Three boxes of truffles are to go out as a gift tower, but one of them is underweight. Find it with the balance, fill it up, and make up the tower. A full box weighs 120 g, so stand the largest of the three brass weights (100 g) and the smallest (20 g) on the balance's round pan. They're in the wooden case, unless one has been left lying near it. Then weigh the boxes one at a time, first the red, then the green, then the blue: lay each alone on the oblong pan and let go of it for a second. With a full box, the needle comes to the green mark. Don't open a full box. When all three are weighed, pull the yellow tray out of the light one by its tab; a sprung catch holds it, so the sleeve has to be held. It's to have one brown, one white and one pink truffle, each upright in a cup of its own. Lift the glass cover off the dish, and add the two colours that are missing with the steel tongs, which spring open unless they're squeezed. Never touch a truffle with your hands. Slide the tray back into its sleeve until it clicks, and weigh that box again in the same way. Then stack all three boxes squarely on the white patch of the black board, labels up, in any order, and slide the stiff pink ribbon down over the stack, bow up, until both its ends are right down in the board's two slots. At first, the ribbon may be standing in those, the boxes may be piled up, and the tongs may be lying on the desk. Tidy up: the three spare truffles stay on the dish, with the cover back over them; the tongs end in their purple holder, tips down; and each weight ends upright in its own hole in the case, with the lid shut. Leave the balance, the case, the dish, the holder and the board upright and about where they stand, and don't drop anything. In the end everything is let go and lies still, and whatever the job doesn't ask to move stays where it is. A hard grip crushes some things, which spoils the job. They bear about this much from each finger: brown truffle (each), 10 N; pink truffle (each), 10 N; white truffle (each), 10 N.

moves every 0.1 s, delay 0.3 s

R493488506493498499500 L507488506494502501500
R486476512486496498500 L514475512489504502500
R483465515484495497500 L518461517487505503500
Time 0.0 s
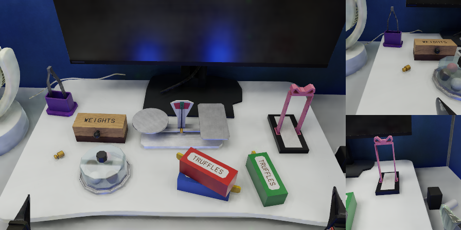C542 R582607324502500600600507498087 L434613327504511599600498497088

R483467516481496496500 L519460518485505503500
R482472515479496496500 L520465517483505504500
R482475513479495496500 L520469516481505504500
R483480510479495496500 L519473513481505503500
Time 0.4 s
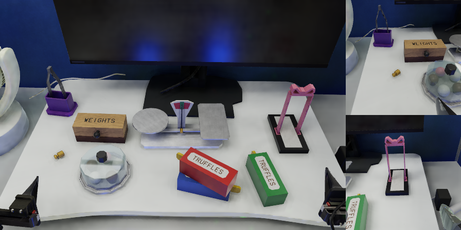C542 R575595331495521598600505504087 L441600333510529595599500489088

R483483508479495496500 L518477510481505503500
R482486506479495496500 L518480507481505503500
R482488505479495496500 L518481506480506503500
R483489504479495496500 L518483505481506503500
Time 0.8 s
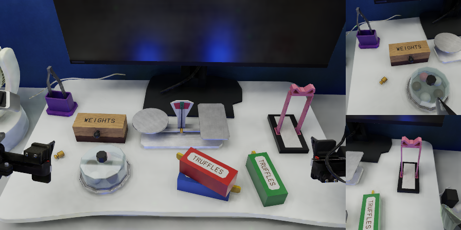C542 R568584337490546588599501511087 L449588340516551585598502481088

R483489503479495496500 L519484504481506503500
R490495499486497498500 L511492500488503501500
R497501495493499500500 L503500496494501500500
R500501495 L500501495
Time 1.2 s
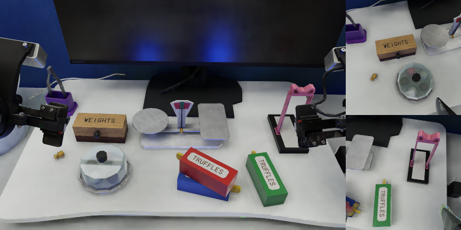C542 R560578341488568572599499517087 L457579344518570569596501473088

L501499498
L501498499
L500498499
hold
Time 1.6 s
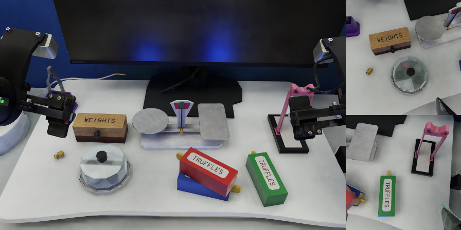C542 R560579340488572568598500518087 L458580343518573566596501472088

hold
hold
hold
L502512508499495500460
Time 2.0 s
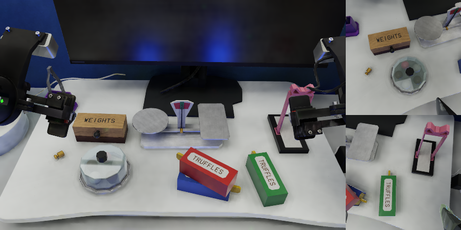C542 R560579340487572568598500518087 L458580343519573565596500472088

L503524517497490500460
L502523517497490500460
L501522518498488500478
L503524521498487500491
L503529522497486500500
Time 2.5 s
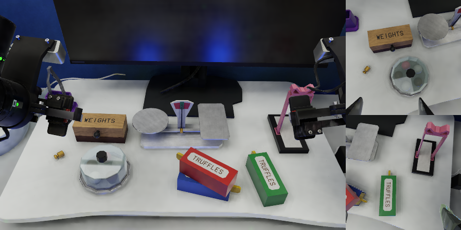C542 R560579340487572568598500518087 L459587347514576563598499480042

L502529522497486500500
L502528523497485500500
L502528522497486500500
L502527522498486500500
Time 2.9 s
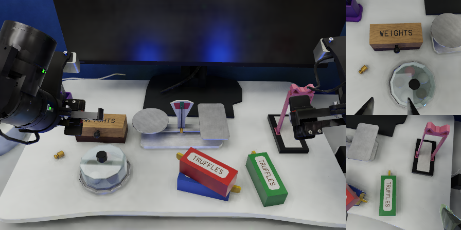C542 R560579340487572568598500518087 L460597355504579561600498495034

L502524521499486500500
L502521519499488501500
L501515514499490501500
L500511512500492501500
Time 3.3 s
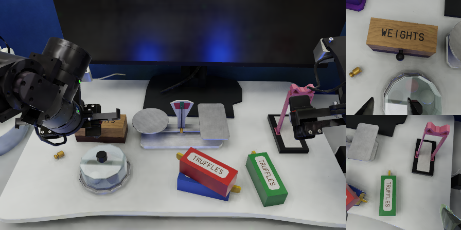C542 R560579340487572568598500518087 L461609363494583556599499512034

L499510510500493501500
L499509508500494501500
L499507507500495501500
L499506506500496501500
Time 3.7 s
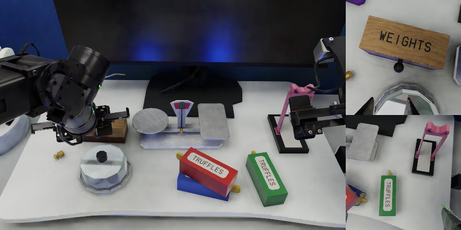C542 R560579340487572568598500518087 L462615367488584553597499523034

L499506506500497501500
L499506505500497501500
L499505506500496502500
L498504505500496502500
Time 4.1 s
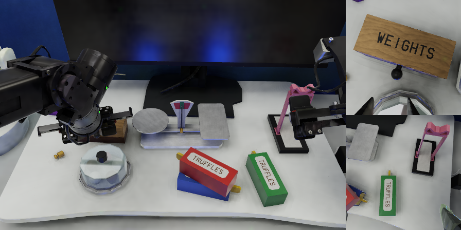C542 R560579340487572568598500518087 L463618369486585551596499527034

L497502502
L497501499
L497500500
L497500500
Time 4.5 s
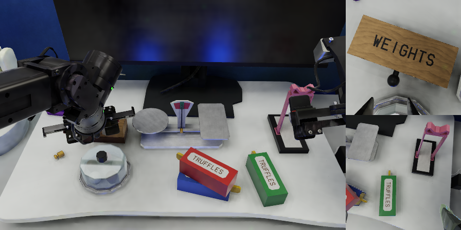C542 R560579340487572568598500518087 L463620371485585550595499530034

L497500499
L497500499
L498501499
hold
hold
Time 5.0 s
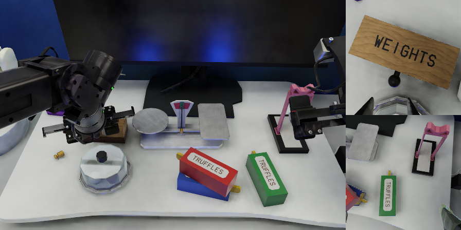C542 R560579340487572568598500518087 L462619371484585551595500531034

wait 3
L500507504
L500511508
L500513509499501500500
L500509508
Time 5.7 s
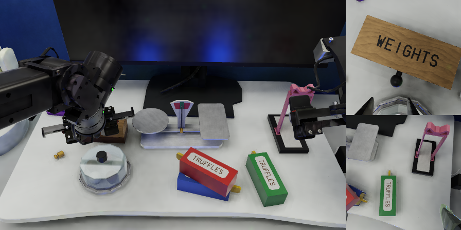C542 R560579340487572568598500518087 L462620371483585550595501531034

L500506507
L501505508
L501506507
L501506506
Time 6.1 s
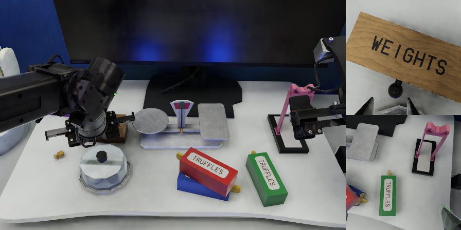C542 R560579340487572568598500518087 L461625373482585549595502531034

L501506506
L501504505
L501502503
L502500502
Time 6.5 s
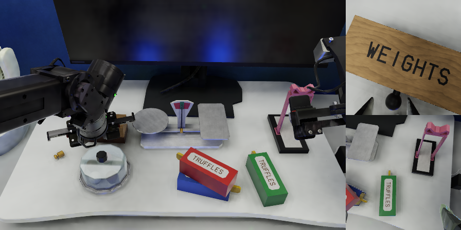C542 R560579340487572568598500518087 L461627375482585549595502531034

L502500502500501499495
L502500502500501499495
L502500502500501499495
L501499502501500499495
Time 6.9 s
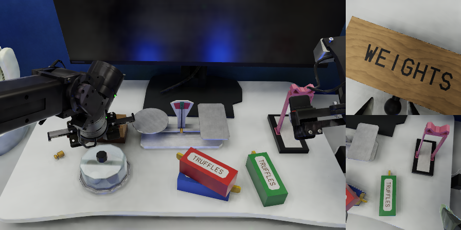C542 R560579340487572568598500518087 L461628375482585549595502531032

L501499501501500499495
L500499501500500499495
L500500500500500500495
L500500500500500500495
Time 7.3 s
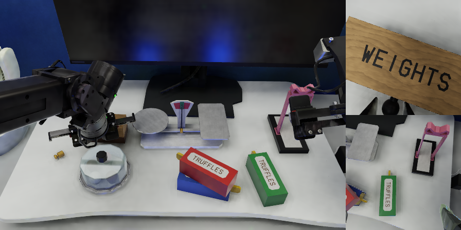C542 R560579340487572568598500518087 L462628376483585549595501530024

L500500500500500500495
L500500499500500500495
L500500499500500500495
L499500499500500501495
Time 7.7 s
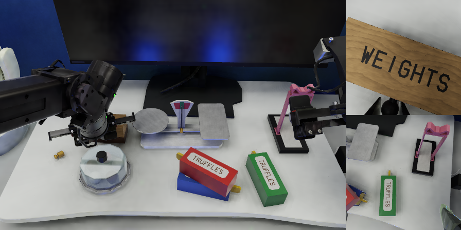C542 R560579340487572568598500518087 L462628376484585549595501530018

L499500499500500501495
L499500499500500501495
L499500499500500501509
hold
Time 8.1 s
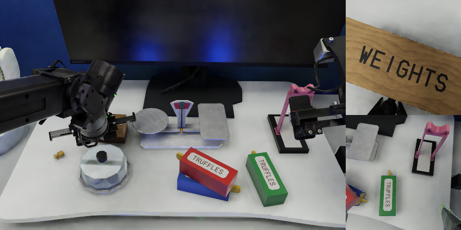C542 R560579340487572568598500518087 L462628376484585550595500530015

hold
hold
hold
L498493503502500501500
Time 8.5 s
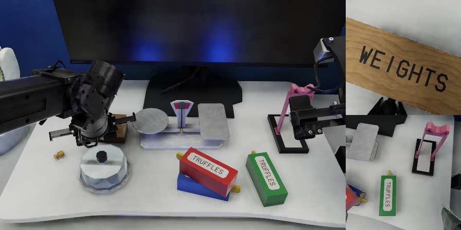C542 R560579340487572568598500518087 L462628376483585550595501530015

L498486506505500502500
L498478513508499503500
L499471520511499503500
L499472527513499502500
L499475532514499502500
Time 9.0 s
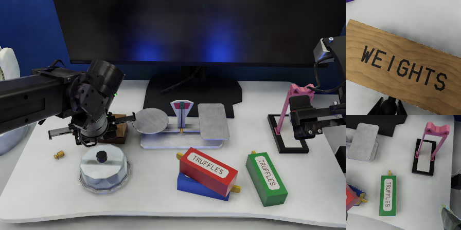C542 R560579340487572568598500518087 L462625377482583552596502529015

L500481535514499502500
L501488534512499502500
L501493525509499501500
L501497521508499501500
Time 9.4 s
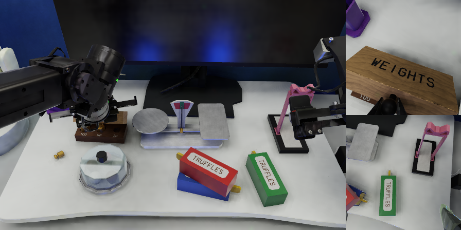C542 R560579340487572568598500518087 L462617386479575563596502529015

L501499520507499501500
L501500520507500500500
L501500516506500500500
L501500513504500500500
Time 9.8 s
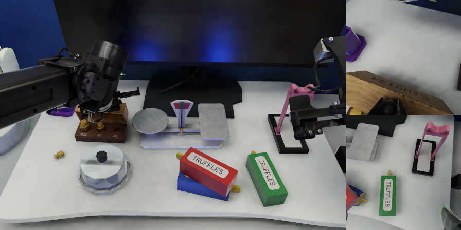C542 R560579340487572568598500518087 L462616393476568569595502530015

L500500512504500500500
L500501512504500499500
L501501512505499499500
L501502512505499499500
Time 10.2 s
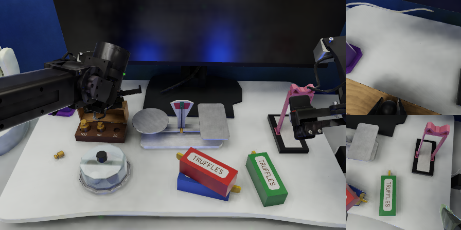C542 R560579340487572568598500518087 L462616397476565572595502530015

L500501510504499500500
L500500507
L500499505
L500499505
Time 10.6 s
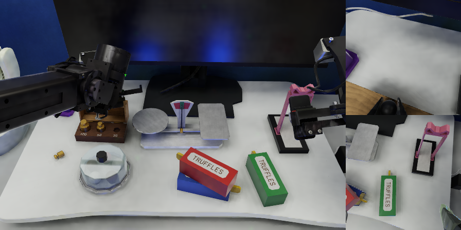C542 R560579340487572568598500518087 L463617399475562574595502530015

L500499505
L500499504502500499518
L500498503501500499518
L501499502501500499510
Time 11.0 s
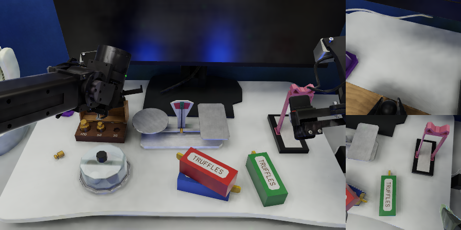C542 R560579340487572568598500518087 L463618400475562574595502530015

L502499501
L502500500
hold
hold
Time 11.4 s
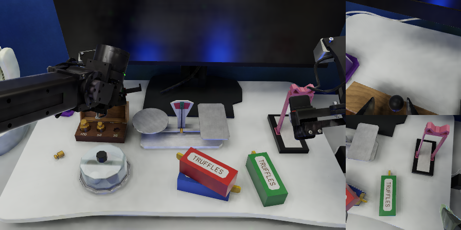C542 R560579340487572568598500518087 L462617400475561575595501531032

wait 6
R505507513504502500485 L502495491499501500506
R509515525507504500485 L503490482499503500506
R508514527508503500492 L503488481
R508511529509503501500 L496494483498505499500
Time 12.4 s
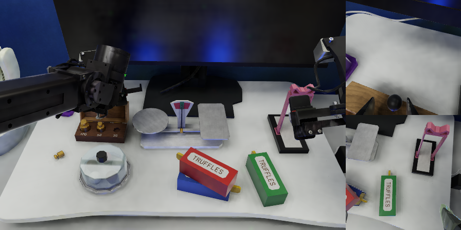C542 R560580341488572569599501517080 L462618400475562575595501530035

R510513532510503501500 L490504482495508500500
R510516535510504501500 L488505483494511500500
R506509524508502500500 L492501490497508500500
R506507524509502501500 L493501490497508500500
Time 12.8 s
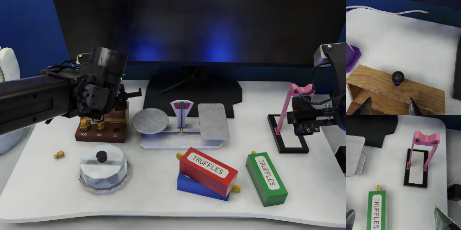C542 R565587351492565576599500511073 L462616392481565574597501524038

R509510528509503501500 L492503487496509500500
R509513529509503501500 L489503486496510500500
R507509525508503500500 L491502488497508500500
R505505521507502500500 L494502490497508499500
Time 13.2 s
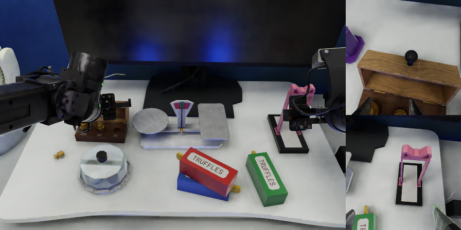C542 R568592361495558582600500506073 L459618387490569572599502513038

R505505517506502500500 L495501491498507499500
R505505513505501500500 L495501492498506500500
R504503511504501500500 L495501494498504500500
R503502509504501500500 L497501495498504500500
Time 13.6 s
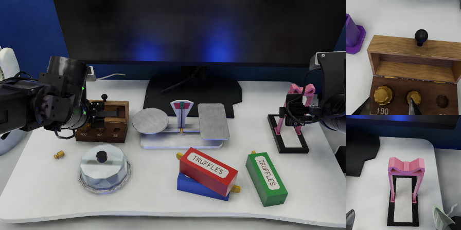C542 R571596369497551586600500503073 L456619382497572569600501504038

R502502508503501500500 L497501494498503500500
R503503508503501500500 L497501494498503500500
R503503508503501500500 L496501494498503500500
R502503507 L496501495498503501500
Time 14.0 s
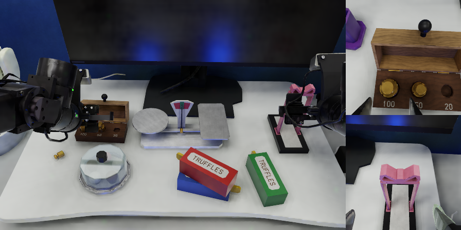C542 R572598372498548588600500502073 L454620381500573568600500499038

R501501505 L497501496
R501500502 L499501497
L499500498
hold
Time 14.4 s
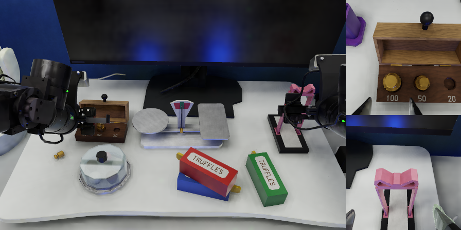C542 R573599374499547588600500501073 L453620379502574567600501496038

hold
hold
hold
hold
hold
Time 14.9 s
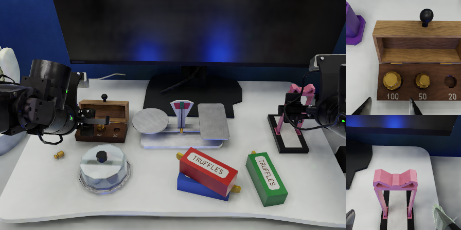C542 R573599374499546589600500501073 L453621379502575567600501496038

hold
R500504508 L500505506
R500507514501500500500 L500509510501500499500
R499507516 L500511512
R499502513 L501508511
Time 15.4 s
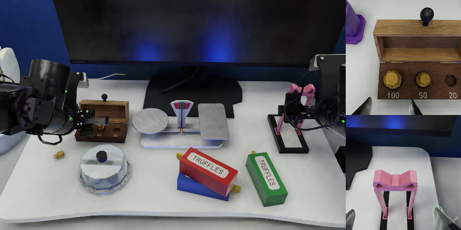C542 R573600375500546589600500501073 L453621379502575566600501496038

R499500511 L501507509
R499501509 L501506509
R499501509 L501505509
R499501508 L501505508
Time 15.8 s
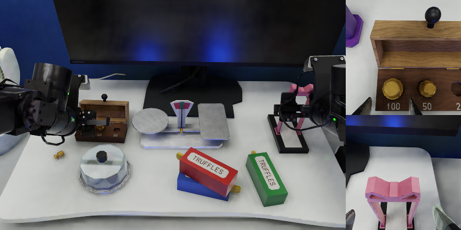C542 R573603380500546589600499500073 L453625382503575566600500496038

R499501508 L501505508
R499501508 L501505508
R499499506 L501503506
R499498503 L501501504
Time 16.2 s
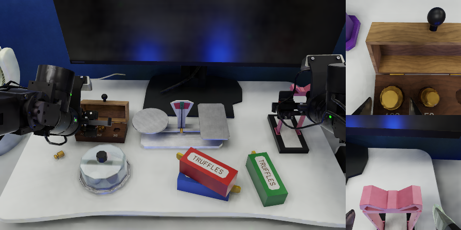C542 R573604382500546589600499500073 L453627384503575566600500496038

R499498501 L501499503
R499498501 L501500503
R499498501
R499499501501500500460 L500500501500501500463
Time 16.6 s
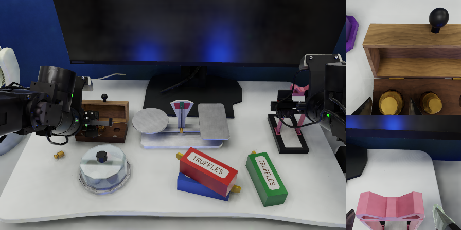C542 R574604384500546589600499500073 L453627385503574567600500496038

R499499501501500500460 L500499500500501500463
R500499500500500500460 L500500500500500500478
R500501499500500500460 L499500500500500500480
R500501500500500500460 L500500500500500500480
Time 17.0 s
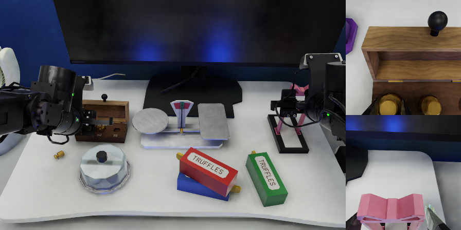C542 R573604384500545589600500500050 L453628386503574567600500495022

R500500500500500500460 L500500500500500500480
hold
hold
hold
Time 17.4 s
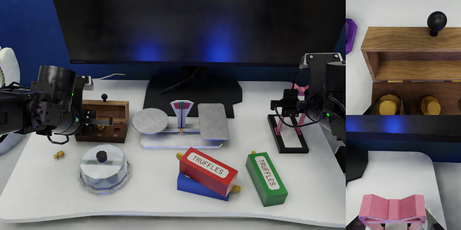C542 R573604384500545589600500500050 L453628386503574567600500495022

hold
R500491499 L500495500
R500481499 L500490500
R500472499500499499490 L500483500
R500470498500498498490 L500477500
R500481495498492492490 L500472499
R500491492496488487490 L500471499
R500498491496486486490 L514476498
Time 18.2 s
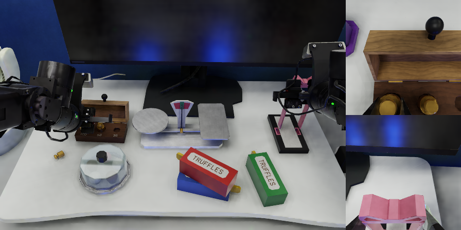C542 R573595384499545589600498502050 L453624386503575566600500495022

R500499491497486486490 L529481498
R499498494498489490490 L528487498
R499497495498490490490 L527493499
R500497494498490490490 L528496499
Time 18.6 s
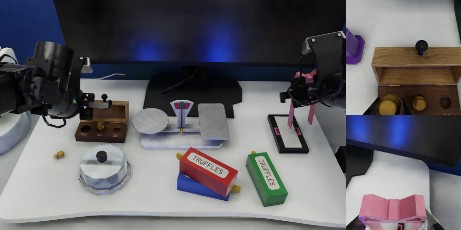C542 R573594381493550586597483518050 L459614386504574567600500494022

R500498493498490490490 L534496499
R500498493498489490490 L536495499
R499498493498489489490 L534494500
R499499493498489490490 L533494500
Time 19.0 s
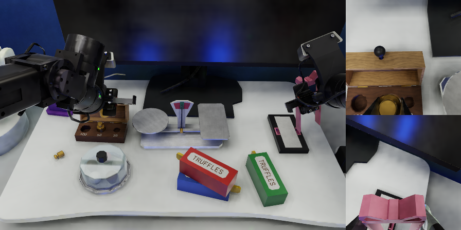C542 R573595379489554583591472530050 L471612385505574567600500493022

R499500491498487488490 L528501500
R500500490497485486490 L523509500
R500500489497484485490 L512512500
R499501489497484485490 L503510501
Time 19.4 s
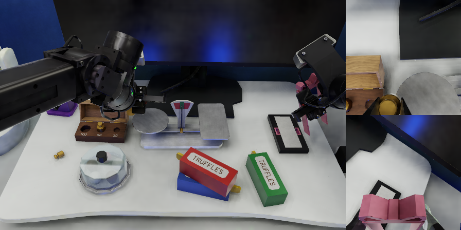C542 R573595377485559580581462544050 L485611385505574567600500493022

R499502488496484485490 L498507503502498499490
R500502488496484484490 L498508502
R500503488496484484490 L499505502
R499504488496484485490
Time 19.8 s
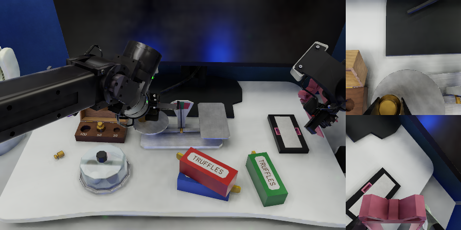C542 R573596373482565574562450560050 L488617385504575566600501493022

R499504488496484485490
R499504488495483485490
R500504488495484485490 L499500500501499500518
R500505488495484485490 L499500500501499500518
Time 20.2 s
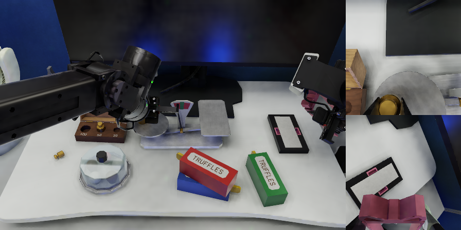C542 R573597368482572567539442572050 L488618385504574567600500494022

R501505488495484484490 L499500500500499501514
R501505488495484484490
R501505487495485484490
R501505487495485484490 L500501498
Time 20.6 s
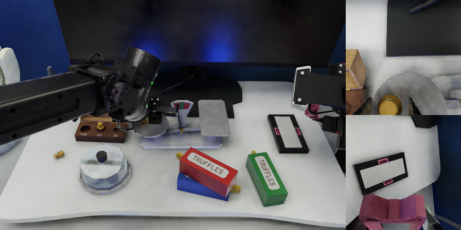C542 R573598364483579559512442580050 L488618385503574567600500495038

R502505487495484484490
R502505488495484484490
R502505488495485484490
R502505487495485484490
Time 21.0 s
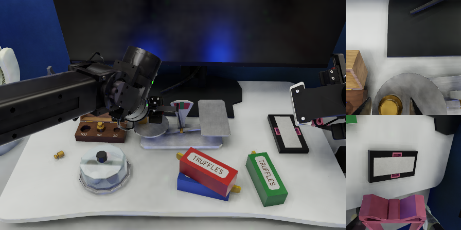C542 R573600360488584553484446583050 L488618385503574567600501495038

R502506487495485484490
R502506487495484484490
R502507486496484484490
R503509484495485484490
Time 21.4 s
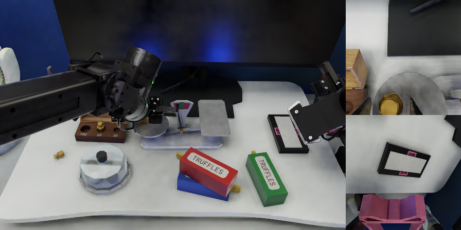C542 R574602356496588546458456580050 L488618385503574567600501495038

R503514483495485484490
R503518482495485484490
R503525481496485485490
R504530482497486485490
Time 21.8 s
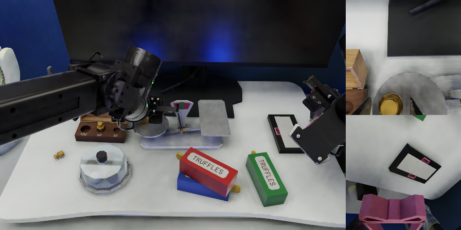C542 R574605351504591542436470571050 L488618385503574567600501495038

R504523487498490489490
R503522488498491490490
R503526486498490489490
R503527485497491489490
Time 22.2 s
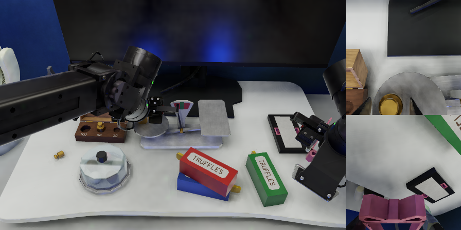C542 R575616344512591539421486559050 L488618385503574567600501495038

R503522490499493492490
R503518494500496494490
R502516495500497495490
R502513496499498496490
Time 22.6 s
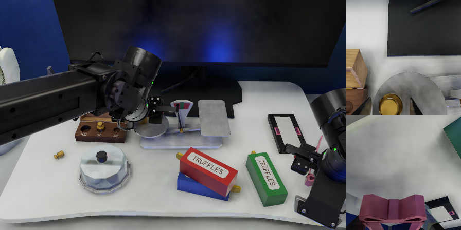C542 R575626339518591538413496550050 L488618385503574567600501495038

R502511497499498497490
R502507498
R502507498
R502507498
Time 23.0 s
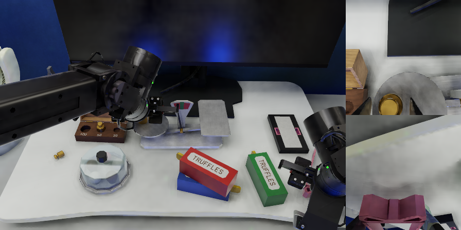C542 R575631338520590539412499547050 L488618385503574567600501495038

R503509497
R502509498
R502509498
R502506498
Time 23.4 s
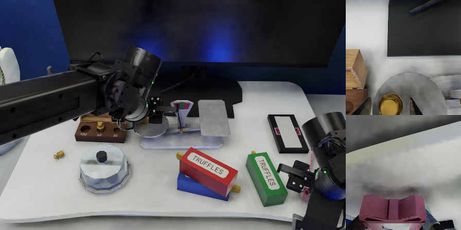C542 R575633338520590539411500546050 L488618385503574567600501495038

R502504497
R502504496
R502503496
R502503496
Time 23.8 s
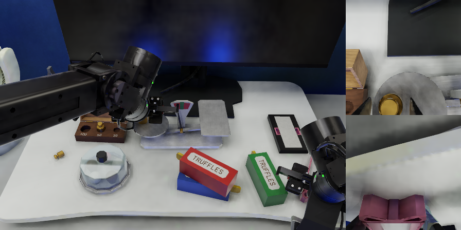C542 R576635338520589540411500546050 L488618385503574567600501495038

R502503496498500499523
R502503496498500499523
R501502497499500499519
R500501498
hold
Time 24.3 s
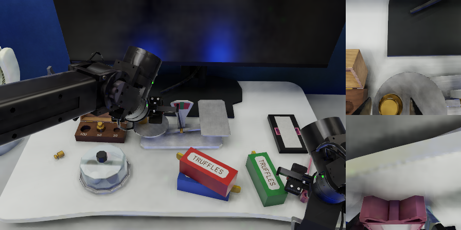C542 R576635338521589539411501546069 L488618385503574567600501495038

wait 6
R496488494 L499490490
R493476489499500501500 L498480480499499499500
R487472494500506506500 L492482479498493495500
R482475501501513511500 L486490484496486491500
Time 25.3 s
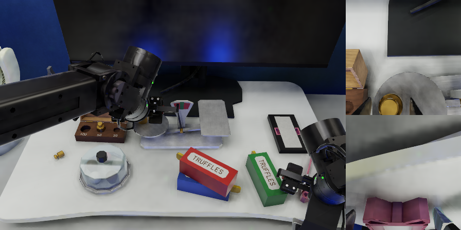C542 R576635336522590538411502546072 L488617384503574567600501495038

R480484503500517513500 L482501489494482490500
R480488504499518513500 L482504492493481489500
R481490506500518514487 L482503494494481489491
R480490506500518514487 L483502494495482488491
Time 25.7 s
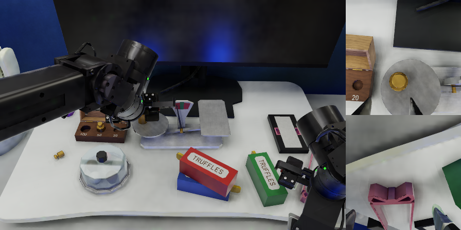C542 R570627333517593532417496556072 L484613378500577564599492509038

R480489507500518514492 L485503493494482487495
R479489507500518514500 L485502493494482487500
R479490507500518515500 L485503493494482488500
R479490507500518515500 L485502493494482488500
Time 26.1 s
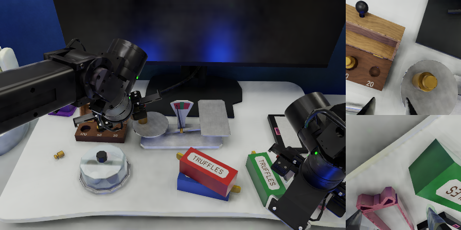C542 R563624334509596525433487573059 L477614377496581558592481533030

R479489507499518514500 L486502493494482487500
R479489507499518514500 L485502493494482487500
R478489507500518515500 L486502493495482487500
R478489507500518515500 L486502493495482488500
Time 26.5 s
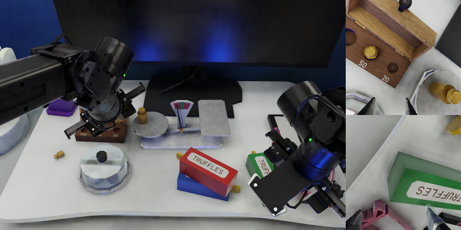C542 R556622335499598521453481586059 L470616376495586550578472555030

R477489508500518515500 L486502492494482488500
R478489508500518515500 L485504492493482488500
R477488508500518515500 L486503492494482487500
R477487509500517515500 L486502493494482487500
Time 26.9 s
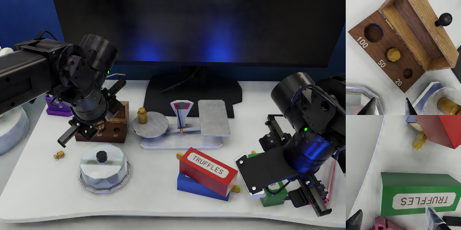C542 R549620336488597519477479595059 L464617374497590544558466574030

R476487509500517516500 L486503492494482488500
R476487510500518516500 L486504491493482488500
R476487510500518516500 L487503491494482488500
R476486510501518516500 L486503491494482487500
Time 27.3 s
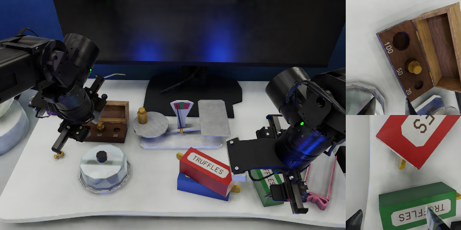C542 R543617336477596518502482598059 L457619372500593537534465587030

R476486510501518516500 L487504492493482487500
R476485510501518516500 L487504492493482487500
R476485510500518516500 L487504491493482488500
R476484510500518516500 L487504491493482488500
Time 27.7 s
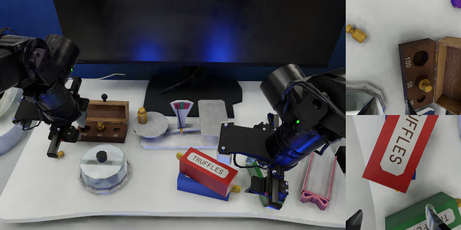C542 R536615338466592521526488596059 L451620370506595531507468595030

R477484509501517516500 L487503491494482487500
R477484509501517516500 L488503491494482487500
R484486509502511512500 L488503492494483487500
R490488509503505507500 L489503492494483487500
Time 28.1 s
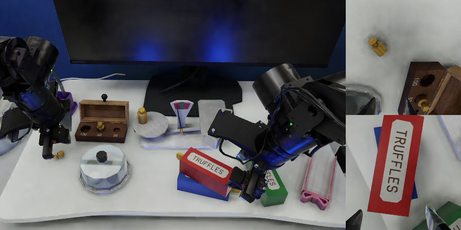C542 R529613339458587526548497587059 L444622368513596526480476595030

R494489508504501504500 L494502493495489491500
R495489507504500503500 L495501494496490492500
R495489507505500503500 L495501494496490492500
R495490507505500503500 L494502494496490492500
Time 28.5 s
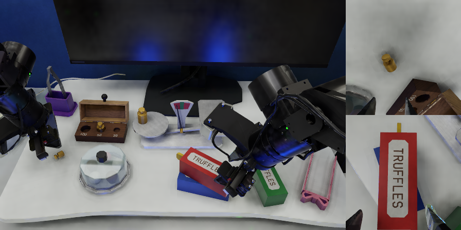C542 R526612340455584529557502582059 L439624366519595524458486590030

R496492505504500503500 L497501495497494494500
R497495503 L499500495497494494500
R498497502 L497500494497493493500
R499498501 L496501494496492492500
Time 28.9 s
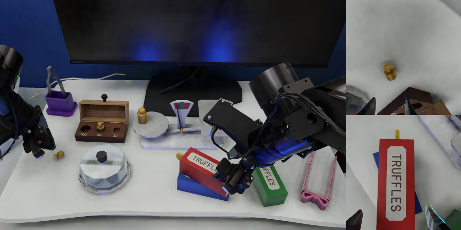C542 R525610341453583532557500582059 L436625365523594523447492585030

L495501494496491493500
L499501495497495495500
L502501495498498496500
L503500496499500497500
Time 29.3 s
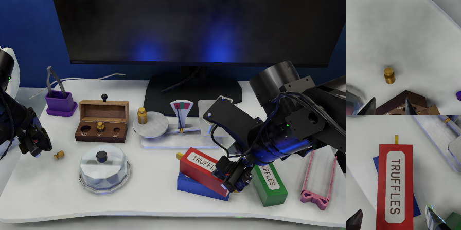C542 R525610341453582532557500582059 L433625364526594523438498579030

L503499496
L503499497
L502499497
L502499497
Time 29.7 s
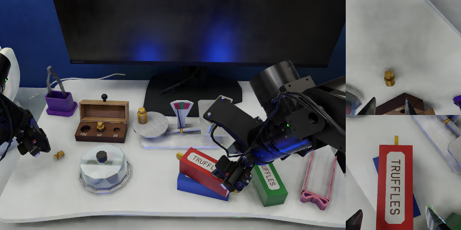C542 R525610341453582533557500582059 L433626364527593523437500578030

L501499498
hold
hold
hold
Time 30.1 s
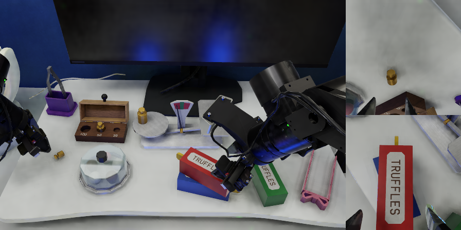C542 R525610341453582533557500582059 L434625363529593522437501578030

hold
R496508502 L506511503
R493514505 L510519506501500500500
R493516505 L510519507
R495515505 L506517508
R496513505 L503515507
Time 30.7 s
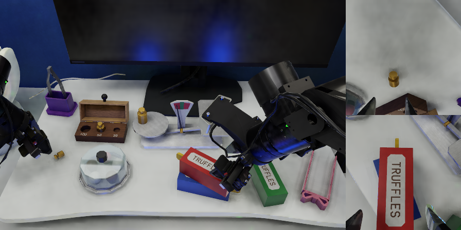C542 R523611342452581533556500583059 L436629363530593522437502578030

R497513504 L503515506501499501500
R498512503 L502512505
R498511503 L501507505
R499510504 L499504503
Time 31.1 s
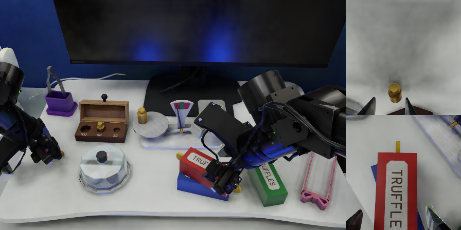C542 R521615343451581532556501583059 L438634365530593523437501578030

R499510504 L499503502
R499511503 L499503502
R499510502 L499503502
R500507502 L499503502
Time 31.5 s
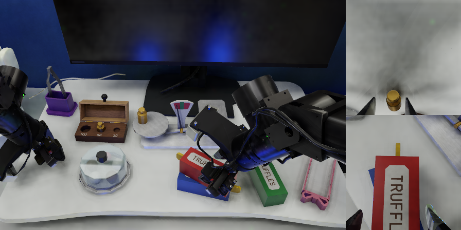C542 R520618345451581533556501583059 L439635366530592524437501578030

R502505502 L499502501
R502504501 L499501501500500500471
R502504501 L500500500500500500471
R502504501 L500500500500500500485
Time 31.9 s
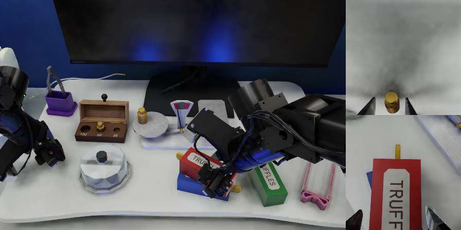C542 R519619345451581532556501583059 L438636366529593524437500578030

R502504501 L500500500500500500489
R502503500 L500500500500500500489
R501502500 L500500500500500500489
R501501500499500499460
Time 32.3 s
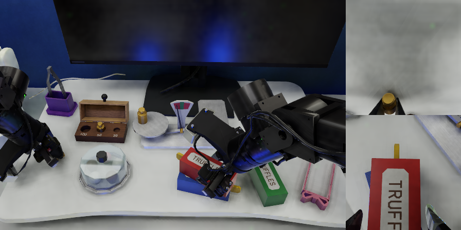C542 R519620345452581533556500583059 L438636366529593524437500578013

R500501500499499499460
R501500500500499500460
R501500500500500500460
R500500500500500500460
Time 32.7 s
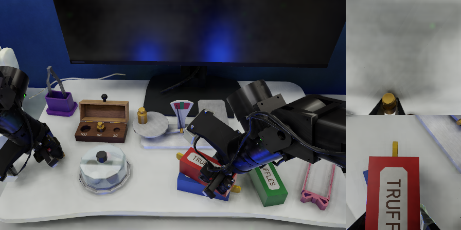C542 R519620345453582532557500582041 L438636366529593524437500578013

R501500499500500500460
R501500500
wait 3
R502488501500501500490 L501487500501502502490
R505475503500503500490 L503475500502503503490
R514476513501510500490 L509477501505508507490
R521485522501516501490 L513486501507513511490
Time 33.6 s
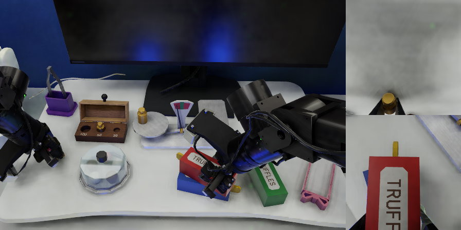C542 R520620345453583531557501582041 L438635366529593523437500578013

R523493522500520501490 L514493501508515514490
R518492519500521501490 L513493504509515515490
R513490516501520502490 L512493505510515515490
R513489517501521502490 L512494505510515514490
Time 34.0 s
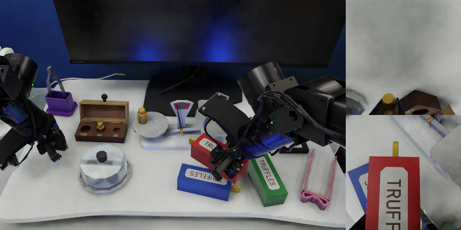C542 R528614351460583539570500571041 L443629367521594527449487585013

R514489517501521501490 L512493505509515514490
R516487520503523500490 L512493506509515514490
R519486523504524499490 L513493506510515515490
R517487520503523500490 L512493506510515515490
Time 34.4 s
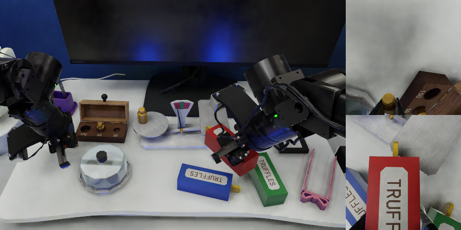C542 R531612354468584544584504554041 L449627369511593534469471591013

R514490516501522501490 L512492506510515515490
R514491515501522501490 L512491506510515515490
R513494514501522501490 L512491506510515515490
R513496512502522501490 L512491507510515515490
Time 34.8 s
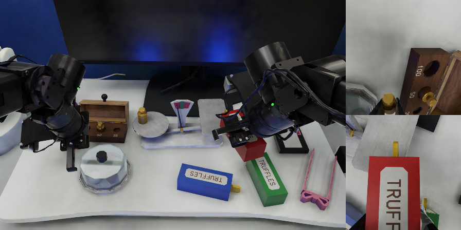C542 R539608362484583554596501528041 L455625370502591542494458590013

R508497508502514500490 L512491507511515515490
R503496505502506500490 L512491507511515515490
R500496503 L513490508511515515490
R500496503 L512490508511515515490
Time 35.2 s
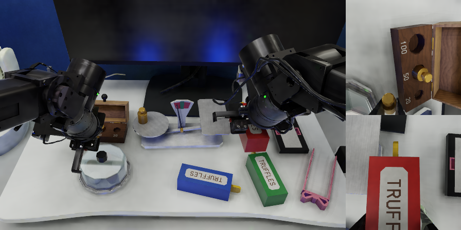C542 R543608365497583556600501504041 L461624372496585552519449584013

R500496503 L513490508511515515490
R499496503 L513489508511514515490
R499496503 L513488508511514515490
R499497502 L513489507510515515490
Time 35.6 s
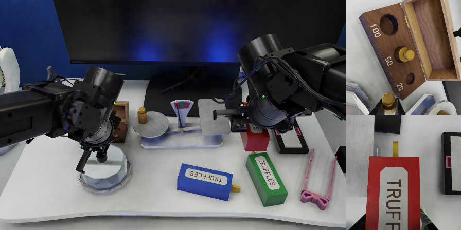C542 R543608365498583556600501503041 L468622373493578562544446572013

R500499502 L513489507511515515490
L513489507511514515490
L513487508511514515490
L514487508511514515490
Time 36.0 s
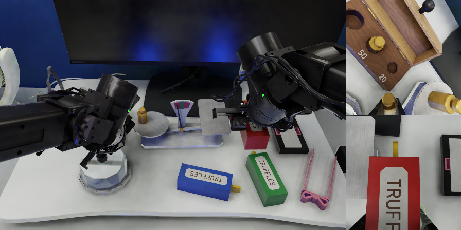C542 R543607366498582557600501503041 L474620375494569572566449555013

L514489508511515515490
L514490507511515515490
L514490507511514515490
L515489507511514515490
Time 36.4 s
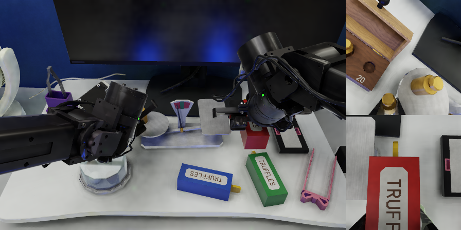C542 R543607366498582557600501503041 L480618376497560580583457535013

L516490507511514515490
L515490507511515515490
L516490507511515514490
L517489507511515514490
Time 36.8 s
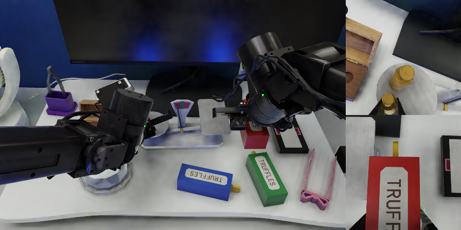C542 R543607366498582557600501503041 L487616377503550586594470514013

L518489506510516514490
L517490505510515513490
L512492504508510509490
L508498503505506505490
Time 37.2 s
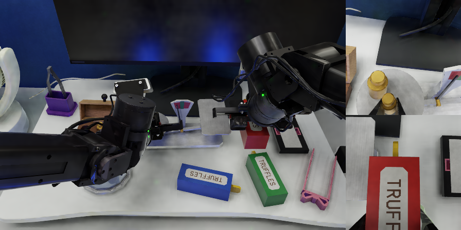C542 R543607366498582557600501503041 L493614379512542590599487493013

L505501502504503503490
L504503502503503502490
L504502502503503501490
L504501503503502501490
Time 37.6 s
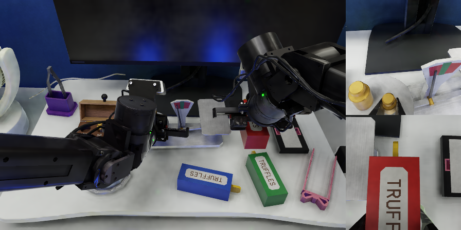C542 R543607366498582557600501503041 L496615379517539591598496483013

L503502503504502501490
L502499502503502501490
L501496502
L501494502
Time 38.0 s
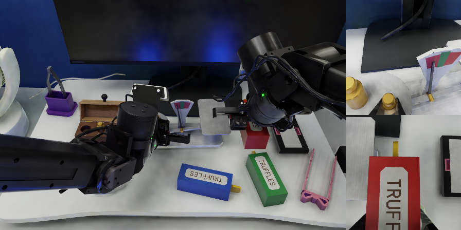C542 R543607366498582557600501503041 L497618379519538591598499480013

L501494502
L501494502
L501494502
L500495502
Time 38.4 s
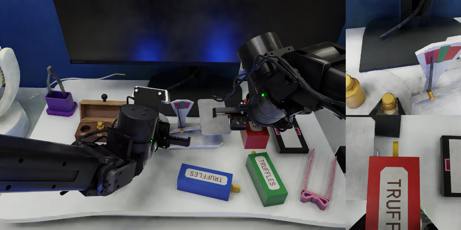C542 R543607366498582557600501503041 L498619379519538590598500479013

L500496501
L500497501
L500498500
hold
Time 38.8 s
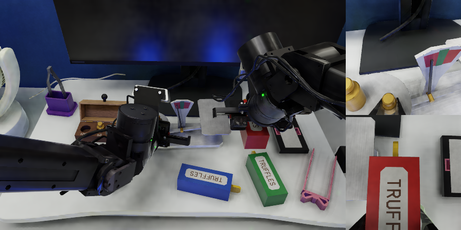C542 R543607366498582557600501503041 L498618379519537591598500479013

hold
hold
hold
hold
hold
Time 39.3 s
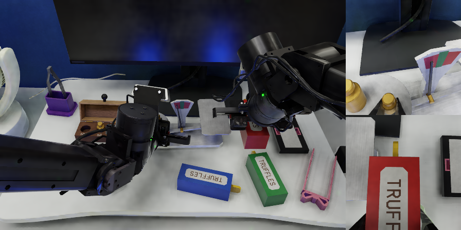C542 R543607366498582557600501503041 L498617379520536591598500479013

L501503500
L501506501499499501490
L501509501
L501510500
L500509500
L500509500
L499509500
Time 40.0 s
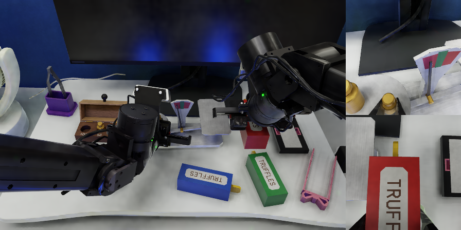C542 R543607366498582557600501503041 L498618380520537591598500479013

L499507499
L499504500
L499504500
L499505499499499501518
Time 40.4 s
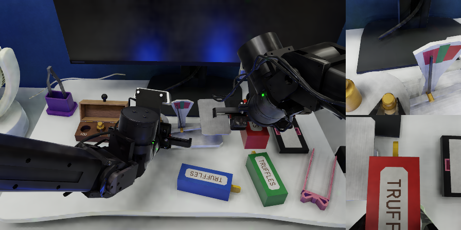C542 R543607366498582557600501503041 L498620380520536591598500479013

L499505500499499501518
L499504499499499501513
L500503499
L500502500
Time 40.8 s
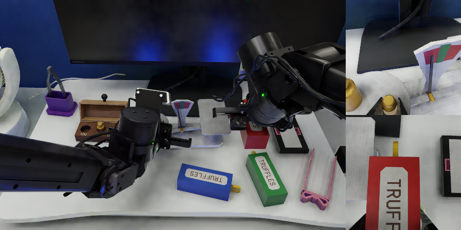C542 R543607366498582557600501503041 L498620380519537591598500480028

hold
hold
hold
hold
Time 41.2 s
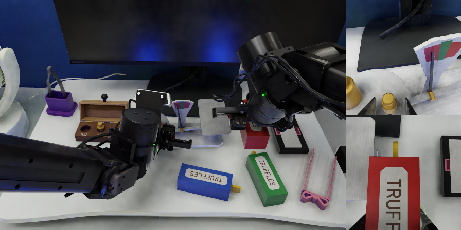C542 R543607366498582557600501503041 L498621380518537591598501480029

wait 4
R489500510 L497495488
R479500521 L494491476
R481502516 L496490479
R483502515 L497493487495500500515
R480500521 L495497490490499501515
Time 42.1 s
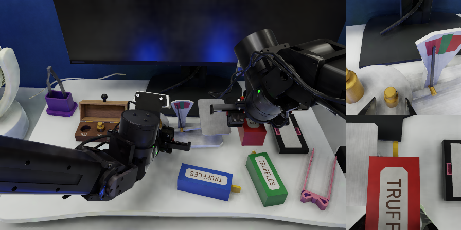C542 R539606371498581558600501503041 L497620376518538591598502480029

R476502523500501500490 L495498489488499502508
R481508516 L485497483486500502500
R486511512 L475497477484500502500
R490511509 L474496478486500502500
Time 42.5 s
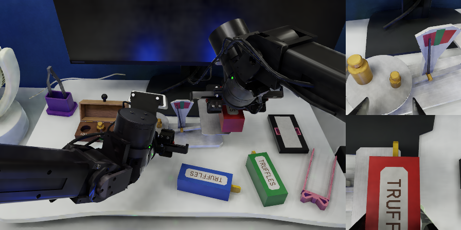C542 R531607380497581558600501503041 L495617372516546588598501481044

R495510504 L474498477485500502500
R498509501 L473498474484501502500
R500507500 L473497475485500502500
R500507499 L477498478487500502500
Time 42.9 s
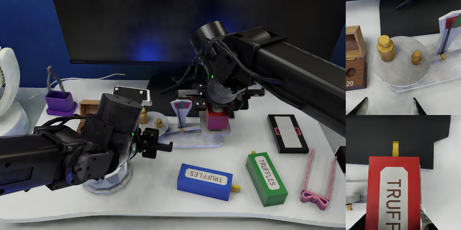C542 R527611383498582557600501502041 L485616365513561578598501482044

R500505499 L482499481488500502500
R500504499 L485498484490500501500
R500503499 L488498487492501500500
R500502499 L490499489494501500500
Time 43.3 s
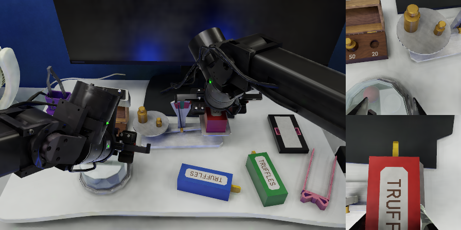C542 R527614384498582557600501502041 L476614357510574567599502483044

L493499491495501500500
R500501499 L494498492496501501500
L497498494
L497499494494501501500
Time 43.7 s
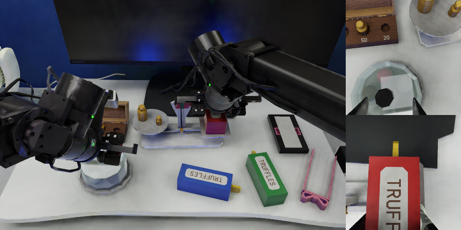C542 R527615384498582558600501502041 L471614354509579561599501484044

L495499494490500501500
L494501492487500502500
L496503492489500502500
L499503493494501501500
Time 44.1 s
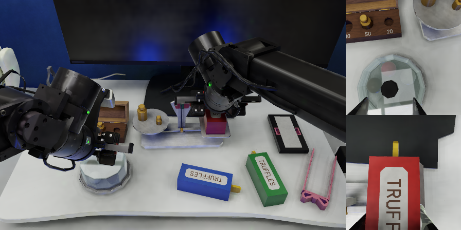C542 R527615384498582558600501502041 L470612353508583556599501484044

L500502495497501500500
R500500499500500500522 L500502497
R500501499500500500522 L500501498
R500500499500500500518
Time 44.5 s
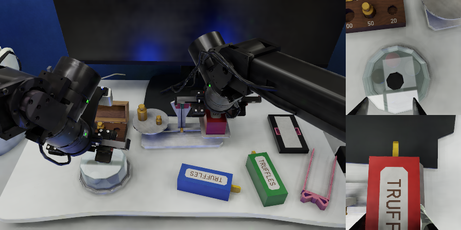C542 R527615384498582558600501502041 L468613351506587549599502484044

hold
hold
hold
hold
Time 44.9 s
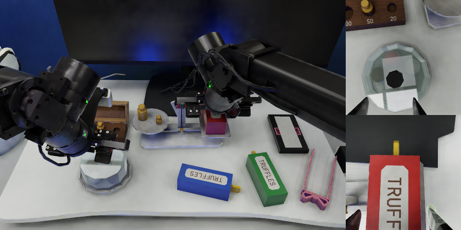C542 R527615383498582558600501502061 L468613351507588548599501484044

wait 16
R500501500500500500460 L502504502500492499500
R500501500500500500460 L503508504500485499500
R500500501500500500460 L502513507500482500500
R500499501500500500460 L501513509501483500500
R500499501500500500460 L500510509502486499500
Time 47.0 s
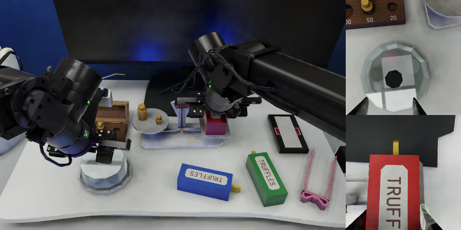C542 R527615383498582558600501502041 L469615351504588547600501490044

R500500501500500500460 L500508508502491499500
L499507507502495500500
L499507506
L498508505
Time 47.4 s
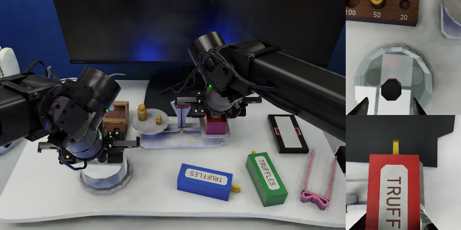C542 R527615383498582558600501502041 L469619354497588547600500506044

L498508505
L498508505
L499505504
L499503502
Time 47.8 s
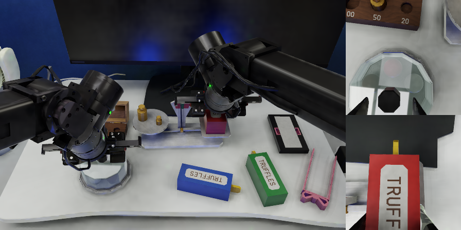C542 R527614383498581558600501502041 L469621356496588548600500508044

L499502501
L499502501
L498502501500499500460
L498501501500499500460
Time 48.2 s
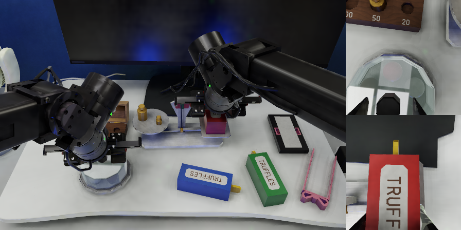C542 R527615383498582558600501502041 L469622356496588548600500508044

L499501500500500501472
L500501500500500501482
L500501500500500500481
L499501500500500500481
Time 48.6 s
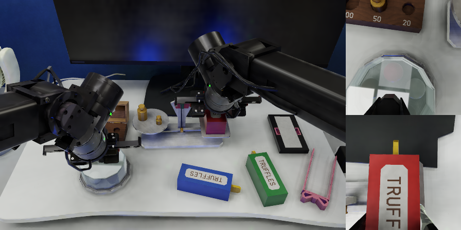C542 R527615383498582558600501502041 L469622357496588548600500508020

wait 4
R500488499 L500489500
R500477499 L500477500
R504471498 L499467500
R508473496 L499464499
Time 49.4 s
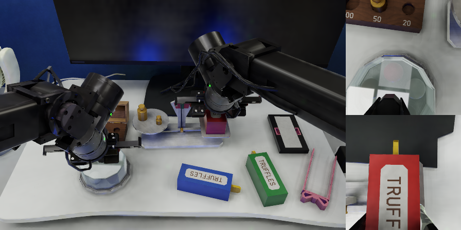C542 R527614384498582558600501502041 L469622356495588548600501508020

R521490494 L493472498
R530506492 L487479498
R531510493 L486484498
R529507497 L479494499
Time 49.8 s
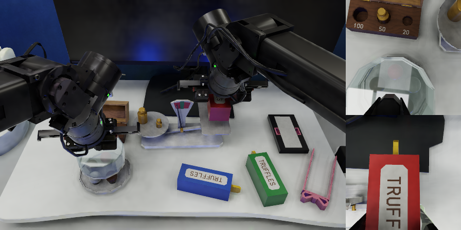C542 R530605383498582558600501501041 L469612357495588548600501508020

R528506497503499501490 L472504500
R528507497 L469509502
R529507496 L471509504
R529507496 L471508505503502499490
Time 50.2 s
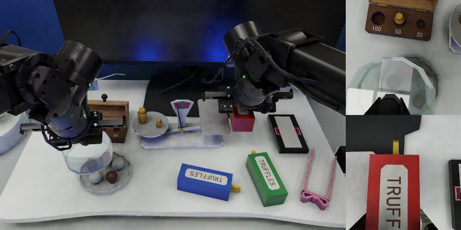C542 R544611380500583556600500500041 L459611356494588546600501510020

R528507497 L472507505503502500490
R528507497 L478508505503502499490
R526507497502498500490 L486508504502502499490
R522506498 L491507504502502499490
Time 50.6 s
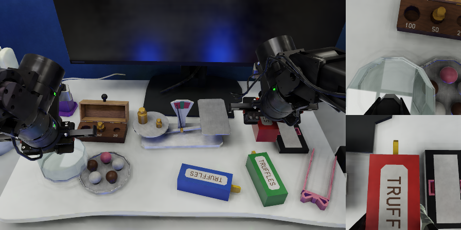C542 R557616378500583556600500499041 L446617357493589546599502511020

R516503499502498500490 L493505504503502499490
R512501499502498501490 L497503504503502498490
R510500499 L501500504503502498490
R508500499 L503498504503502499490
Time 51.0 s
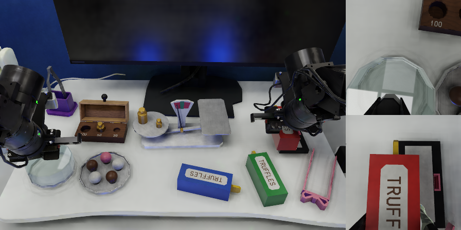C542 R567621376501583556600499499041 L440623357493589546599502510020

R506500500 L503498503
R504499500 L503499502
R504498500 L502500501
R505498500 L502501501
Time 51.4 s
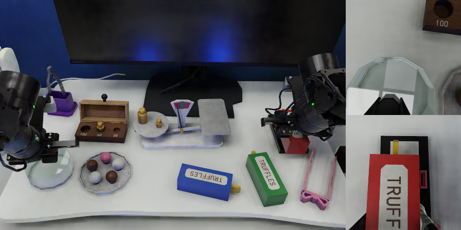C542 R571622375500583556600500500041 L440624358494588547600502509020

R505499500 L502502500
R502498500 L502502500
R499497500 L502502499
R497496501 L502502499
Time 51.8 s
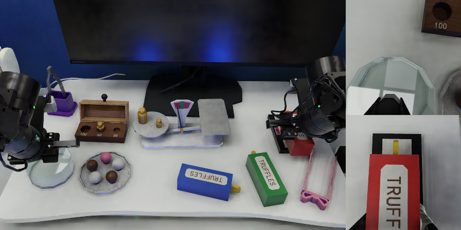C542 R574623375500583556600500500041 L440624358494587549600501509020

R497496501 L502502499
R498496501 L502501499
R498496501 L502501499499501499525
R498497500 L502502499499501499525
R499498500 L502501499499501499520
L501498500
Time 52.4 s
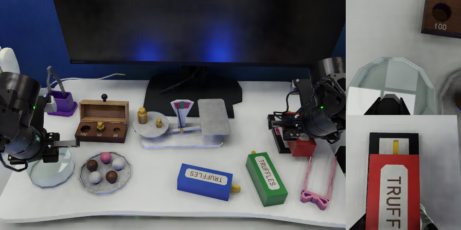C542 R574623375499582557600500501041 L440624358494587549600501509025

L500498500
L500498500
L500498501
hold
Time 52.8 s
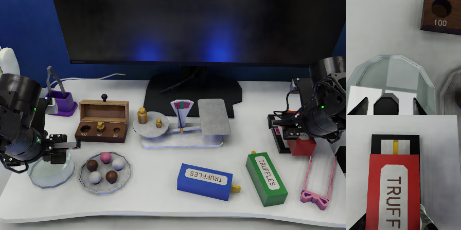C542 R574622375499582557600501501041 L440625358495588548600501508045

hold
hold
hold
R499502509 L501489493
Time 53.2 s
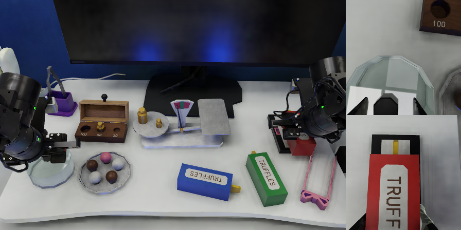C542 R574622375499582558600501501041 L440625358495588548600501508045

R499503519 L502478487
R499505524 L509474486502507500500
R499507523498500500490 L515478487503512499500
R500508514 L520485490503517499500
R501510504 L521489493504519499500
R502510500 L521491495505520499490
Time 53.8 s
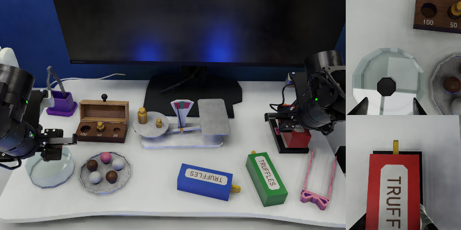C542 R573623383499581558600501501041 L443616354500586551600500501045

R502509500 L521490496506520499490
R501507500 L522488497506520499494
R501504501 L522489497506520499500
R501503501 L515493499504513499500
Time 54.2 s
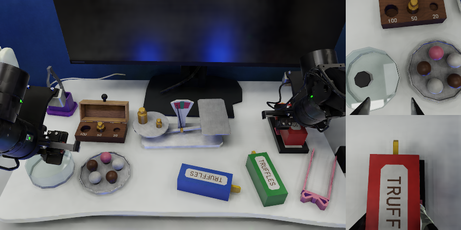C542 R573625384499582557600501501041 L451611350514583554597499477036

R501504500500500500518 L513493499504511499500
R501503500500500500518 L514493499504512499500
R501502500499500500515 L515491499504513499500
R501503498 L510493500504509499500
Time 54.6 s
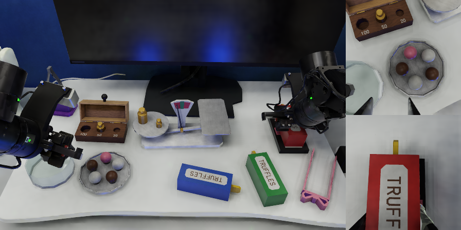C542 R573626384499582557600501501043 L457608349525581554592499460035

R500503498 L508495499503507499500
R500503498 L509496499503507499500
R500502499 L510496499502507499500
L510495500503507499500
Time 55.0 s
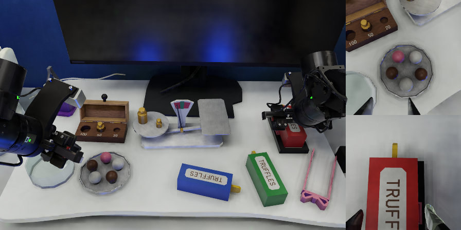C542 R573626385499582557600501501058 L460606348532578553586500449035

L509495500503507499500
L508495500502507499500
L506496500502504499500
L504498500
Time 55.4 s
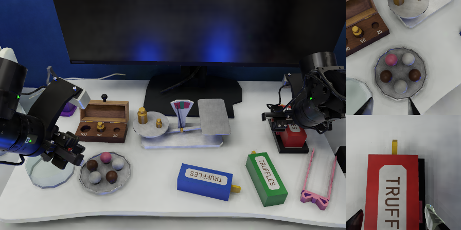C542 R573626384499582557600501501058 L463605347536577552582500443035

L502500500
hold
hold
hold
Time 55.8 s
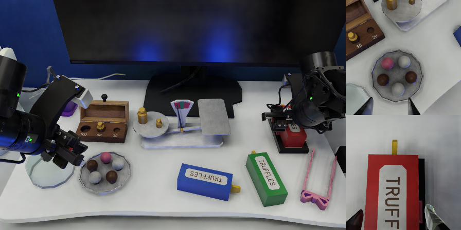C542 R573626384499582557600501501058 L464604347538576552580501440035

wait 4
R500490493
R500481486
R496476476501499500500
R491480469500498500500
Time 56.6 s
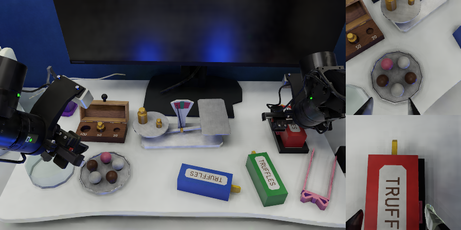C542 R573626384499583556600501501058 L464604347539576552580501440035

R493490478
R491497478500498500500
R486502471500497499500
R483500471501497500500
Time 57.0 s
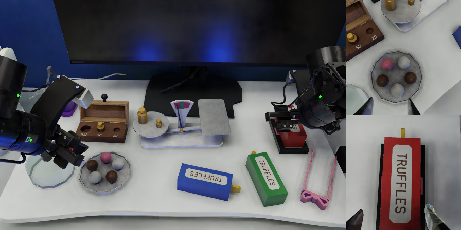C542 R571618375497582557600501504058 L464604347539576552580501440035

R484499472501497500500
R485500470501497500500
R485500472
R486501473501498499500
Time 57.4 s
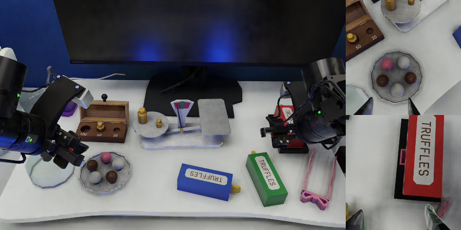C542 R565619364494583556600501509058 L464604347539576552580501440035

R487501474501498499500
R489500477501498500500
R492500482
R494502485500500499500
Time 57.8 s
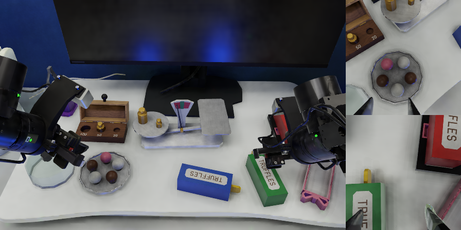C542 R558619353491582556599501515058 L464604347539576552580501440035

R495502487
R497501489500500499500
R498501491
R498501492500500500500
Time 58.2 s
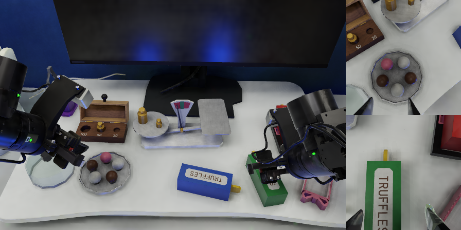C542 R554619347490582556599501517058 L464604347539576552580501440035

R498501492
R498501492
R498502493500500499500
R500502496
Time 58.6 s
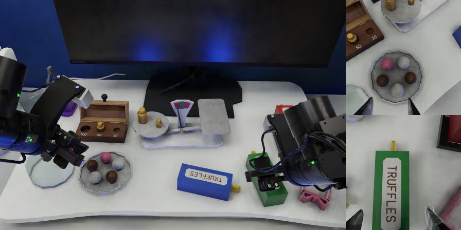C542 R553619344489582556598501519058 L464604347539576552580501440035

R501501498
R502501499
R502500499
R502501499
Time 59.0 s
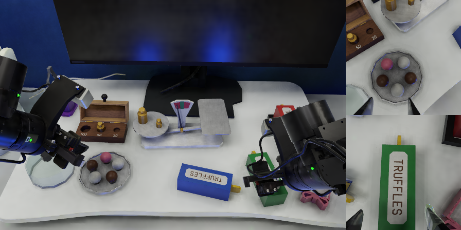C542 R552619342488582556598501519058 L464604347539576552580501440035

R502501499
hold
hold
hold
R499508506
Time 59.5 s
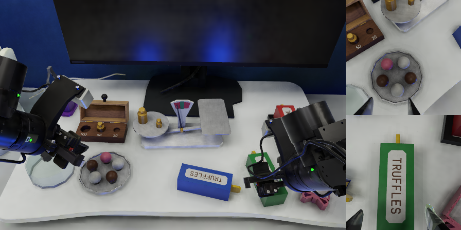C542 R552619342489582556598500519058 L464604347539576552580501440035

R498515511
R498513510
R498509509
R498509509
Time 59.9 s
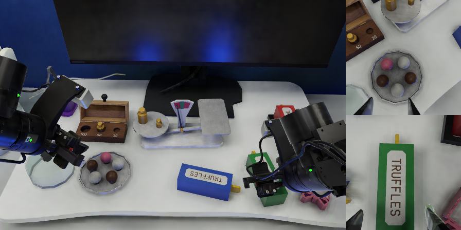C542 R552622343490583555598500518058 L464604347539576552580501440035

R498510508
R497507506
R497505505
R498506505
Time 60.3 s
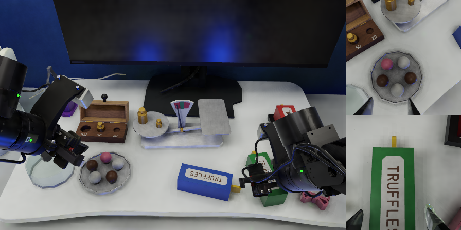C542 R552626346490583556599500517058 L464604347539576552580501440035

R498507505
R498507506
R498506505
R498503503
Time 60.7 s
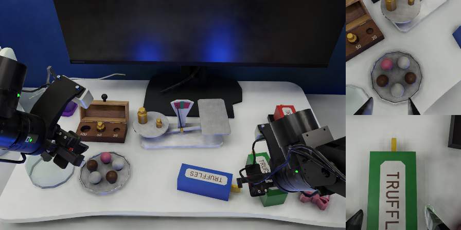C542 R552628348490582556599500517058 L464604347539576552580501440035

R498501502
hold
hold
R498500501500499501460
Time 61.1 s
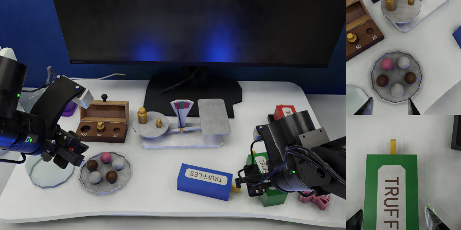C542 R551630349490582556598500517058 L464604347539576552580501440035

R499500501500499501460
R499500501500500501460
R499500500500500500460
R499500500500500500460
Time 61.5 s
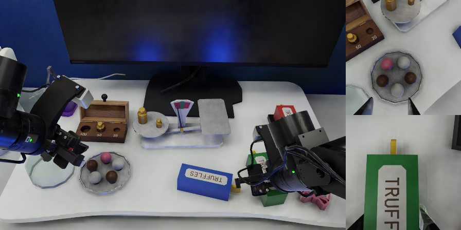C542 R551630349490582556598500518041 L464604347539576552580501440035

R499500500500500500460
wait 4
R499487501
R499474501
R493461512501502500490
R487455520501504500490
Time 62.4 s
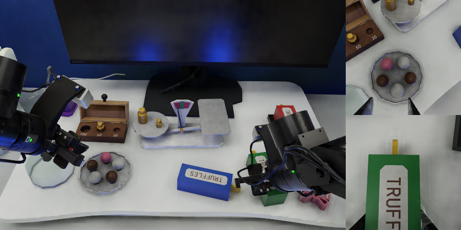C542 R551629349490583555598500518041 L464604347539576552580501440035

R481460527500506500490
R481467529499507499490
R481481530499507499490
R483490529500507499490
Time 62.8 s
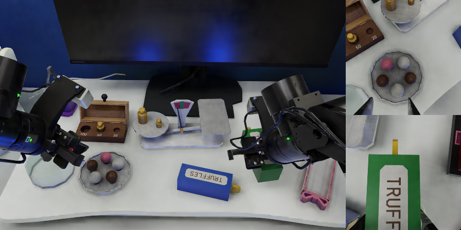C542 R545613357490582557599501516041 L464604347539576552580501440035

R484496527500506499490
R484496527500506499490
R484496528501506499490
R486497526501505499490
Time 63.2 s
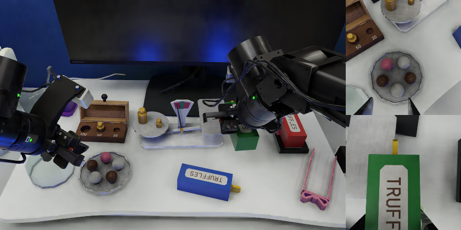C542 R536609369493583556600501510041 L464604347539576552580501440035

R492497517501504499490
R496500512501503499490
R496503512501503499490
R496505512501503499490
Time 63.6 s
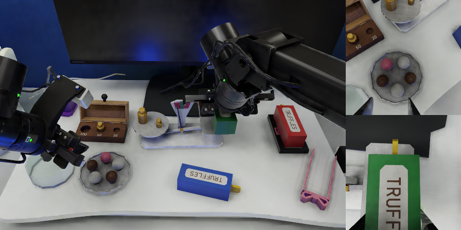C542 R529609379496583556600501506041 L464604347539576552580501440035

R497503509501503499490
R501502505
R503502502
R504503502
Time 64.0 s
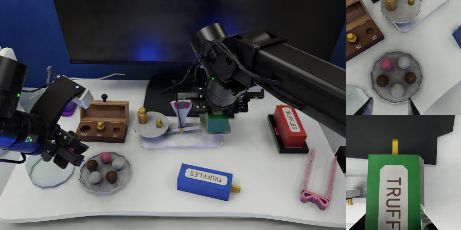C542 R526612382497583555600501504041 L464604347539576552580501440035

R503501501
R503501501
R504502501
R503503501
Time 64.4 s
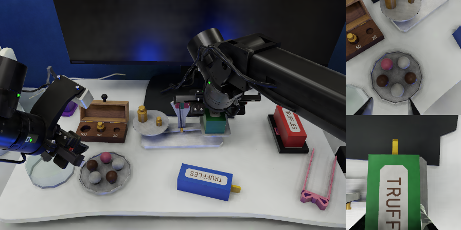C542 R526614383497583556600501503041 L464604347539576552580501440035

R504499501
R504497500
R504497500
R504496500
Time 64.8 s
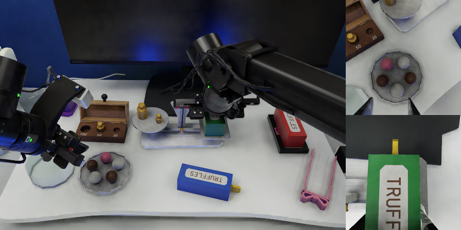C542 R526616383498583556600501503041 L464604347539576552580501440035

R504495500501501500522
R504495500501501500522
R503497500501501499518
R502499500
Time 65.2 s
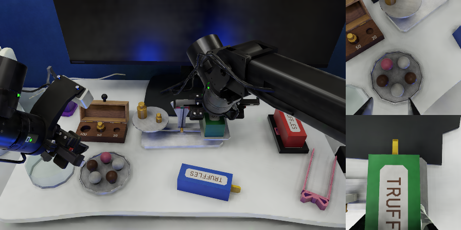C542 R526616383498583556600501503044 L464604347539576552580501440035

hold
hold
hold
hold
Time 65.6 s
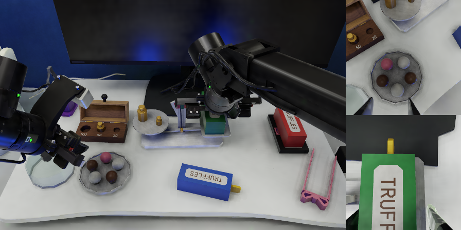C542 R527616383499582557600500502061 L464604347539576552580501440035

hold
hold
hold
hold
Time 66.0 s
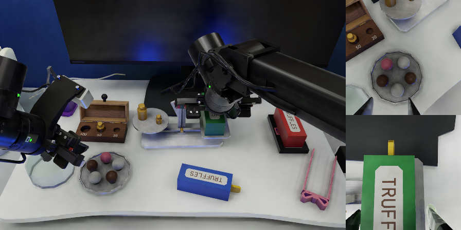C542 R527615383499582557600500502061 L464604347539576552580501440035

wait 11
R500500500500500500460
R500500500500500500460
R500500500499500500460
R500500500499500500460
R500501500500500501460
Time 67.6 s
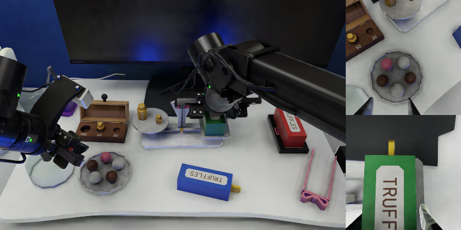C542 R527615383499582557600500502041 L464604347539576552580501440035

R500502500500500501460
hold
hold
hold
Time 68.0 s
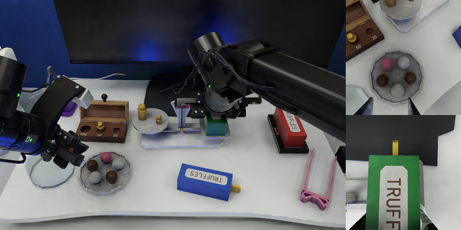C542 R527616383499582557600500502041 L464604347539576552580501440035

hold
R500486500 L512503501500508501524
R500472500 L524507501500515502524
R508470498 L531509501499520502513
R517477496 L531507501500520502500
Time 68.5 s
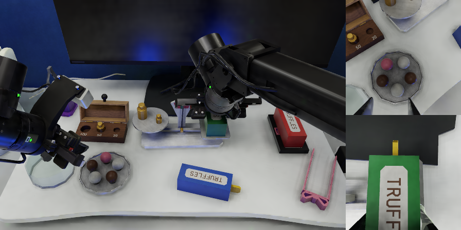C542 R527614383498582557600501502041 L466604347540576551578501438045

R528491494 L527506500500518502500
R534498495501499498490 L522506499500515501500
R535505496 L520506499500514501500
R521504499 L513504499499509501500
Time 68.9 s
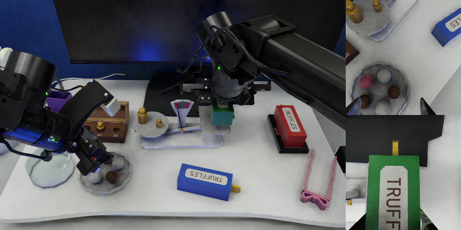C542 R533605381498583556600501501041 L477607347549578540561502421058

R520502500 L514504499499509501500
R526503499 L516505499499511501500
R535505498 L520506498499514501500
R523502500 L513504498499510501500
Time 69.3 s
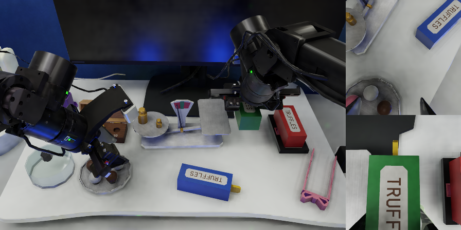C542 R544608379499583555600500502041 L483609347553578533550503413058

R520502499 L513504498500510501500
R525504498 L517505498499511501500
R535506498 L521506498499513501500
R523503500 L513504497499509501500
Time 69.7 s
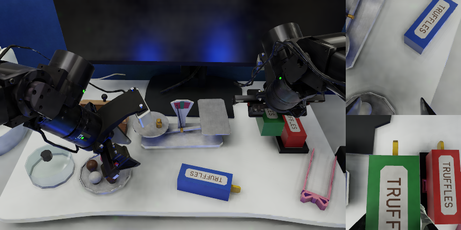C542 R555610377498583555600501502041 L489611346556579526538504407058

R521503500502498499490 L515505498499511501500
R525504498502497499490 L521506498499515502500
R526504499 L520507497499514501500
R512500502 L521507496498515501500
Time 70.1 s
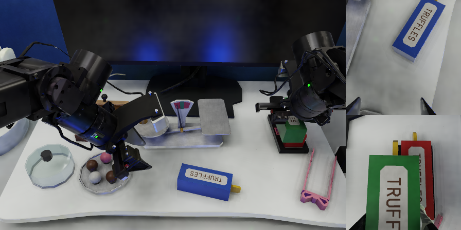C542 R566613375499583555600500502041 L495613346557580518525504403058

R499498504502498500490 L525507498498517502500
R496498503 L518506496498513501500
R497498503 L515506494498512501500
R498498503 L516504497499513501500
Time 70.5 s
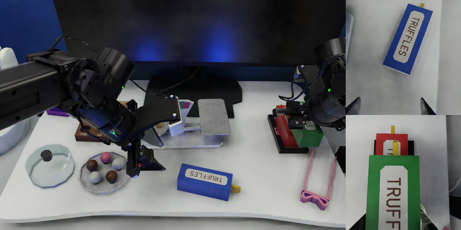C542 R574614374500583555600499501041 L504615347558581507506504400058

R498498503 L518506496499513501500
R499498502 L511505494498509501500
R499499501 L508503495498507501500
L508502496498507501500
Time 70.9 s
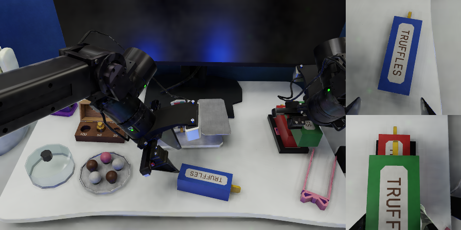C542 R574614374500583556600499502041 L510618346557582498490504401058

L509503496498507500500
L508503495498506500500
L507502496498506500500
L507502496498506501500
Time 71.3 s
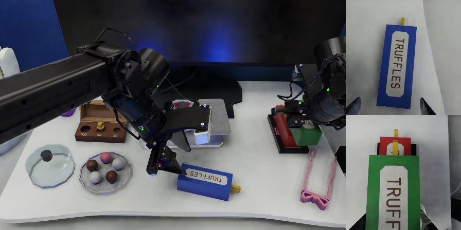C542 R573614374500582557600499502041 L513619346556583493482504402058

L507503496498506501500
L504502495498504500500
L501501495
L500500496
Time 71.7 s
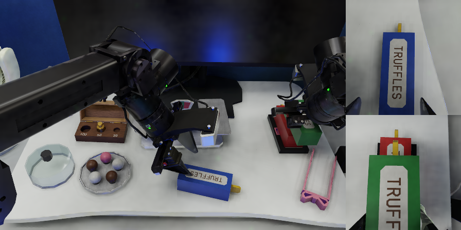C542 R573614374500582557600499502041 L516619346555583489476504403058

L500500496
L500500496
L500500497
L500500497
hold
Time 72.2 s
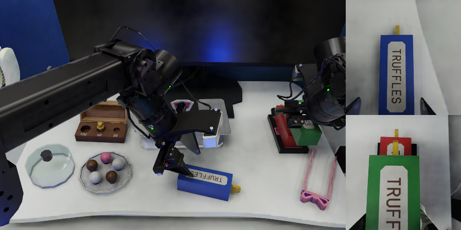C542 R573614374500582557600499502041 L516620345555583488475503403058

hold
hold
hold
R500501510 L505509499
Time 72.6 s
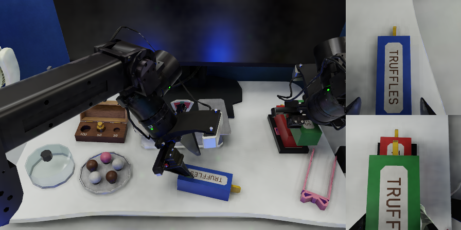C542 R573614374500582557600499502041 L516620345555583487474502403058

R500502519499501501490 L510517498
R500502515 L509514499
R500504512 L508511501
R501503513 L506510502
R501504515499501501490 L507511501500498500500
R501503509 L505508501
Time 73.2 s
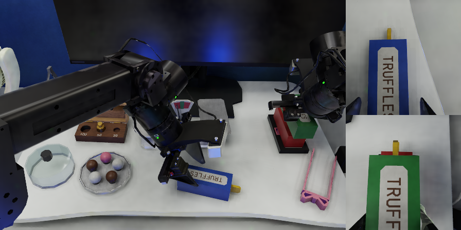C542 R573614380499582557600499502041 L519624343555582486473502404058

R501504504 L504507502
R501505501 L504507502
R501506501 L505508501
R501506502 L505508501
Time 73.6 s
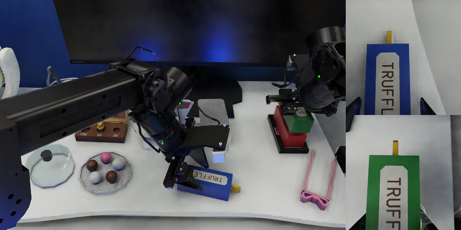C542 R573614384499582557600500502041 L521627343555582486474501403058

R501505502 L504506501
R501506501 L502504502
R501507500 L500502502
R501506500 L499502503
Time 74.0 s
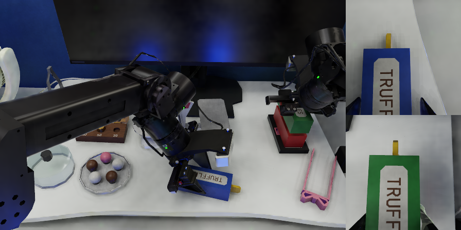C542 R573615385499583556600500502041 L523630342555582486474501404058

R501504501 L499502503
R501503501500501501518 L499501503501499501460
R501503501500501501518 L499501503501499501460
R501503500499501501515 L499501502501499501460
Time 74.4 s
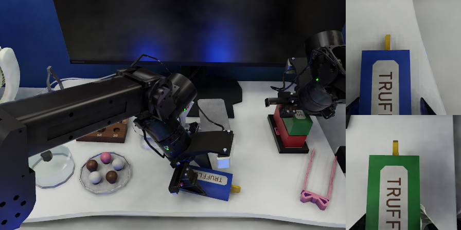C542 R573616385499583556600500502041 L523630342555582486474501403058

R501504499 L499501502501499501460
R501504498 L499501502501499501460
R500503499 L499501501501500501460
hold
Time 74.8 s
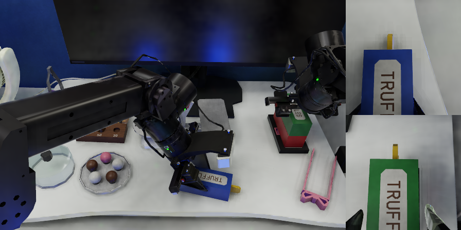C542 R573616385499582557600501501058 L523630343555582487475501403042

hold
hold
hold
hold
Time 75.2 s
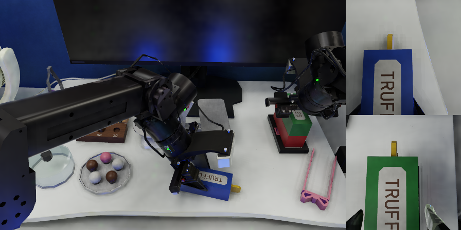C542 R573617385499583556600501501058 L523630343555582487475501403042

R500489492 L499486502500499500490
R500477484 L500471503500497500490
R503468472504498499500 L503458511498490498490
R505466464507497499500 L506453517497484497490
R507473463508496500500 L506462518496481496490
R507479467508495500500 L504473514495480497490
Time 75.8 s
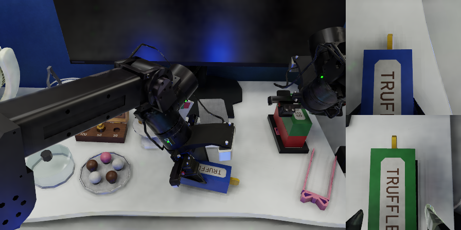C542 R573611379499582557600501501058 L523622346553584493480504402042

R505487479506496499500 L503484507495486497490
R501493492504497499500 L504487506497485497490
L506487507497482496490
L507485509499480495490
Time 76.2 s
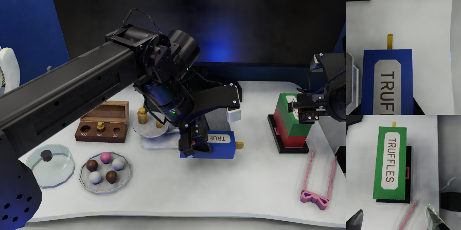C542 R576602366496577564600501505058 L524612354554584506504504400042

L507484509500479494490
L506487509499479494490
L506489508499478494490
L506490508500478495490
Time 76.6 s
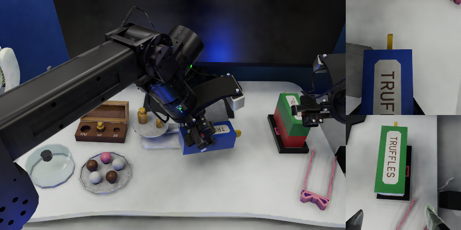C542 R576601366495576564600500507058 L525611358551584518529504404042

L507490508500479495490
L506489508500479494490
L505490508500478494490
L505491508500478495490
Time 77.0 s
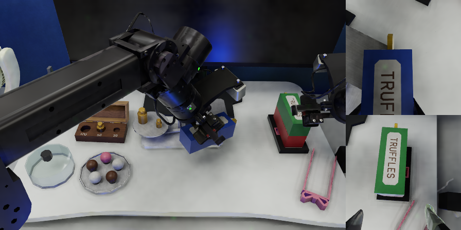C542 R576601366495576565600500507058 L526610362544584532554504416042

L506491508500479495490
L505494509500479495490
L503497508499478496490
L503497508499478496490
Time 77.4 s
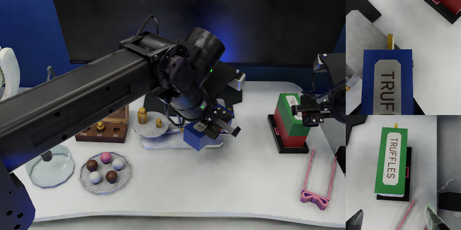C542 R576601366495576565600500507058 L526609367535582545576504435042

L503496507499478496490
L503496509498478497490
L503497511498478497490
L499502513501479495490
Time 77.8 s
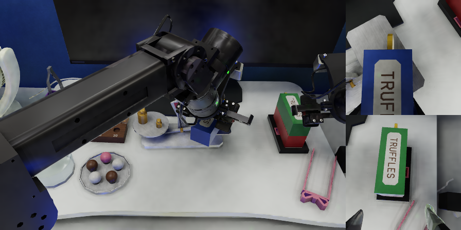C542 R576601366495576565600500507058 L527608371522581554591503459042

L496505505500487497490
L499499502500495497490
L501495500
L502496500
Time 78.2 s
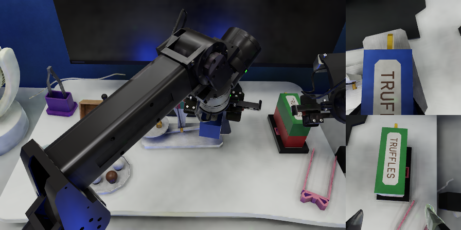C542 R576601366495576565600500507058 L527609376510580559598501482042

L501497500
L501498500
L501499499
L502499499
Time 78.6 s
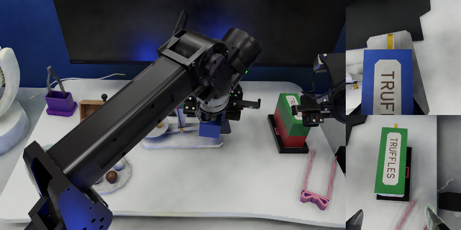C542 R576601366495576565600500507058 L527608377511580560598500483042

L502499499
hold
hold
hold
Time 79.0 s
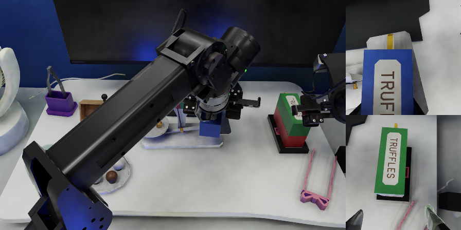C542 R576601366495576565600500507058 L527608377512580559598499483042

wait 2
L502501506503499501490
L504502512506498502490
L504503517508497502490
L504501516508497502490
L502498512507498501490
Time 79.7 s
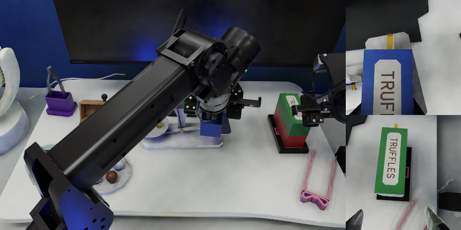C542 R576601366495576565600500507058 L528609378511579561599499483042

L501500507504499501490
L501503504
L500505503
L500505503
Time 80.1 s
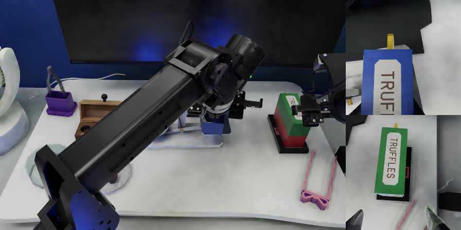C542 R576601366495576565600500507058 L529610382509575566599501486042

L499506502
L499508501500499502490
L496509498500500502490
L497503499
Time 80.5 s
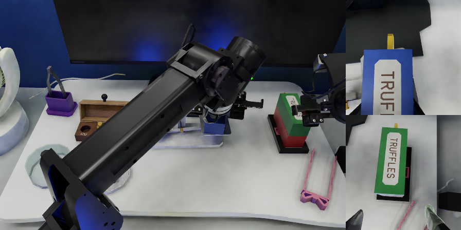C542 R576601366495576565600500507058 L530611383509573567599500486042

L497499499
L497503500501500501509
L497504500
L498502500
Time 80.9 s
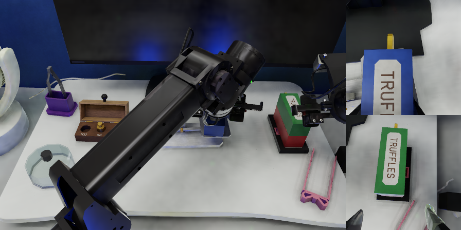C542 R576601366495576565600500507058 L530613382509574567599501486042

L498501500
hold
L499501499501500500521
L499500499501500500521
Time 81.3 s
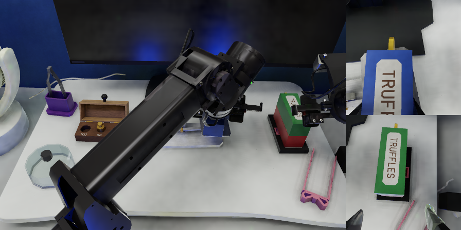C542 R576601366495576565600500507058 L529613383508574567599502487042

L500500499501501499512
hold
hold
hold
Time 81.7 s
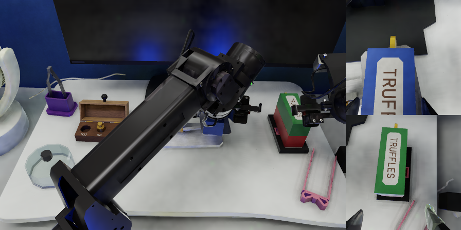C542 R576601366495576565600500507058 L529614383506574567599503487062

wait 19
L499492493497500500500
L498484485495500501500
L499472482
L500470481499499498500
L488482482496504502500
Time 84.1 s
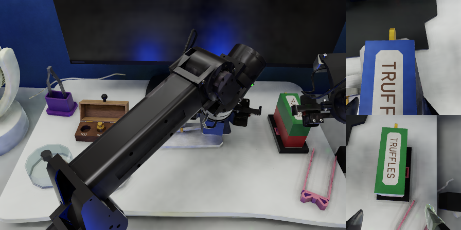C542 R576601366495576565600500507058 L528613380506577563599504486062

L485494489498505502500
L478498490500509500500
R486501501500502500500 L478489494505513495500
R471502501500504500500 L478485493505516496500
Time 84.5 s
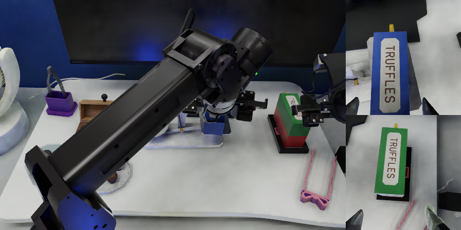C542 R576601366495576565600500507058 L526607372507580560598506482062

R473501501500504500500 L484490495504512498500
R476501502500506500500 L486494494502511499500
R472501503500507500500 L483496492501512499500
R465503502499507500500 L479494491502513499500
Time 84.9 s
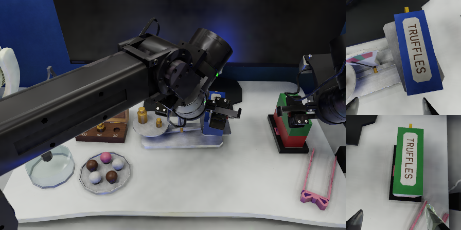C542 R566602366495576565600500507058 L516604368519577560594502467062

R466503501499507500500 L480493491502513499500
R467502500500507500500 L481494491502514499500
R467502500500508500500 L481495490502514499500
R481502501500506499500 L489496494502509499500
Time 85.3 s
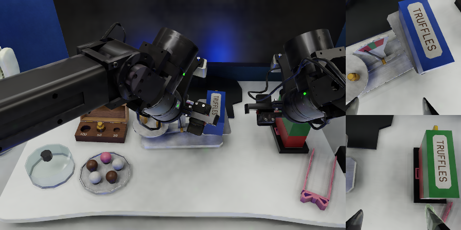C542 R553602367499576565600500501058 L509603364528577557589502454062

R482502500499506499500 L490496494501509499500
R478501501499506499500 L487497492501510500500
R472503500499505499500 L483496492501510500500
R480503500500505499500 L486496493501509500500
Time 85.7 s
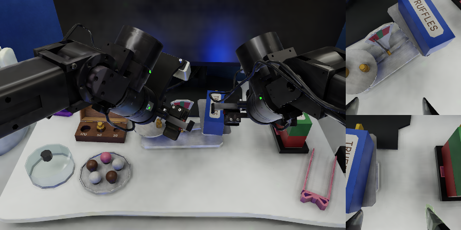C542 R542602367502576565600501495058 L503601361537576553582501442062

R486502500500505499500 L490498493500509500500
R489501500500505499500 L491500493500508500500
R491501500500504498500 L491500494500506500500
R494501500500504498500 L493500494500505500500
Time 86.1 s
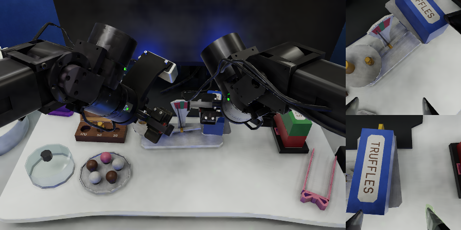C542 R532603367504576565600501492058 L497599358542575550575501434062

R496501500500503498500 L495500495500504500500
R496501500500503498500 L495500495499504500500
R496501500500503498500 L495500496499504499500
R496501500500503498500 L495500496499504499500
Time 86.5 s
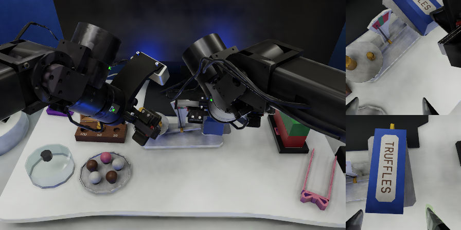C542 R528603368506576564599501489058 L494599357545575548572502430062

R497501500 L496500496500504500500
L498501496
R503501500 L499501497
R504500501 L500501498
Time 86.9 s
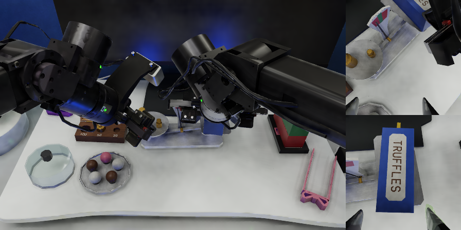C542 R525603368507576564599501488058 L492599356547575546569502428062

R504500501
R504500501
R504501501
R503501500
hold
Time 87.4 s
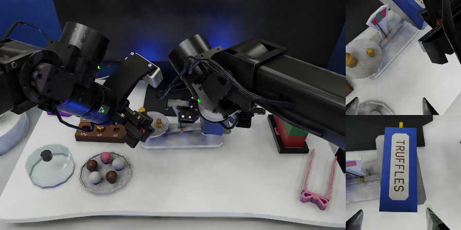C542 R525603368508576564599501488058 L492599355547575546568502427062

hold
hold
hold
R501508507
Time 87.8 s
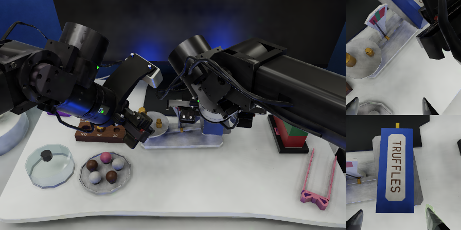C542 R525603368509576564599500487058 L492599355548575546568501427062

R501514512
R500513511
R499510509
R497509509
R498510508
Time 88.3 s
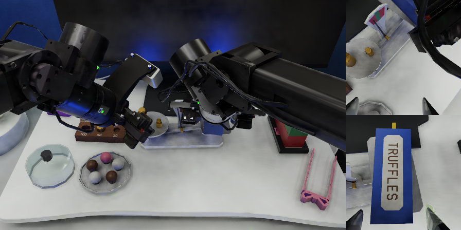C542 R527607371511576564599499485058 L492599355548575546568501426062

R498508506
R497505505
R497506505
R497506505
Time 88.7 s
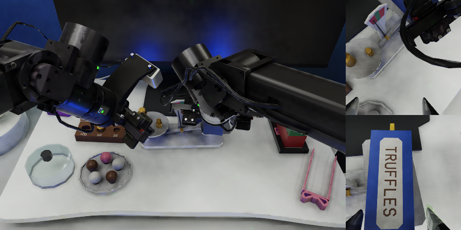C542 R527611373511576564599499485058 L492599355548575546568501426062

R498506505
R498506505
R497504503
R497502501
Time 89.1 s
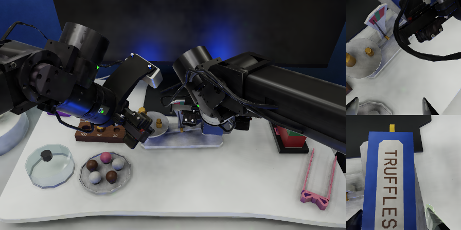C542 R527613375511576564599499485058 L492599355548575546568501426062

R497501500
R497501500
R497500500500498501460
R497500500500498501460
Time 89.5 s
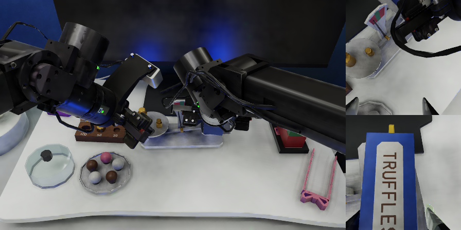C542 R527614376511576564599499485058 L492599355548575546568501426062

R498499500500499501460
R498499500500499501460
R498499500500500501460
R498499500500500501460
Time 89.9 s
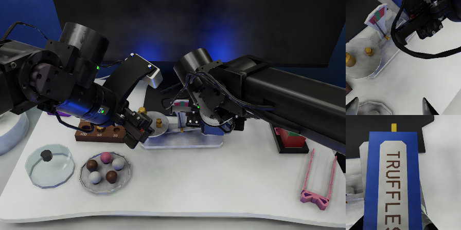C542 R527614376510576564599499486041 L492599355548575546568501426062

hold
hold
hold
hold
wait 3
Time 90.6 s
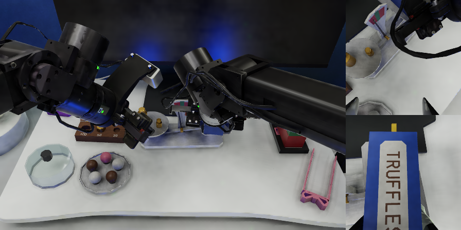C542 R526614376509576564599500487041 L492599355548575546568501426062

R501488496500498499490
R501475492500497499490
R501478479500490500490
R501487469501484500490
R500497478501487499490
R497499484502486500490
R499499483503483500490
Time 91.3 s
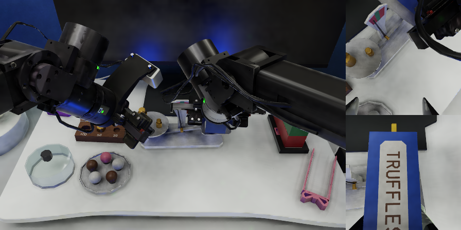C542 R527608368501578563600500498041 L492599355548575546568501426062

R499498483502480500490
R498498488503479501490
R499501492503479501490
R499501493502479500490
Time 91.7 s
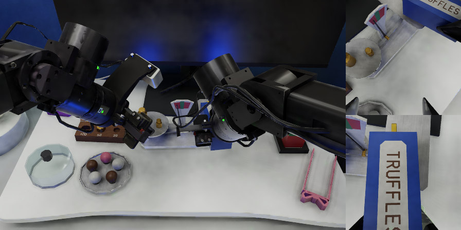C542 R526609359488578561598500519041 L492599355548575546568501426062

R498500494503479500490
R498501493503478500490
R498501493502478501490 L504503499500507499468
R498501493502478501490 L508506497500515499468
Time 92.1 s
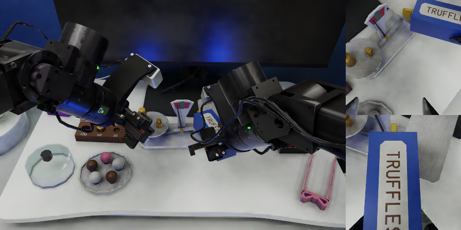C542 R526611355472578556590501544041 L492599355548575546568501426062

R498501493502478501490 L511509496500520499481
R498501492502477501490 L511510496501521499500
R498502491502477501490 L512508495501521498500
R498503489501477501490 L512508495501521499500
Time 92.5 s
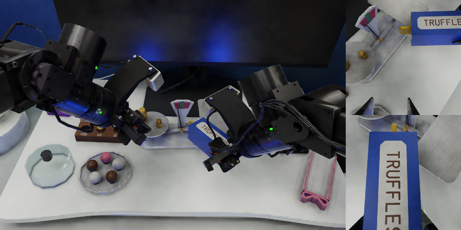C542 R526612351458578547575501566041 L494601354555575538557500418031

R498503489501477501490 L512508495501521499500
R498504489501477501490 L511509495501521499500
R498503491501477501490 L511509494500521498500
R498503492501477501490 L511509493500522498500
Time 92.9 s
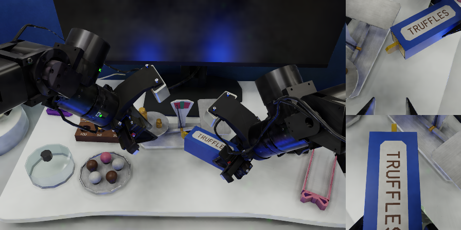C542 R526613348446577534555501584041 L498604352564573523534501406031

R499502497501478501490 L510508493500520498500
R499501500500480501490 L509507493500518499500
R499500501500484502490 L507505494500514499500
R499500500499486502490 L504503495499508499500
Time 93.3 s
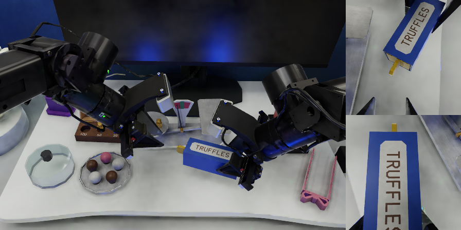C542 R526615346440577519530501595041 L501607350569572507509501400031

R499500502499487502490 L503501497499504499500
R500500503499487502490 L502500498
R500500502499489503490 L502500498
R499499499499493503490 L502500498
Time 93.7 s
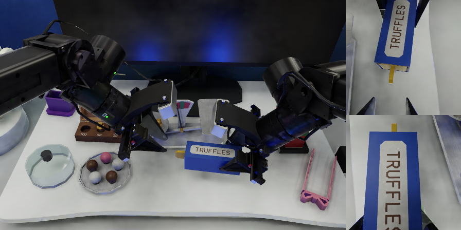C542 R527615348438578508514500599041 L502608349570572499497502400031

R497498497499496503490 L502500498
R497498497499498503490 L501501498
R497498497499499503490
R497498497498499503490
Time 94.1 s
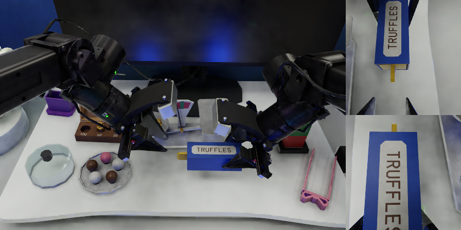C542 R528616349437578503505500600041 L502608349570571498497501400031

R497498497498499503490
R498499498
hold
hold
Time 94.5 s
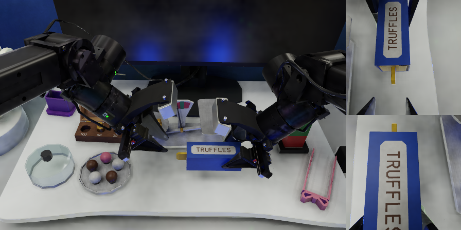C542 R527615348436577502504501600041 L502608348570571498496501400031

hold
L506506500499499500500
L511511499498498499500
L513512500498498499500
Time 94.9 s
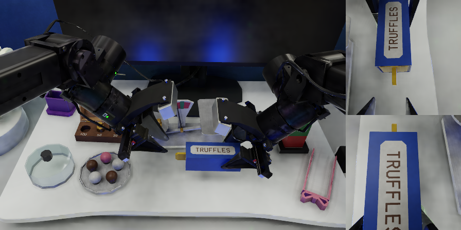C542 R527615348435576501504502600041 L502608348570571498496501400031

L511509502498498499500
L506504502
L505504502
L505504502
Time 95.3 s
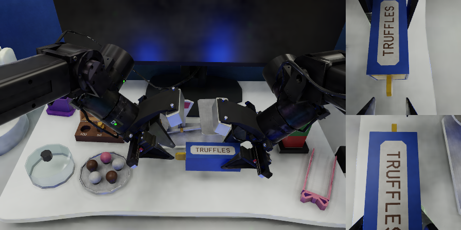C542 R527615348435576501504502600041 L506612347571571496497498400031

L506505502
L506505502
L506505502
L506505502
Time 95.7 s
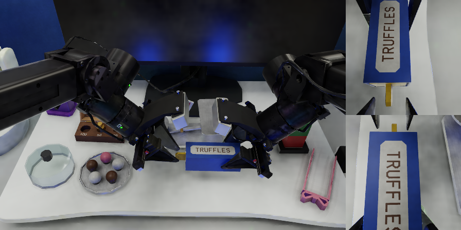C542 R527615348435576501504502600041 L508614347571570496497497400031

L503503503
L501501503
L499501503
L499501503
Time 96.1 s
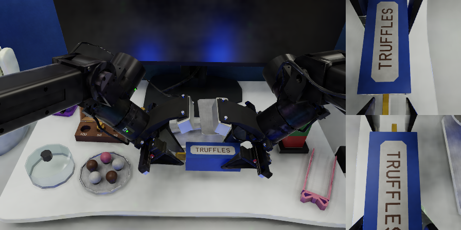C542 R527615348435576501504502600041 L510616347571570495497497400031

L499500503501498501470
L499500503501498501470
L499500502501499501485
hold
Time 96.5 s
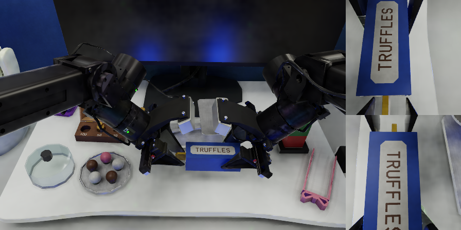C542 R527615348435576501504502600041 L510616347571570496497497400016

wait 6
R502500500 L497500501
R505500500 L495500501
R509500500 L491500500
R513501499 L487500500
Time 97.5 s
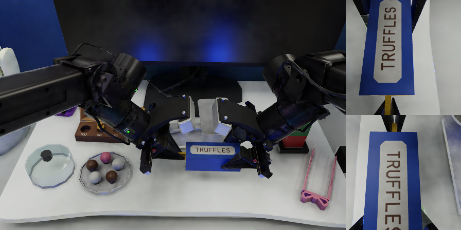C542 R527615348435576501504502600041 L510616347571571497498497400005

R519502499 L482501500
R520501497 L482500499
R512500496 L490499497
R510499496 L491499497
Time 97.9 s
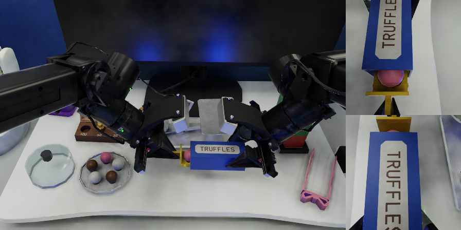C542 R531615349435576502504501600041 L506616348570571498499498400005

R511499496 L491499497
R512499496 L490499497
R507499496 L494499498
R505499496 L496499497
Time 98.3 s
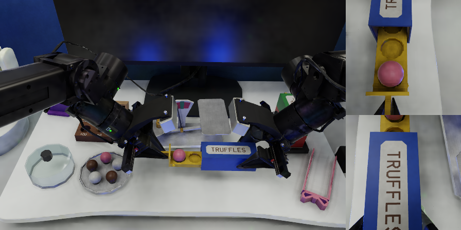C542 R536616348435576502504501600041 L501616348570572498499498400005

R506500496 L495498497
R508500496 L494498497
R508500497 L494498497
R508499496 L494498497
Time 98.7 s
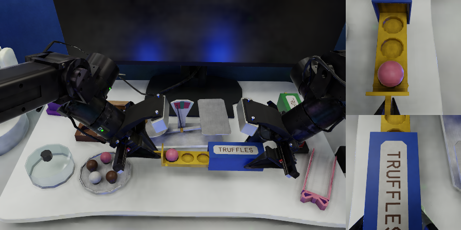C542 R539615348435576502504501600041 L498617348570572498499498400005

R505500496 L498498497
R502500497 L501497497
R500499497 L503497497
R500499497 L503497497
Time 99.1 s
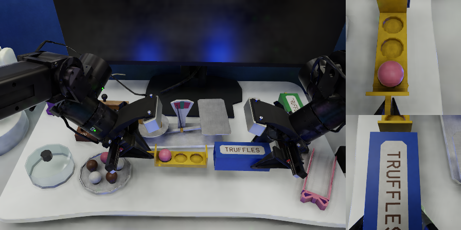C542 R541615348435576502504501600041 L495617349569572498500498400005

R500500497 L503497498
R500499497 L503497498
R500500498 L502497498
L501498499
hold
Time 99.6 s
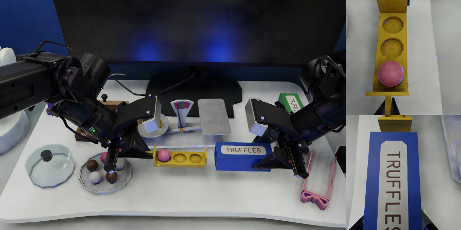C542 R541615348435576502504501600041 L495617348570571498499498400005

hold
hold
hold
R510497500502505504490 L501503498500492500496
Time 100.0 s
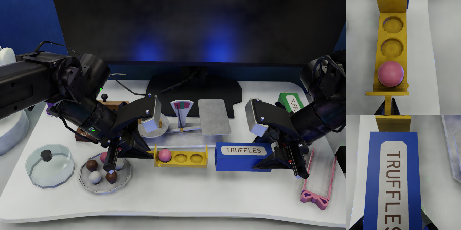C542 R541615348435576501504502600041 L495616348571571497498497400005

R520494501504510509490 L501507495500485500496
R527492504505513512490 L502508497501480501496
R526492505505513513490 L501508500502478501496
R524492504505512514490 L500509501502477501496
R524491505505512514490 L500509501502477500496
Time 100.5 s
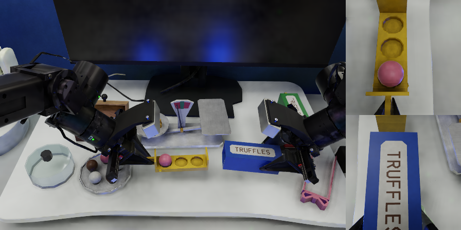C542 R548614347429570511514499599041 L496618345571570505511496401005

R525490505505513513490 L500508502502476500496
R525490505505513513490 L500507502502476500496
R525490505506513513490 L500507502502476500496
R525491504506512514490 L499507502502476500496
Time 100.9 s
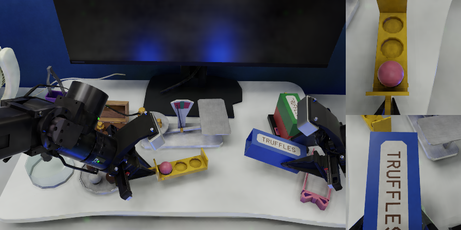C542 R558611347422556527531497595041 L497622342566571523536497407005

R524491504505511513490 L499506503503477500496
R521491504504510511490 L498505503503479500496
R516493504503508509490 L498503504503483500496
R508495503502504505490 L497505505502486500496
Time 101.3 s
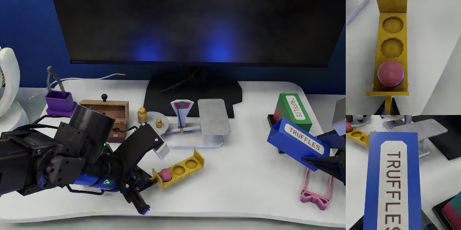C542 R568608348420540544547498588041 L497626340558572540559498419005

R503498502 L498506506503489500496
R501498502 L498507506503491500496
R501499502 L498507506503492500496
R501499501 L498505505502494500496
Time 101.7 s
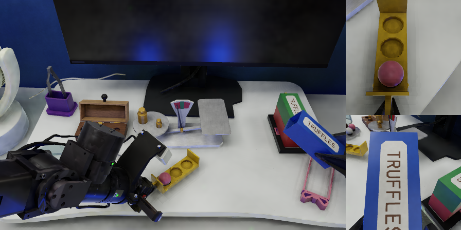C542 R572607349420534550553499585041 L497628339551572548570498428005

R501499501 L498505505502495500496
L498506506502496501496
L498507506502497501496
L498504506503497501496
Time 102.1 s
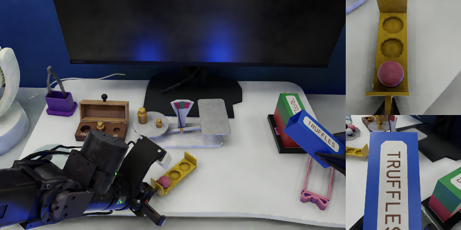C542 R572606349420533550553499585041 L497631339549571550573498431005

L498501506503497500496
L498499506503497500496
L498499505502497501496
L498500505502497501526
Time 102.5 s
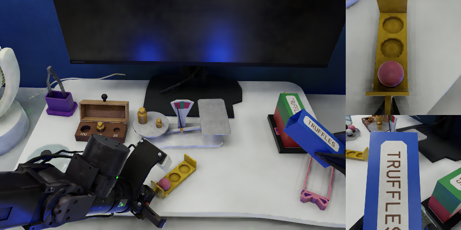C542 R572606349420533550553499585041 L497632340549571550573498432005

L498500505502497501526
L498500504502498500518
L499500502
hold
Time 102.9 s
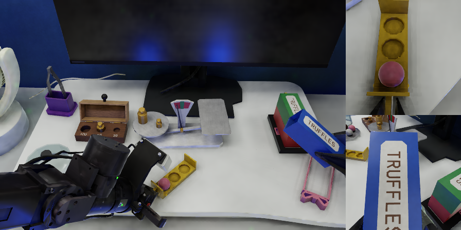C542 R572606349420533550553499585041 L497632340548571552574499433027

hold
hold
hold
hold
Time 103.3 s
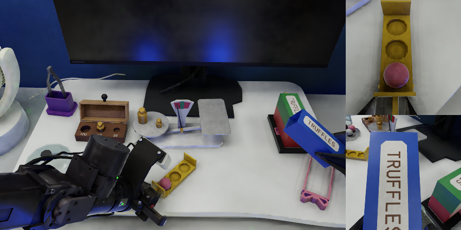C542 R572606349420533550553499585041 L497632341548570553575500433030

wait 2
L492490493499500500523
L485480487499500500523
L478478498500497500511
L475484511501495500500
L473485519501494499500
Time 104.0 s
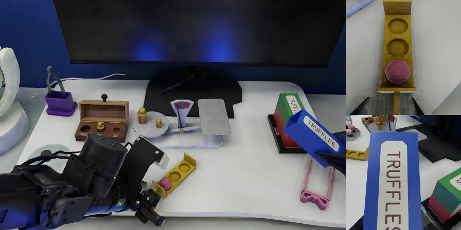C542 R572606349420533550553499585041 L494628339548569554575500434051

L485488512
L486488513502499499500
L481487517502497499500
L475483523503495499500
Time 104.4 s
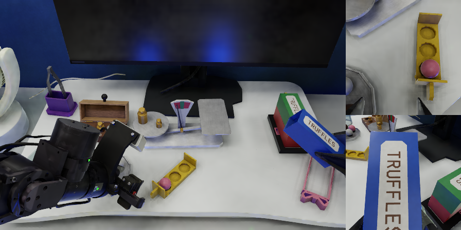C542 R572606349420533550553499585041 L485622345543568559581500441052

L485488514501497499500
L485490514501498499500
L480491519501497498500
L475489524502495498500
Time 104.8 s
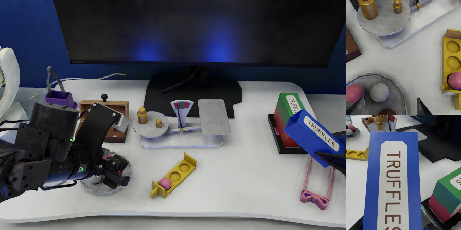C542 R572606349420533550553499585041 L477617353540565564585500447052

L485492515502498499500
L486493515502498499500
L480493521503497498500
L474491527503495498500
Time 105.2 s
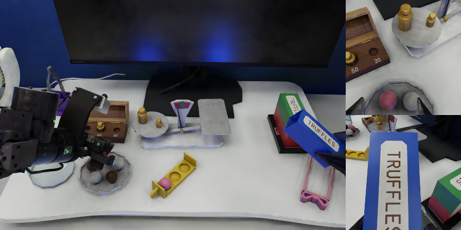C542 R572606349420533550553499585041 L469615361537564568588499453052

L485492518503497498500
L486492517503498498500
L481492522503497498500
L474491527503494498500
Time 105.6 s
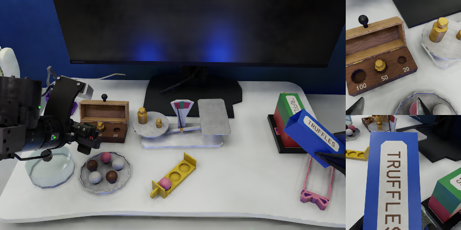C542 R572606349420533550553499585041 L461613369533562572591499459052

L484492517503497499500
L485492517503498498500
L480492522503497498500
L474491527504494498500
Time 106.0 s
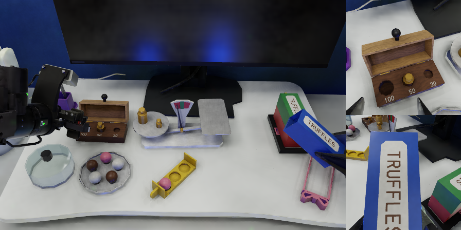C542 R572606349420533550553499585041 L452611377529559575594498466052

L484492518503497498500
L485492518503497498500
L482491521503496498500
L479492522503495498500
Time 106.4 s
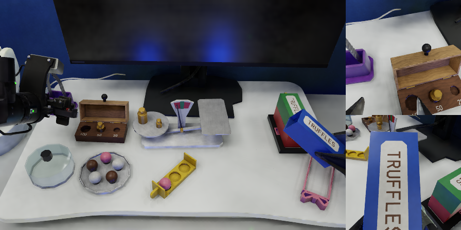C542 R572606349420533550553499585041 L444610385525556579596498472052

L482493518502496498500
L486494515502498498500
L490495512502499498500
L492496509502499498500
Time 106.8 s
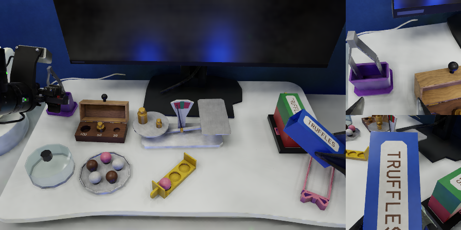C542 R572606349420533550553499585041 L436608393520554582597497478052

L494496508
L496495507502499499500
L496495507
L495495507
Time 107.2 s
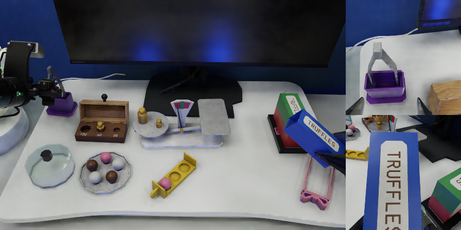C542 R572606349420533550553499585041 L432608397519553583598495481052

L495496506501499499500
L496497505
L498497503
L500497501
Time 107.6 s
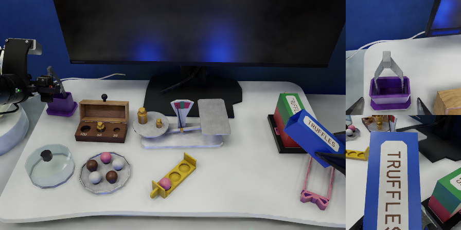C542 R572606349420533550553499585041 L430608399518552583598495482052

L500497501
L501497501
L501497500
L501497500
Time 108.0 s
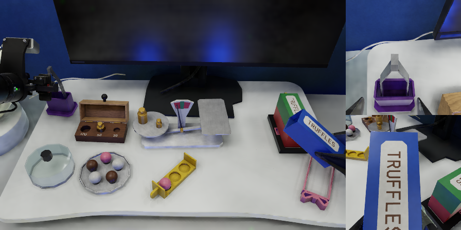C542 R572606349420533550553499585041 L430607400518552584598495483052

L501498500
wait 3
L502504506503499502500
L503508511505498503500
L504510513505497504500
L502508510504497504500
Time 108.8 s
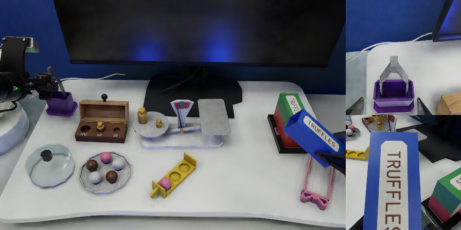C542 R572606349420533550553499585041 L430607401518551584598495482052

L500505509503498502500
L499505509
L499505509
L500502509
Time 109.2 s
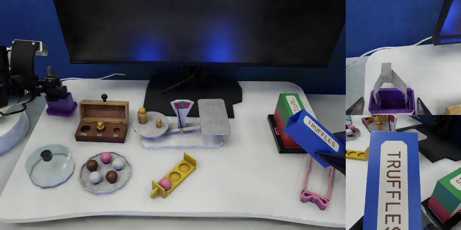C542 R572606349420533550553499585041 L432610404515547587599499484052

L501502508
L501502508
L500501505
L499500503
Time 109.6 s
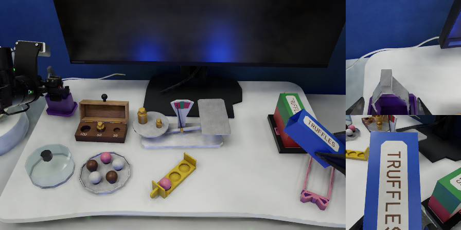C542 R572606349420533550553499585041 L432612407515548587599499484052

L499500502
hold
L499500501501499501477
L499500501501499501477
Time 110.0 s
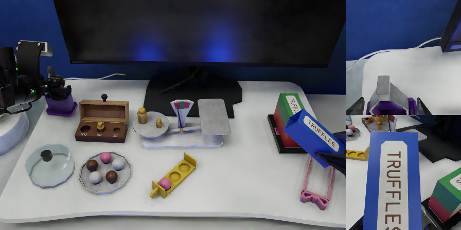C542 R572606349420533550553499585041 L432613408515548587599499484052

L500500501500499501488
hold
hold
hold
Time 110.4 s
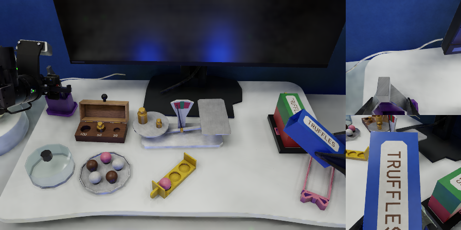C542 R572606349420533550553499585041 L432612408514547587599500485033

L500501500500500500507
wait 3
L500487500
L500474499
L500463499
L500457499
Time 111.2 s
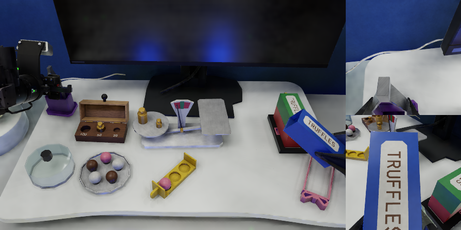C542 R572606349420533550553499585041 L432612408513548587599500485033

L501458498
L501461497
L507474484500502500500
L513485471501504500500
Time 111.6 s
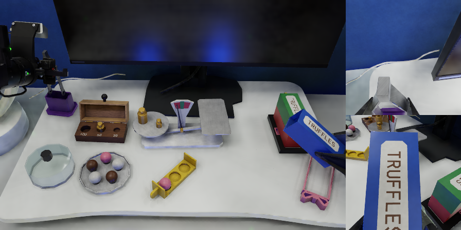C542 R572606349420533550553499585041 L432599409513547587599500485033

L513492473501505500500
L515497474502506499500
L516500471502506500500
L519501468503507500500
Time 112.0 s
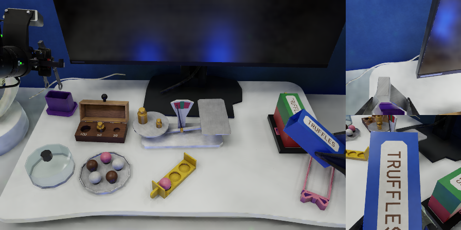C542 R572606349420533550553499585041 L435593401516548586598499482033

L513496479504505500500
L512497479504505500500
L515499473503506500500
L519501468503507500500
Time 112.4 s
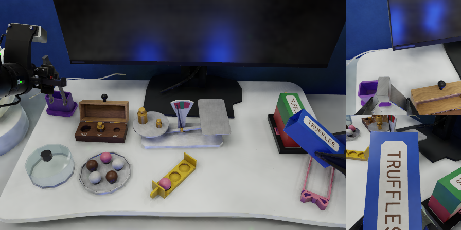C542 R572606349420533550553499585041 L441596390521548585597499476033

L513498479503505500500
L512499479503505499500
L515501473503506499500
L519502467503507499500
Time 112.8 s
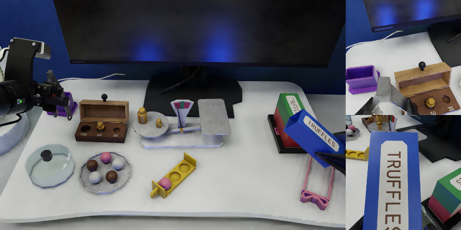C542 R572606349420533550553499585041 L446598379526548584596499471033

L514498479503505500500
L513499479503505500500
L514502474503505500500
L515503472502506500500
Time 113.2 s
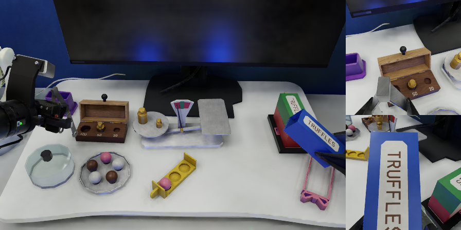C542 R572606349420533550553499585041 L451600369531546583594499465033

L512501478503505500500
L510500483502504500500
L509500486502504499500
L507500488502503499500
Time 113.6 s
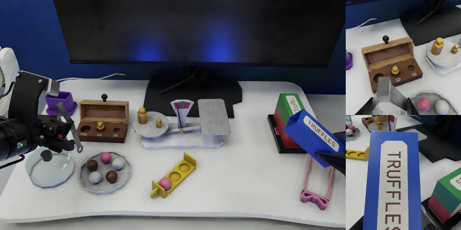C542 R572606349420533550553499585041 L455602359536545582592500460033

L506500490
L506498492
L504497493502502500500
L503498494
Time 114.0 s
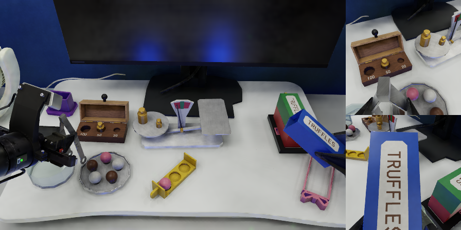C542 R572606349420533550553499585041 L458603354539545581590500457033

L504499493
L504500493501502500500
L502499496
hold
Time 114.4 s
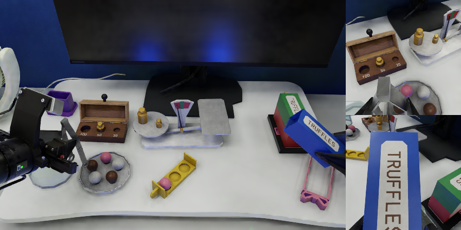C542 R572606349420533550553499585041 L459603351540544580590500455033

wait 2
L506501508498500500500
L511502517497500500500
L507501515
L503503511499499500500
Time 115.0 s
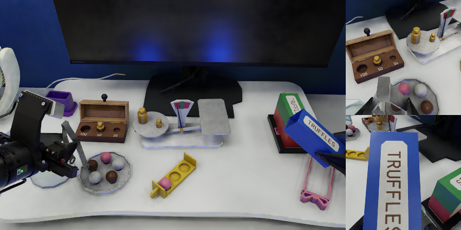C542 R572606349420533550553499585041 L460604351541545580589500454033

L503506510
L503505508
L501504505
L500505503
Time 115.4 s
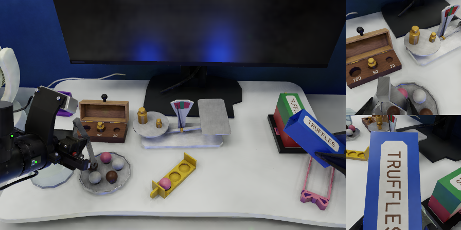C542 R572606349420533550553499585041 L463607355541548578589499454033

L499507502
L499505502
L499505502
L499505502
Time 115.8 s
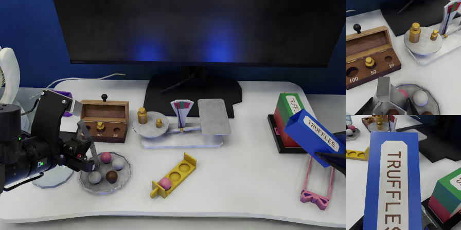C542 R572606349420533550553499585041 L464609356541548578589499454033

L499505502
L499501502
L499499502
L499498502
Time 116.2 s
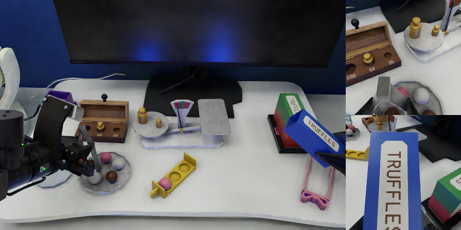C542 R572606349420533550553499585041 L464612356541548578589499454033

L499498502
L499499502500499500490
L499499502
L499499502500499500492
L499499501500499500493
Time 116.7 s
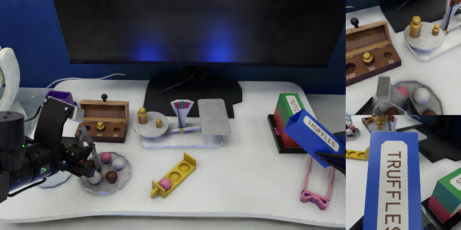C542 R572606349420533550553499585041 L464612356541548578589499454031

L499499501500499500493
hold
hold
hold
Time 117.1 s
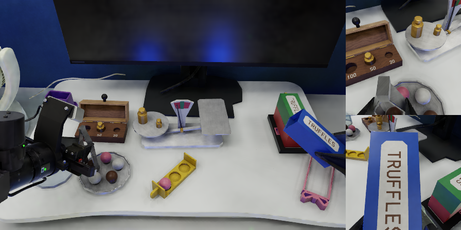C542 R572606349420533550553499585041 L463612356540548578589499455030

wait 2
L501490500
L501480499
L500474499
L500476498
L508481498
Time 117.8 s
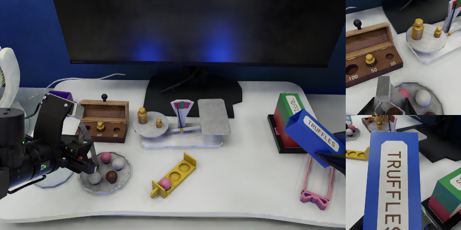C542 R572606349420533550553499585041 L464608357540547579590499455030

L517484498
L527493499
L533502500
L527506501
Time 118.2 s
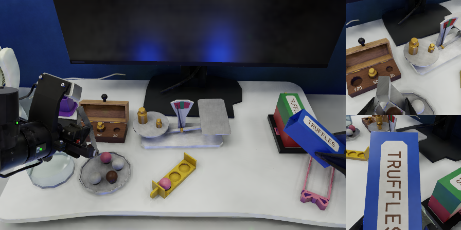C542 R572606349420533550553499585041 L467599357540547579589500455030

L527502503
L531500504502498498490
L528500503
L527500503
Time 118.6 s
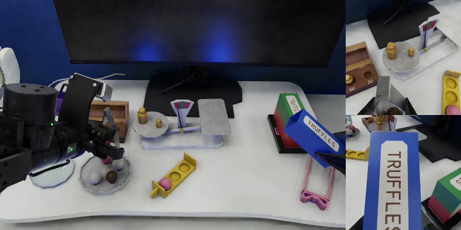C542 R572606349420533550553499585041 L479601356540549578589500455030

L531500504
L528501502
L528501502
L530501504
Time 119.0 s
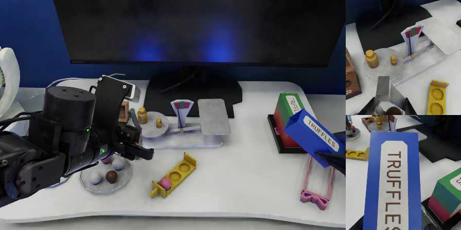C542 R572606349420533550553499585041 L492602356540548578589499454030

L528500503
L522501503
L519500503
L518501502
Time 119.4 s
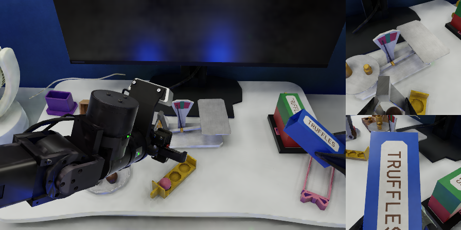C542 R572606349420533550553499585041 L503604356541548578589499454030

L515500502
L512500502
L506499501
L502501501
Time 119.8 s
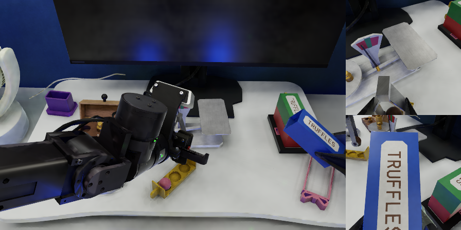C542 R572606349420533550553499585041 L511605357540548578589499455030

L500504502
L501506502
L500508501
L500508500
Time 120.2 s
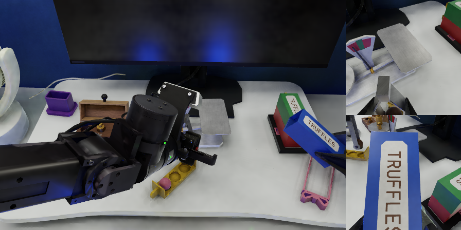C542 R572606349420533550553499585041 L513606357540548578589499455030

L500505500
L500502501
hold
hold
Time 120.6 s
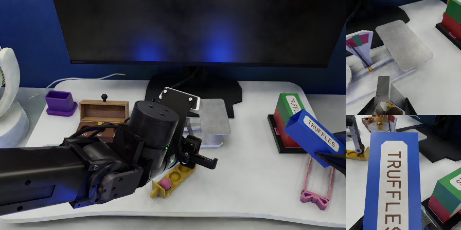C542 R572606349420533550553499585041 L513609357540548578589499455030

hold
hold
hold
hold
hold
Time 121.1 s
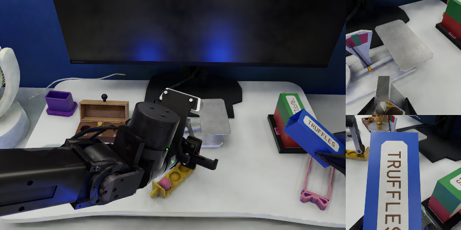C542 R572606349420533550553499585041 L513608357540547579589499455030

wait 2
L499503499
L499506499
L500507499500501499490
L500505500
L501504500
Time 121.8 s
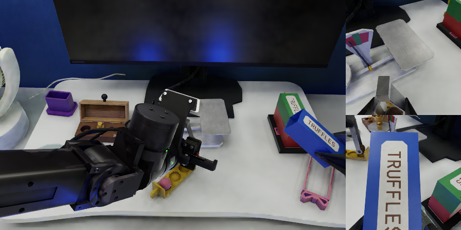C542 R572606349420533550553499585041 L513610357539547579590499455030

L501505500
L501504499
L501502500
hold
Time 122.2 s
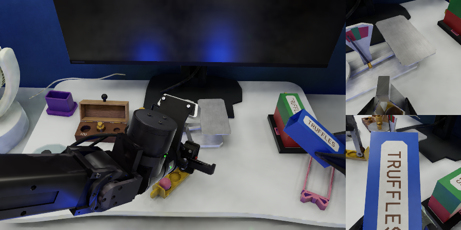C542 R572606349420533550553499585041 L513612357540547579589499455030

hold
L501501499500501500509
hold
hold
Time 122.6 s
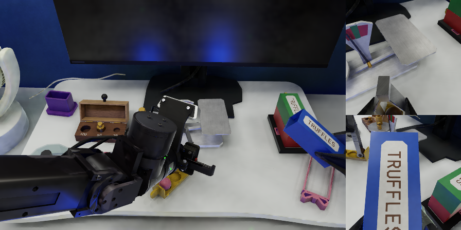C542 R572606349420533550553499585041 L513612357540546579590499455030

hold
hold
hold
hold
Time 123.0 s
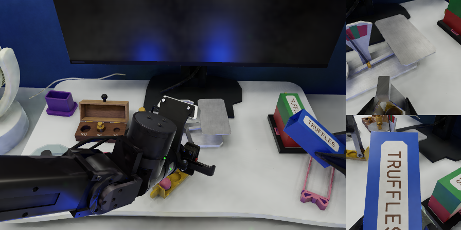C542 R572606349420533550553499585041 L513612357540546579589499455031

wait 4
L500491500
L500481500
L499472500
L498468500
L484478496501501500509
L470487492500503501500
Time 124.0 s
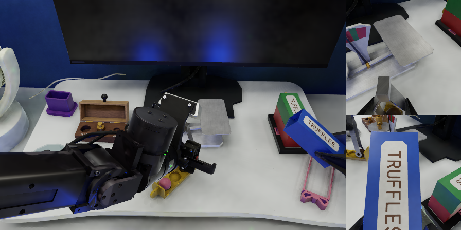C542 R572606349420533550553499585041 L513608357541547578589498454031

L469492493500503501500
L470496492501504501500
L468500489501506501500
L465499490501506500500
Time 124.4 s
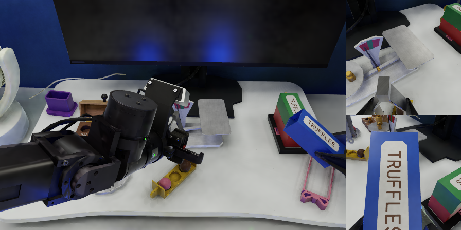C542 R572606349420533550553499585041 L504602355543547577588498452032

L477497494501504500500
L478498493501505500500
L472500490501506501500
L464500490501505501500
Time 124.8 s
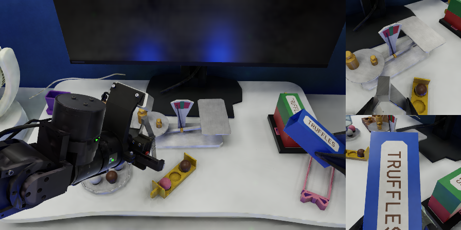C542 R572606349420533550553499585041 L492602352548547574585498447032

L478499493501504501500
L479500492501505501500
L473501491501506501500
L470501491501505501500
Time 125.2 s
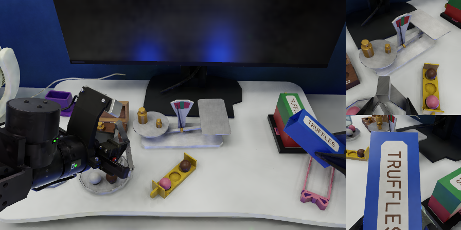C542 R572606349420533550553499585041 L481602348551547572582498443032

L478500491500506501500
L484500492500505500500
L486500493500504500500
L488500495500504500500
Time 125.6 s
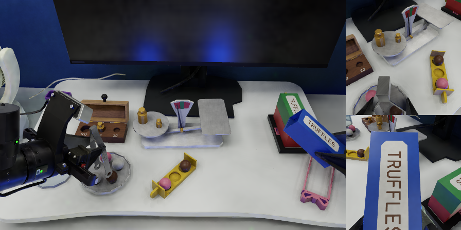C542 R572606349420533550553499585041 L470603346555547569579499438032

L491500496500503501500
L493499496
L494498496501502500500
L494499497
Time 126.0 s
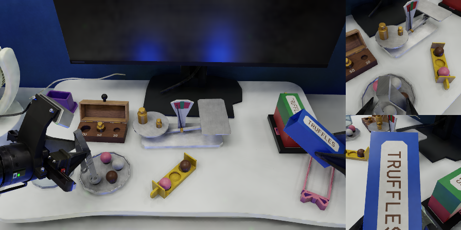C542 R572606349420533550553499585041 L465603344557547567577499436032

L494500497500503500500
L495500497
L498499497
L500497499
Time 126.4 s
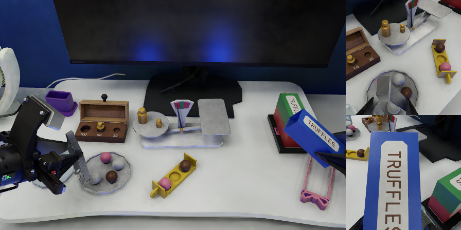C542 R572606349420533550553499585041 L462603343558547566575499434032

L501497500
L501496500
L501496500
L501497500
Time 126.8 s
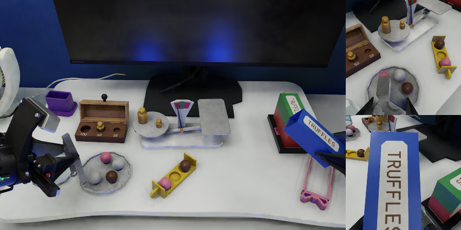C542 R572606349420533550553499585041 L461604342559547566575499434032

L501498500
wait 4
L507500508
L513501515501499500500
L508501513
L503505511501497500500
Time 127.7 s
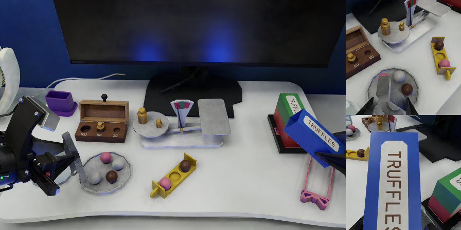C542 R572606349420533550553499585041 L463603343560547565574499432032

L503509510
L503509508
L500509505
L498508503
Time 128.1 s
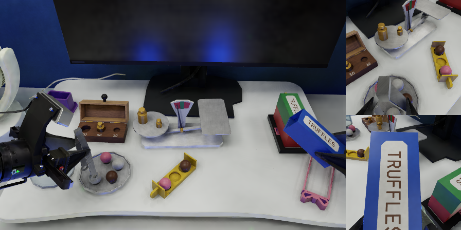C542 R572606349420533550553499585041 L466605347560547565574499433032

L498510502
L498508502
L498508503
L498509503
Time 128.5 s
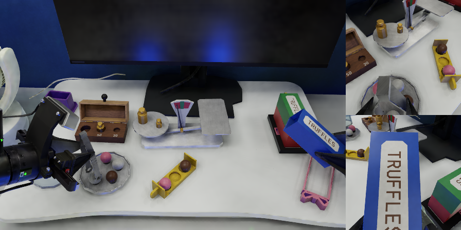C542 R572606349420533550553499585041 L467608347560547565574499433032

L498508502
L498505502
L498502502
L497502502
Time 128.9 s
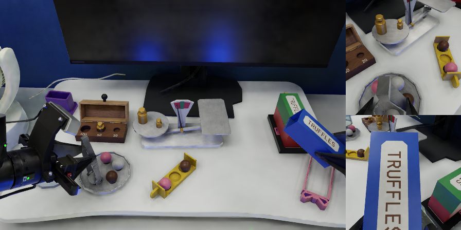C542 R572606349420533550553499585041 L467611347560547565574499433032

L498502502
L498502501500498500490
L498502501
L499501501500499500493
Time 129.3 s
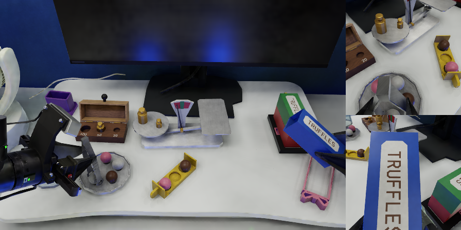C542 R572606349420533550553499585041 L467611347560546565574500433032

L499500501500499500493
L499500500500500500493
hold
hold
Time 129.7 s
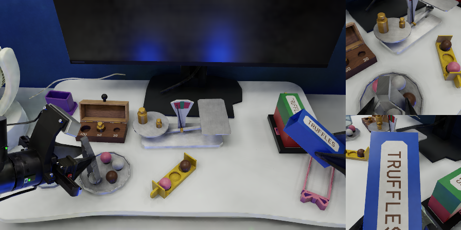C542 R572606349420533550553499585041 L466611348559546566575499434030

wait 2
L501490500
L501480499
L500473499
L500472499
L510479499499498500490
L520483500499496500490
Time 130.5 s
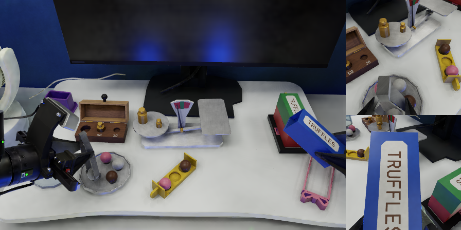C542 R572606349420533550553499585041 L466605348559546567575500434030

L529493502499494499490
L532499505500492499490
L526501506500492499490
L526501506501491499490
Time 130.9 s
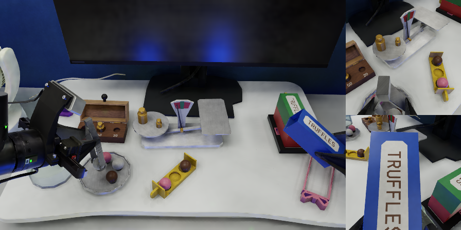C542 R572606349420533550553499585041 L474599347557547567576500435030

L530501507501491499490
L527499506502493498490
L527498507502492498490
L531498507502491498490
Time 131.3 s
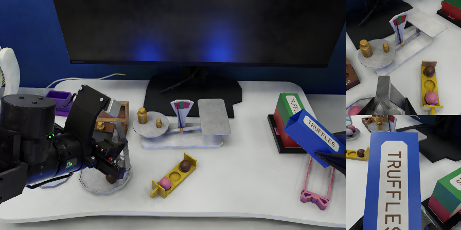C542 R572606349420533550553499585041 L486603348551548571581500441030

L528498506501492498490
L522497506502492498490
L519497506502493498490
L518498505502494498490
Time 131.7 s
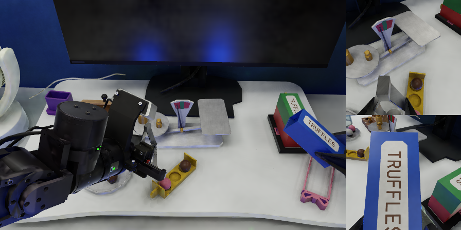C542 R572606349420533550553499585041 L498604349546548574585499447030

L515497505501495499490
L511497505501495499490
L506496503501496499490
L502500502
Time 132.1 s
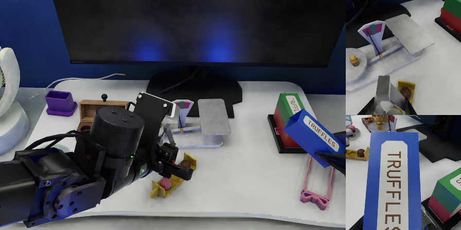C542 R572606349420533550553499585041 L505605350542547577588499452030

L501502502
L501504503
L501505502
L501504502
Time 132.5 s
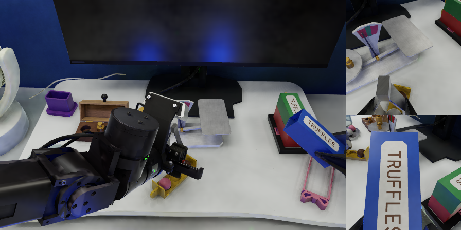C542 R572606349420533550553499585041 L507606351541547578589499454030

L500502502
hold
L500498501
L500497501
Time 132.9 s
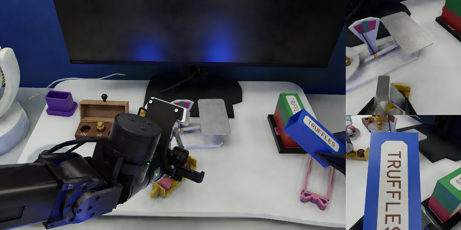C542 R572606349420533550553499585041 L508609351541547578589499454030

L499498501
L499498502
L499498502
L499498501
L500498501
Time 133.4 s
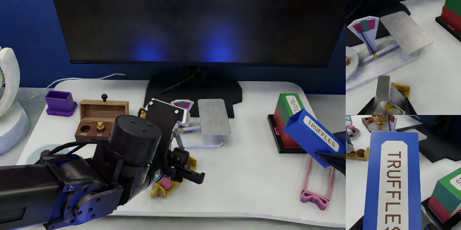C542 R572606349420533550553499585041 L508609351541547578589499454030

hold
hold
L500502500
L500505500
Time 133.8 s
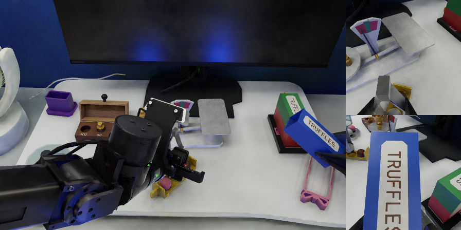C542 R572606349420533550553499585041 L507609351540547579589499455030

L500508500
L500507500
L500506500
L500506500
L499505500
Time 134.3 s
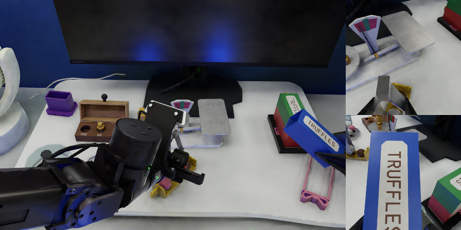C542 R572606349420533550553499585041 L508611351540546579589499455030

L499503500
hold
hold
L499501500499501500509
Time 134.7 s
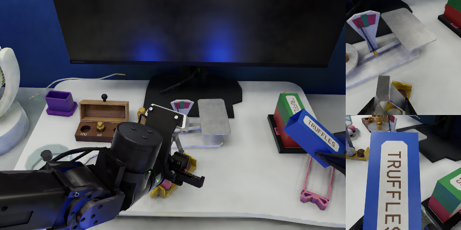C542 R572606349420533550553499585041 L508612351540546579589499455030

hold
hold
hold
hold
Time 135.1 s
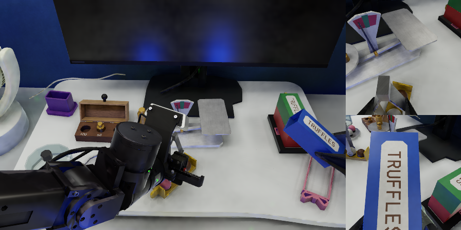C542 R572606349420533550553499585041 L507612352540546579590499455031

hold
hold
hold
hold
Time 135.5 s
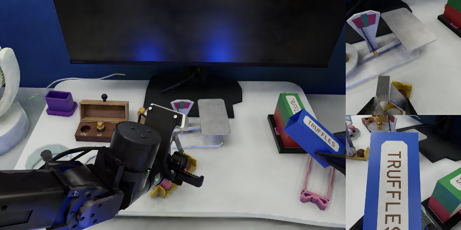C542 R572606349420533550553499585041 L508612351541547579589498455031

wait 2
L500491500
L500482500
L501475501
L501475500
L489477507500498501500
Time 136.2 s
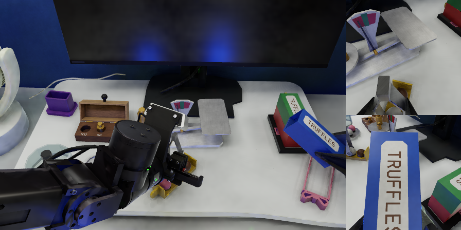C542 R572606349420533550553499585041 L507609351541547578589498455031

L477478515500497501500
L469483520500496501500
L469489520500497501500
L472492518500498501500
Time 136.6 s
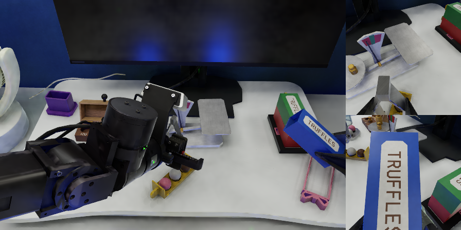C542 R572606349420533550553499585041 L504600354539546579590498457031

L472492519500498500500
L472491520501498500500
L472491520501497500500
L471493520501497501500
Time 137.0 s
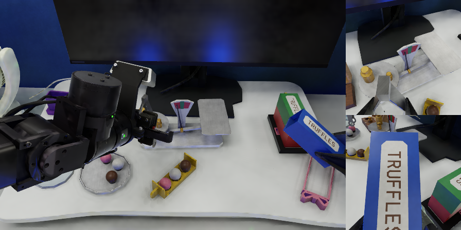C542 R572606349420533550553499585041 L491596363535547581592498462031

L471495520500498501500
L472498521500498501500
L472500521500498501500
L472500521500498500500
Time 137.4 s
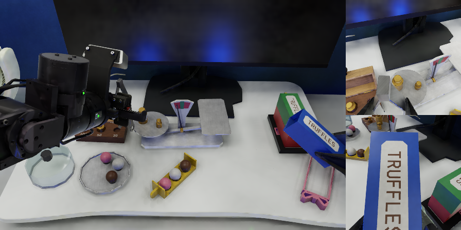C542 R572606349420533550553499585041 L478593371530546583594498467031

L472499521500498500500
L472500521500498500500
L472501521500498501500
L472501521500498501500
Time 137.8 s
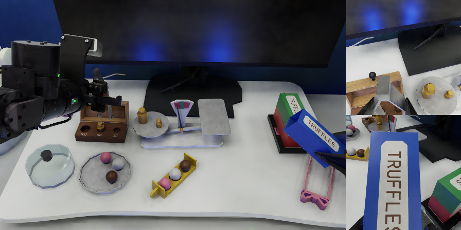C542 R572606349420533550553499585041 L466593379526547585596498472031

L472502521500498500500
L471503522501498500500
L472503522501498500500
L472502522501498501500
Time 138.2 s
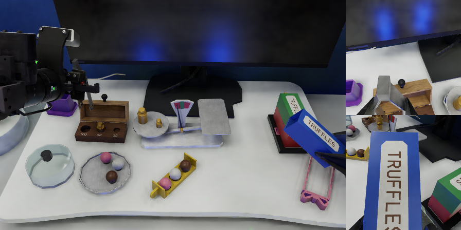C542 R572606349420533550553499585041 L454594388522547586597498476031

L474501521502498500500
L478502518501498500500
L484502515
L488500512501500500500
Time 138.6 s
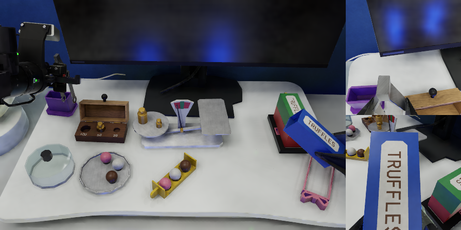C542 R572606349420533550553499585041 L442596396517547586598498481031

L489501510
L491501509501500500500
L493501507
L495500507501500501500
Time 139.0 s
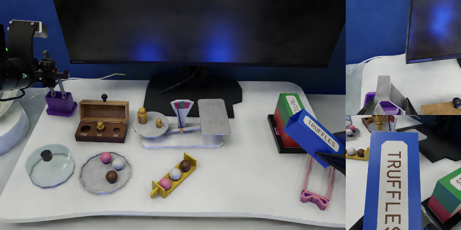C542 R572606349420533550553499585041 L436597400515547587599498484031

L495499507
L495499506
L494500506501500500500
L496500505
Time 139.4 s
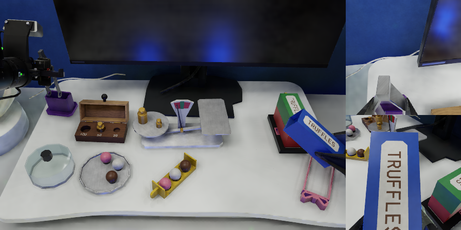C542 R572606349420533550553499585041 L433598402514547587599499484031

L499500504
L501498503
L502498502
L502498502
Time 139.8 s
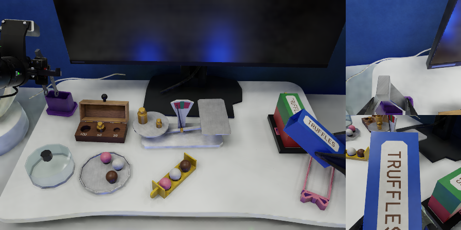C542 R572606349420533550553499585041 L431598403513547587599499485031

L502498502
L501498502
L501499502
hold
hold
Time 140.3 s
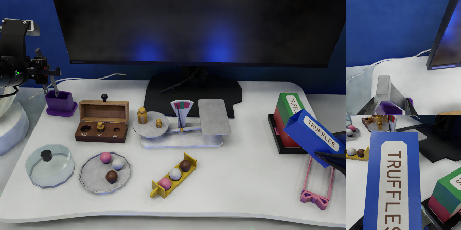C542 R572606349420533550553499585041 L431598404514547587599499485031

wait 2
L502502508501499500500
L503504516
L502509513
L498512506
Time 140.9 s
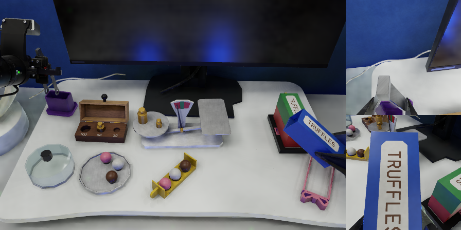C542 R572606349420533550553499585041 L432598405514546588599499484031

L497516502
L497520500
L497517500
L497513500
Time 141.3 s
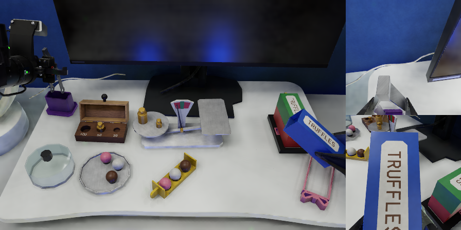C542 R572606349420533550553499585041 L433602409515545588599499484031

L497512500
L497512500
L497511500
L497507499
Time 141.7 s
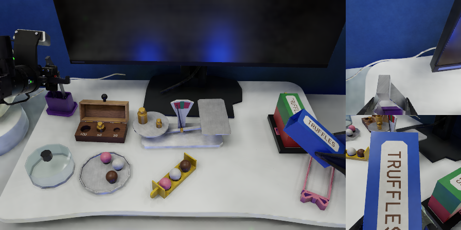C542 R572606349420533550553499585041 L433607409515545588599499484031

L497507499
L497509499
L497510499
L497507499
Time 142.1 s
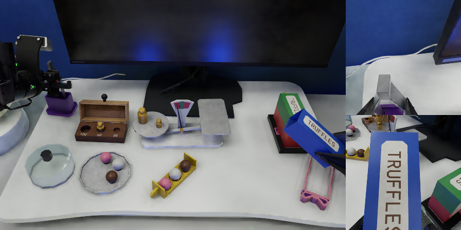C542 R572606349420533550553499585041 L433609409515545588599499484031

L497504500
L497502500
L497503499
L497502499500498499522
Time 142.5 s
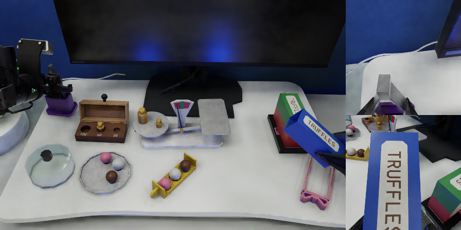C542 R572606349420533550553499585041 L433611409515545588599499484031

L497502499500498499522
L497501499500499500511
L498502499
L499502499
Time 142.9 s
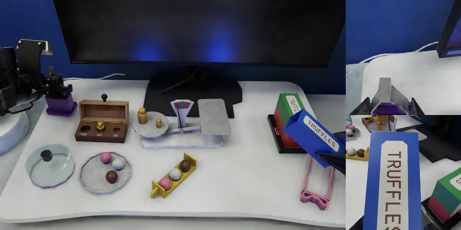C542 R572606349420533550553499585041 L433611409514545588599499485051

L500502499
hold
hold
hold
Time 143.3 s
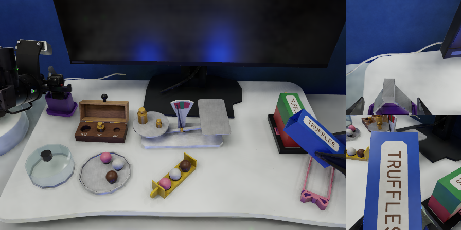C542 R572606349420533550553499585041 L432612409514545588599499485052

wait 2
L498494488
L497488477
L502485469500502500500
L509489466499503501500
L509496477498503501500
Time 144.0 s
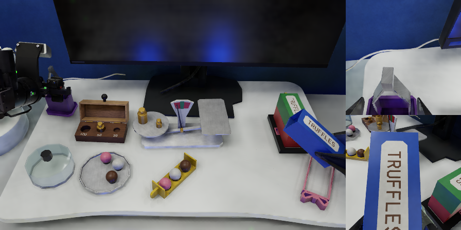C542 R572606349420533550553499585041 L432611404513546588599499486052

L517502481498505501500
L523507477497507501500
L529508474496508501500
L529506474497508502478
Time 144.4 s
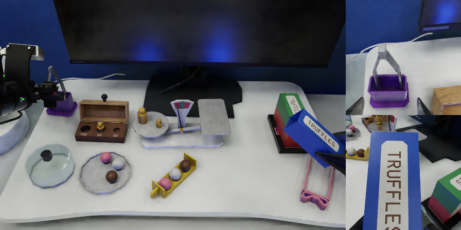C542 R572606349420533550553499585041 L434608394515547587599500483052

L528508473497508502478
L526508474496508502489
L526508474496508502500
L527508473496508502500
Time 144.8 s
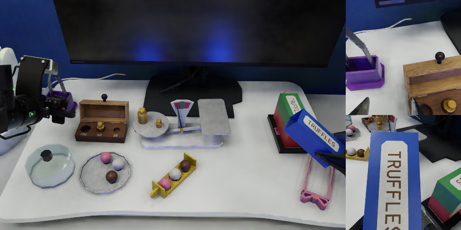C542 R572606349420533550553499585041 L445611383523551583596500473032

L527509473496507502500
L526509474497507502500
L526509474497507502500
L525508474496507502500
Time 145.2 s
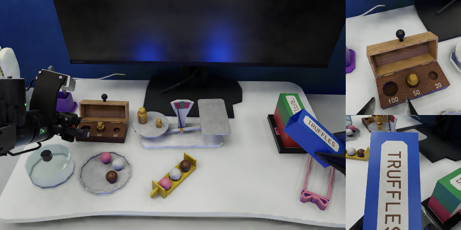C542 R572606349420533550553499585041 L455614373530555578593501464031

L525508473496507502500
L526509473496507502500
L526510473496506502500
L525509473496506502500
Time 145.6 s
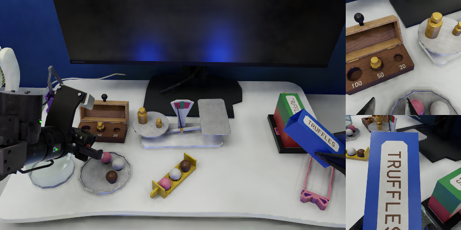C542 R572606349420533550553499585041 L465616362536559573589502455031

L525509473495506502500
L525509474495506502500
L525510473495506502500
L523509475496506502500
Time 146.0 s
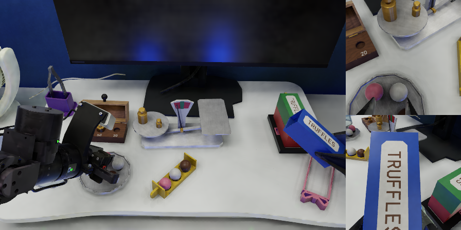C542 R572606349420533550553499585041 L476619352541563566584502446031

L520508478496505501500
L515507483497503501500
L512506486497502501500
L510505488498502501500
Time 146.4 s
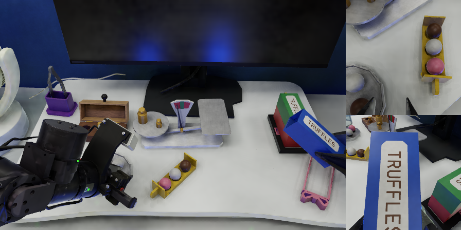C542 R572606349420533550553499585041 L485622342545567560579502439031

L508504490
L506503492498501501500
L505502494
L505503494498501500500
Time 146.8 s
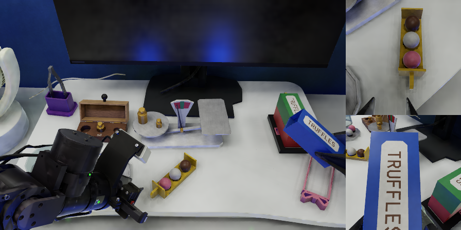C542 R572606349420533550553499585041 L490623337546568557577501436031

L506502494499502500500
L506503494
L505503495
L502502498
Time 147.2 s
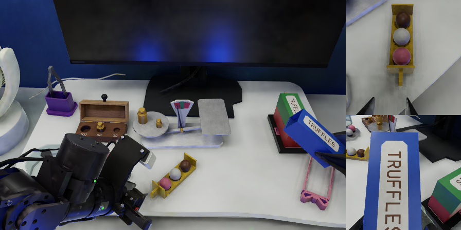C542 R572606349420533550553499585041 L491624335547569556576501435031

hold
hold
hold
L504507505499500500500
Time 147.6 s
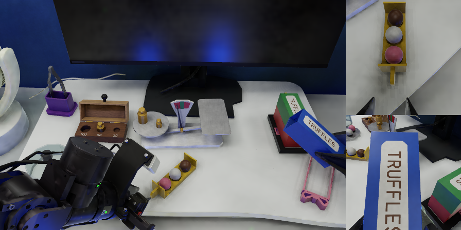C542 R572606349420533550553499585041 L492624334547569555575501434031

L508512509
L509511510
L508505509500500499500
L507503508
L506504506
L505504505
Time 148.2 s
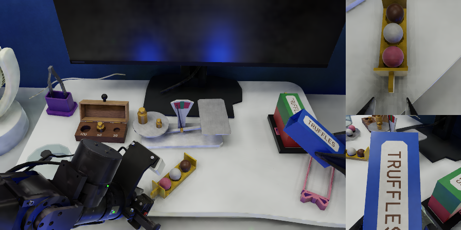C542 R572606349420533550553499585041 L495629336546571554576501434031

L505503505
L505503506
L505503506
L504502504
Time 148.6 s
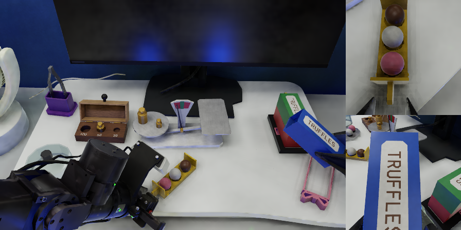C542 R572606349420533550553499585041 L496631338546571554576501435031

L503500502
L502498501
L502498501
L502499501
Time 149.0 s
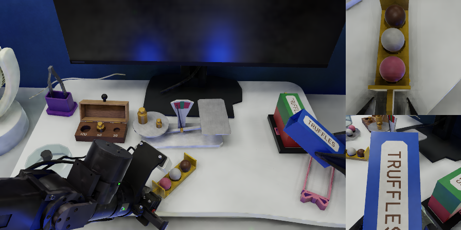C542 R572606349420533550553499585041 L497633339546571554576501435031

L501500500500501500470
L501500500500501500470
L501500500500501500484
hold
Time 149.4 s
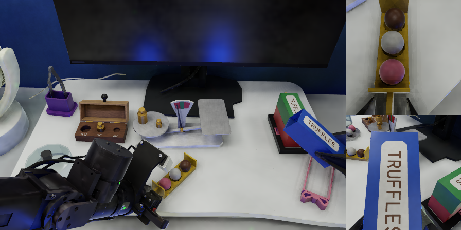C542 R572606349420533550553499585041 L497632340546570554576500435017

hold
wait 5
R489503500499496495490 L499489500
R478505500497491491490 L499479500
R472508499496488487490 L496477502501508498496
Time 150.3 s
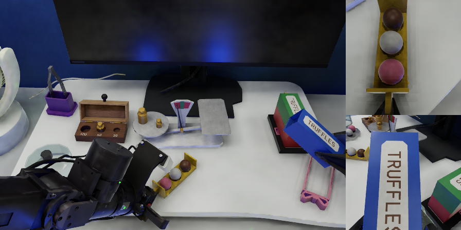C542 R572606349420533550553499585041 L498632340547570553575500434005

R473511497495488486490 L493483504502515496496
R473511497495489486490 L492490504503519496496
R473510498495489486490 L494492504504521496496
R473510498496488486490 L496491504504522495496
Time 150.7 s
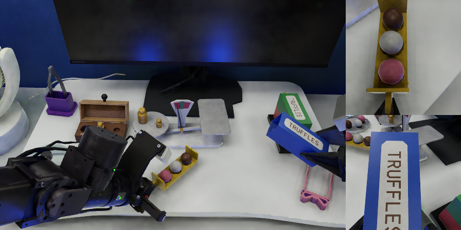C542 R562608349419545537540496592041 L496626341553569550570498428005

R473510498495488486490 L496493503503522495496
R473511497495489485490 L496493501502522495496
R476510497496490486490 L496494500502521495496
R486507498497493490490 L498496498502515496496
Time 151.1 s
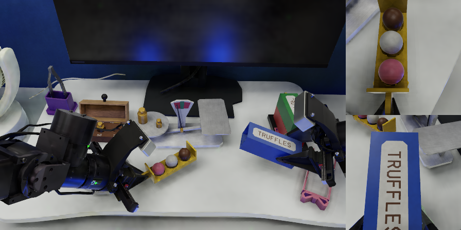C542 R551611349423560521524496597041 L492623343567564537550498413005

R489506498497494492490 L500496497501513496496
R489506498497495492490 L501495498501512496496
R488506498498494493490 L500495498501511496496
R491505499498496494490 L500497498500510497496
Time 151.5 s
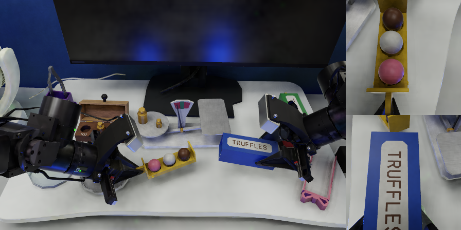C542 R543613349430570511512497599041 L491622344576560525532498405005

R495503499498497495490 L501497496499507497496
R499502499499499497490 L505498495499505498496
R501502499 L508497495499503498496
R502502499 L510497496499503498496
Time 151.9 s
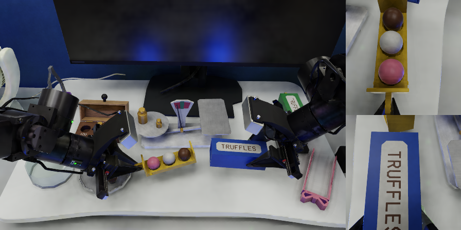C542 R538614348434575505506499600041 L490621345580557518522499403005

R502502499 L510497497499502498496
R502502499 L509498498
L506498498
L503498499
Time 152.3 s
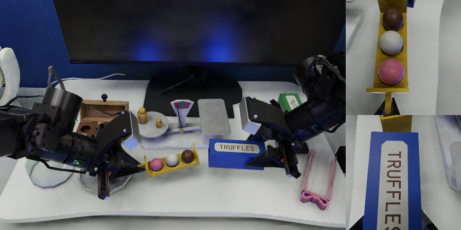C542 R538614348434575504506499600041 L492621344581557516520499402005

L502498499
L502498498
L501498498
L501498498
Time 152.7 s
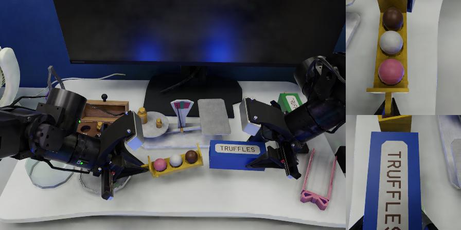C542 R539615348435576504506500600041 L493621344581557515519499402005

L501498498
L501498498
L501498499
L501498499
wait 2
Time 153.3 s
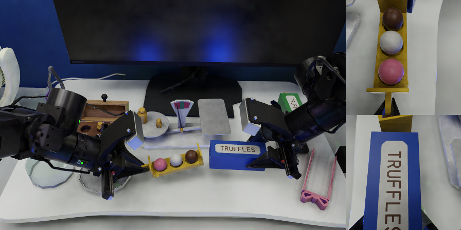C542 R539615348435576504506500600041 L493620344581556515519498402005

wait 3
L503500502500501499496
L506500504500502499496
L509501503
L510503501
L506502501
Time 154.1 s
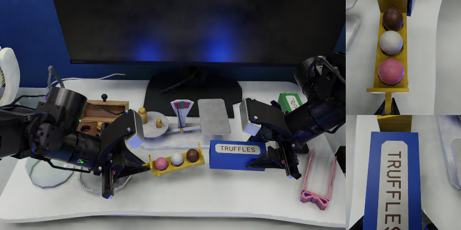C542 R539615348435576504506500600041 L494619345582555514518498402005

L501502503
L500505500
L501508497
L502507498501501502496
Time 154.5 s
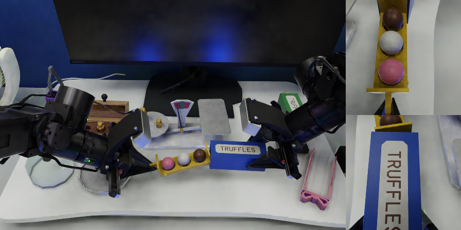C542 R539615348435576504506500600041 L497619344583555512517497401005

L504504500501503504496
L505500503501506506496
L505498505501508507496
L505496506500510509496
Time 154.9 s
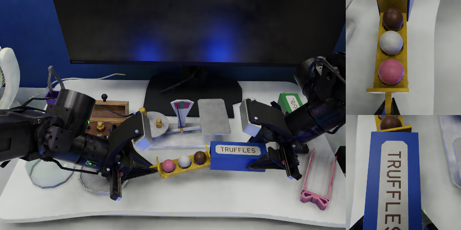C542 R539615348435576504506500600041 L498620344582556512516498401005

L506495508500511510496
L505494508501512510496
L504494508501512510496
L502498503500508507496
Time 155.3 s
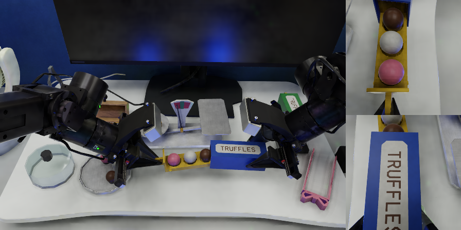C542 R539615348435576505506499600041 L500618348577563504505500400005

L500502499500503503496
L499503499
L499503500
L499502500
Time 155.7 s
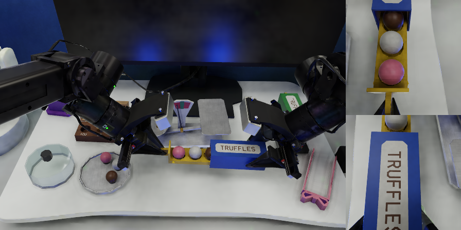C542 R539615348435576504506499600041 L502616350572569497495501400005

L499503500
L499503500
L499502500
hold
L499502500
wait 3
R493500501 L505501500
R487500501 L512501500
R483499501 L517500499
R483499502 L517499500
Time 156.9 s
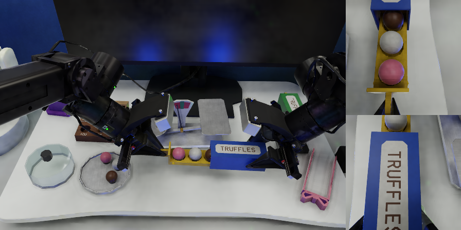C542 R538615348435576504505499600041 L502616349572569497495501400005

R483499503 L516499501
R484499504 L516499501
R489498503 L511499501
R492498503 L509499501
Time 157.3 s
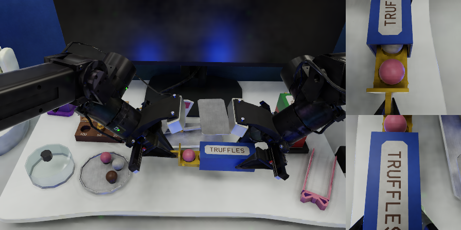C542 R532615348435576504505499600041 L508616349571570496494501400005

R491498503 L509499501
R489498502 L511498501
R487497502 L512498500
R491497502 L508498501
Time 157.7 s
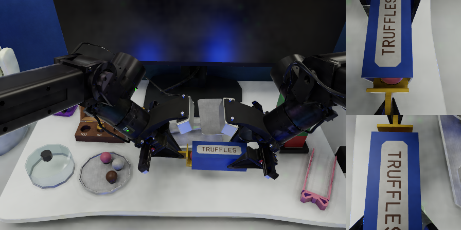C542 R530616348437577504506500600041 L511617349571570497495501400005

R491496501 L508497500
R491495500500499503490 L508496499
R494495500500499504490 L504496499
R497495499500499504490 L501497499
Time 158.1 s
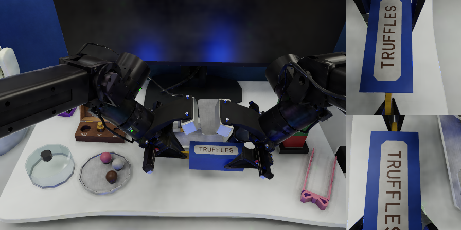C542 R529616349438578505506499600041 L512617349570571497495501400005

R498495499500499504490 L500497499
R498495499500499504490 L500497498
R498496500 L500496499
R497495500 L500496499
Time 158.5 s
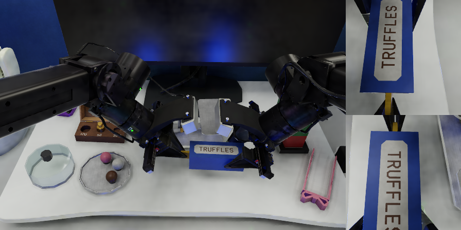C542 R529616349437578504506500600041 L512617349571571497495501400005

R497495500 L500497499
R497495500 L500497499
R497496500 L500497499
R498496500 L501497499
R498496500 L501498499
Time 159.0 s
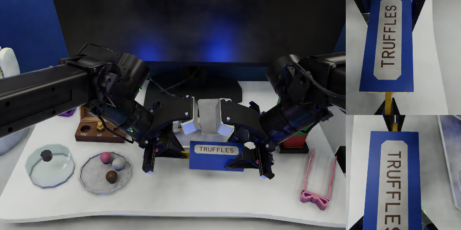C542 R529616349436577504506500600041 L512617349571570497495501400005

R498497500
R498497500
R498498500
R498498500
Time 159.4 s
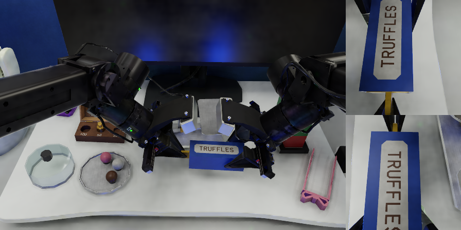C542 R529616349436577504506500600041 L512617349571570497495501400005

R498498500
R498498500
R498498500
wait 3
L501500500500501500526
L501500500500501500526
R502502501 L499501501500500501518
R502504500
R502503500
R502503500
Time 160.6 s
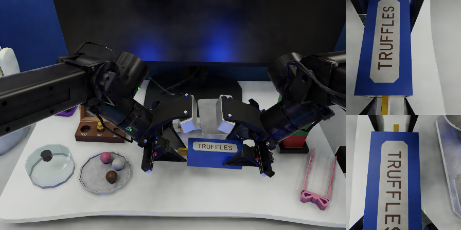C542 R528614349434575504505499600041 L511616349572570496495500400029

R502503500
R502503500 L491492501
R502503500 L482483501
R502503500 L475477502
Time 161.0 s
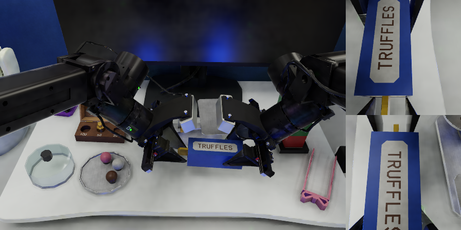C542 R528614349434575504506499600041 L512616349572570496495500400030

R503503500 L473475501
R503503500 L482486499
R503502501 L491495497
R502501501 L496499498
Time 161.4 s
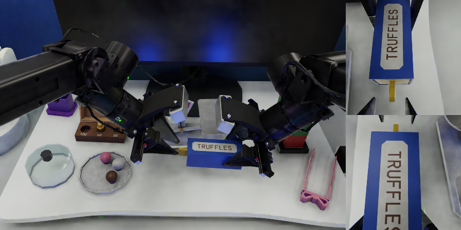C542 R528614349434575504505499600041 L505609350572570497495502400030

L496499499
L496499500
L496499500
L497499500
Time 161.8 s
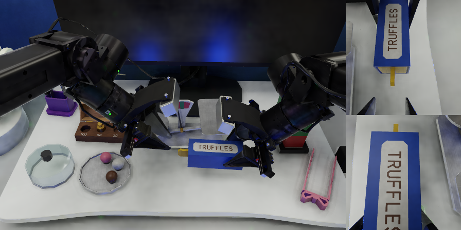C542 R528615349435576504506499600041 L504608350572570496494501400030

L498499500
hold
hold
hold
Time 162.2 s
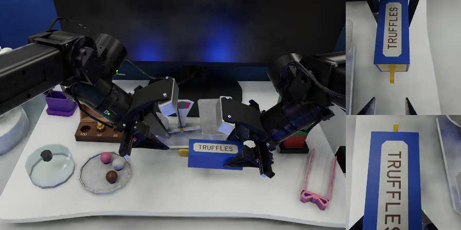C542 R528615349435576504506499600041 L503607349572570497494501400030

hold
R499487507500505500490 L486502500499494502514
R499473514500511500490 L471503500498489504514
R498473513500511500490 L472502503499488504508
R499478511499513500490 L470504504499487504500
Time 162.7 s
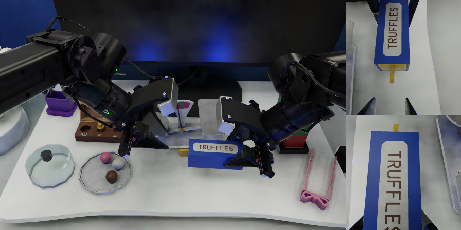C542 R528614350435576505507500600041 L502608348571570497496500400037

R499479511499515500490 L467506503499486505500
R499479512500514500490 L467505504499486505500
R499483511501515501490 L467504504499485505500
R500489510501516501490 L465505503498485505500
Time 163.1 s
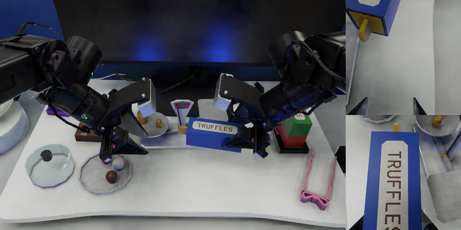C542 R528605355437576515523500597041 L490608349567574506512498401044

R499492509501515501490 L467505504499486505500
R499494509501516501490 L466505504498486505500
R500495509501517501490 L464505503498485506500
R500495510502515501490 L467505502498486505500
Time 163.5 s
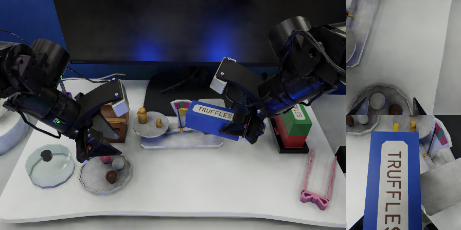C542 R527601358441576526540500592041 L477609350561577517530497405044

R500495510502515500490 L466506501498485506500
R500496510502517500490 L464506501498484506500
R501496509502516501490 L466505502498486505500
R501495510502516501490 L465505503498486505500
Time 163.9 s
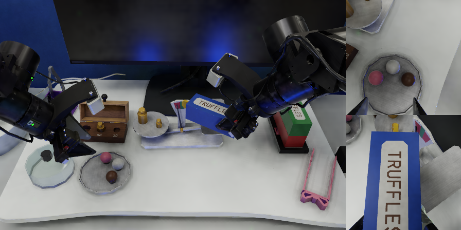C542 R527601361447577535556501583041 L465611351553581525546497411044

R501495510503517501490 L463506502497485505500
R501495509503516501490 L466505501497486505500
R501494511503517501490 L465506500497485506500
R501494512503520501490 L463506500497485506500
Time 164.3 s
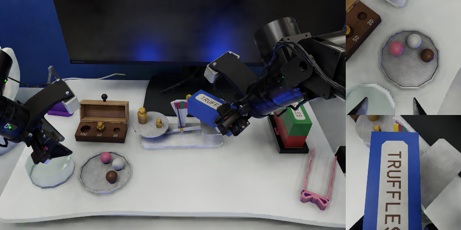C542 R527601363455578544571501570041 L451612352543584532561499421044

R501494510503515501490 L472505500498488505500
R502494512503517501490 L486503500499494503500
R502495514503520500490 L496502501
R501498515503523500490 L497502501
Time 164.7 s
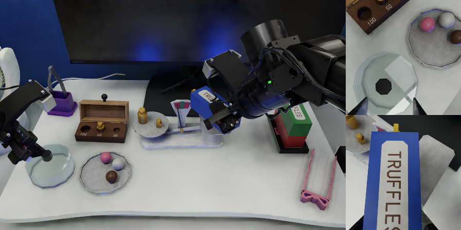C542 R526601365464577552583501555041 L439613352532587536574501433044

R501500516502524501490 L498502501
R502506520502525501490 L498502501
R503511523503525500490 L498502501
R503516522503521500490 L498502501
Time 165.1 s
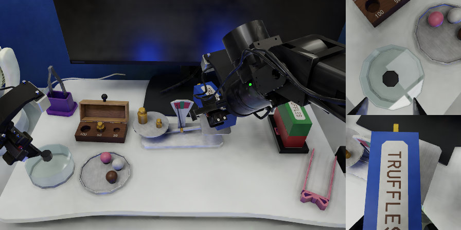C542 R526601369478578559594501534041 L439613352532588536574501433044

R503514519503516500490 L499501501
R502510516504512500490
R502505513505509500490
R502503510505506500490
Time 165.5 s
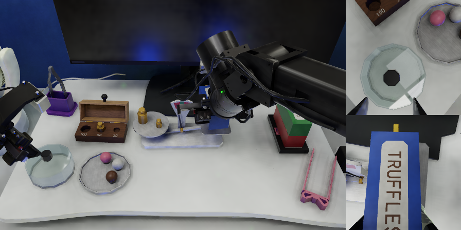C542 R526609375493579561599500511041 L438613352531588537575501434044

R503503507504504500490
R503504506503503499490
R504503505503503499490
R504505504503502499490
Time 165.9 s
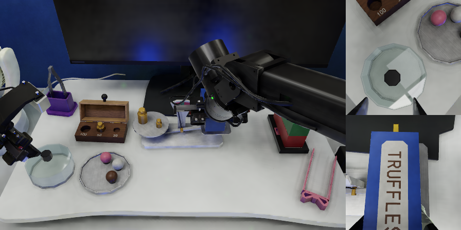C542 R526613377496578563600501505041 L438613352530588537575502434044

R504507503502502499490
R504506503502502498490
R504502503502502498490
R504501503502502498490
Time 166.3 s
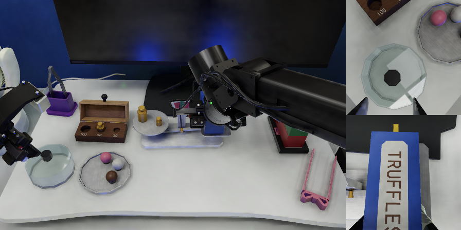C542 R526615377496577563600501505041 L438613352530588537575502434044

R504500503502502499490
R504500503502502499490
R504499503502502498522
R504499503502502498522
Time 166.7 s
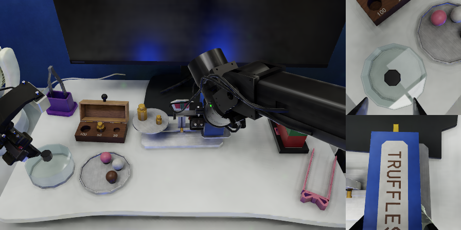C542 R526616378496577564600501505041 L438613352530588537575502434044

R503499502502502499518
hold
hold
hold
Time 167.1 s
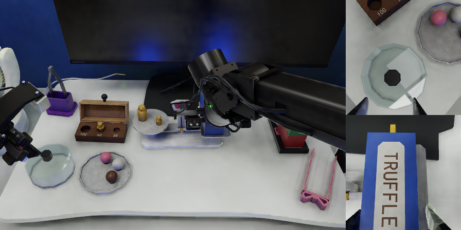C542 R526616378498576565600500503061 L438613352530588537575502434044

hold
hold
hold
hold
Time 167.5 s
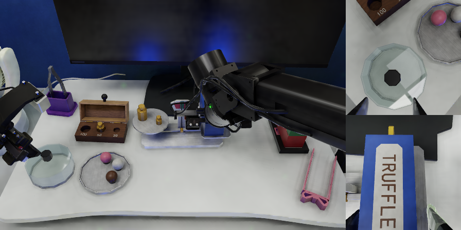C542 R527616378498576565600500503061 L438613352530588537575502434044

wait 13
R500500500500500500460 L502508504
R500500500500500500460 L504515506
R500500500500500500460 L504513505
R501500500499500500460 L504510504
R501500500499500500460 L504510505
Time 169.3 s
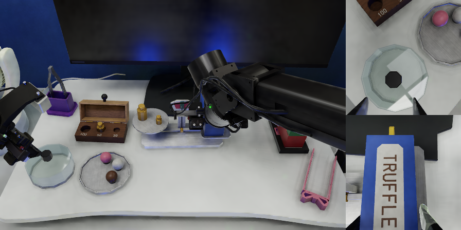C542 R526616378498576565600500503042 L438616353530588537575501434044

R501501500499500500460 L504511504
L503507503
L503506502
L503507502
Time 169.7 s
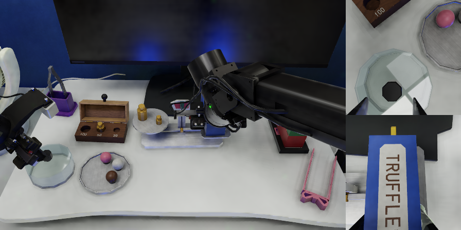C542 R526616378498576565600500503042 L440620355530588537575502434044

L503508502
L503507502
L503506502
L502503501
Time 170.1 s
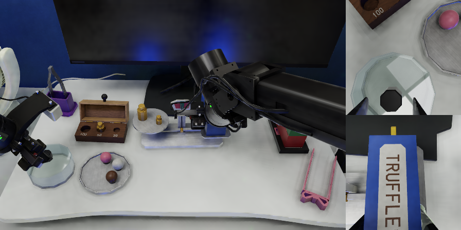C542 R527616378498576565600500502042 L441622356530588537575502434044

hold
hold
hold
L501501499500501499460
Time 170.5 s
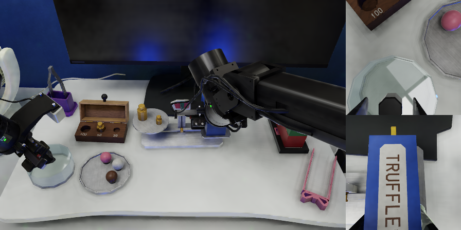C542 R527616378498576565600500503042 L441624357530588537575502434044

L500501499500500499460
L501500500500500499471
L501500500500501499481
L500500500500500499481
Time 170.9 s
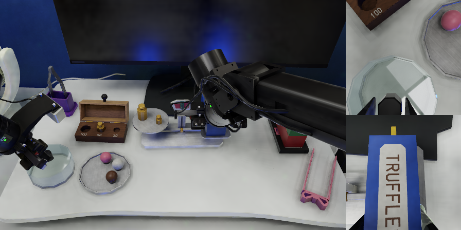C542 R527616378498576565600500503042 L441624357530588537575501434020

L501500500500500499481
hold
hold
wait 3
R500487500 L500489500
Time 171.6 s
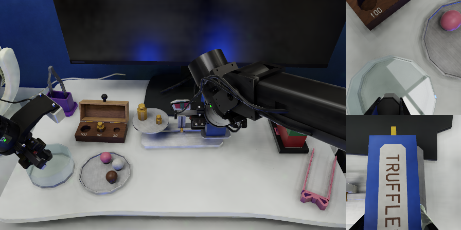C542 R527616378498576565600500503042 L441624357531588537575501434020

R500473500 L501478500
R507469498 L515476499
R514472496 L529480497
R513479497 L526487497
R521485498 L521488499
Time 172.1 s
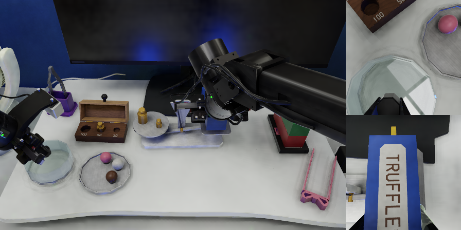C542 R527610378498577564600500503042 L443619357532588537575500434020

R530492495 L521487500501497502490
R537494495 L527484499
R524492500504499500490 L517488500
R521493500504499500490 L516491500
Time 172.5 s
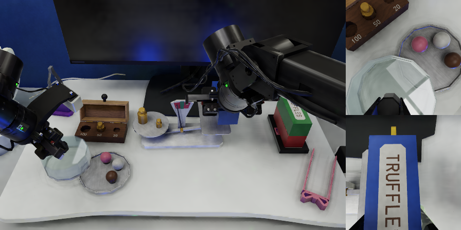C542 R536606375499578562600500502042 L454616355532588535574499433020

R526494497503498500490 L521492500501497501490
R536494496 L528492500
R524493500504500500490 L517494502
R521494500503499500490 L507499504501497501490
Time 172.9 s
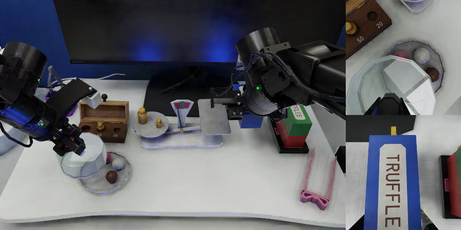C542 R547607373499578562600500502042 L464613355532588535575500433020

R525495498503498500490 L504502504502498502490
R531494498503499500490 L505504504502498502490
R524493499504499500490 L504503503
R516494500503498500490 L501501504
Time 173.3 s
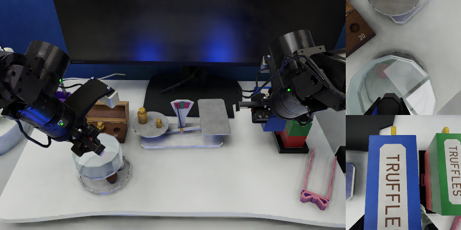C542 R558607371499578562600500501042 L469613354532588535575499434020

R513494500503498500490 L499498504
R512494501503499500490 L498497503
R509494501503499500490 L498497503
R507494502503499500490 L498497503
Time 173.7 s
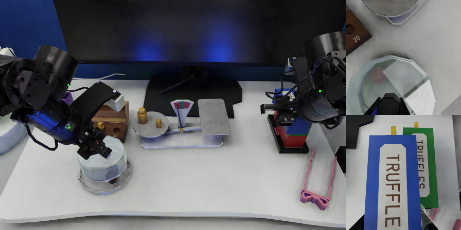C542 R567606370499578562600500501042 L471615354532588535575499434020

R506495502503499500490 L498497503
R507495502503499500490 L498497502
R507494501503499500490 L499497502
R505494502503499500490 L500498502
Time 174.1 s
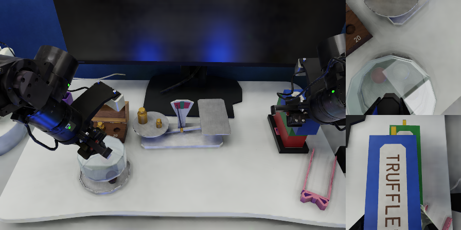C542 R571606369500578562600500501042 L471615354531588536576500435020

R502494502503499500490 L500498501
R500494503503499500490
R499494503503499500490
R499494503503499500490
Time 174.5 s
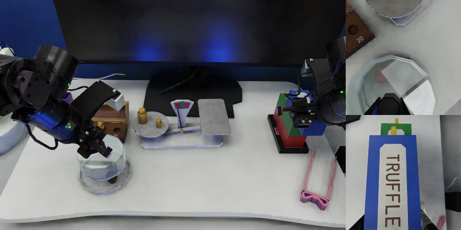C542 R573607369499578562600500501042 L471615355530588536576501435020

R499494503503500500490
R499494503503500500490
R500495503
R500497502
R500499501
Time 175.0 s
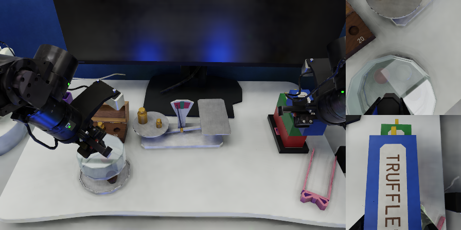C542 R573606369499577563600500502042 L471614355530588537576501435020

hold
hold
hold
hold
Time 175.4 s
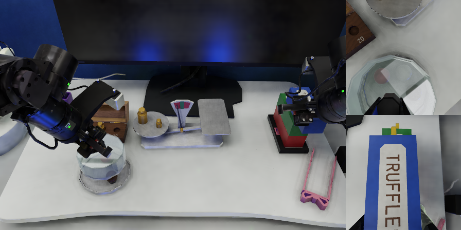C542 R573605370499577564600500502042 L471614355530588537576501435020

R500501509 L500504500501501500490
R500501519501502500490 L500507500502501501490
R500502516 L500507499
R501502514 L500508500
R501501515500502500490 L500508500
R501502515 L500509500
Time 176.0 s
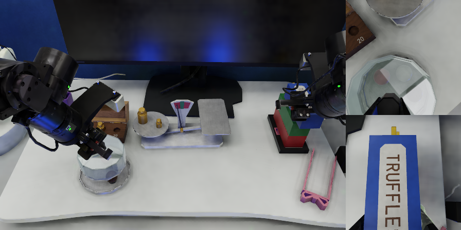C542 R573606374499576565600500501042 L471616355530588538576502435020

R502502510 L500508500
R502503506 L500508500
R502505503 L500510500
R502506503500502500490 L500511500
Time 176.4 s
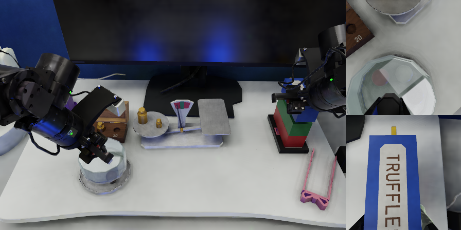C542 R572606379500576565600500501042 L471618355530587538576502435020

R502505502 L500509500
R502506501 L500509500
R502507501 L499511500
R502506501 L499509499
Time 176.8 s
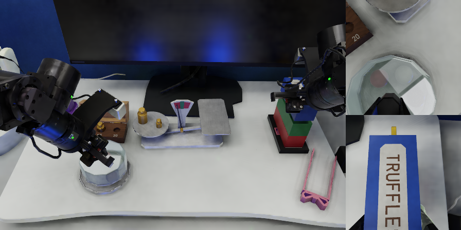C542 R573606380500576566600500500041 L471620355530587539576502435020

R502504500 L500506499
R502503500 L499504500
R502503501499501500518 L499504500499500500525
R502503501499501500518 L499504500499500500525
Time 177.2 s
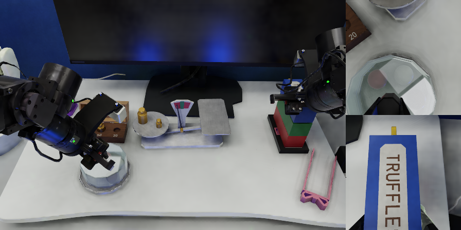C542 R573608380500576566600500500041 L471622355530587539576502435020

R501502500499501500514 L499504499499500500520
R501503499 L500505498
R501503499 L500504498
R500503498 L500502499
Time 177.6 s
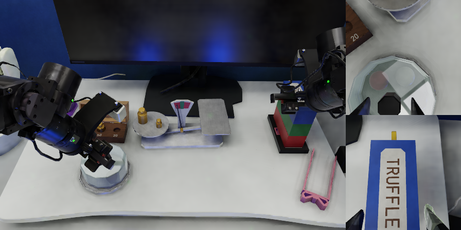C542 R573607380500575566600500499058 L471622355530587539576503435044

R500502498
hold
hold
hold
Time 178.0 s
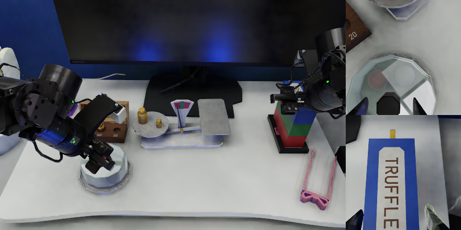C542 R573608380501576565600500499058 L471622355530587539576502435045

hold
R500490491 L496490495
R500480482 L493479490
R499477479500494496515 L504476498504495498500
R499481481498489492515 L516480508507490496500
R499491485497484489508 L525490518509486495500
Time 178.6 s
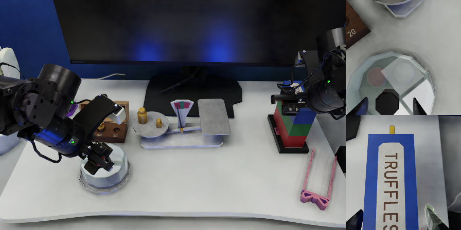C542 R573605377501576565600500499058 L469620353530588538576502435045

R499497489497482488500 L528493525510483494500
R499500494498488492500 L517496519507488496500
R499500495498487492500 L517496519507487496485
R499500493498484491500 L522495523509485495485
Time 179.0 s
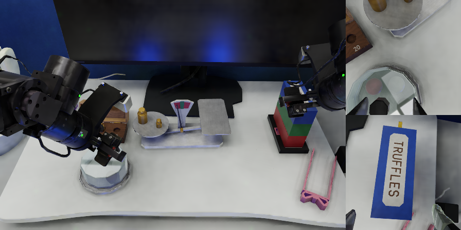C542 R573600371500578563598489514072 L478615358529582549584503445045

R498499495498488493500 L518495518508489496492
R498499494498488493500 L518494520508488495500
R498500493498485491500 L523493524510484495500
R498500495498488493500 L518495517508488496500
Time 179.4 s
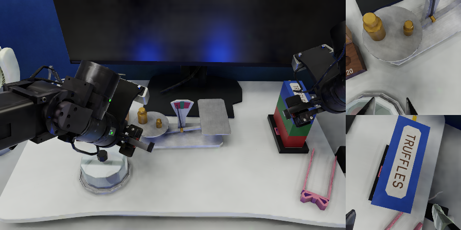C542 R573601369499580560593480529072 L486616363526577558590503456030

R499501494498487493500 L516493517508488495500
R499502492498484491500 L519493522509486495500
R498502491497481489500 L515494516507490496500
R498502490497481488500 L505494508504495498500
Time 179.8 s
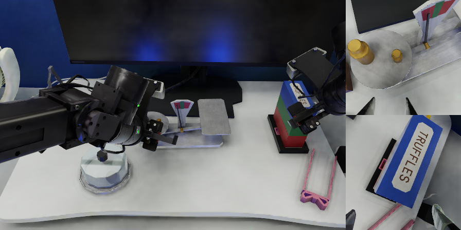C542 R573602367498582557586472543072 L493616369520571567595502469030

R498503490497481488500 L498492506503496499500
R498502490497481488500 L497493505503497499500
R499503490496481488500 L499495503502498499500
R500503490496481488500 L499495503502498499500
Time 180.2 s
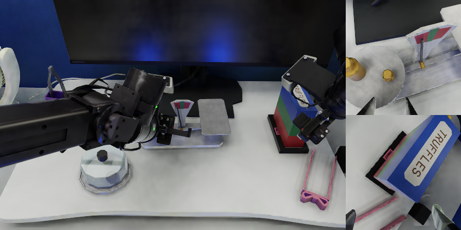C542 R572603364498584554569462562072 L497616373517568571597500476030

R500503490497481488500 L498496502
R499502490497481488500 L499497502
R499503490497481487500 L500497501
R499504489496481487500 L500498501
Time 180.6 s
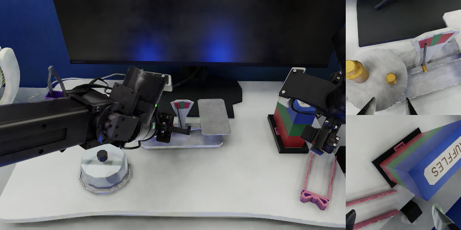C542 R572604360498587550547457577072 L497615373517567572597500477030

R500503489496481488500
R500504489496481488500
R500504489496481488500
R500504490496481487500
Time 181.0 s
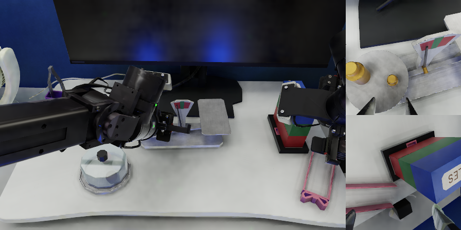C542 R572605357501589546521455587072 L497615373517567573597500478030

R500503490497481487500
R500503490497481488500
R500503489496481488500
R500504489496481488500
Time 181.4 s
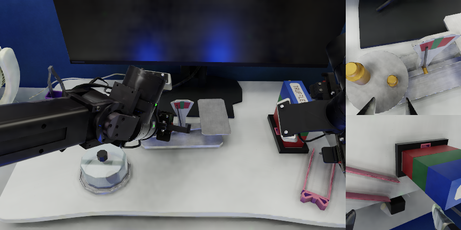C542 R572607353505590543494458590072 L497615374517567573597500478030

R500504489496481487500
R500504490496482487500
R500505489496482488500
R501506488496481488500
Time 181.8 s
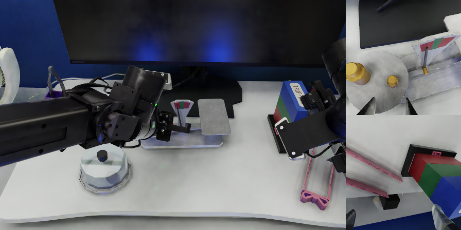C542 R572608350509591541467464587072 L497615374517567573597500478030

R501508487496481487500
R500510488496481487500
R500514487496481488500
R500516486497481488500
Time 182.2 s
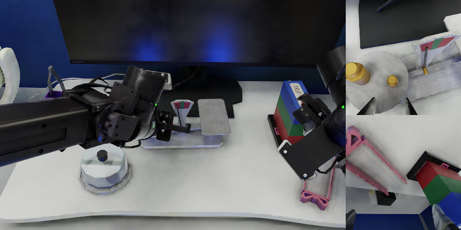C542 R573610345514591539444475579072 L497615374517567573597500478030

R500518486497483488500
R500517487498485490500
R501515489498488492500
R500508494499493495500
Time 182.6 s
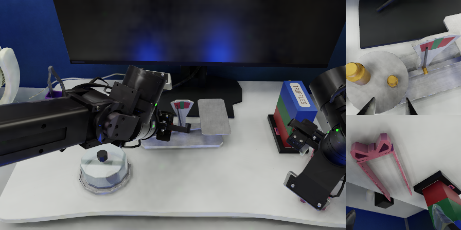C542 R573616339518591538424488564072 L497614374517567573597500478030

R500507496499494496500
R500508495499494496500
R501508493499494496500
R500507494499495496500
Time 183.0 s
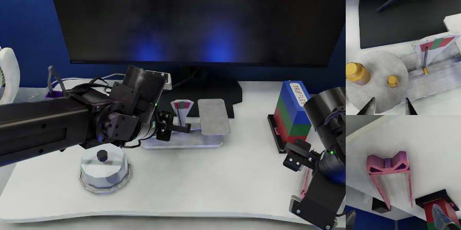C542 R573620336521590539417495556072 L497614374517567573597500478030

R500507495499495496500
R501507495499495497500
R501507495499495497500
R500505496499496497500
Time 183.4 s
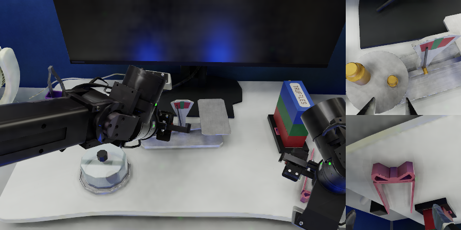C542 R573623334522589539414499551072 L497614374517567573597500478030

R500502498499498498500
hold
hold
hold
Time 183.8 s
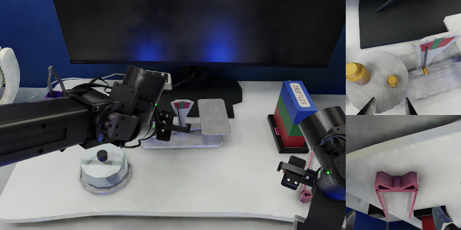C542 R573625333523589540412501547072 L497614374517567573597500478030

hold
hold
hold
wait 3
R502508505 L501504506
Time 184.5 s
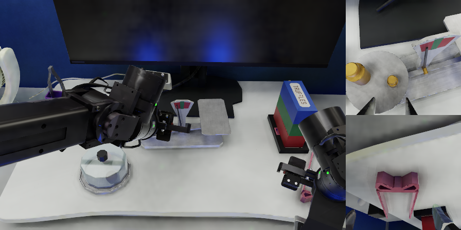C542 R573625333523589539412502547072 L497614374517566573597500478030

R503514509501500500500 L502508511
R503516510 L503512512500499500500
R501511508 L503512508
R500509507 L503508506
R500509505 L502507506
R500509504 L502508505
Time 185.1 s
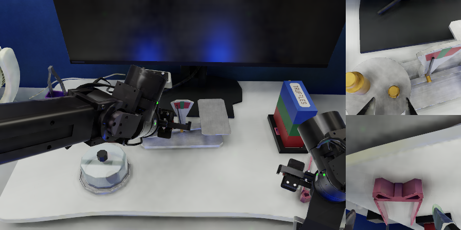C542 R575629336524588540412503547072 L497617377516566573598500479030

R500508504 L502508505
R500508504 L503508505
R500508503 L503508505
R499506502 L503507502
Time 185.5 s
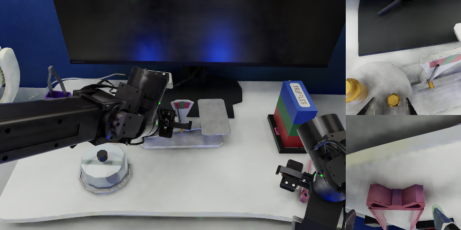C542 R576632337524588540412503547072 L497618380515566574598500480030

R499504501 L502505500
R499503501 L502503500
R499502500 L502504500
R498502500 L502504499
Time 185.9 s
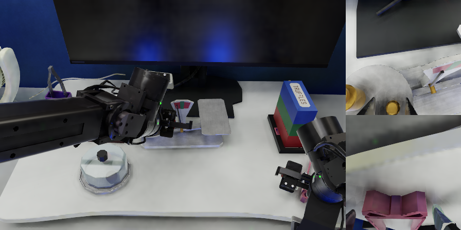C542 R576634338524588540412503547072 L498619381515566574598499480030

R498502500500499502460 L502504499499501500470
R498502500500499502460 L501503499499501500470
R499501500500499501460 L501502500499501500485
R499500500500500500460 L501502500499500500489
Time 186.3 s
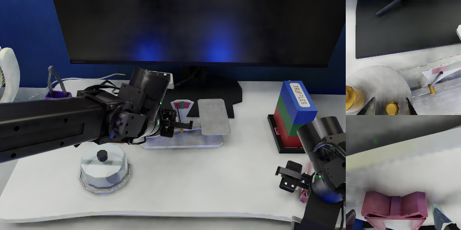C542 R576634338523589540411502546058 L498620381516566574598499480016

R500500500500500501460 L500502499499500500489
R500500500500500501460 L500502498499500500489
L500502499
L499502499
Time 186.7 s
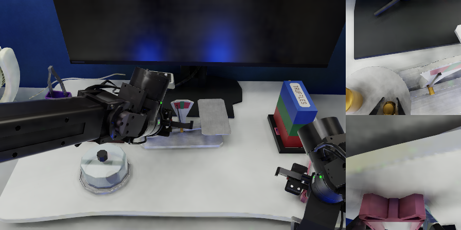C542 R576634338523589540411502546050 L498620381516566574598499479013

L499502499
L499502499
L500502499
L500502499
L499502499
L500502499
L500502499
L500502499
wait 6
R500487499 L500491499
R500474499 L499481499
R500464501501503502490 L498471500
R500464501501506505490 L498461503503500499490
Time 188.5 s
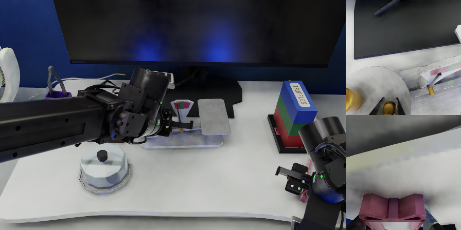C542 R576633338522589540411501546050 L498620381516567573598499479013

R501473501502509508490 L486459508504499499490
R500481501502510510490 L473465509503499499490
R500486502502510510490 L467471509502499500490
R499486504502510510490 L467481509502500500490
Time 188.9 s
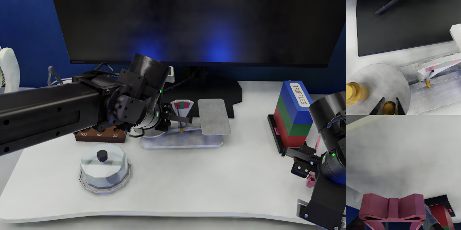C542 R576620339519589541414495551050 L497613379516570570597499478013

R499485504503511511490 L468491509502501500490
R499486504503511510490 L469497509502500501490
R499486503502511510490 L476507509
R499485504503510511490 L483514508503501500490
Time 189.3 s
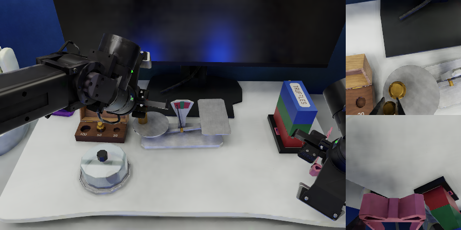C542 R575615340513590541423483561050 L483610381515573567598499479013

R498486504503510511490 L485517510503501500490
R498483505503512513490 L489516512505500500490
R498479506504514515490 L493519511505500500490
R498479506504516516490 L499506511506501499490
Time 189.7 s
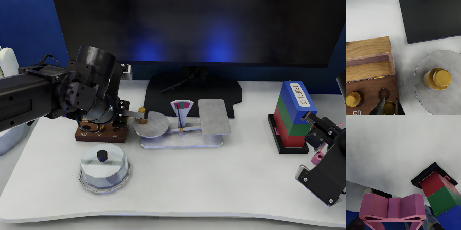C542 R575611341507590542434472570050 L474620382513576563598500479013

R498479505504516516490 L500493511507500499490
R498479505504516516490 L500492508505500500490
R498478506504515516490 L500492507504500500490
R497478506504515517490 L499492507504500500490
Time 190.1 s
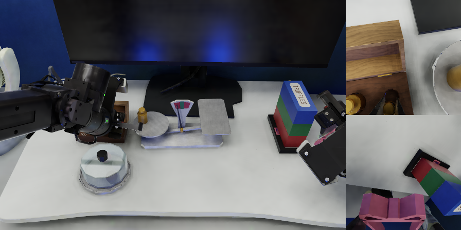C542 R575603344499589546454458578050 L472626382514576564598500479013

R497478506504515517490 L500492507504500500490
R497478506504516517490 L500492507504499500490
R497477506504516517490 L500493505503499500490
R497477507504515517490 L500494504
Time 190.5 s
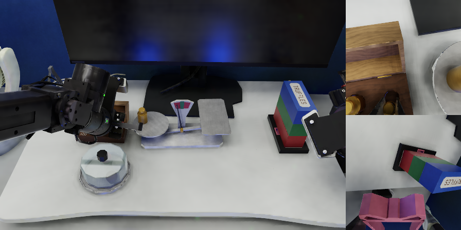C542 R574595346491585552479448583050 L472626383514575564598500478013

R497477507504515517490 L500497502
R497477506504515517490 L500498501
R497478506504516517490
R498478507505516517490
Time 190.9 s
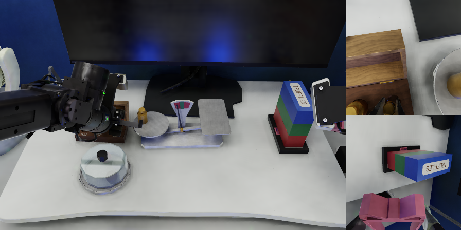C542 R574587348486580558506442582050 L472625384514574566598501479013

R498477509505516517490
R498477512506515517490
R497479514506515517490
R497483517506515517490
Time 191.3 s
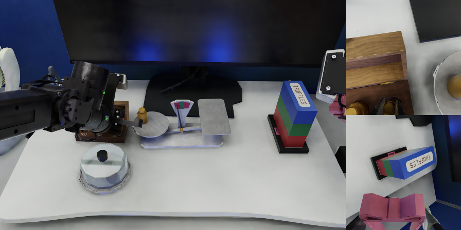C542 R574580350483575564533443575050 L472625384513574566598501479013

R497484519506516517490
R497485522506516517490
R498486523506516517490
R499487524506516517490
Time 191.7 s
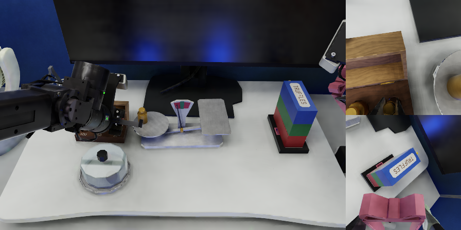C542 R573575355482568571557449564050 L472625384513574566598501479013

R499487524506516516490
R499486525506516516490
R500485524507516516490
R500485524507517516490
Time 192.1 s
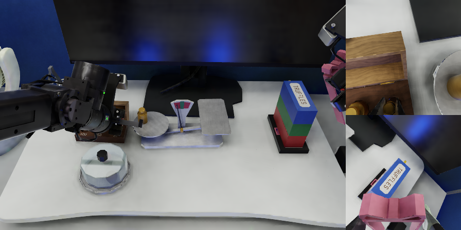C542 R573572363484562577578460548050 L472625384513574566598501479013

R499485524507517517490
R499485524507516517490
R500485524507516517490
R500487523507516516490
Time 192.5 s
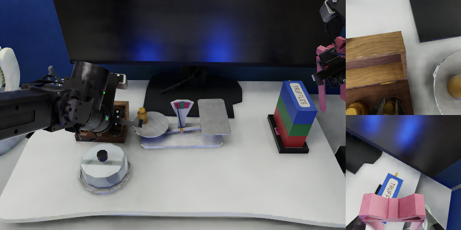C542 R573570371489555583592474530050 L472625384513574566598501479013

R500489521506515514490
R501489516505511511490
R501494510505507507490
R500498507504505504490
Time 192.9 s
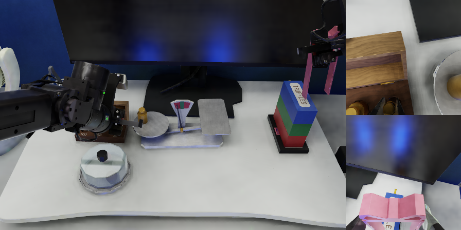C542 R573568379495550586599491511050 L472625384513574566598501479013

R500500506504503503490
R500499505504503502490
R501499505504503502490
R500498505504503502490
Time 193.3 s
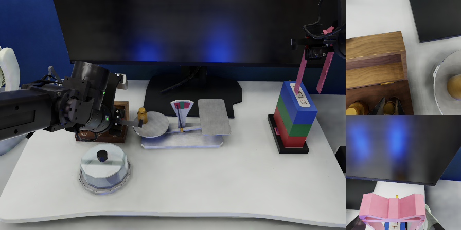C542 R573570381497548587600497505050 L472625384513574566598501479013

R500496504504502502490
R500494503504501501490
R500492503504501501490
R501491503504501501490
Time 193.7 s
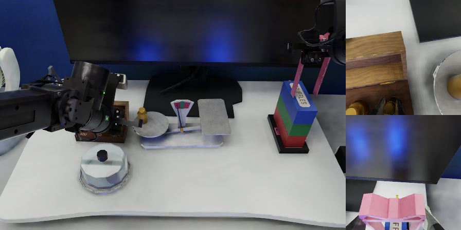C542 R573573382498548588600499503050 L472625384513574566598501479013

R500491502503501501490
R500491502503501501490
R500493501
R501495501
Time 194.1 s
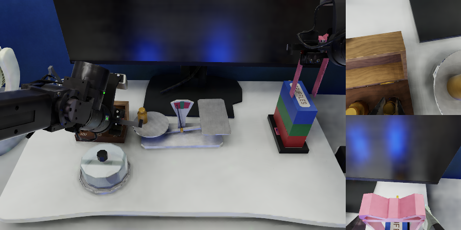C542 R573573382498547588600499502050 L472625384513574566598501479013

R500497501
hold
hold
hold
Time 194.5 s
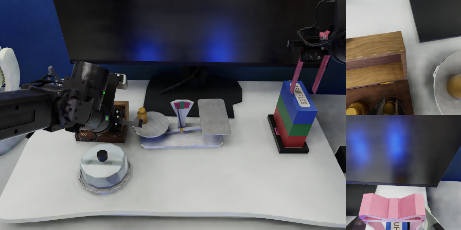C542 R573571383499546589600500502050 L472625384513574566598501479013

hold
R500506500 L501503499
R499511500 L501507499
R499517500 L501509499
R500517500 L500509500
R501524500 L500507500
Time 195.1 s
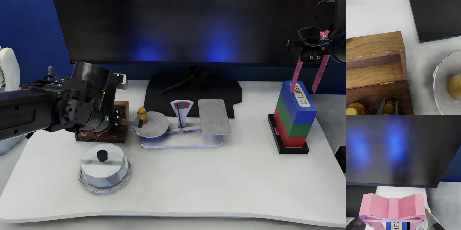C542 R573573383499546589600500501050 L472625384513574566598501479013

R501532500 L500506500
R501537500 L500506501
R501534501 L501506501
R501519501 L500505501
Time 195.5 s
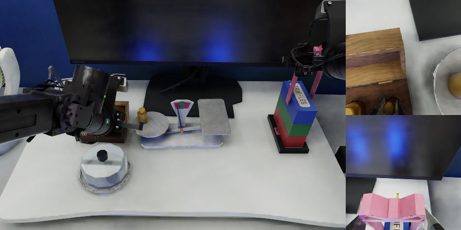C542 R573583383499546589600500502050 L473626384514573567598501479013

R501516502 L500504500
R501519501 L500504500500500501490
R501523500 L500504501
R501517501 L500504501
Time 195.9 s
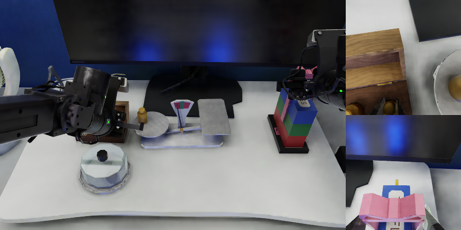C542 R573592383499545589600500501050 L473627384514573567598501479013

R501513501 L500504500503500499490
R500512500 L500504500506500498490
R500511500 L500503500506500498490
R501510500 L500502500
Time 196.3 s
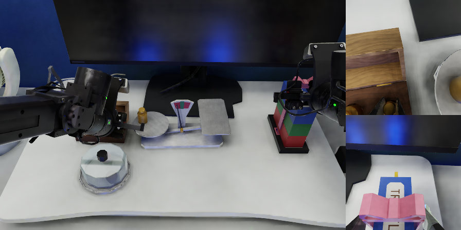C542 R573599383499545589600500501050 L473628385514572568598501479013

R500510500 L500503499
R500509500 L499503499
R500509500 L499503499
R500510501 L499503499
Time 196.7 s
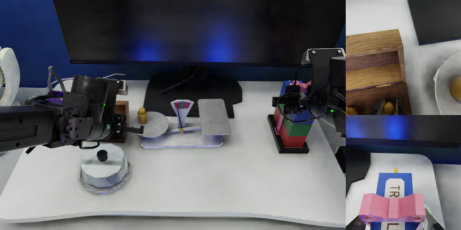C542 R573601383499545589600500501050 L473627385515567572598500480013

R500510501 L499503499
R500506500 L499503499
R501504500 L499502499
R501504500 L500502499
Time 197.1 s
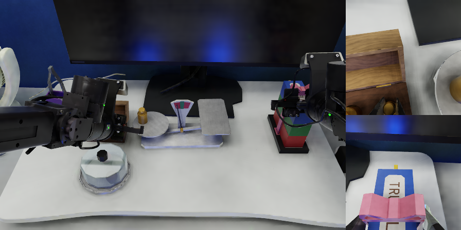C542 R573604383499545589600500501050 L473627385515567573598500480013

R500503500 L500502499
R500503500 L500502499
R501503500 L500502499
R501503500 L500502499
R500503499 L500502499
R500503499 L500502499
R500503499 L500502499
R500503499 L500502499
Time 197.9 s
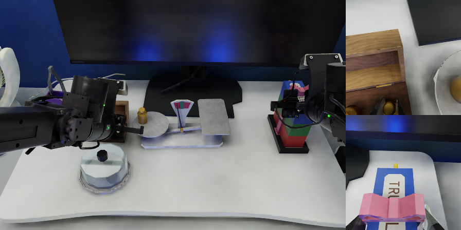C542 R573604383499544590600500501050 L473627385515567573598500479013

R499502499
R499503499
R500502499
R501502499
R500502499
R500502499
R500502499
R500502499
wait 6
R500502500500500500523 L500501499499500500516
R500502500500500500523 L500501499499500500516
R500500500500500500519 L500499500500500500512
R499488504504500500500 L502497501
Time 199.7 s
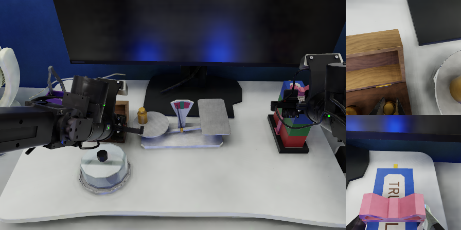C542 R573604383499545589600500501053 L473628385515568572598500479016

R499486505505500500500 L503497500
R499489504504500500500 L503497500
R500492502 L503497501
R500496501 L503497501
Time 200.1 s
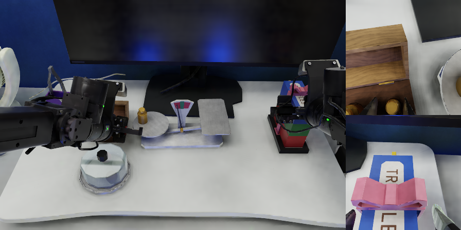C542 R573607383499547588600500501072 L472629385514568572598501480027

L503497500
L502497500
L502498501
L501498501
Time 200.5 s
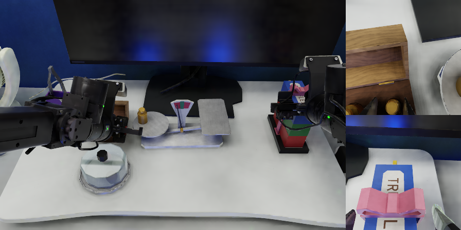C542 R573605383499545589600500501072 L472629385514568572598501480027

L500498501
L500498501
L500498501
L500498501
L500498501
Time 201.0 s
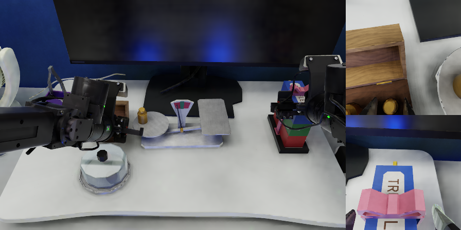C542 R573605383499545589600500501072 L473629384515568571598500479028

L499498501
L499498501
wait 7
R500495490 L498489491
R500491480 L497480482
R500490474 L509474485498500500511
R501493474 L521477492496499501511
R502496475497501500500 L526480494494499501506
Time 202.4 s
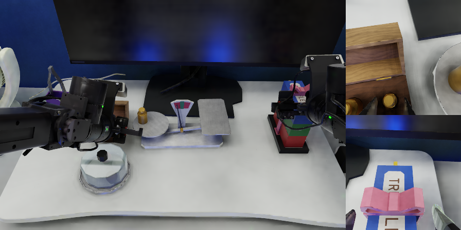C542 R573602380498544590600500502072 L473624381516568572598500478028

R502495472496501500500 L523484496494498502500
R502496471495500500500 L518490497494498502500
R501497474496500500500 L514493497495498502500
R501500479496500500500 L511495498496498501500
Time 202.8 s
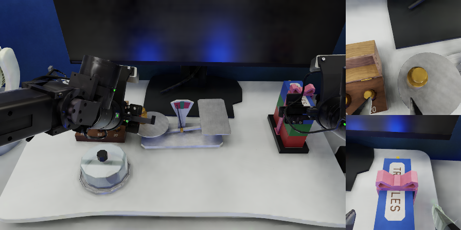C542 R573597371498544590600499502072 L482614379516570569597500477038

R501503488496501500500 L505499499497498501500
R501503490497501500500 L500502500498498501500
R501502489 L497503501
R501500489 L498502501
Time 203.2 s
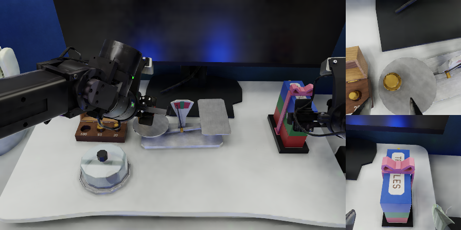C542 R573594363498546589600499503072 L488611378516573566597500477038

R501502490497501500500 L498502501
R501503490496501500500 L498502501
R502502491497501500500 L499502501
R502500492
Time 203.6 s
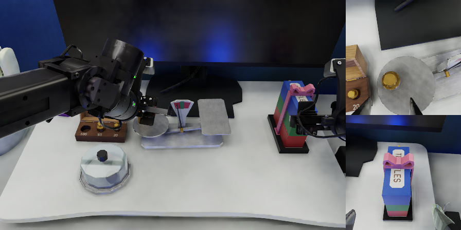C542 R573593360498547588600499503072 L487611378515574566597500478038

R501501493
R501503496
R501505498
R501505498
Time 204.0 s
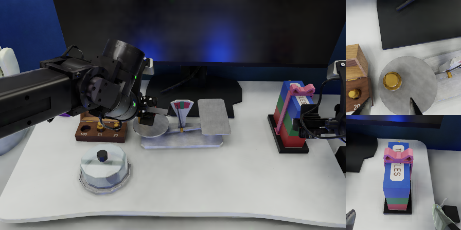C542 R573592357498548588600499502072 L487611379514574566598500479038

R501505498
R501505498
R501504499
R501502499
hold
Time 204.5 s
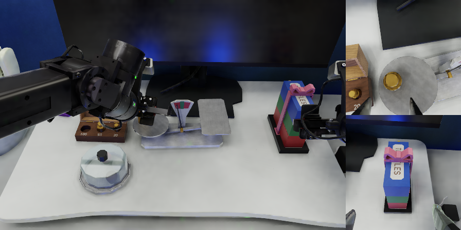C542 R573592357499548588600499502072 L487611379514574566598500479038

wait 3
L501505506
L502508510
L502509511501500499500
L502505509
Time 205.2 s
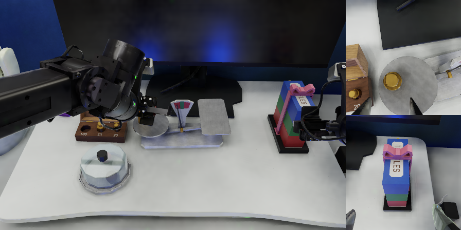C542 R573593357499549587600499502072 L487612379514574566598500479038

L503503508
L503504507
L503504507
L502504507
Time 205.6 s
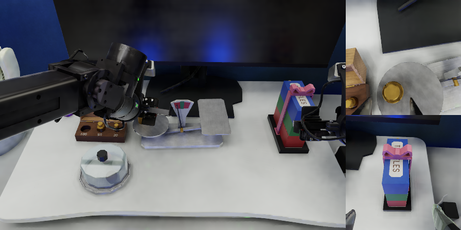C542 R573593357499549587600499502072 L488615382513574566598500480038

L502504507
L503502505
L503500503
L502498502
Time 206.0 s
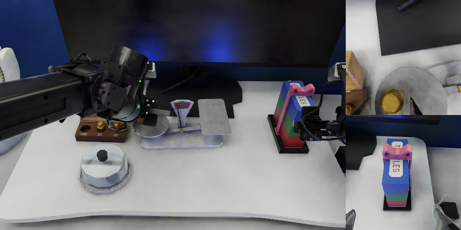C542 R573593357499549587600499502072 L488618384513574566598500480038

L502498502
L502498501
L502499501501501500462
L501499501501500500462
L501500500501500500477
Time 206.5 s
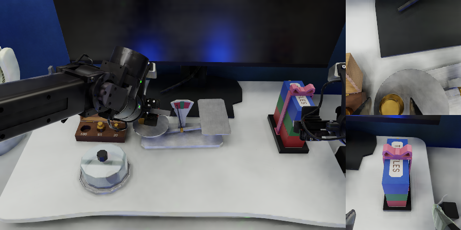C542 R573593357499549587600499502072 L488618385514574566598500480038

L500500500501500500480
L500500500500500500480
L500500499500500500480
hold
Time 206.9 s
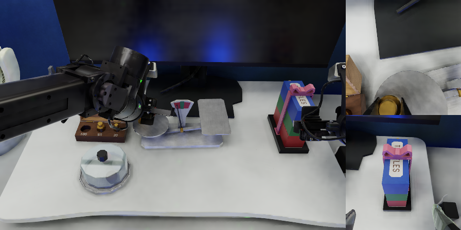C542 R573593357499549587600499502072 L489618385514573567598500480022

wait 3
L500490499
L500480499
L498472500
L495467502
L481482501499500500490
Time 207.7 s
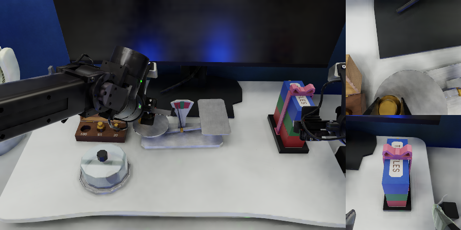C542 R573593357499549587600499502072 L489616385514574566598500479022

L468498501
L464507501497500501490
L466507502
L468505501499501500490
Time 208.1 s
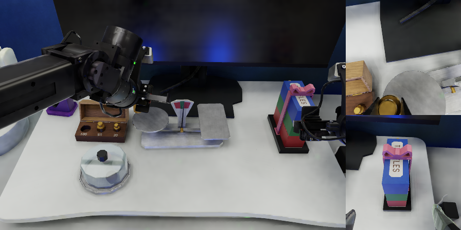C542 R573593357499549587600499502072 L483610385514575565598500479022

L468504503499501500490
L469504504
L473504503500501499490
L477502503
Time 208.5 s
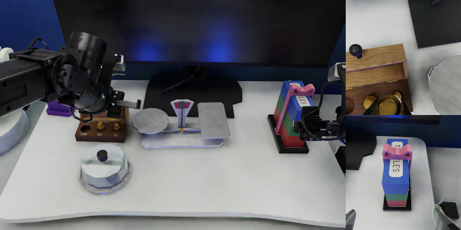C542 R573593357499549587600499502072 L468615385511579561598501481022

L482500503501501499490
L487498503
L492500503501501500490
L495502504
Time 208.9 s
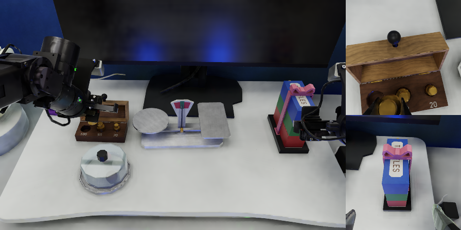C542 R573593357499549587600499502072 L458618384511580559598500481022

L496503504
L496504504
L496504503
L497504503
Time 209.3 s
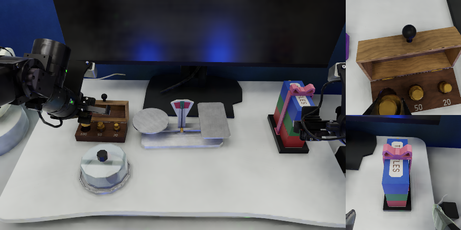C542 R573593357499549587600499502072 L455620384511580558598501480022

L497503504
L499500504
L500499504
L500498504
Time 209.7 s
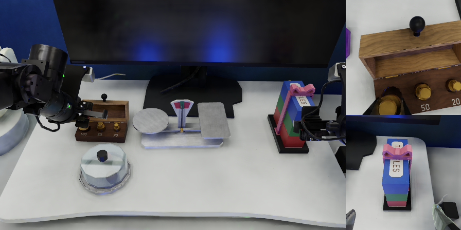C542 R573593357499549587600499502072 L454622384511580558598501480022

L500498504
L500498504
L501498504
L501498503
L500498502
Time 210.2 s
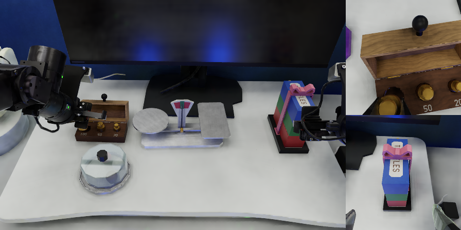C542 R573593357499549587600499502072 L453622385511580559598501480022

L500498502
hold
hold
hold
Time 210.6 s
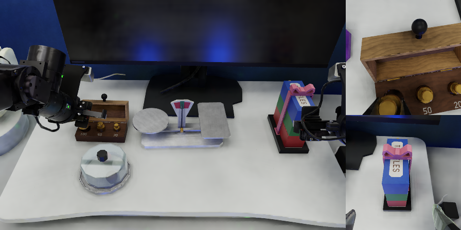C542 R573593357499549587600499502072 L453622385512580559598500480022

hold
L501503499499500500490
L501506498
L501508498
L501508499
L501506499
L501503499
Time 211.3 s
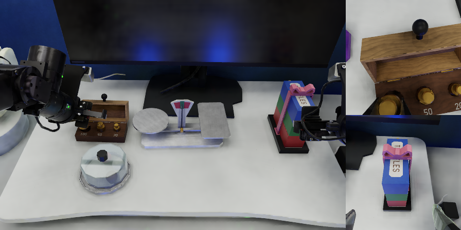C542 R573593357499549587600499502072 L453623385512580559598500480022

L501502500
L501502501
L501503501
L501503501
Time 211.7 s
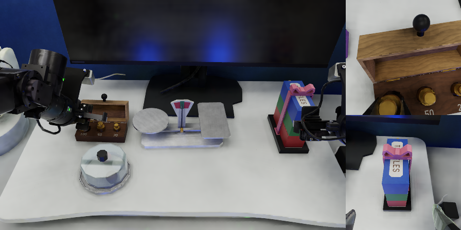C542 R573593357499549587600499502072 L454624385512580559598500480022

L501505500502500500490
L500507499505500500490
L500508499506500499490
L500501500505500499490
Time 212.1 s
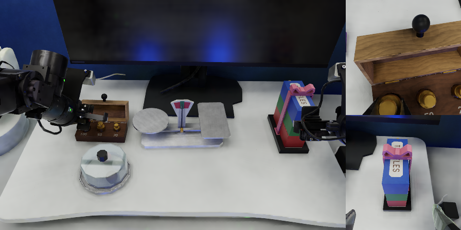C542 R573593357499549587600499502072 L454626386512579560598500480022

hold
hold
hold
hold
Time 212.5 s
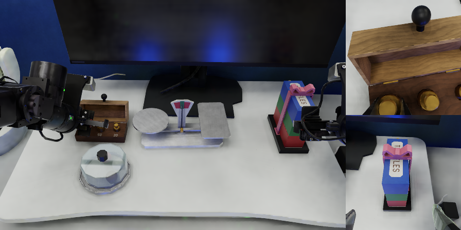C542 R573593357499549587600499502072 L454628386513576563598500480022

L500500500500500500515
L500500500500500500515
L500500499500500500512
hold
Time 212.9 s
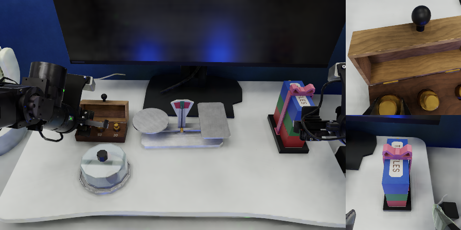C542 R573593357499549587600499502072 L454628386513576564598500480024

hold
hold
hold
hold
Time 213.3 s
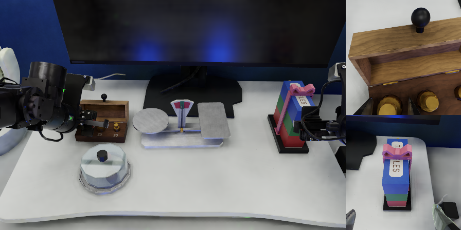C542 R573593357499549587600499502072 L454627386513576564598500479036

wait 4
L499489492500499500500
L497478484500498500500
L504476494504491500500
L511483506507484500500
L515488514508480500500
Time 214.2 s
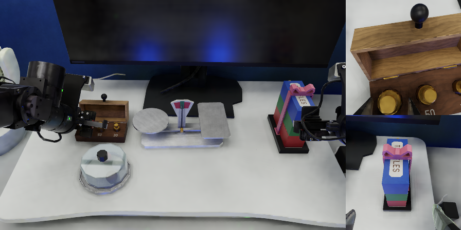C542 R573593357499549587600499502072 L453623383513576564598500480036

L513487519510478499500
L506492514507485499500
L505493512506487499500
L506493513506486500500
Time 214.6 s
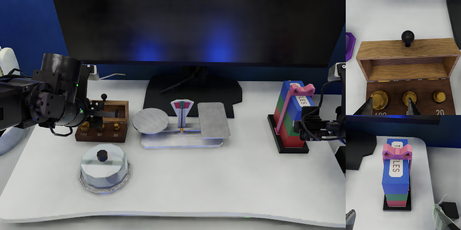C542 R573593357499549587600499502072 L459617386499569572600502500036

L508493512507487500500
L505496508505491500500
L502495508504491500500
L502495508504492500500
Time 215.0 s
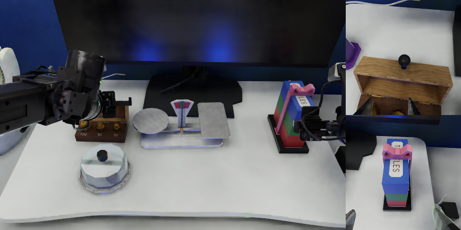C542 R573593357499549587600499502072 L462615389488564576599502514036

L503497506503492500500
L503498506503492500500
L503498506503492500500
L503498506503493500500
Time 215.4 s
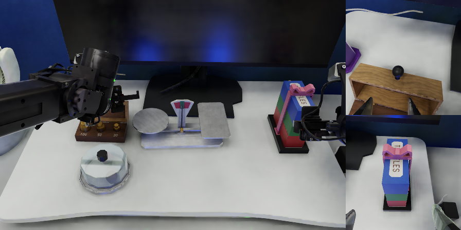C542 R573593357499549587600499502072 L464613392482561577597500522036

L501499504502494501500
L499500502501496501500
hold
hold
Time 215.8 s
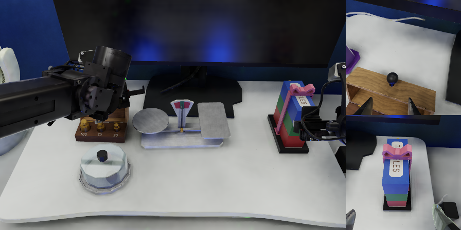C542 R573593357499549587600499502072 L465612394477559578596499529036

hold
hold
hold
hold
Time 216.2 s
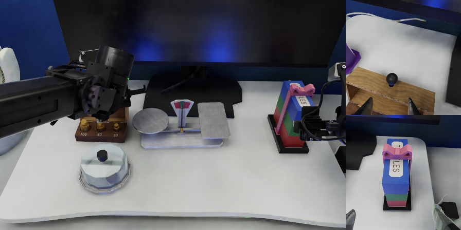C542 R573593357499549587600499502072 L465612394476558577595500530036

hold
hold
L498505506
L497509512
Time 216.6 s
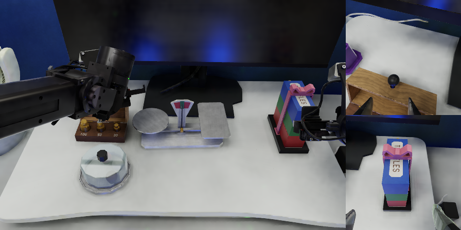C542 R573593357499549587600499502072 L465612394475558577595500531036

L496510514
L497506512
L499503510
L500503509
L500504508
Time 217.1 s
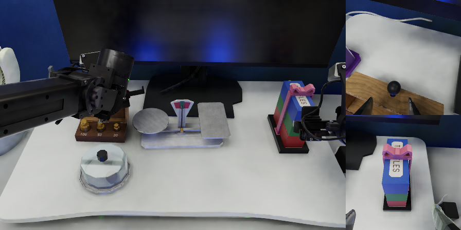C542 R573593357499549587600499502072 L463616398473559577595501533036

L499504508
L500503508
L500502507
L500501505
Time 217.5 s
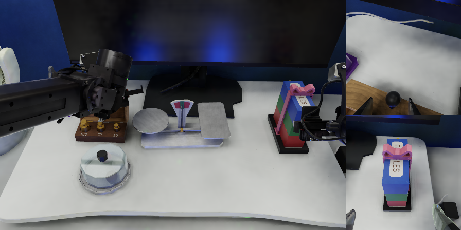C542 R573593357499549587600499502072 L462618401473559577595500532036

L501500503
L501500502501501500495
L501500502501501500495
L501500501501501500495
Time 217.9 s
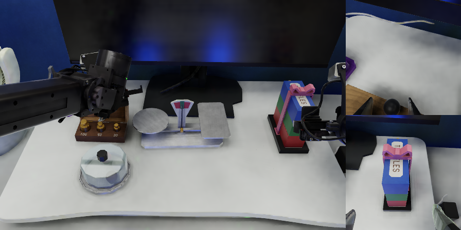C542 R573593357499549587600499502072 L462619402474558577595500532036

L501500501500501500495
L501500500500501500495
L501500500500501500495
L501500500500501500495
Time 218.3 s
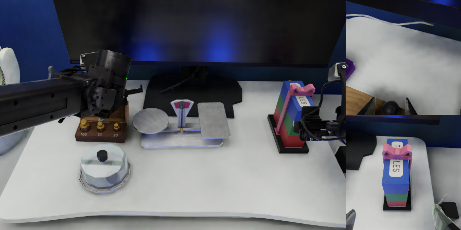C542 R573593357499549587600499502072 L462619402474558577595500532028

L500500500500500500495
L500500500500500500495
L500500500500500500495
L500500500500500500495
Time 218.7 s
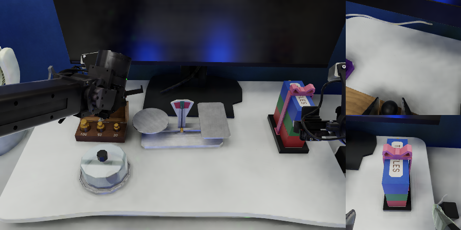C542 R573593357499549587600499502072 L462619402474558577595500531022

L500500500500500500495
L500500500500500500495
L499499500500500500495
L499500500500500500495
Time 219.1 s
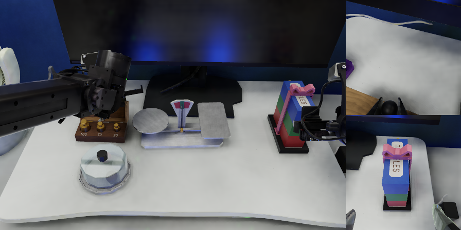C542 R573593357499549587600499502072 L462619402475558578595500531015

L499500500500500500495
L499500500500500500509
hold
hold
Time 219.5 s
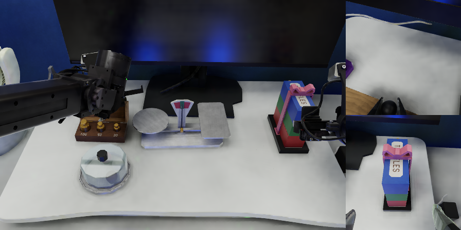C542 R573593357499549587600499502072 L462619402475558578595500531015

hold
L500495493497500499500
L500491485494500498500
L499491475491499497500
L498492469489499497500
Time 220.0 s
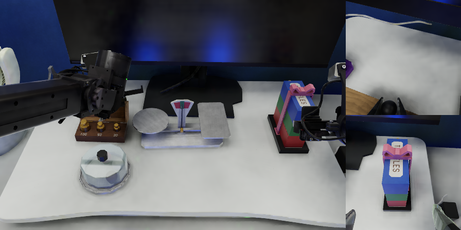C542 R573593357499549587600499502072 L462619402475558577595500531015

L498499465488499497500
L498504464488499497500
L498513465488499497500
L498517469488500497500
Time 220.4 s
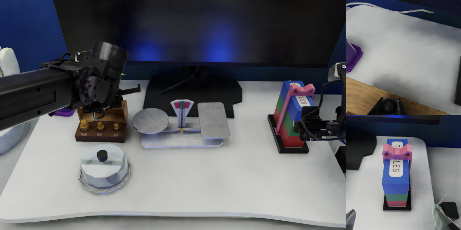C542 R573593357499549587600499502072 L462615392478568570595500530015

L498514479491499498500
L499515484492499498500
L499516486493499498500
L499516487493500499500
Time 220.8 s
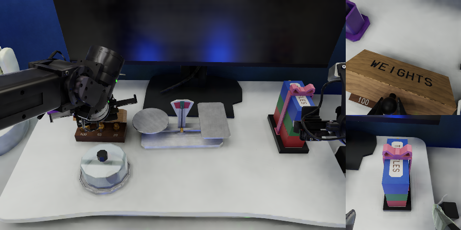C542 R573593357499549587600499502072 L462618382481576562595500530015

L500514489494500499500
L500511492495500499500
L500510494496499499500
L500510495496499499500
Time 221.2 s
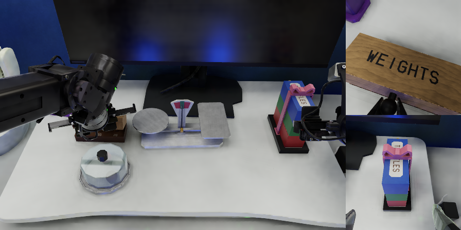C542 R573593357499549587600499502072 L462623379482581556595500530015

L499512494495499499500
L500513494495500499500
L500511495496500499500
L500508496497499500500
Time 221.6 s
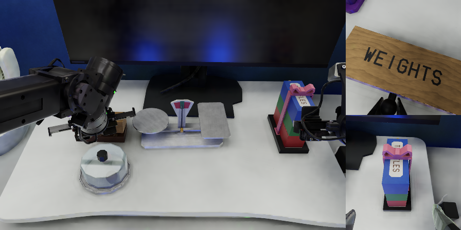C542 R573593357499549587600499502072 L462625377483583554595500530015

L499505497
L499504498
L499504498
L499503498499499500518
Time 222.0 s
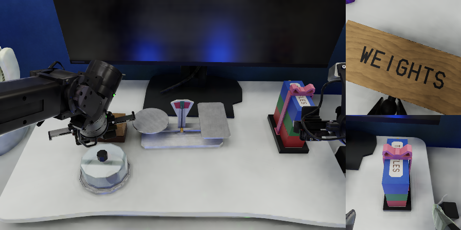C542 R573593357499549587600499502072 L462627377484584552595500530015

L499503498499499500518
L499502499499500500510
hold
hold
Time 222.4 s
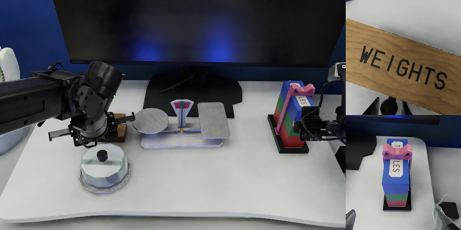C542 R573593357499549587600499502072 L461628376483584551595500531031

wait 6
L503486492
L506473484501500501500
L509458476504500502500
L508451472507499502500
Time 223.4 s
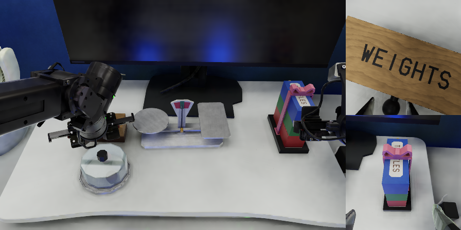C542 R573593357499549587600499502072 L461628375483585550595501531032

L506450470507498503500
L505451470507497503500
L504457473506497503500
L503462475505498503500
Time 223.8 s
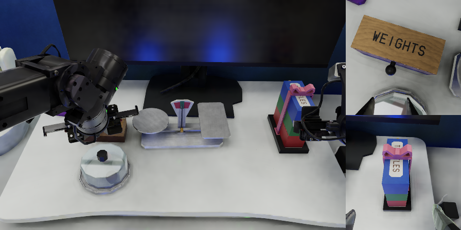C542 R573593357499549587600499502072 L466610366483581556596499529032

L499478485503498502500
L497491494
L496499499
L497498500
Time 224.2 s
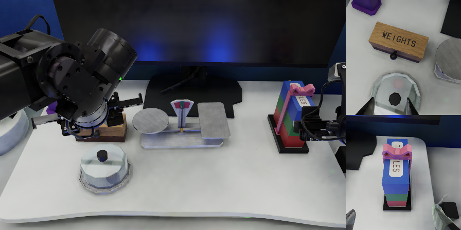C542 R573593357499549587600499502072 L469596357482577561595499530032

L497498500
L497499500
L498499500
hold
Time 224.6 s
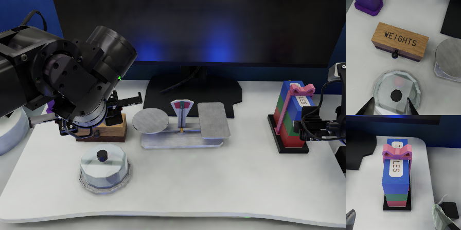C542 R573593357499549587600499502072 L468595357481577561595499531032

hold
hold
hold
hold
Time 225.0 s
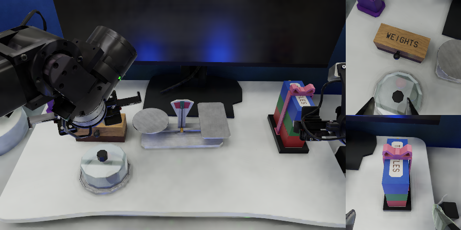C542 R573593357499549587600499502072 L468595357480576561595500531032

hold
hold
hold
hold
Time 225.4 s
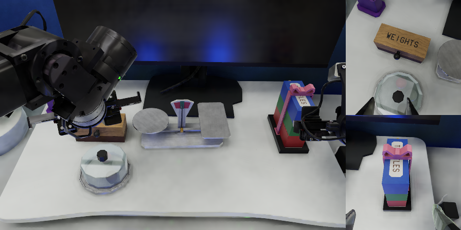C542 R573593357499549587600499502072 L468595357480576561595500531032

hold
hold
hold
hold
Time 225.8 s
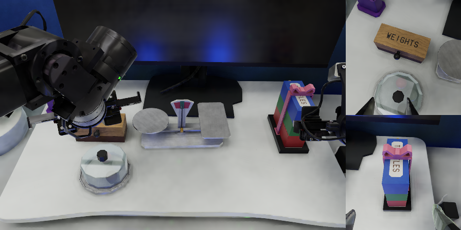C542 R573593357499549587600499502072 L468595357480576561595500531032

hold
hold
hold
hold
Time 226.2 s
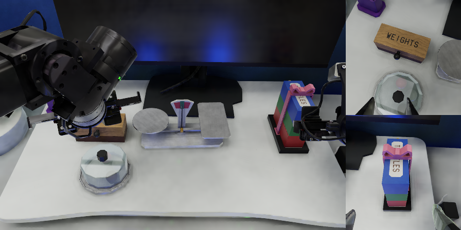C542 R573593357499549587600499502072 L468595357480576561595500531032

done
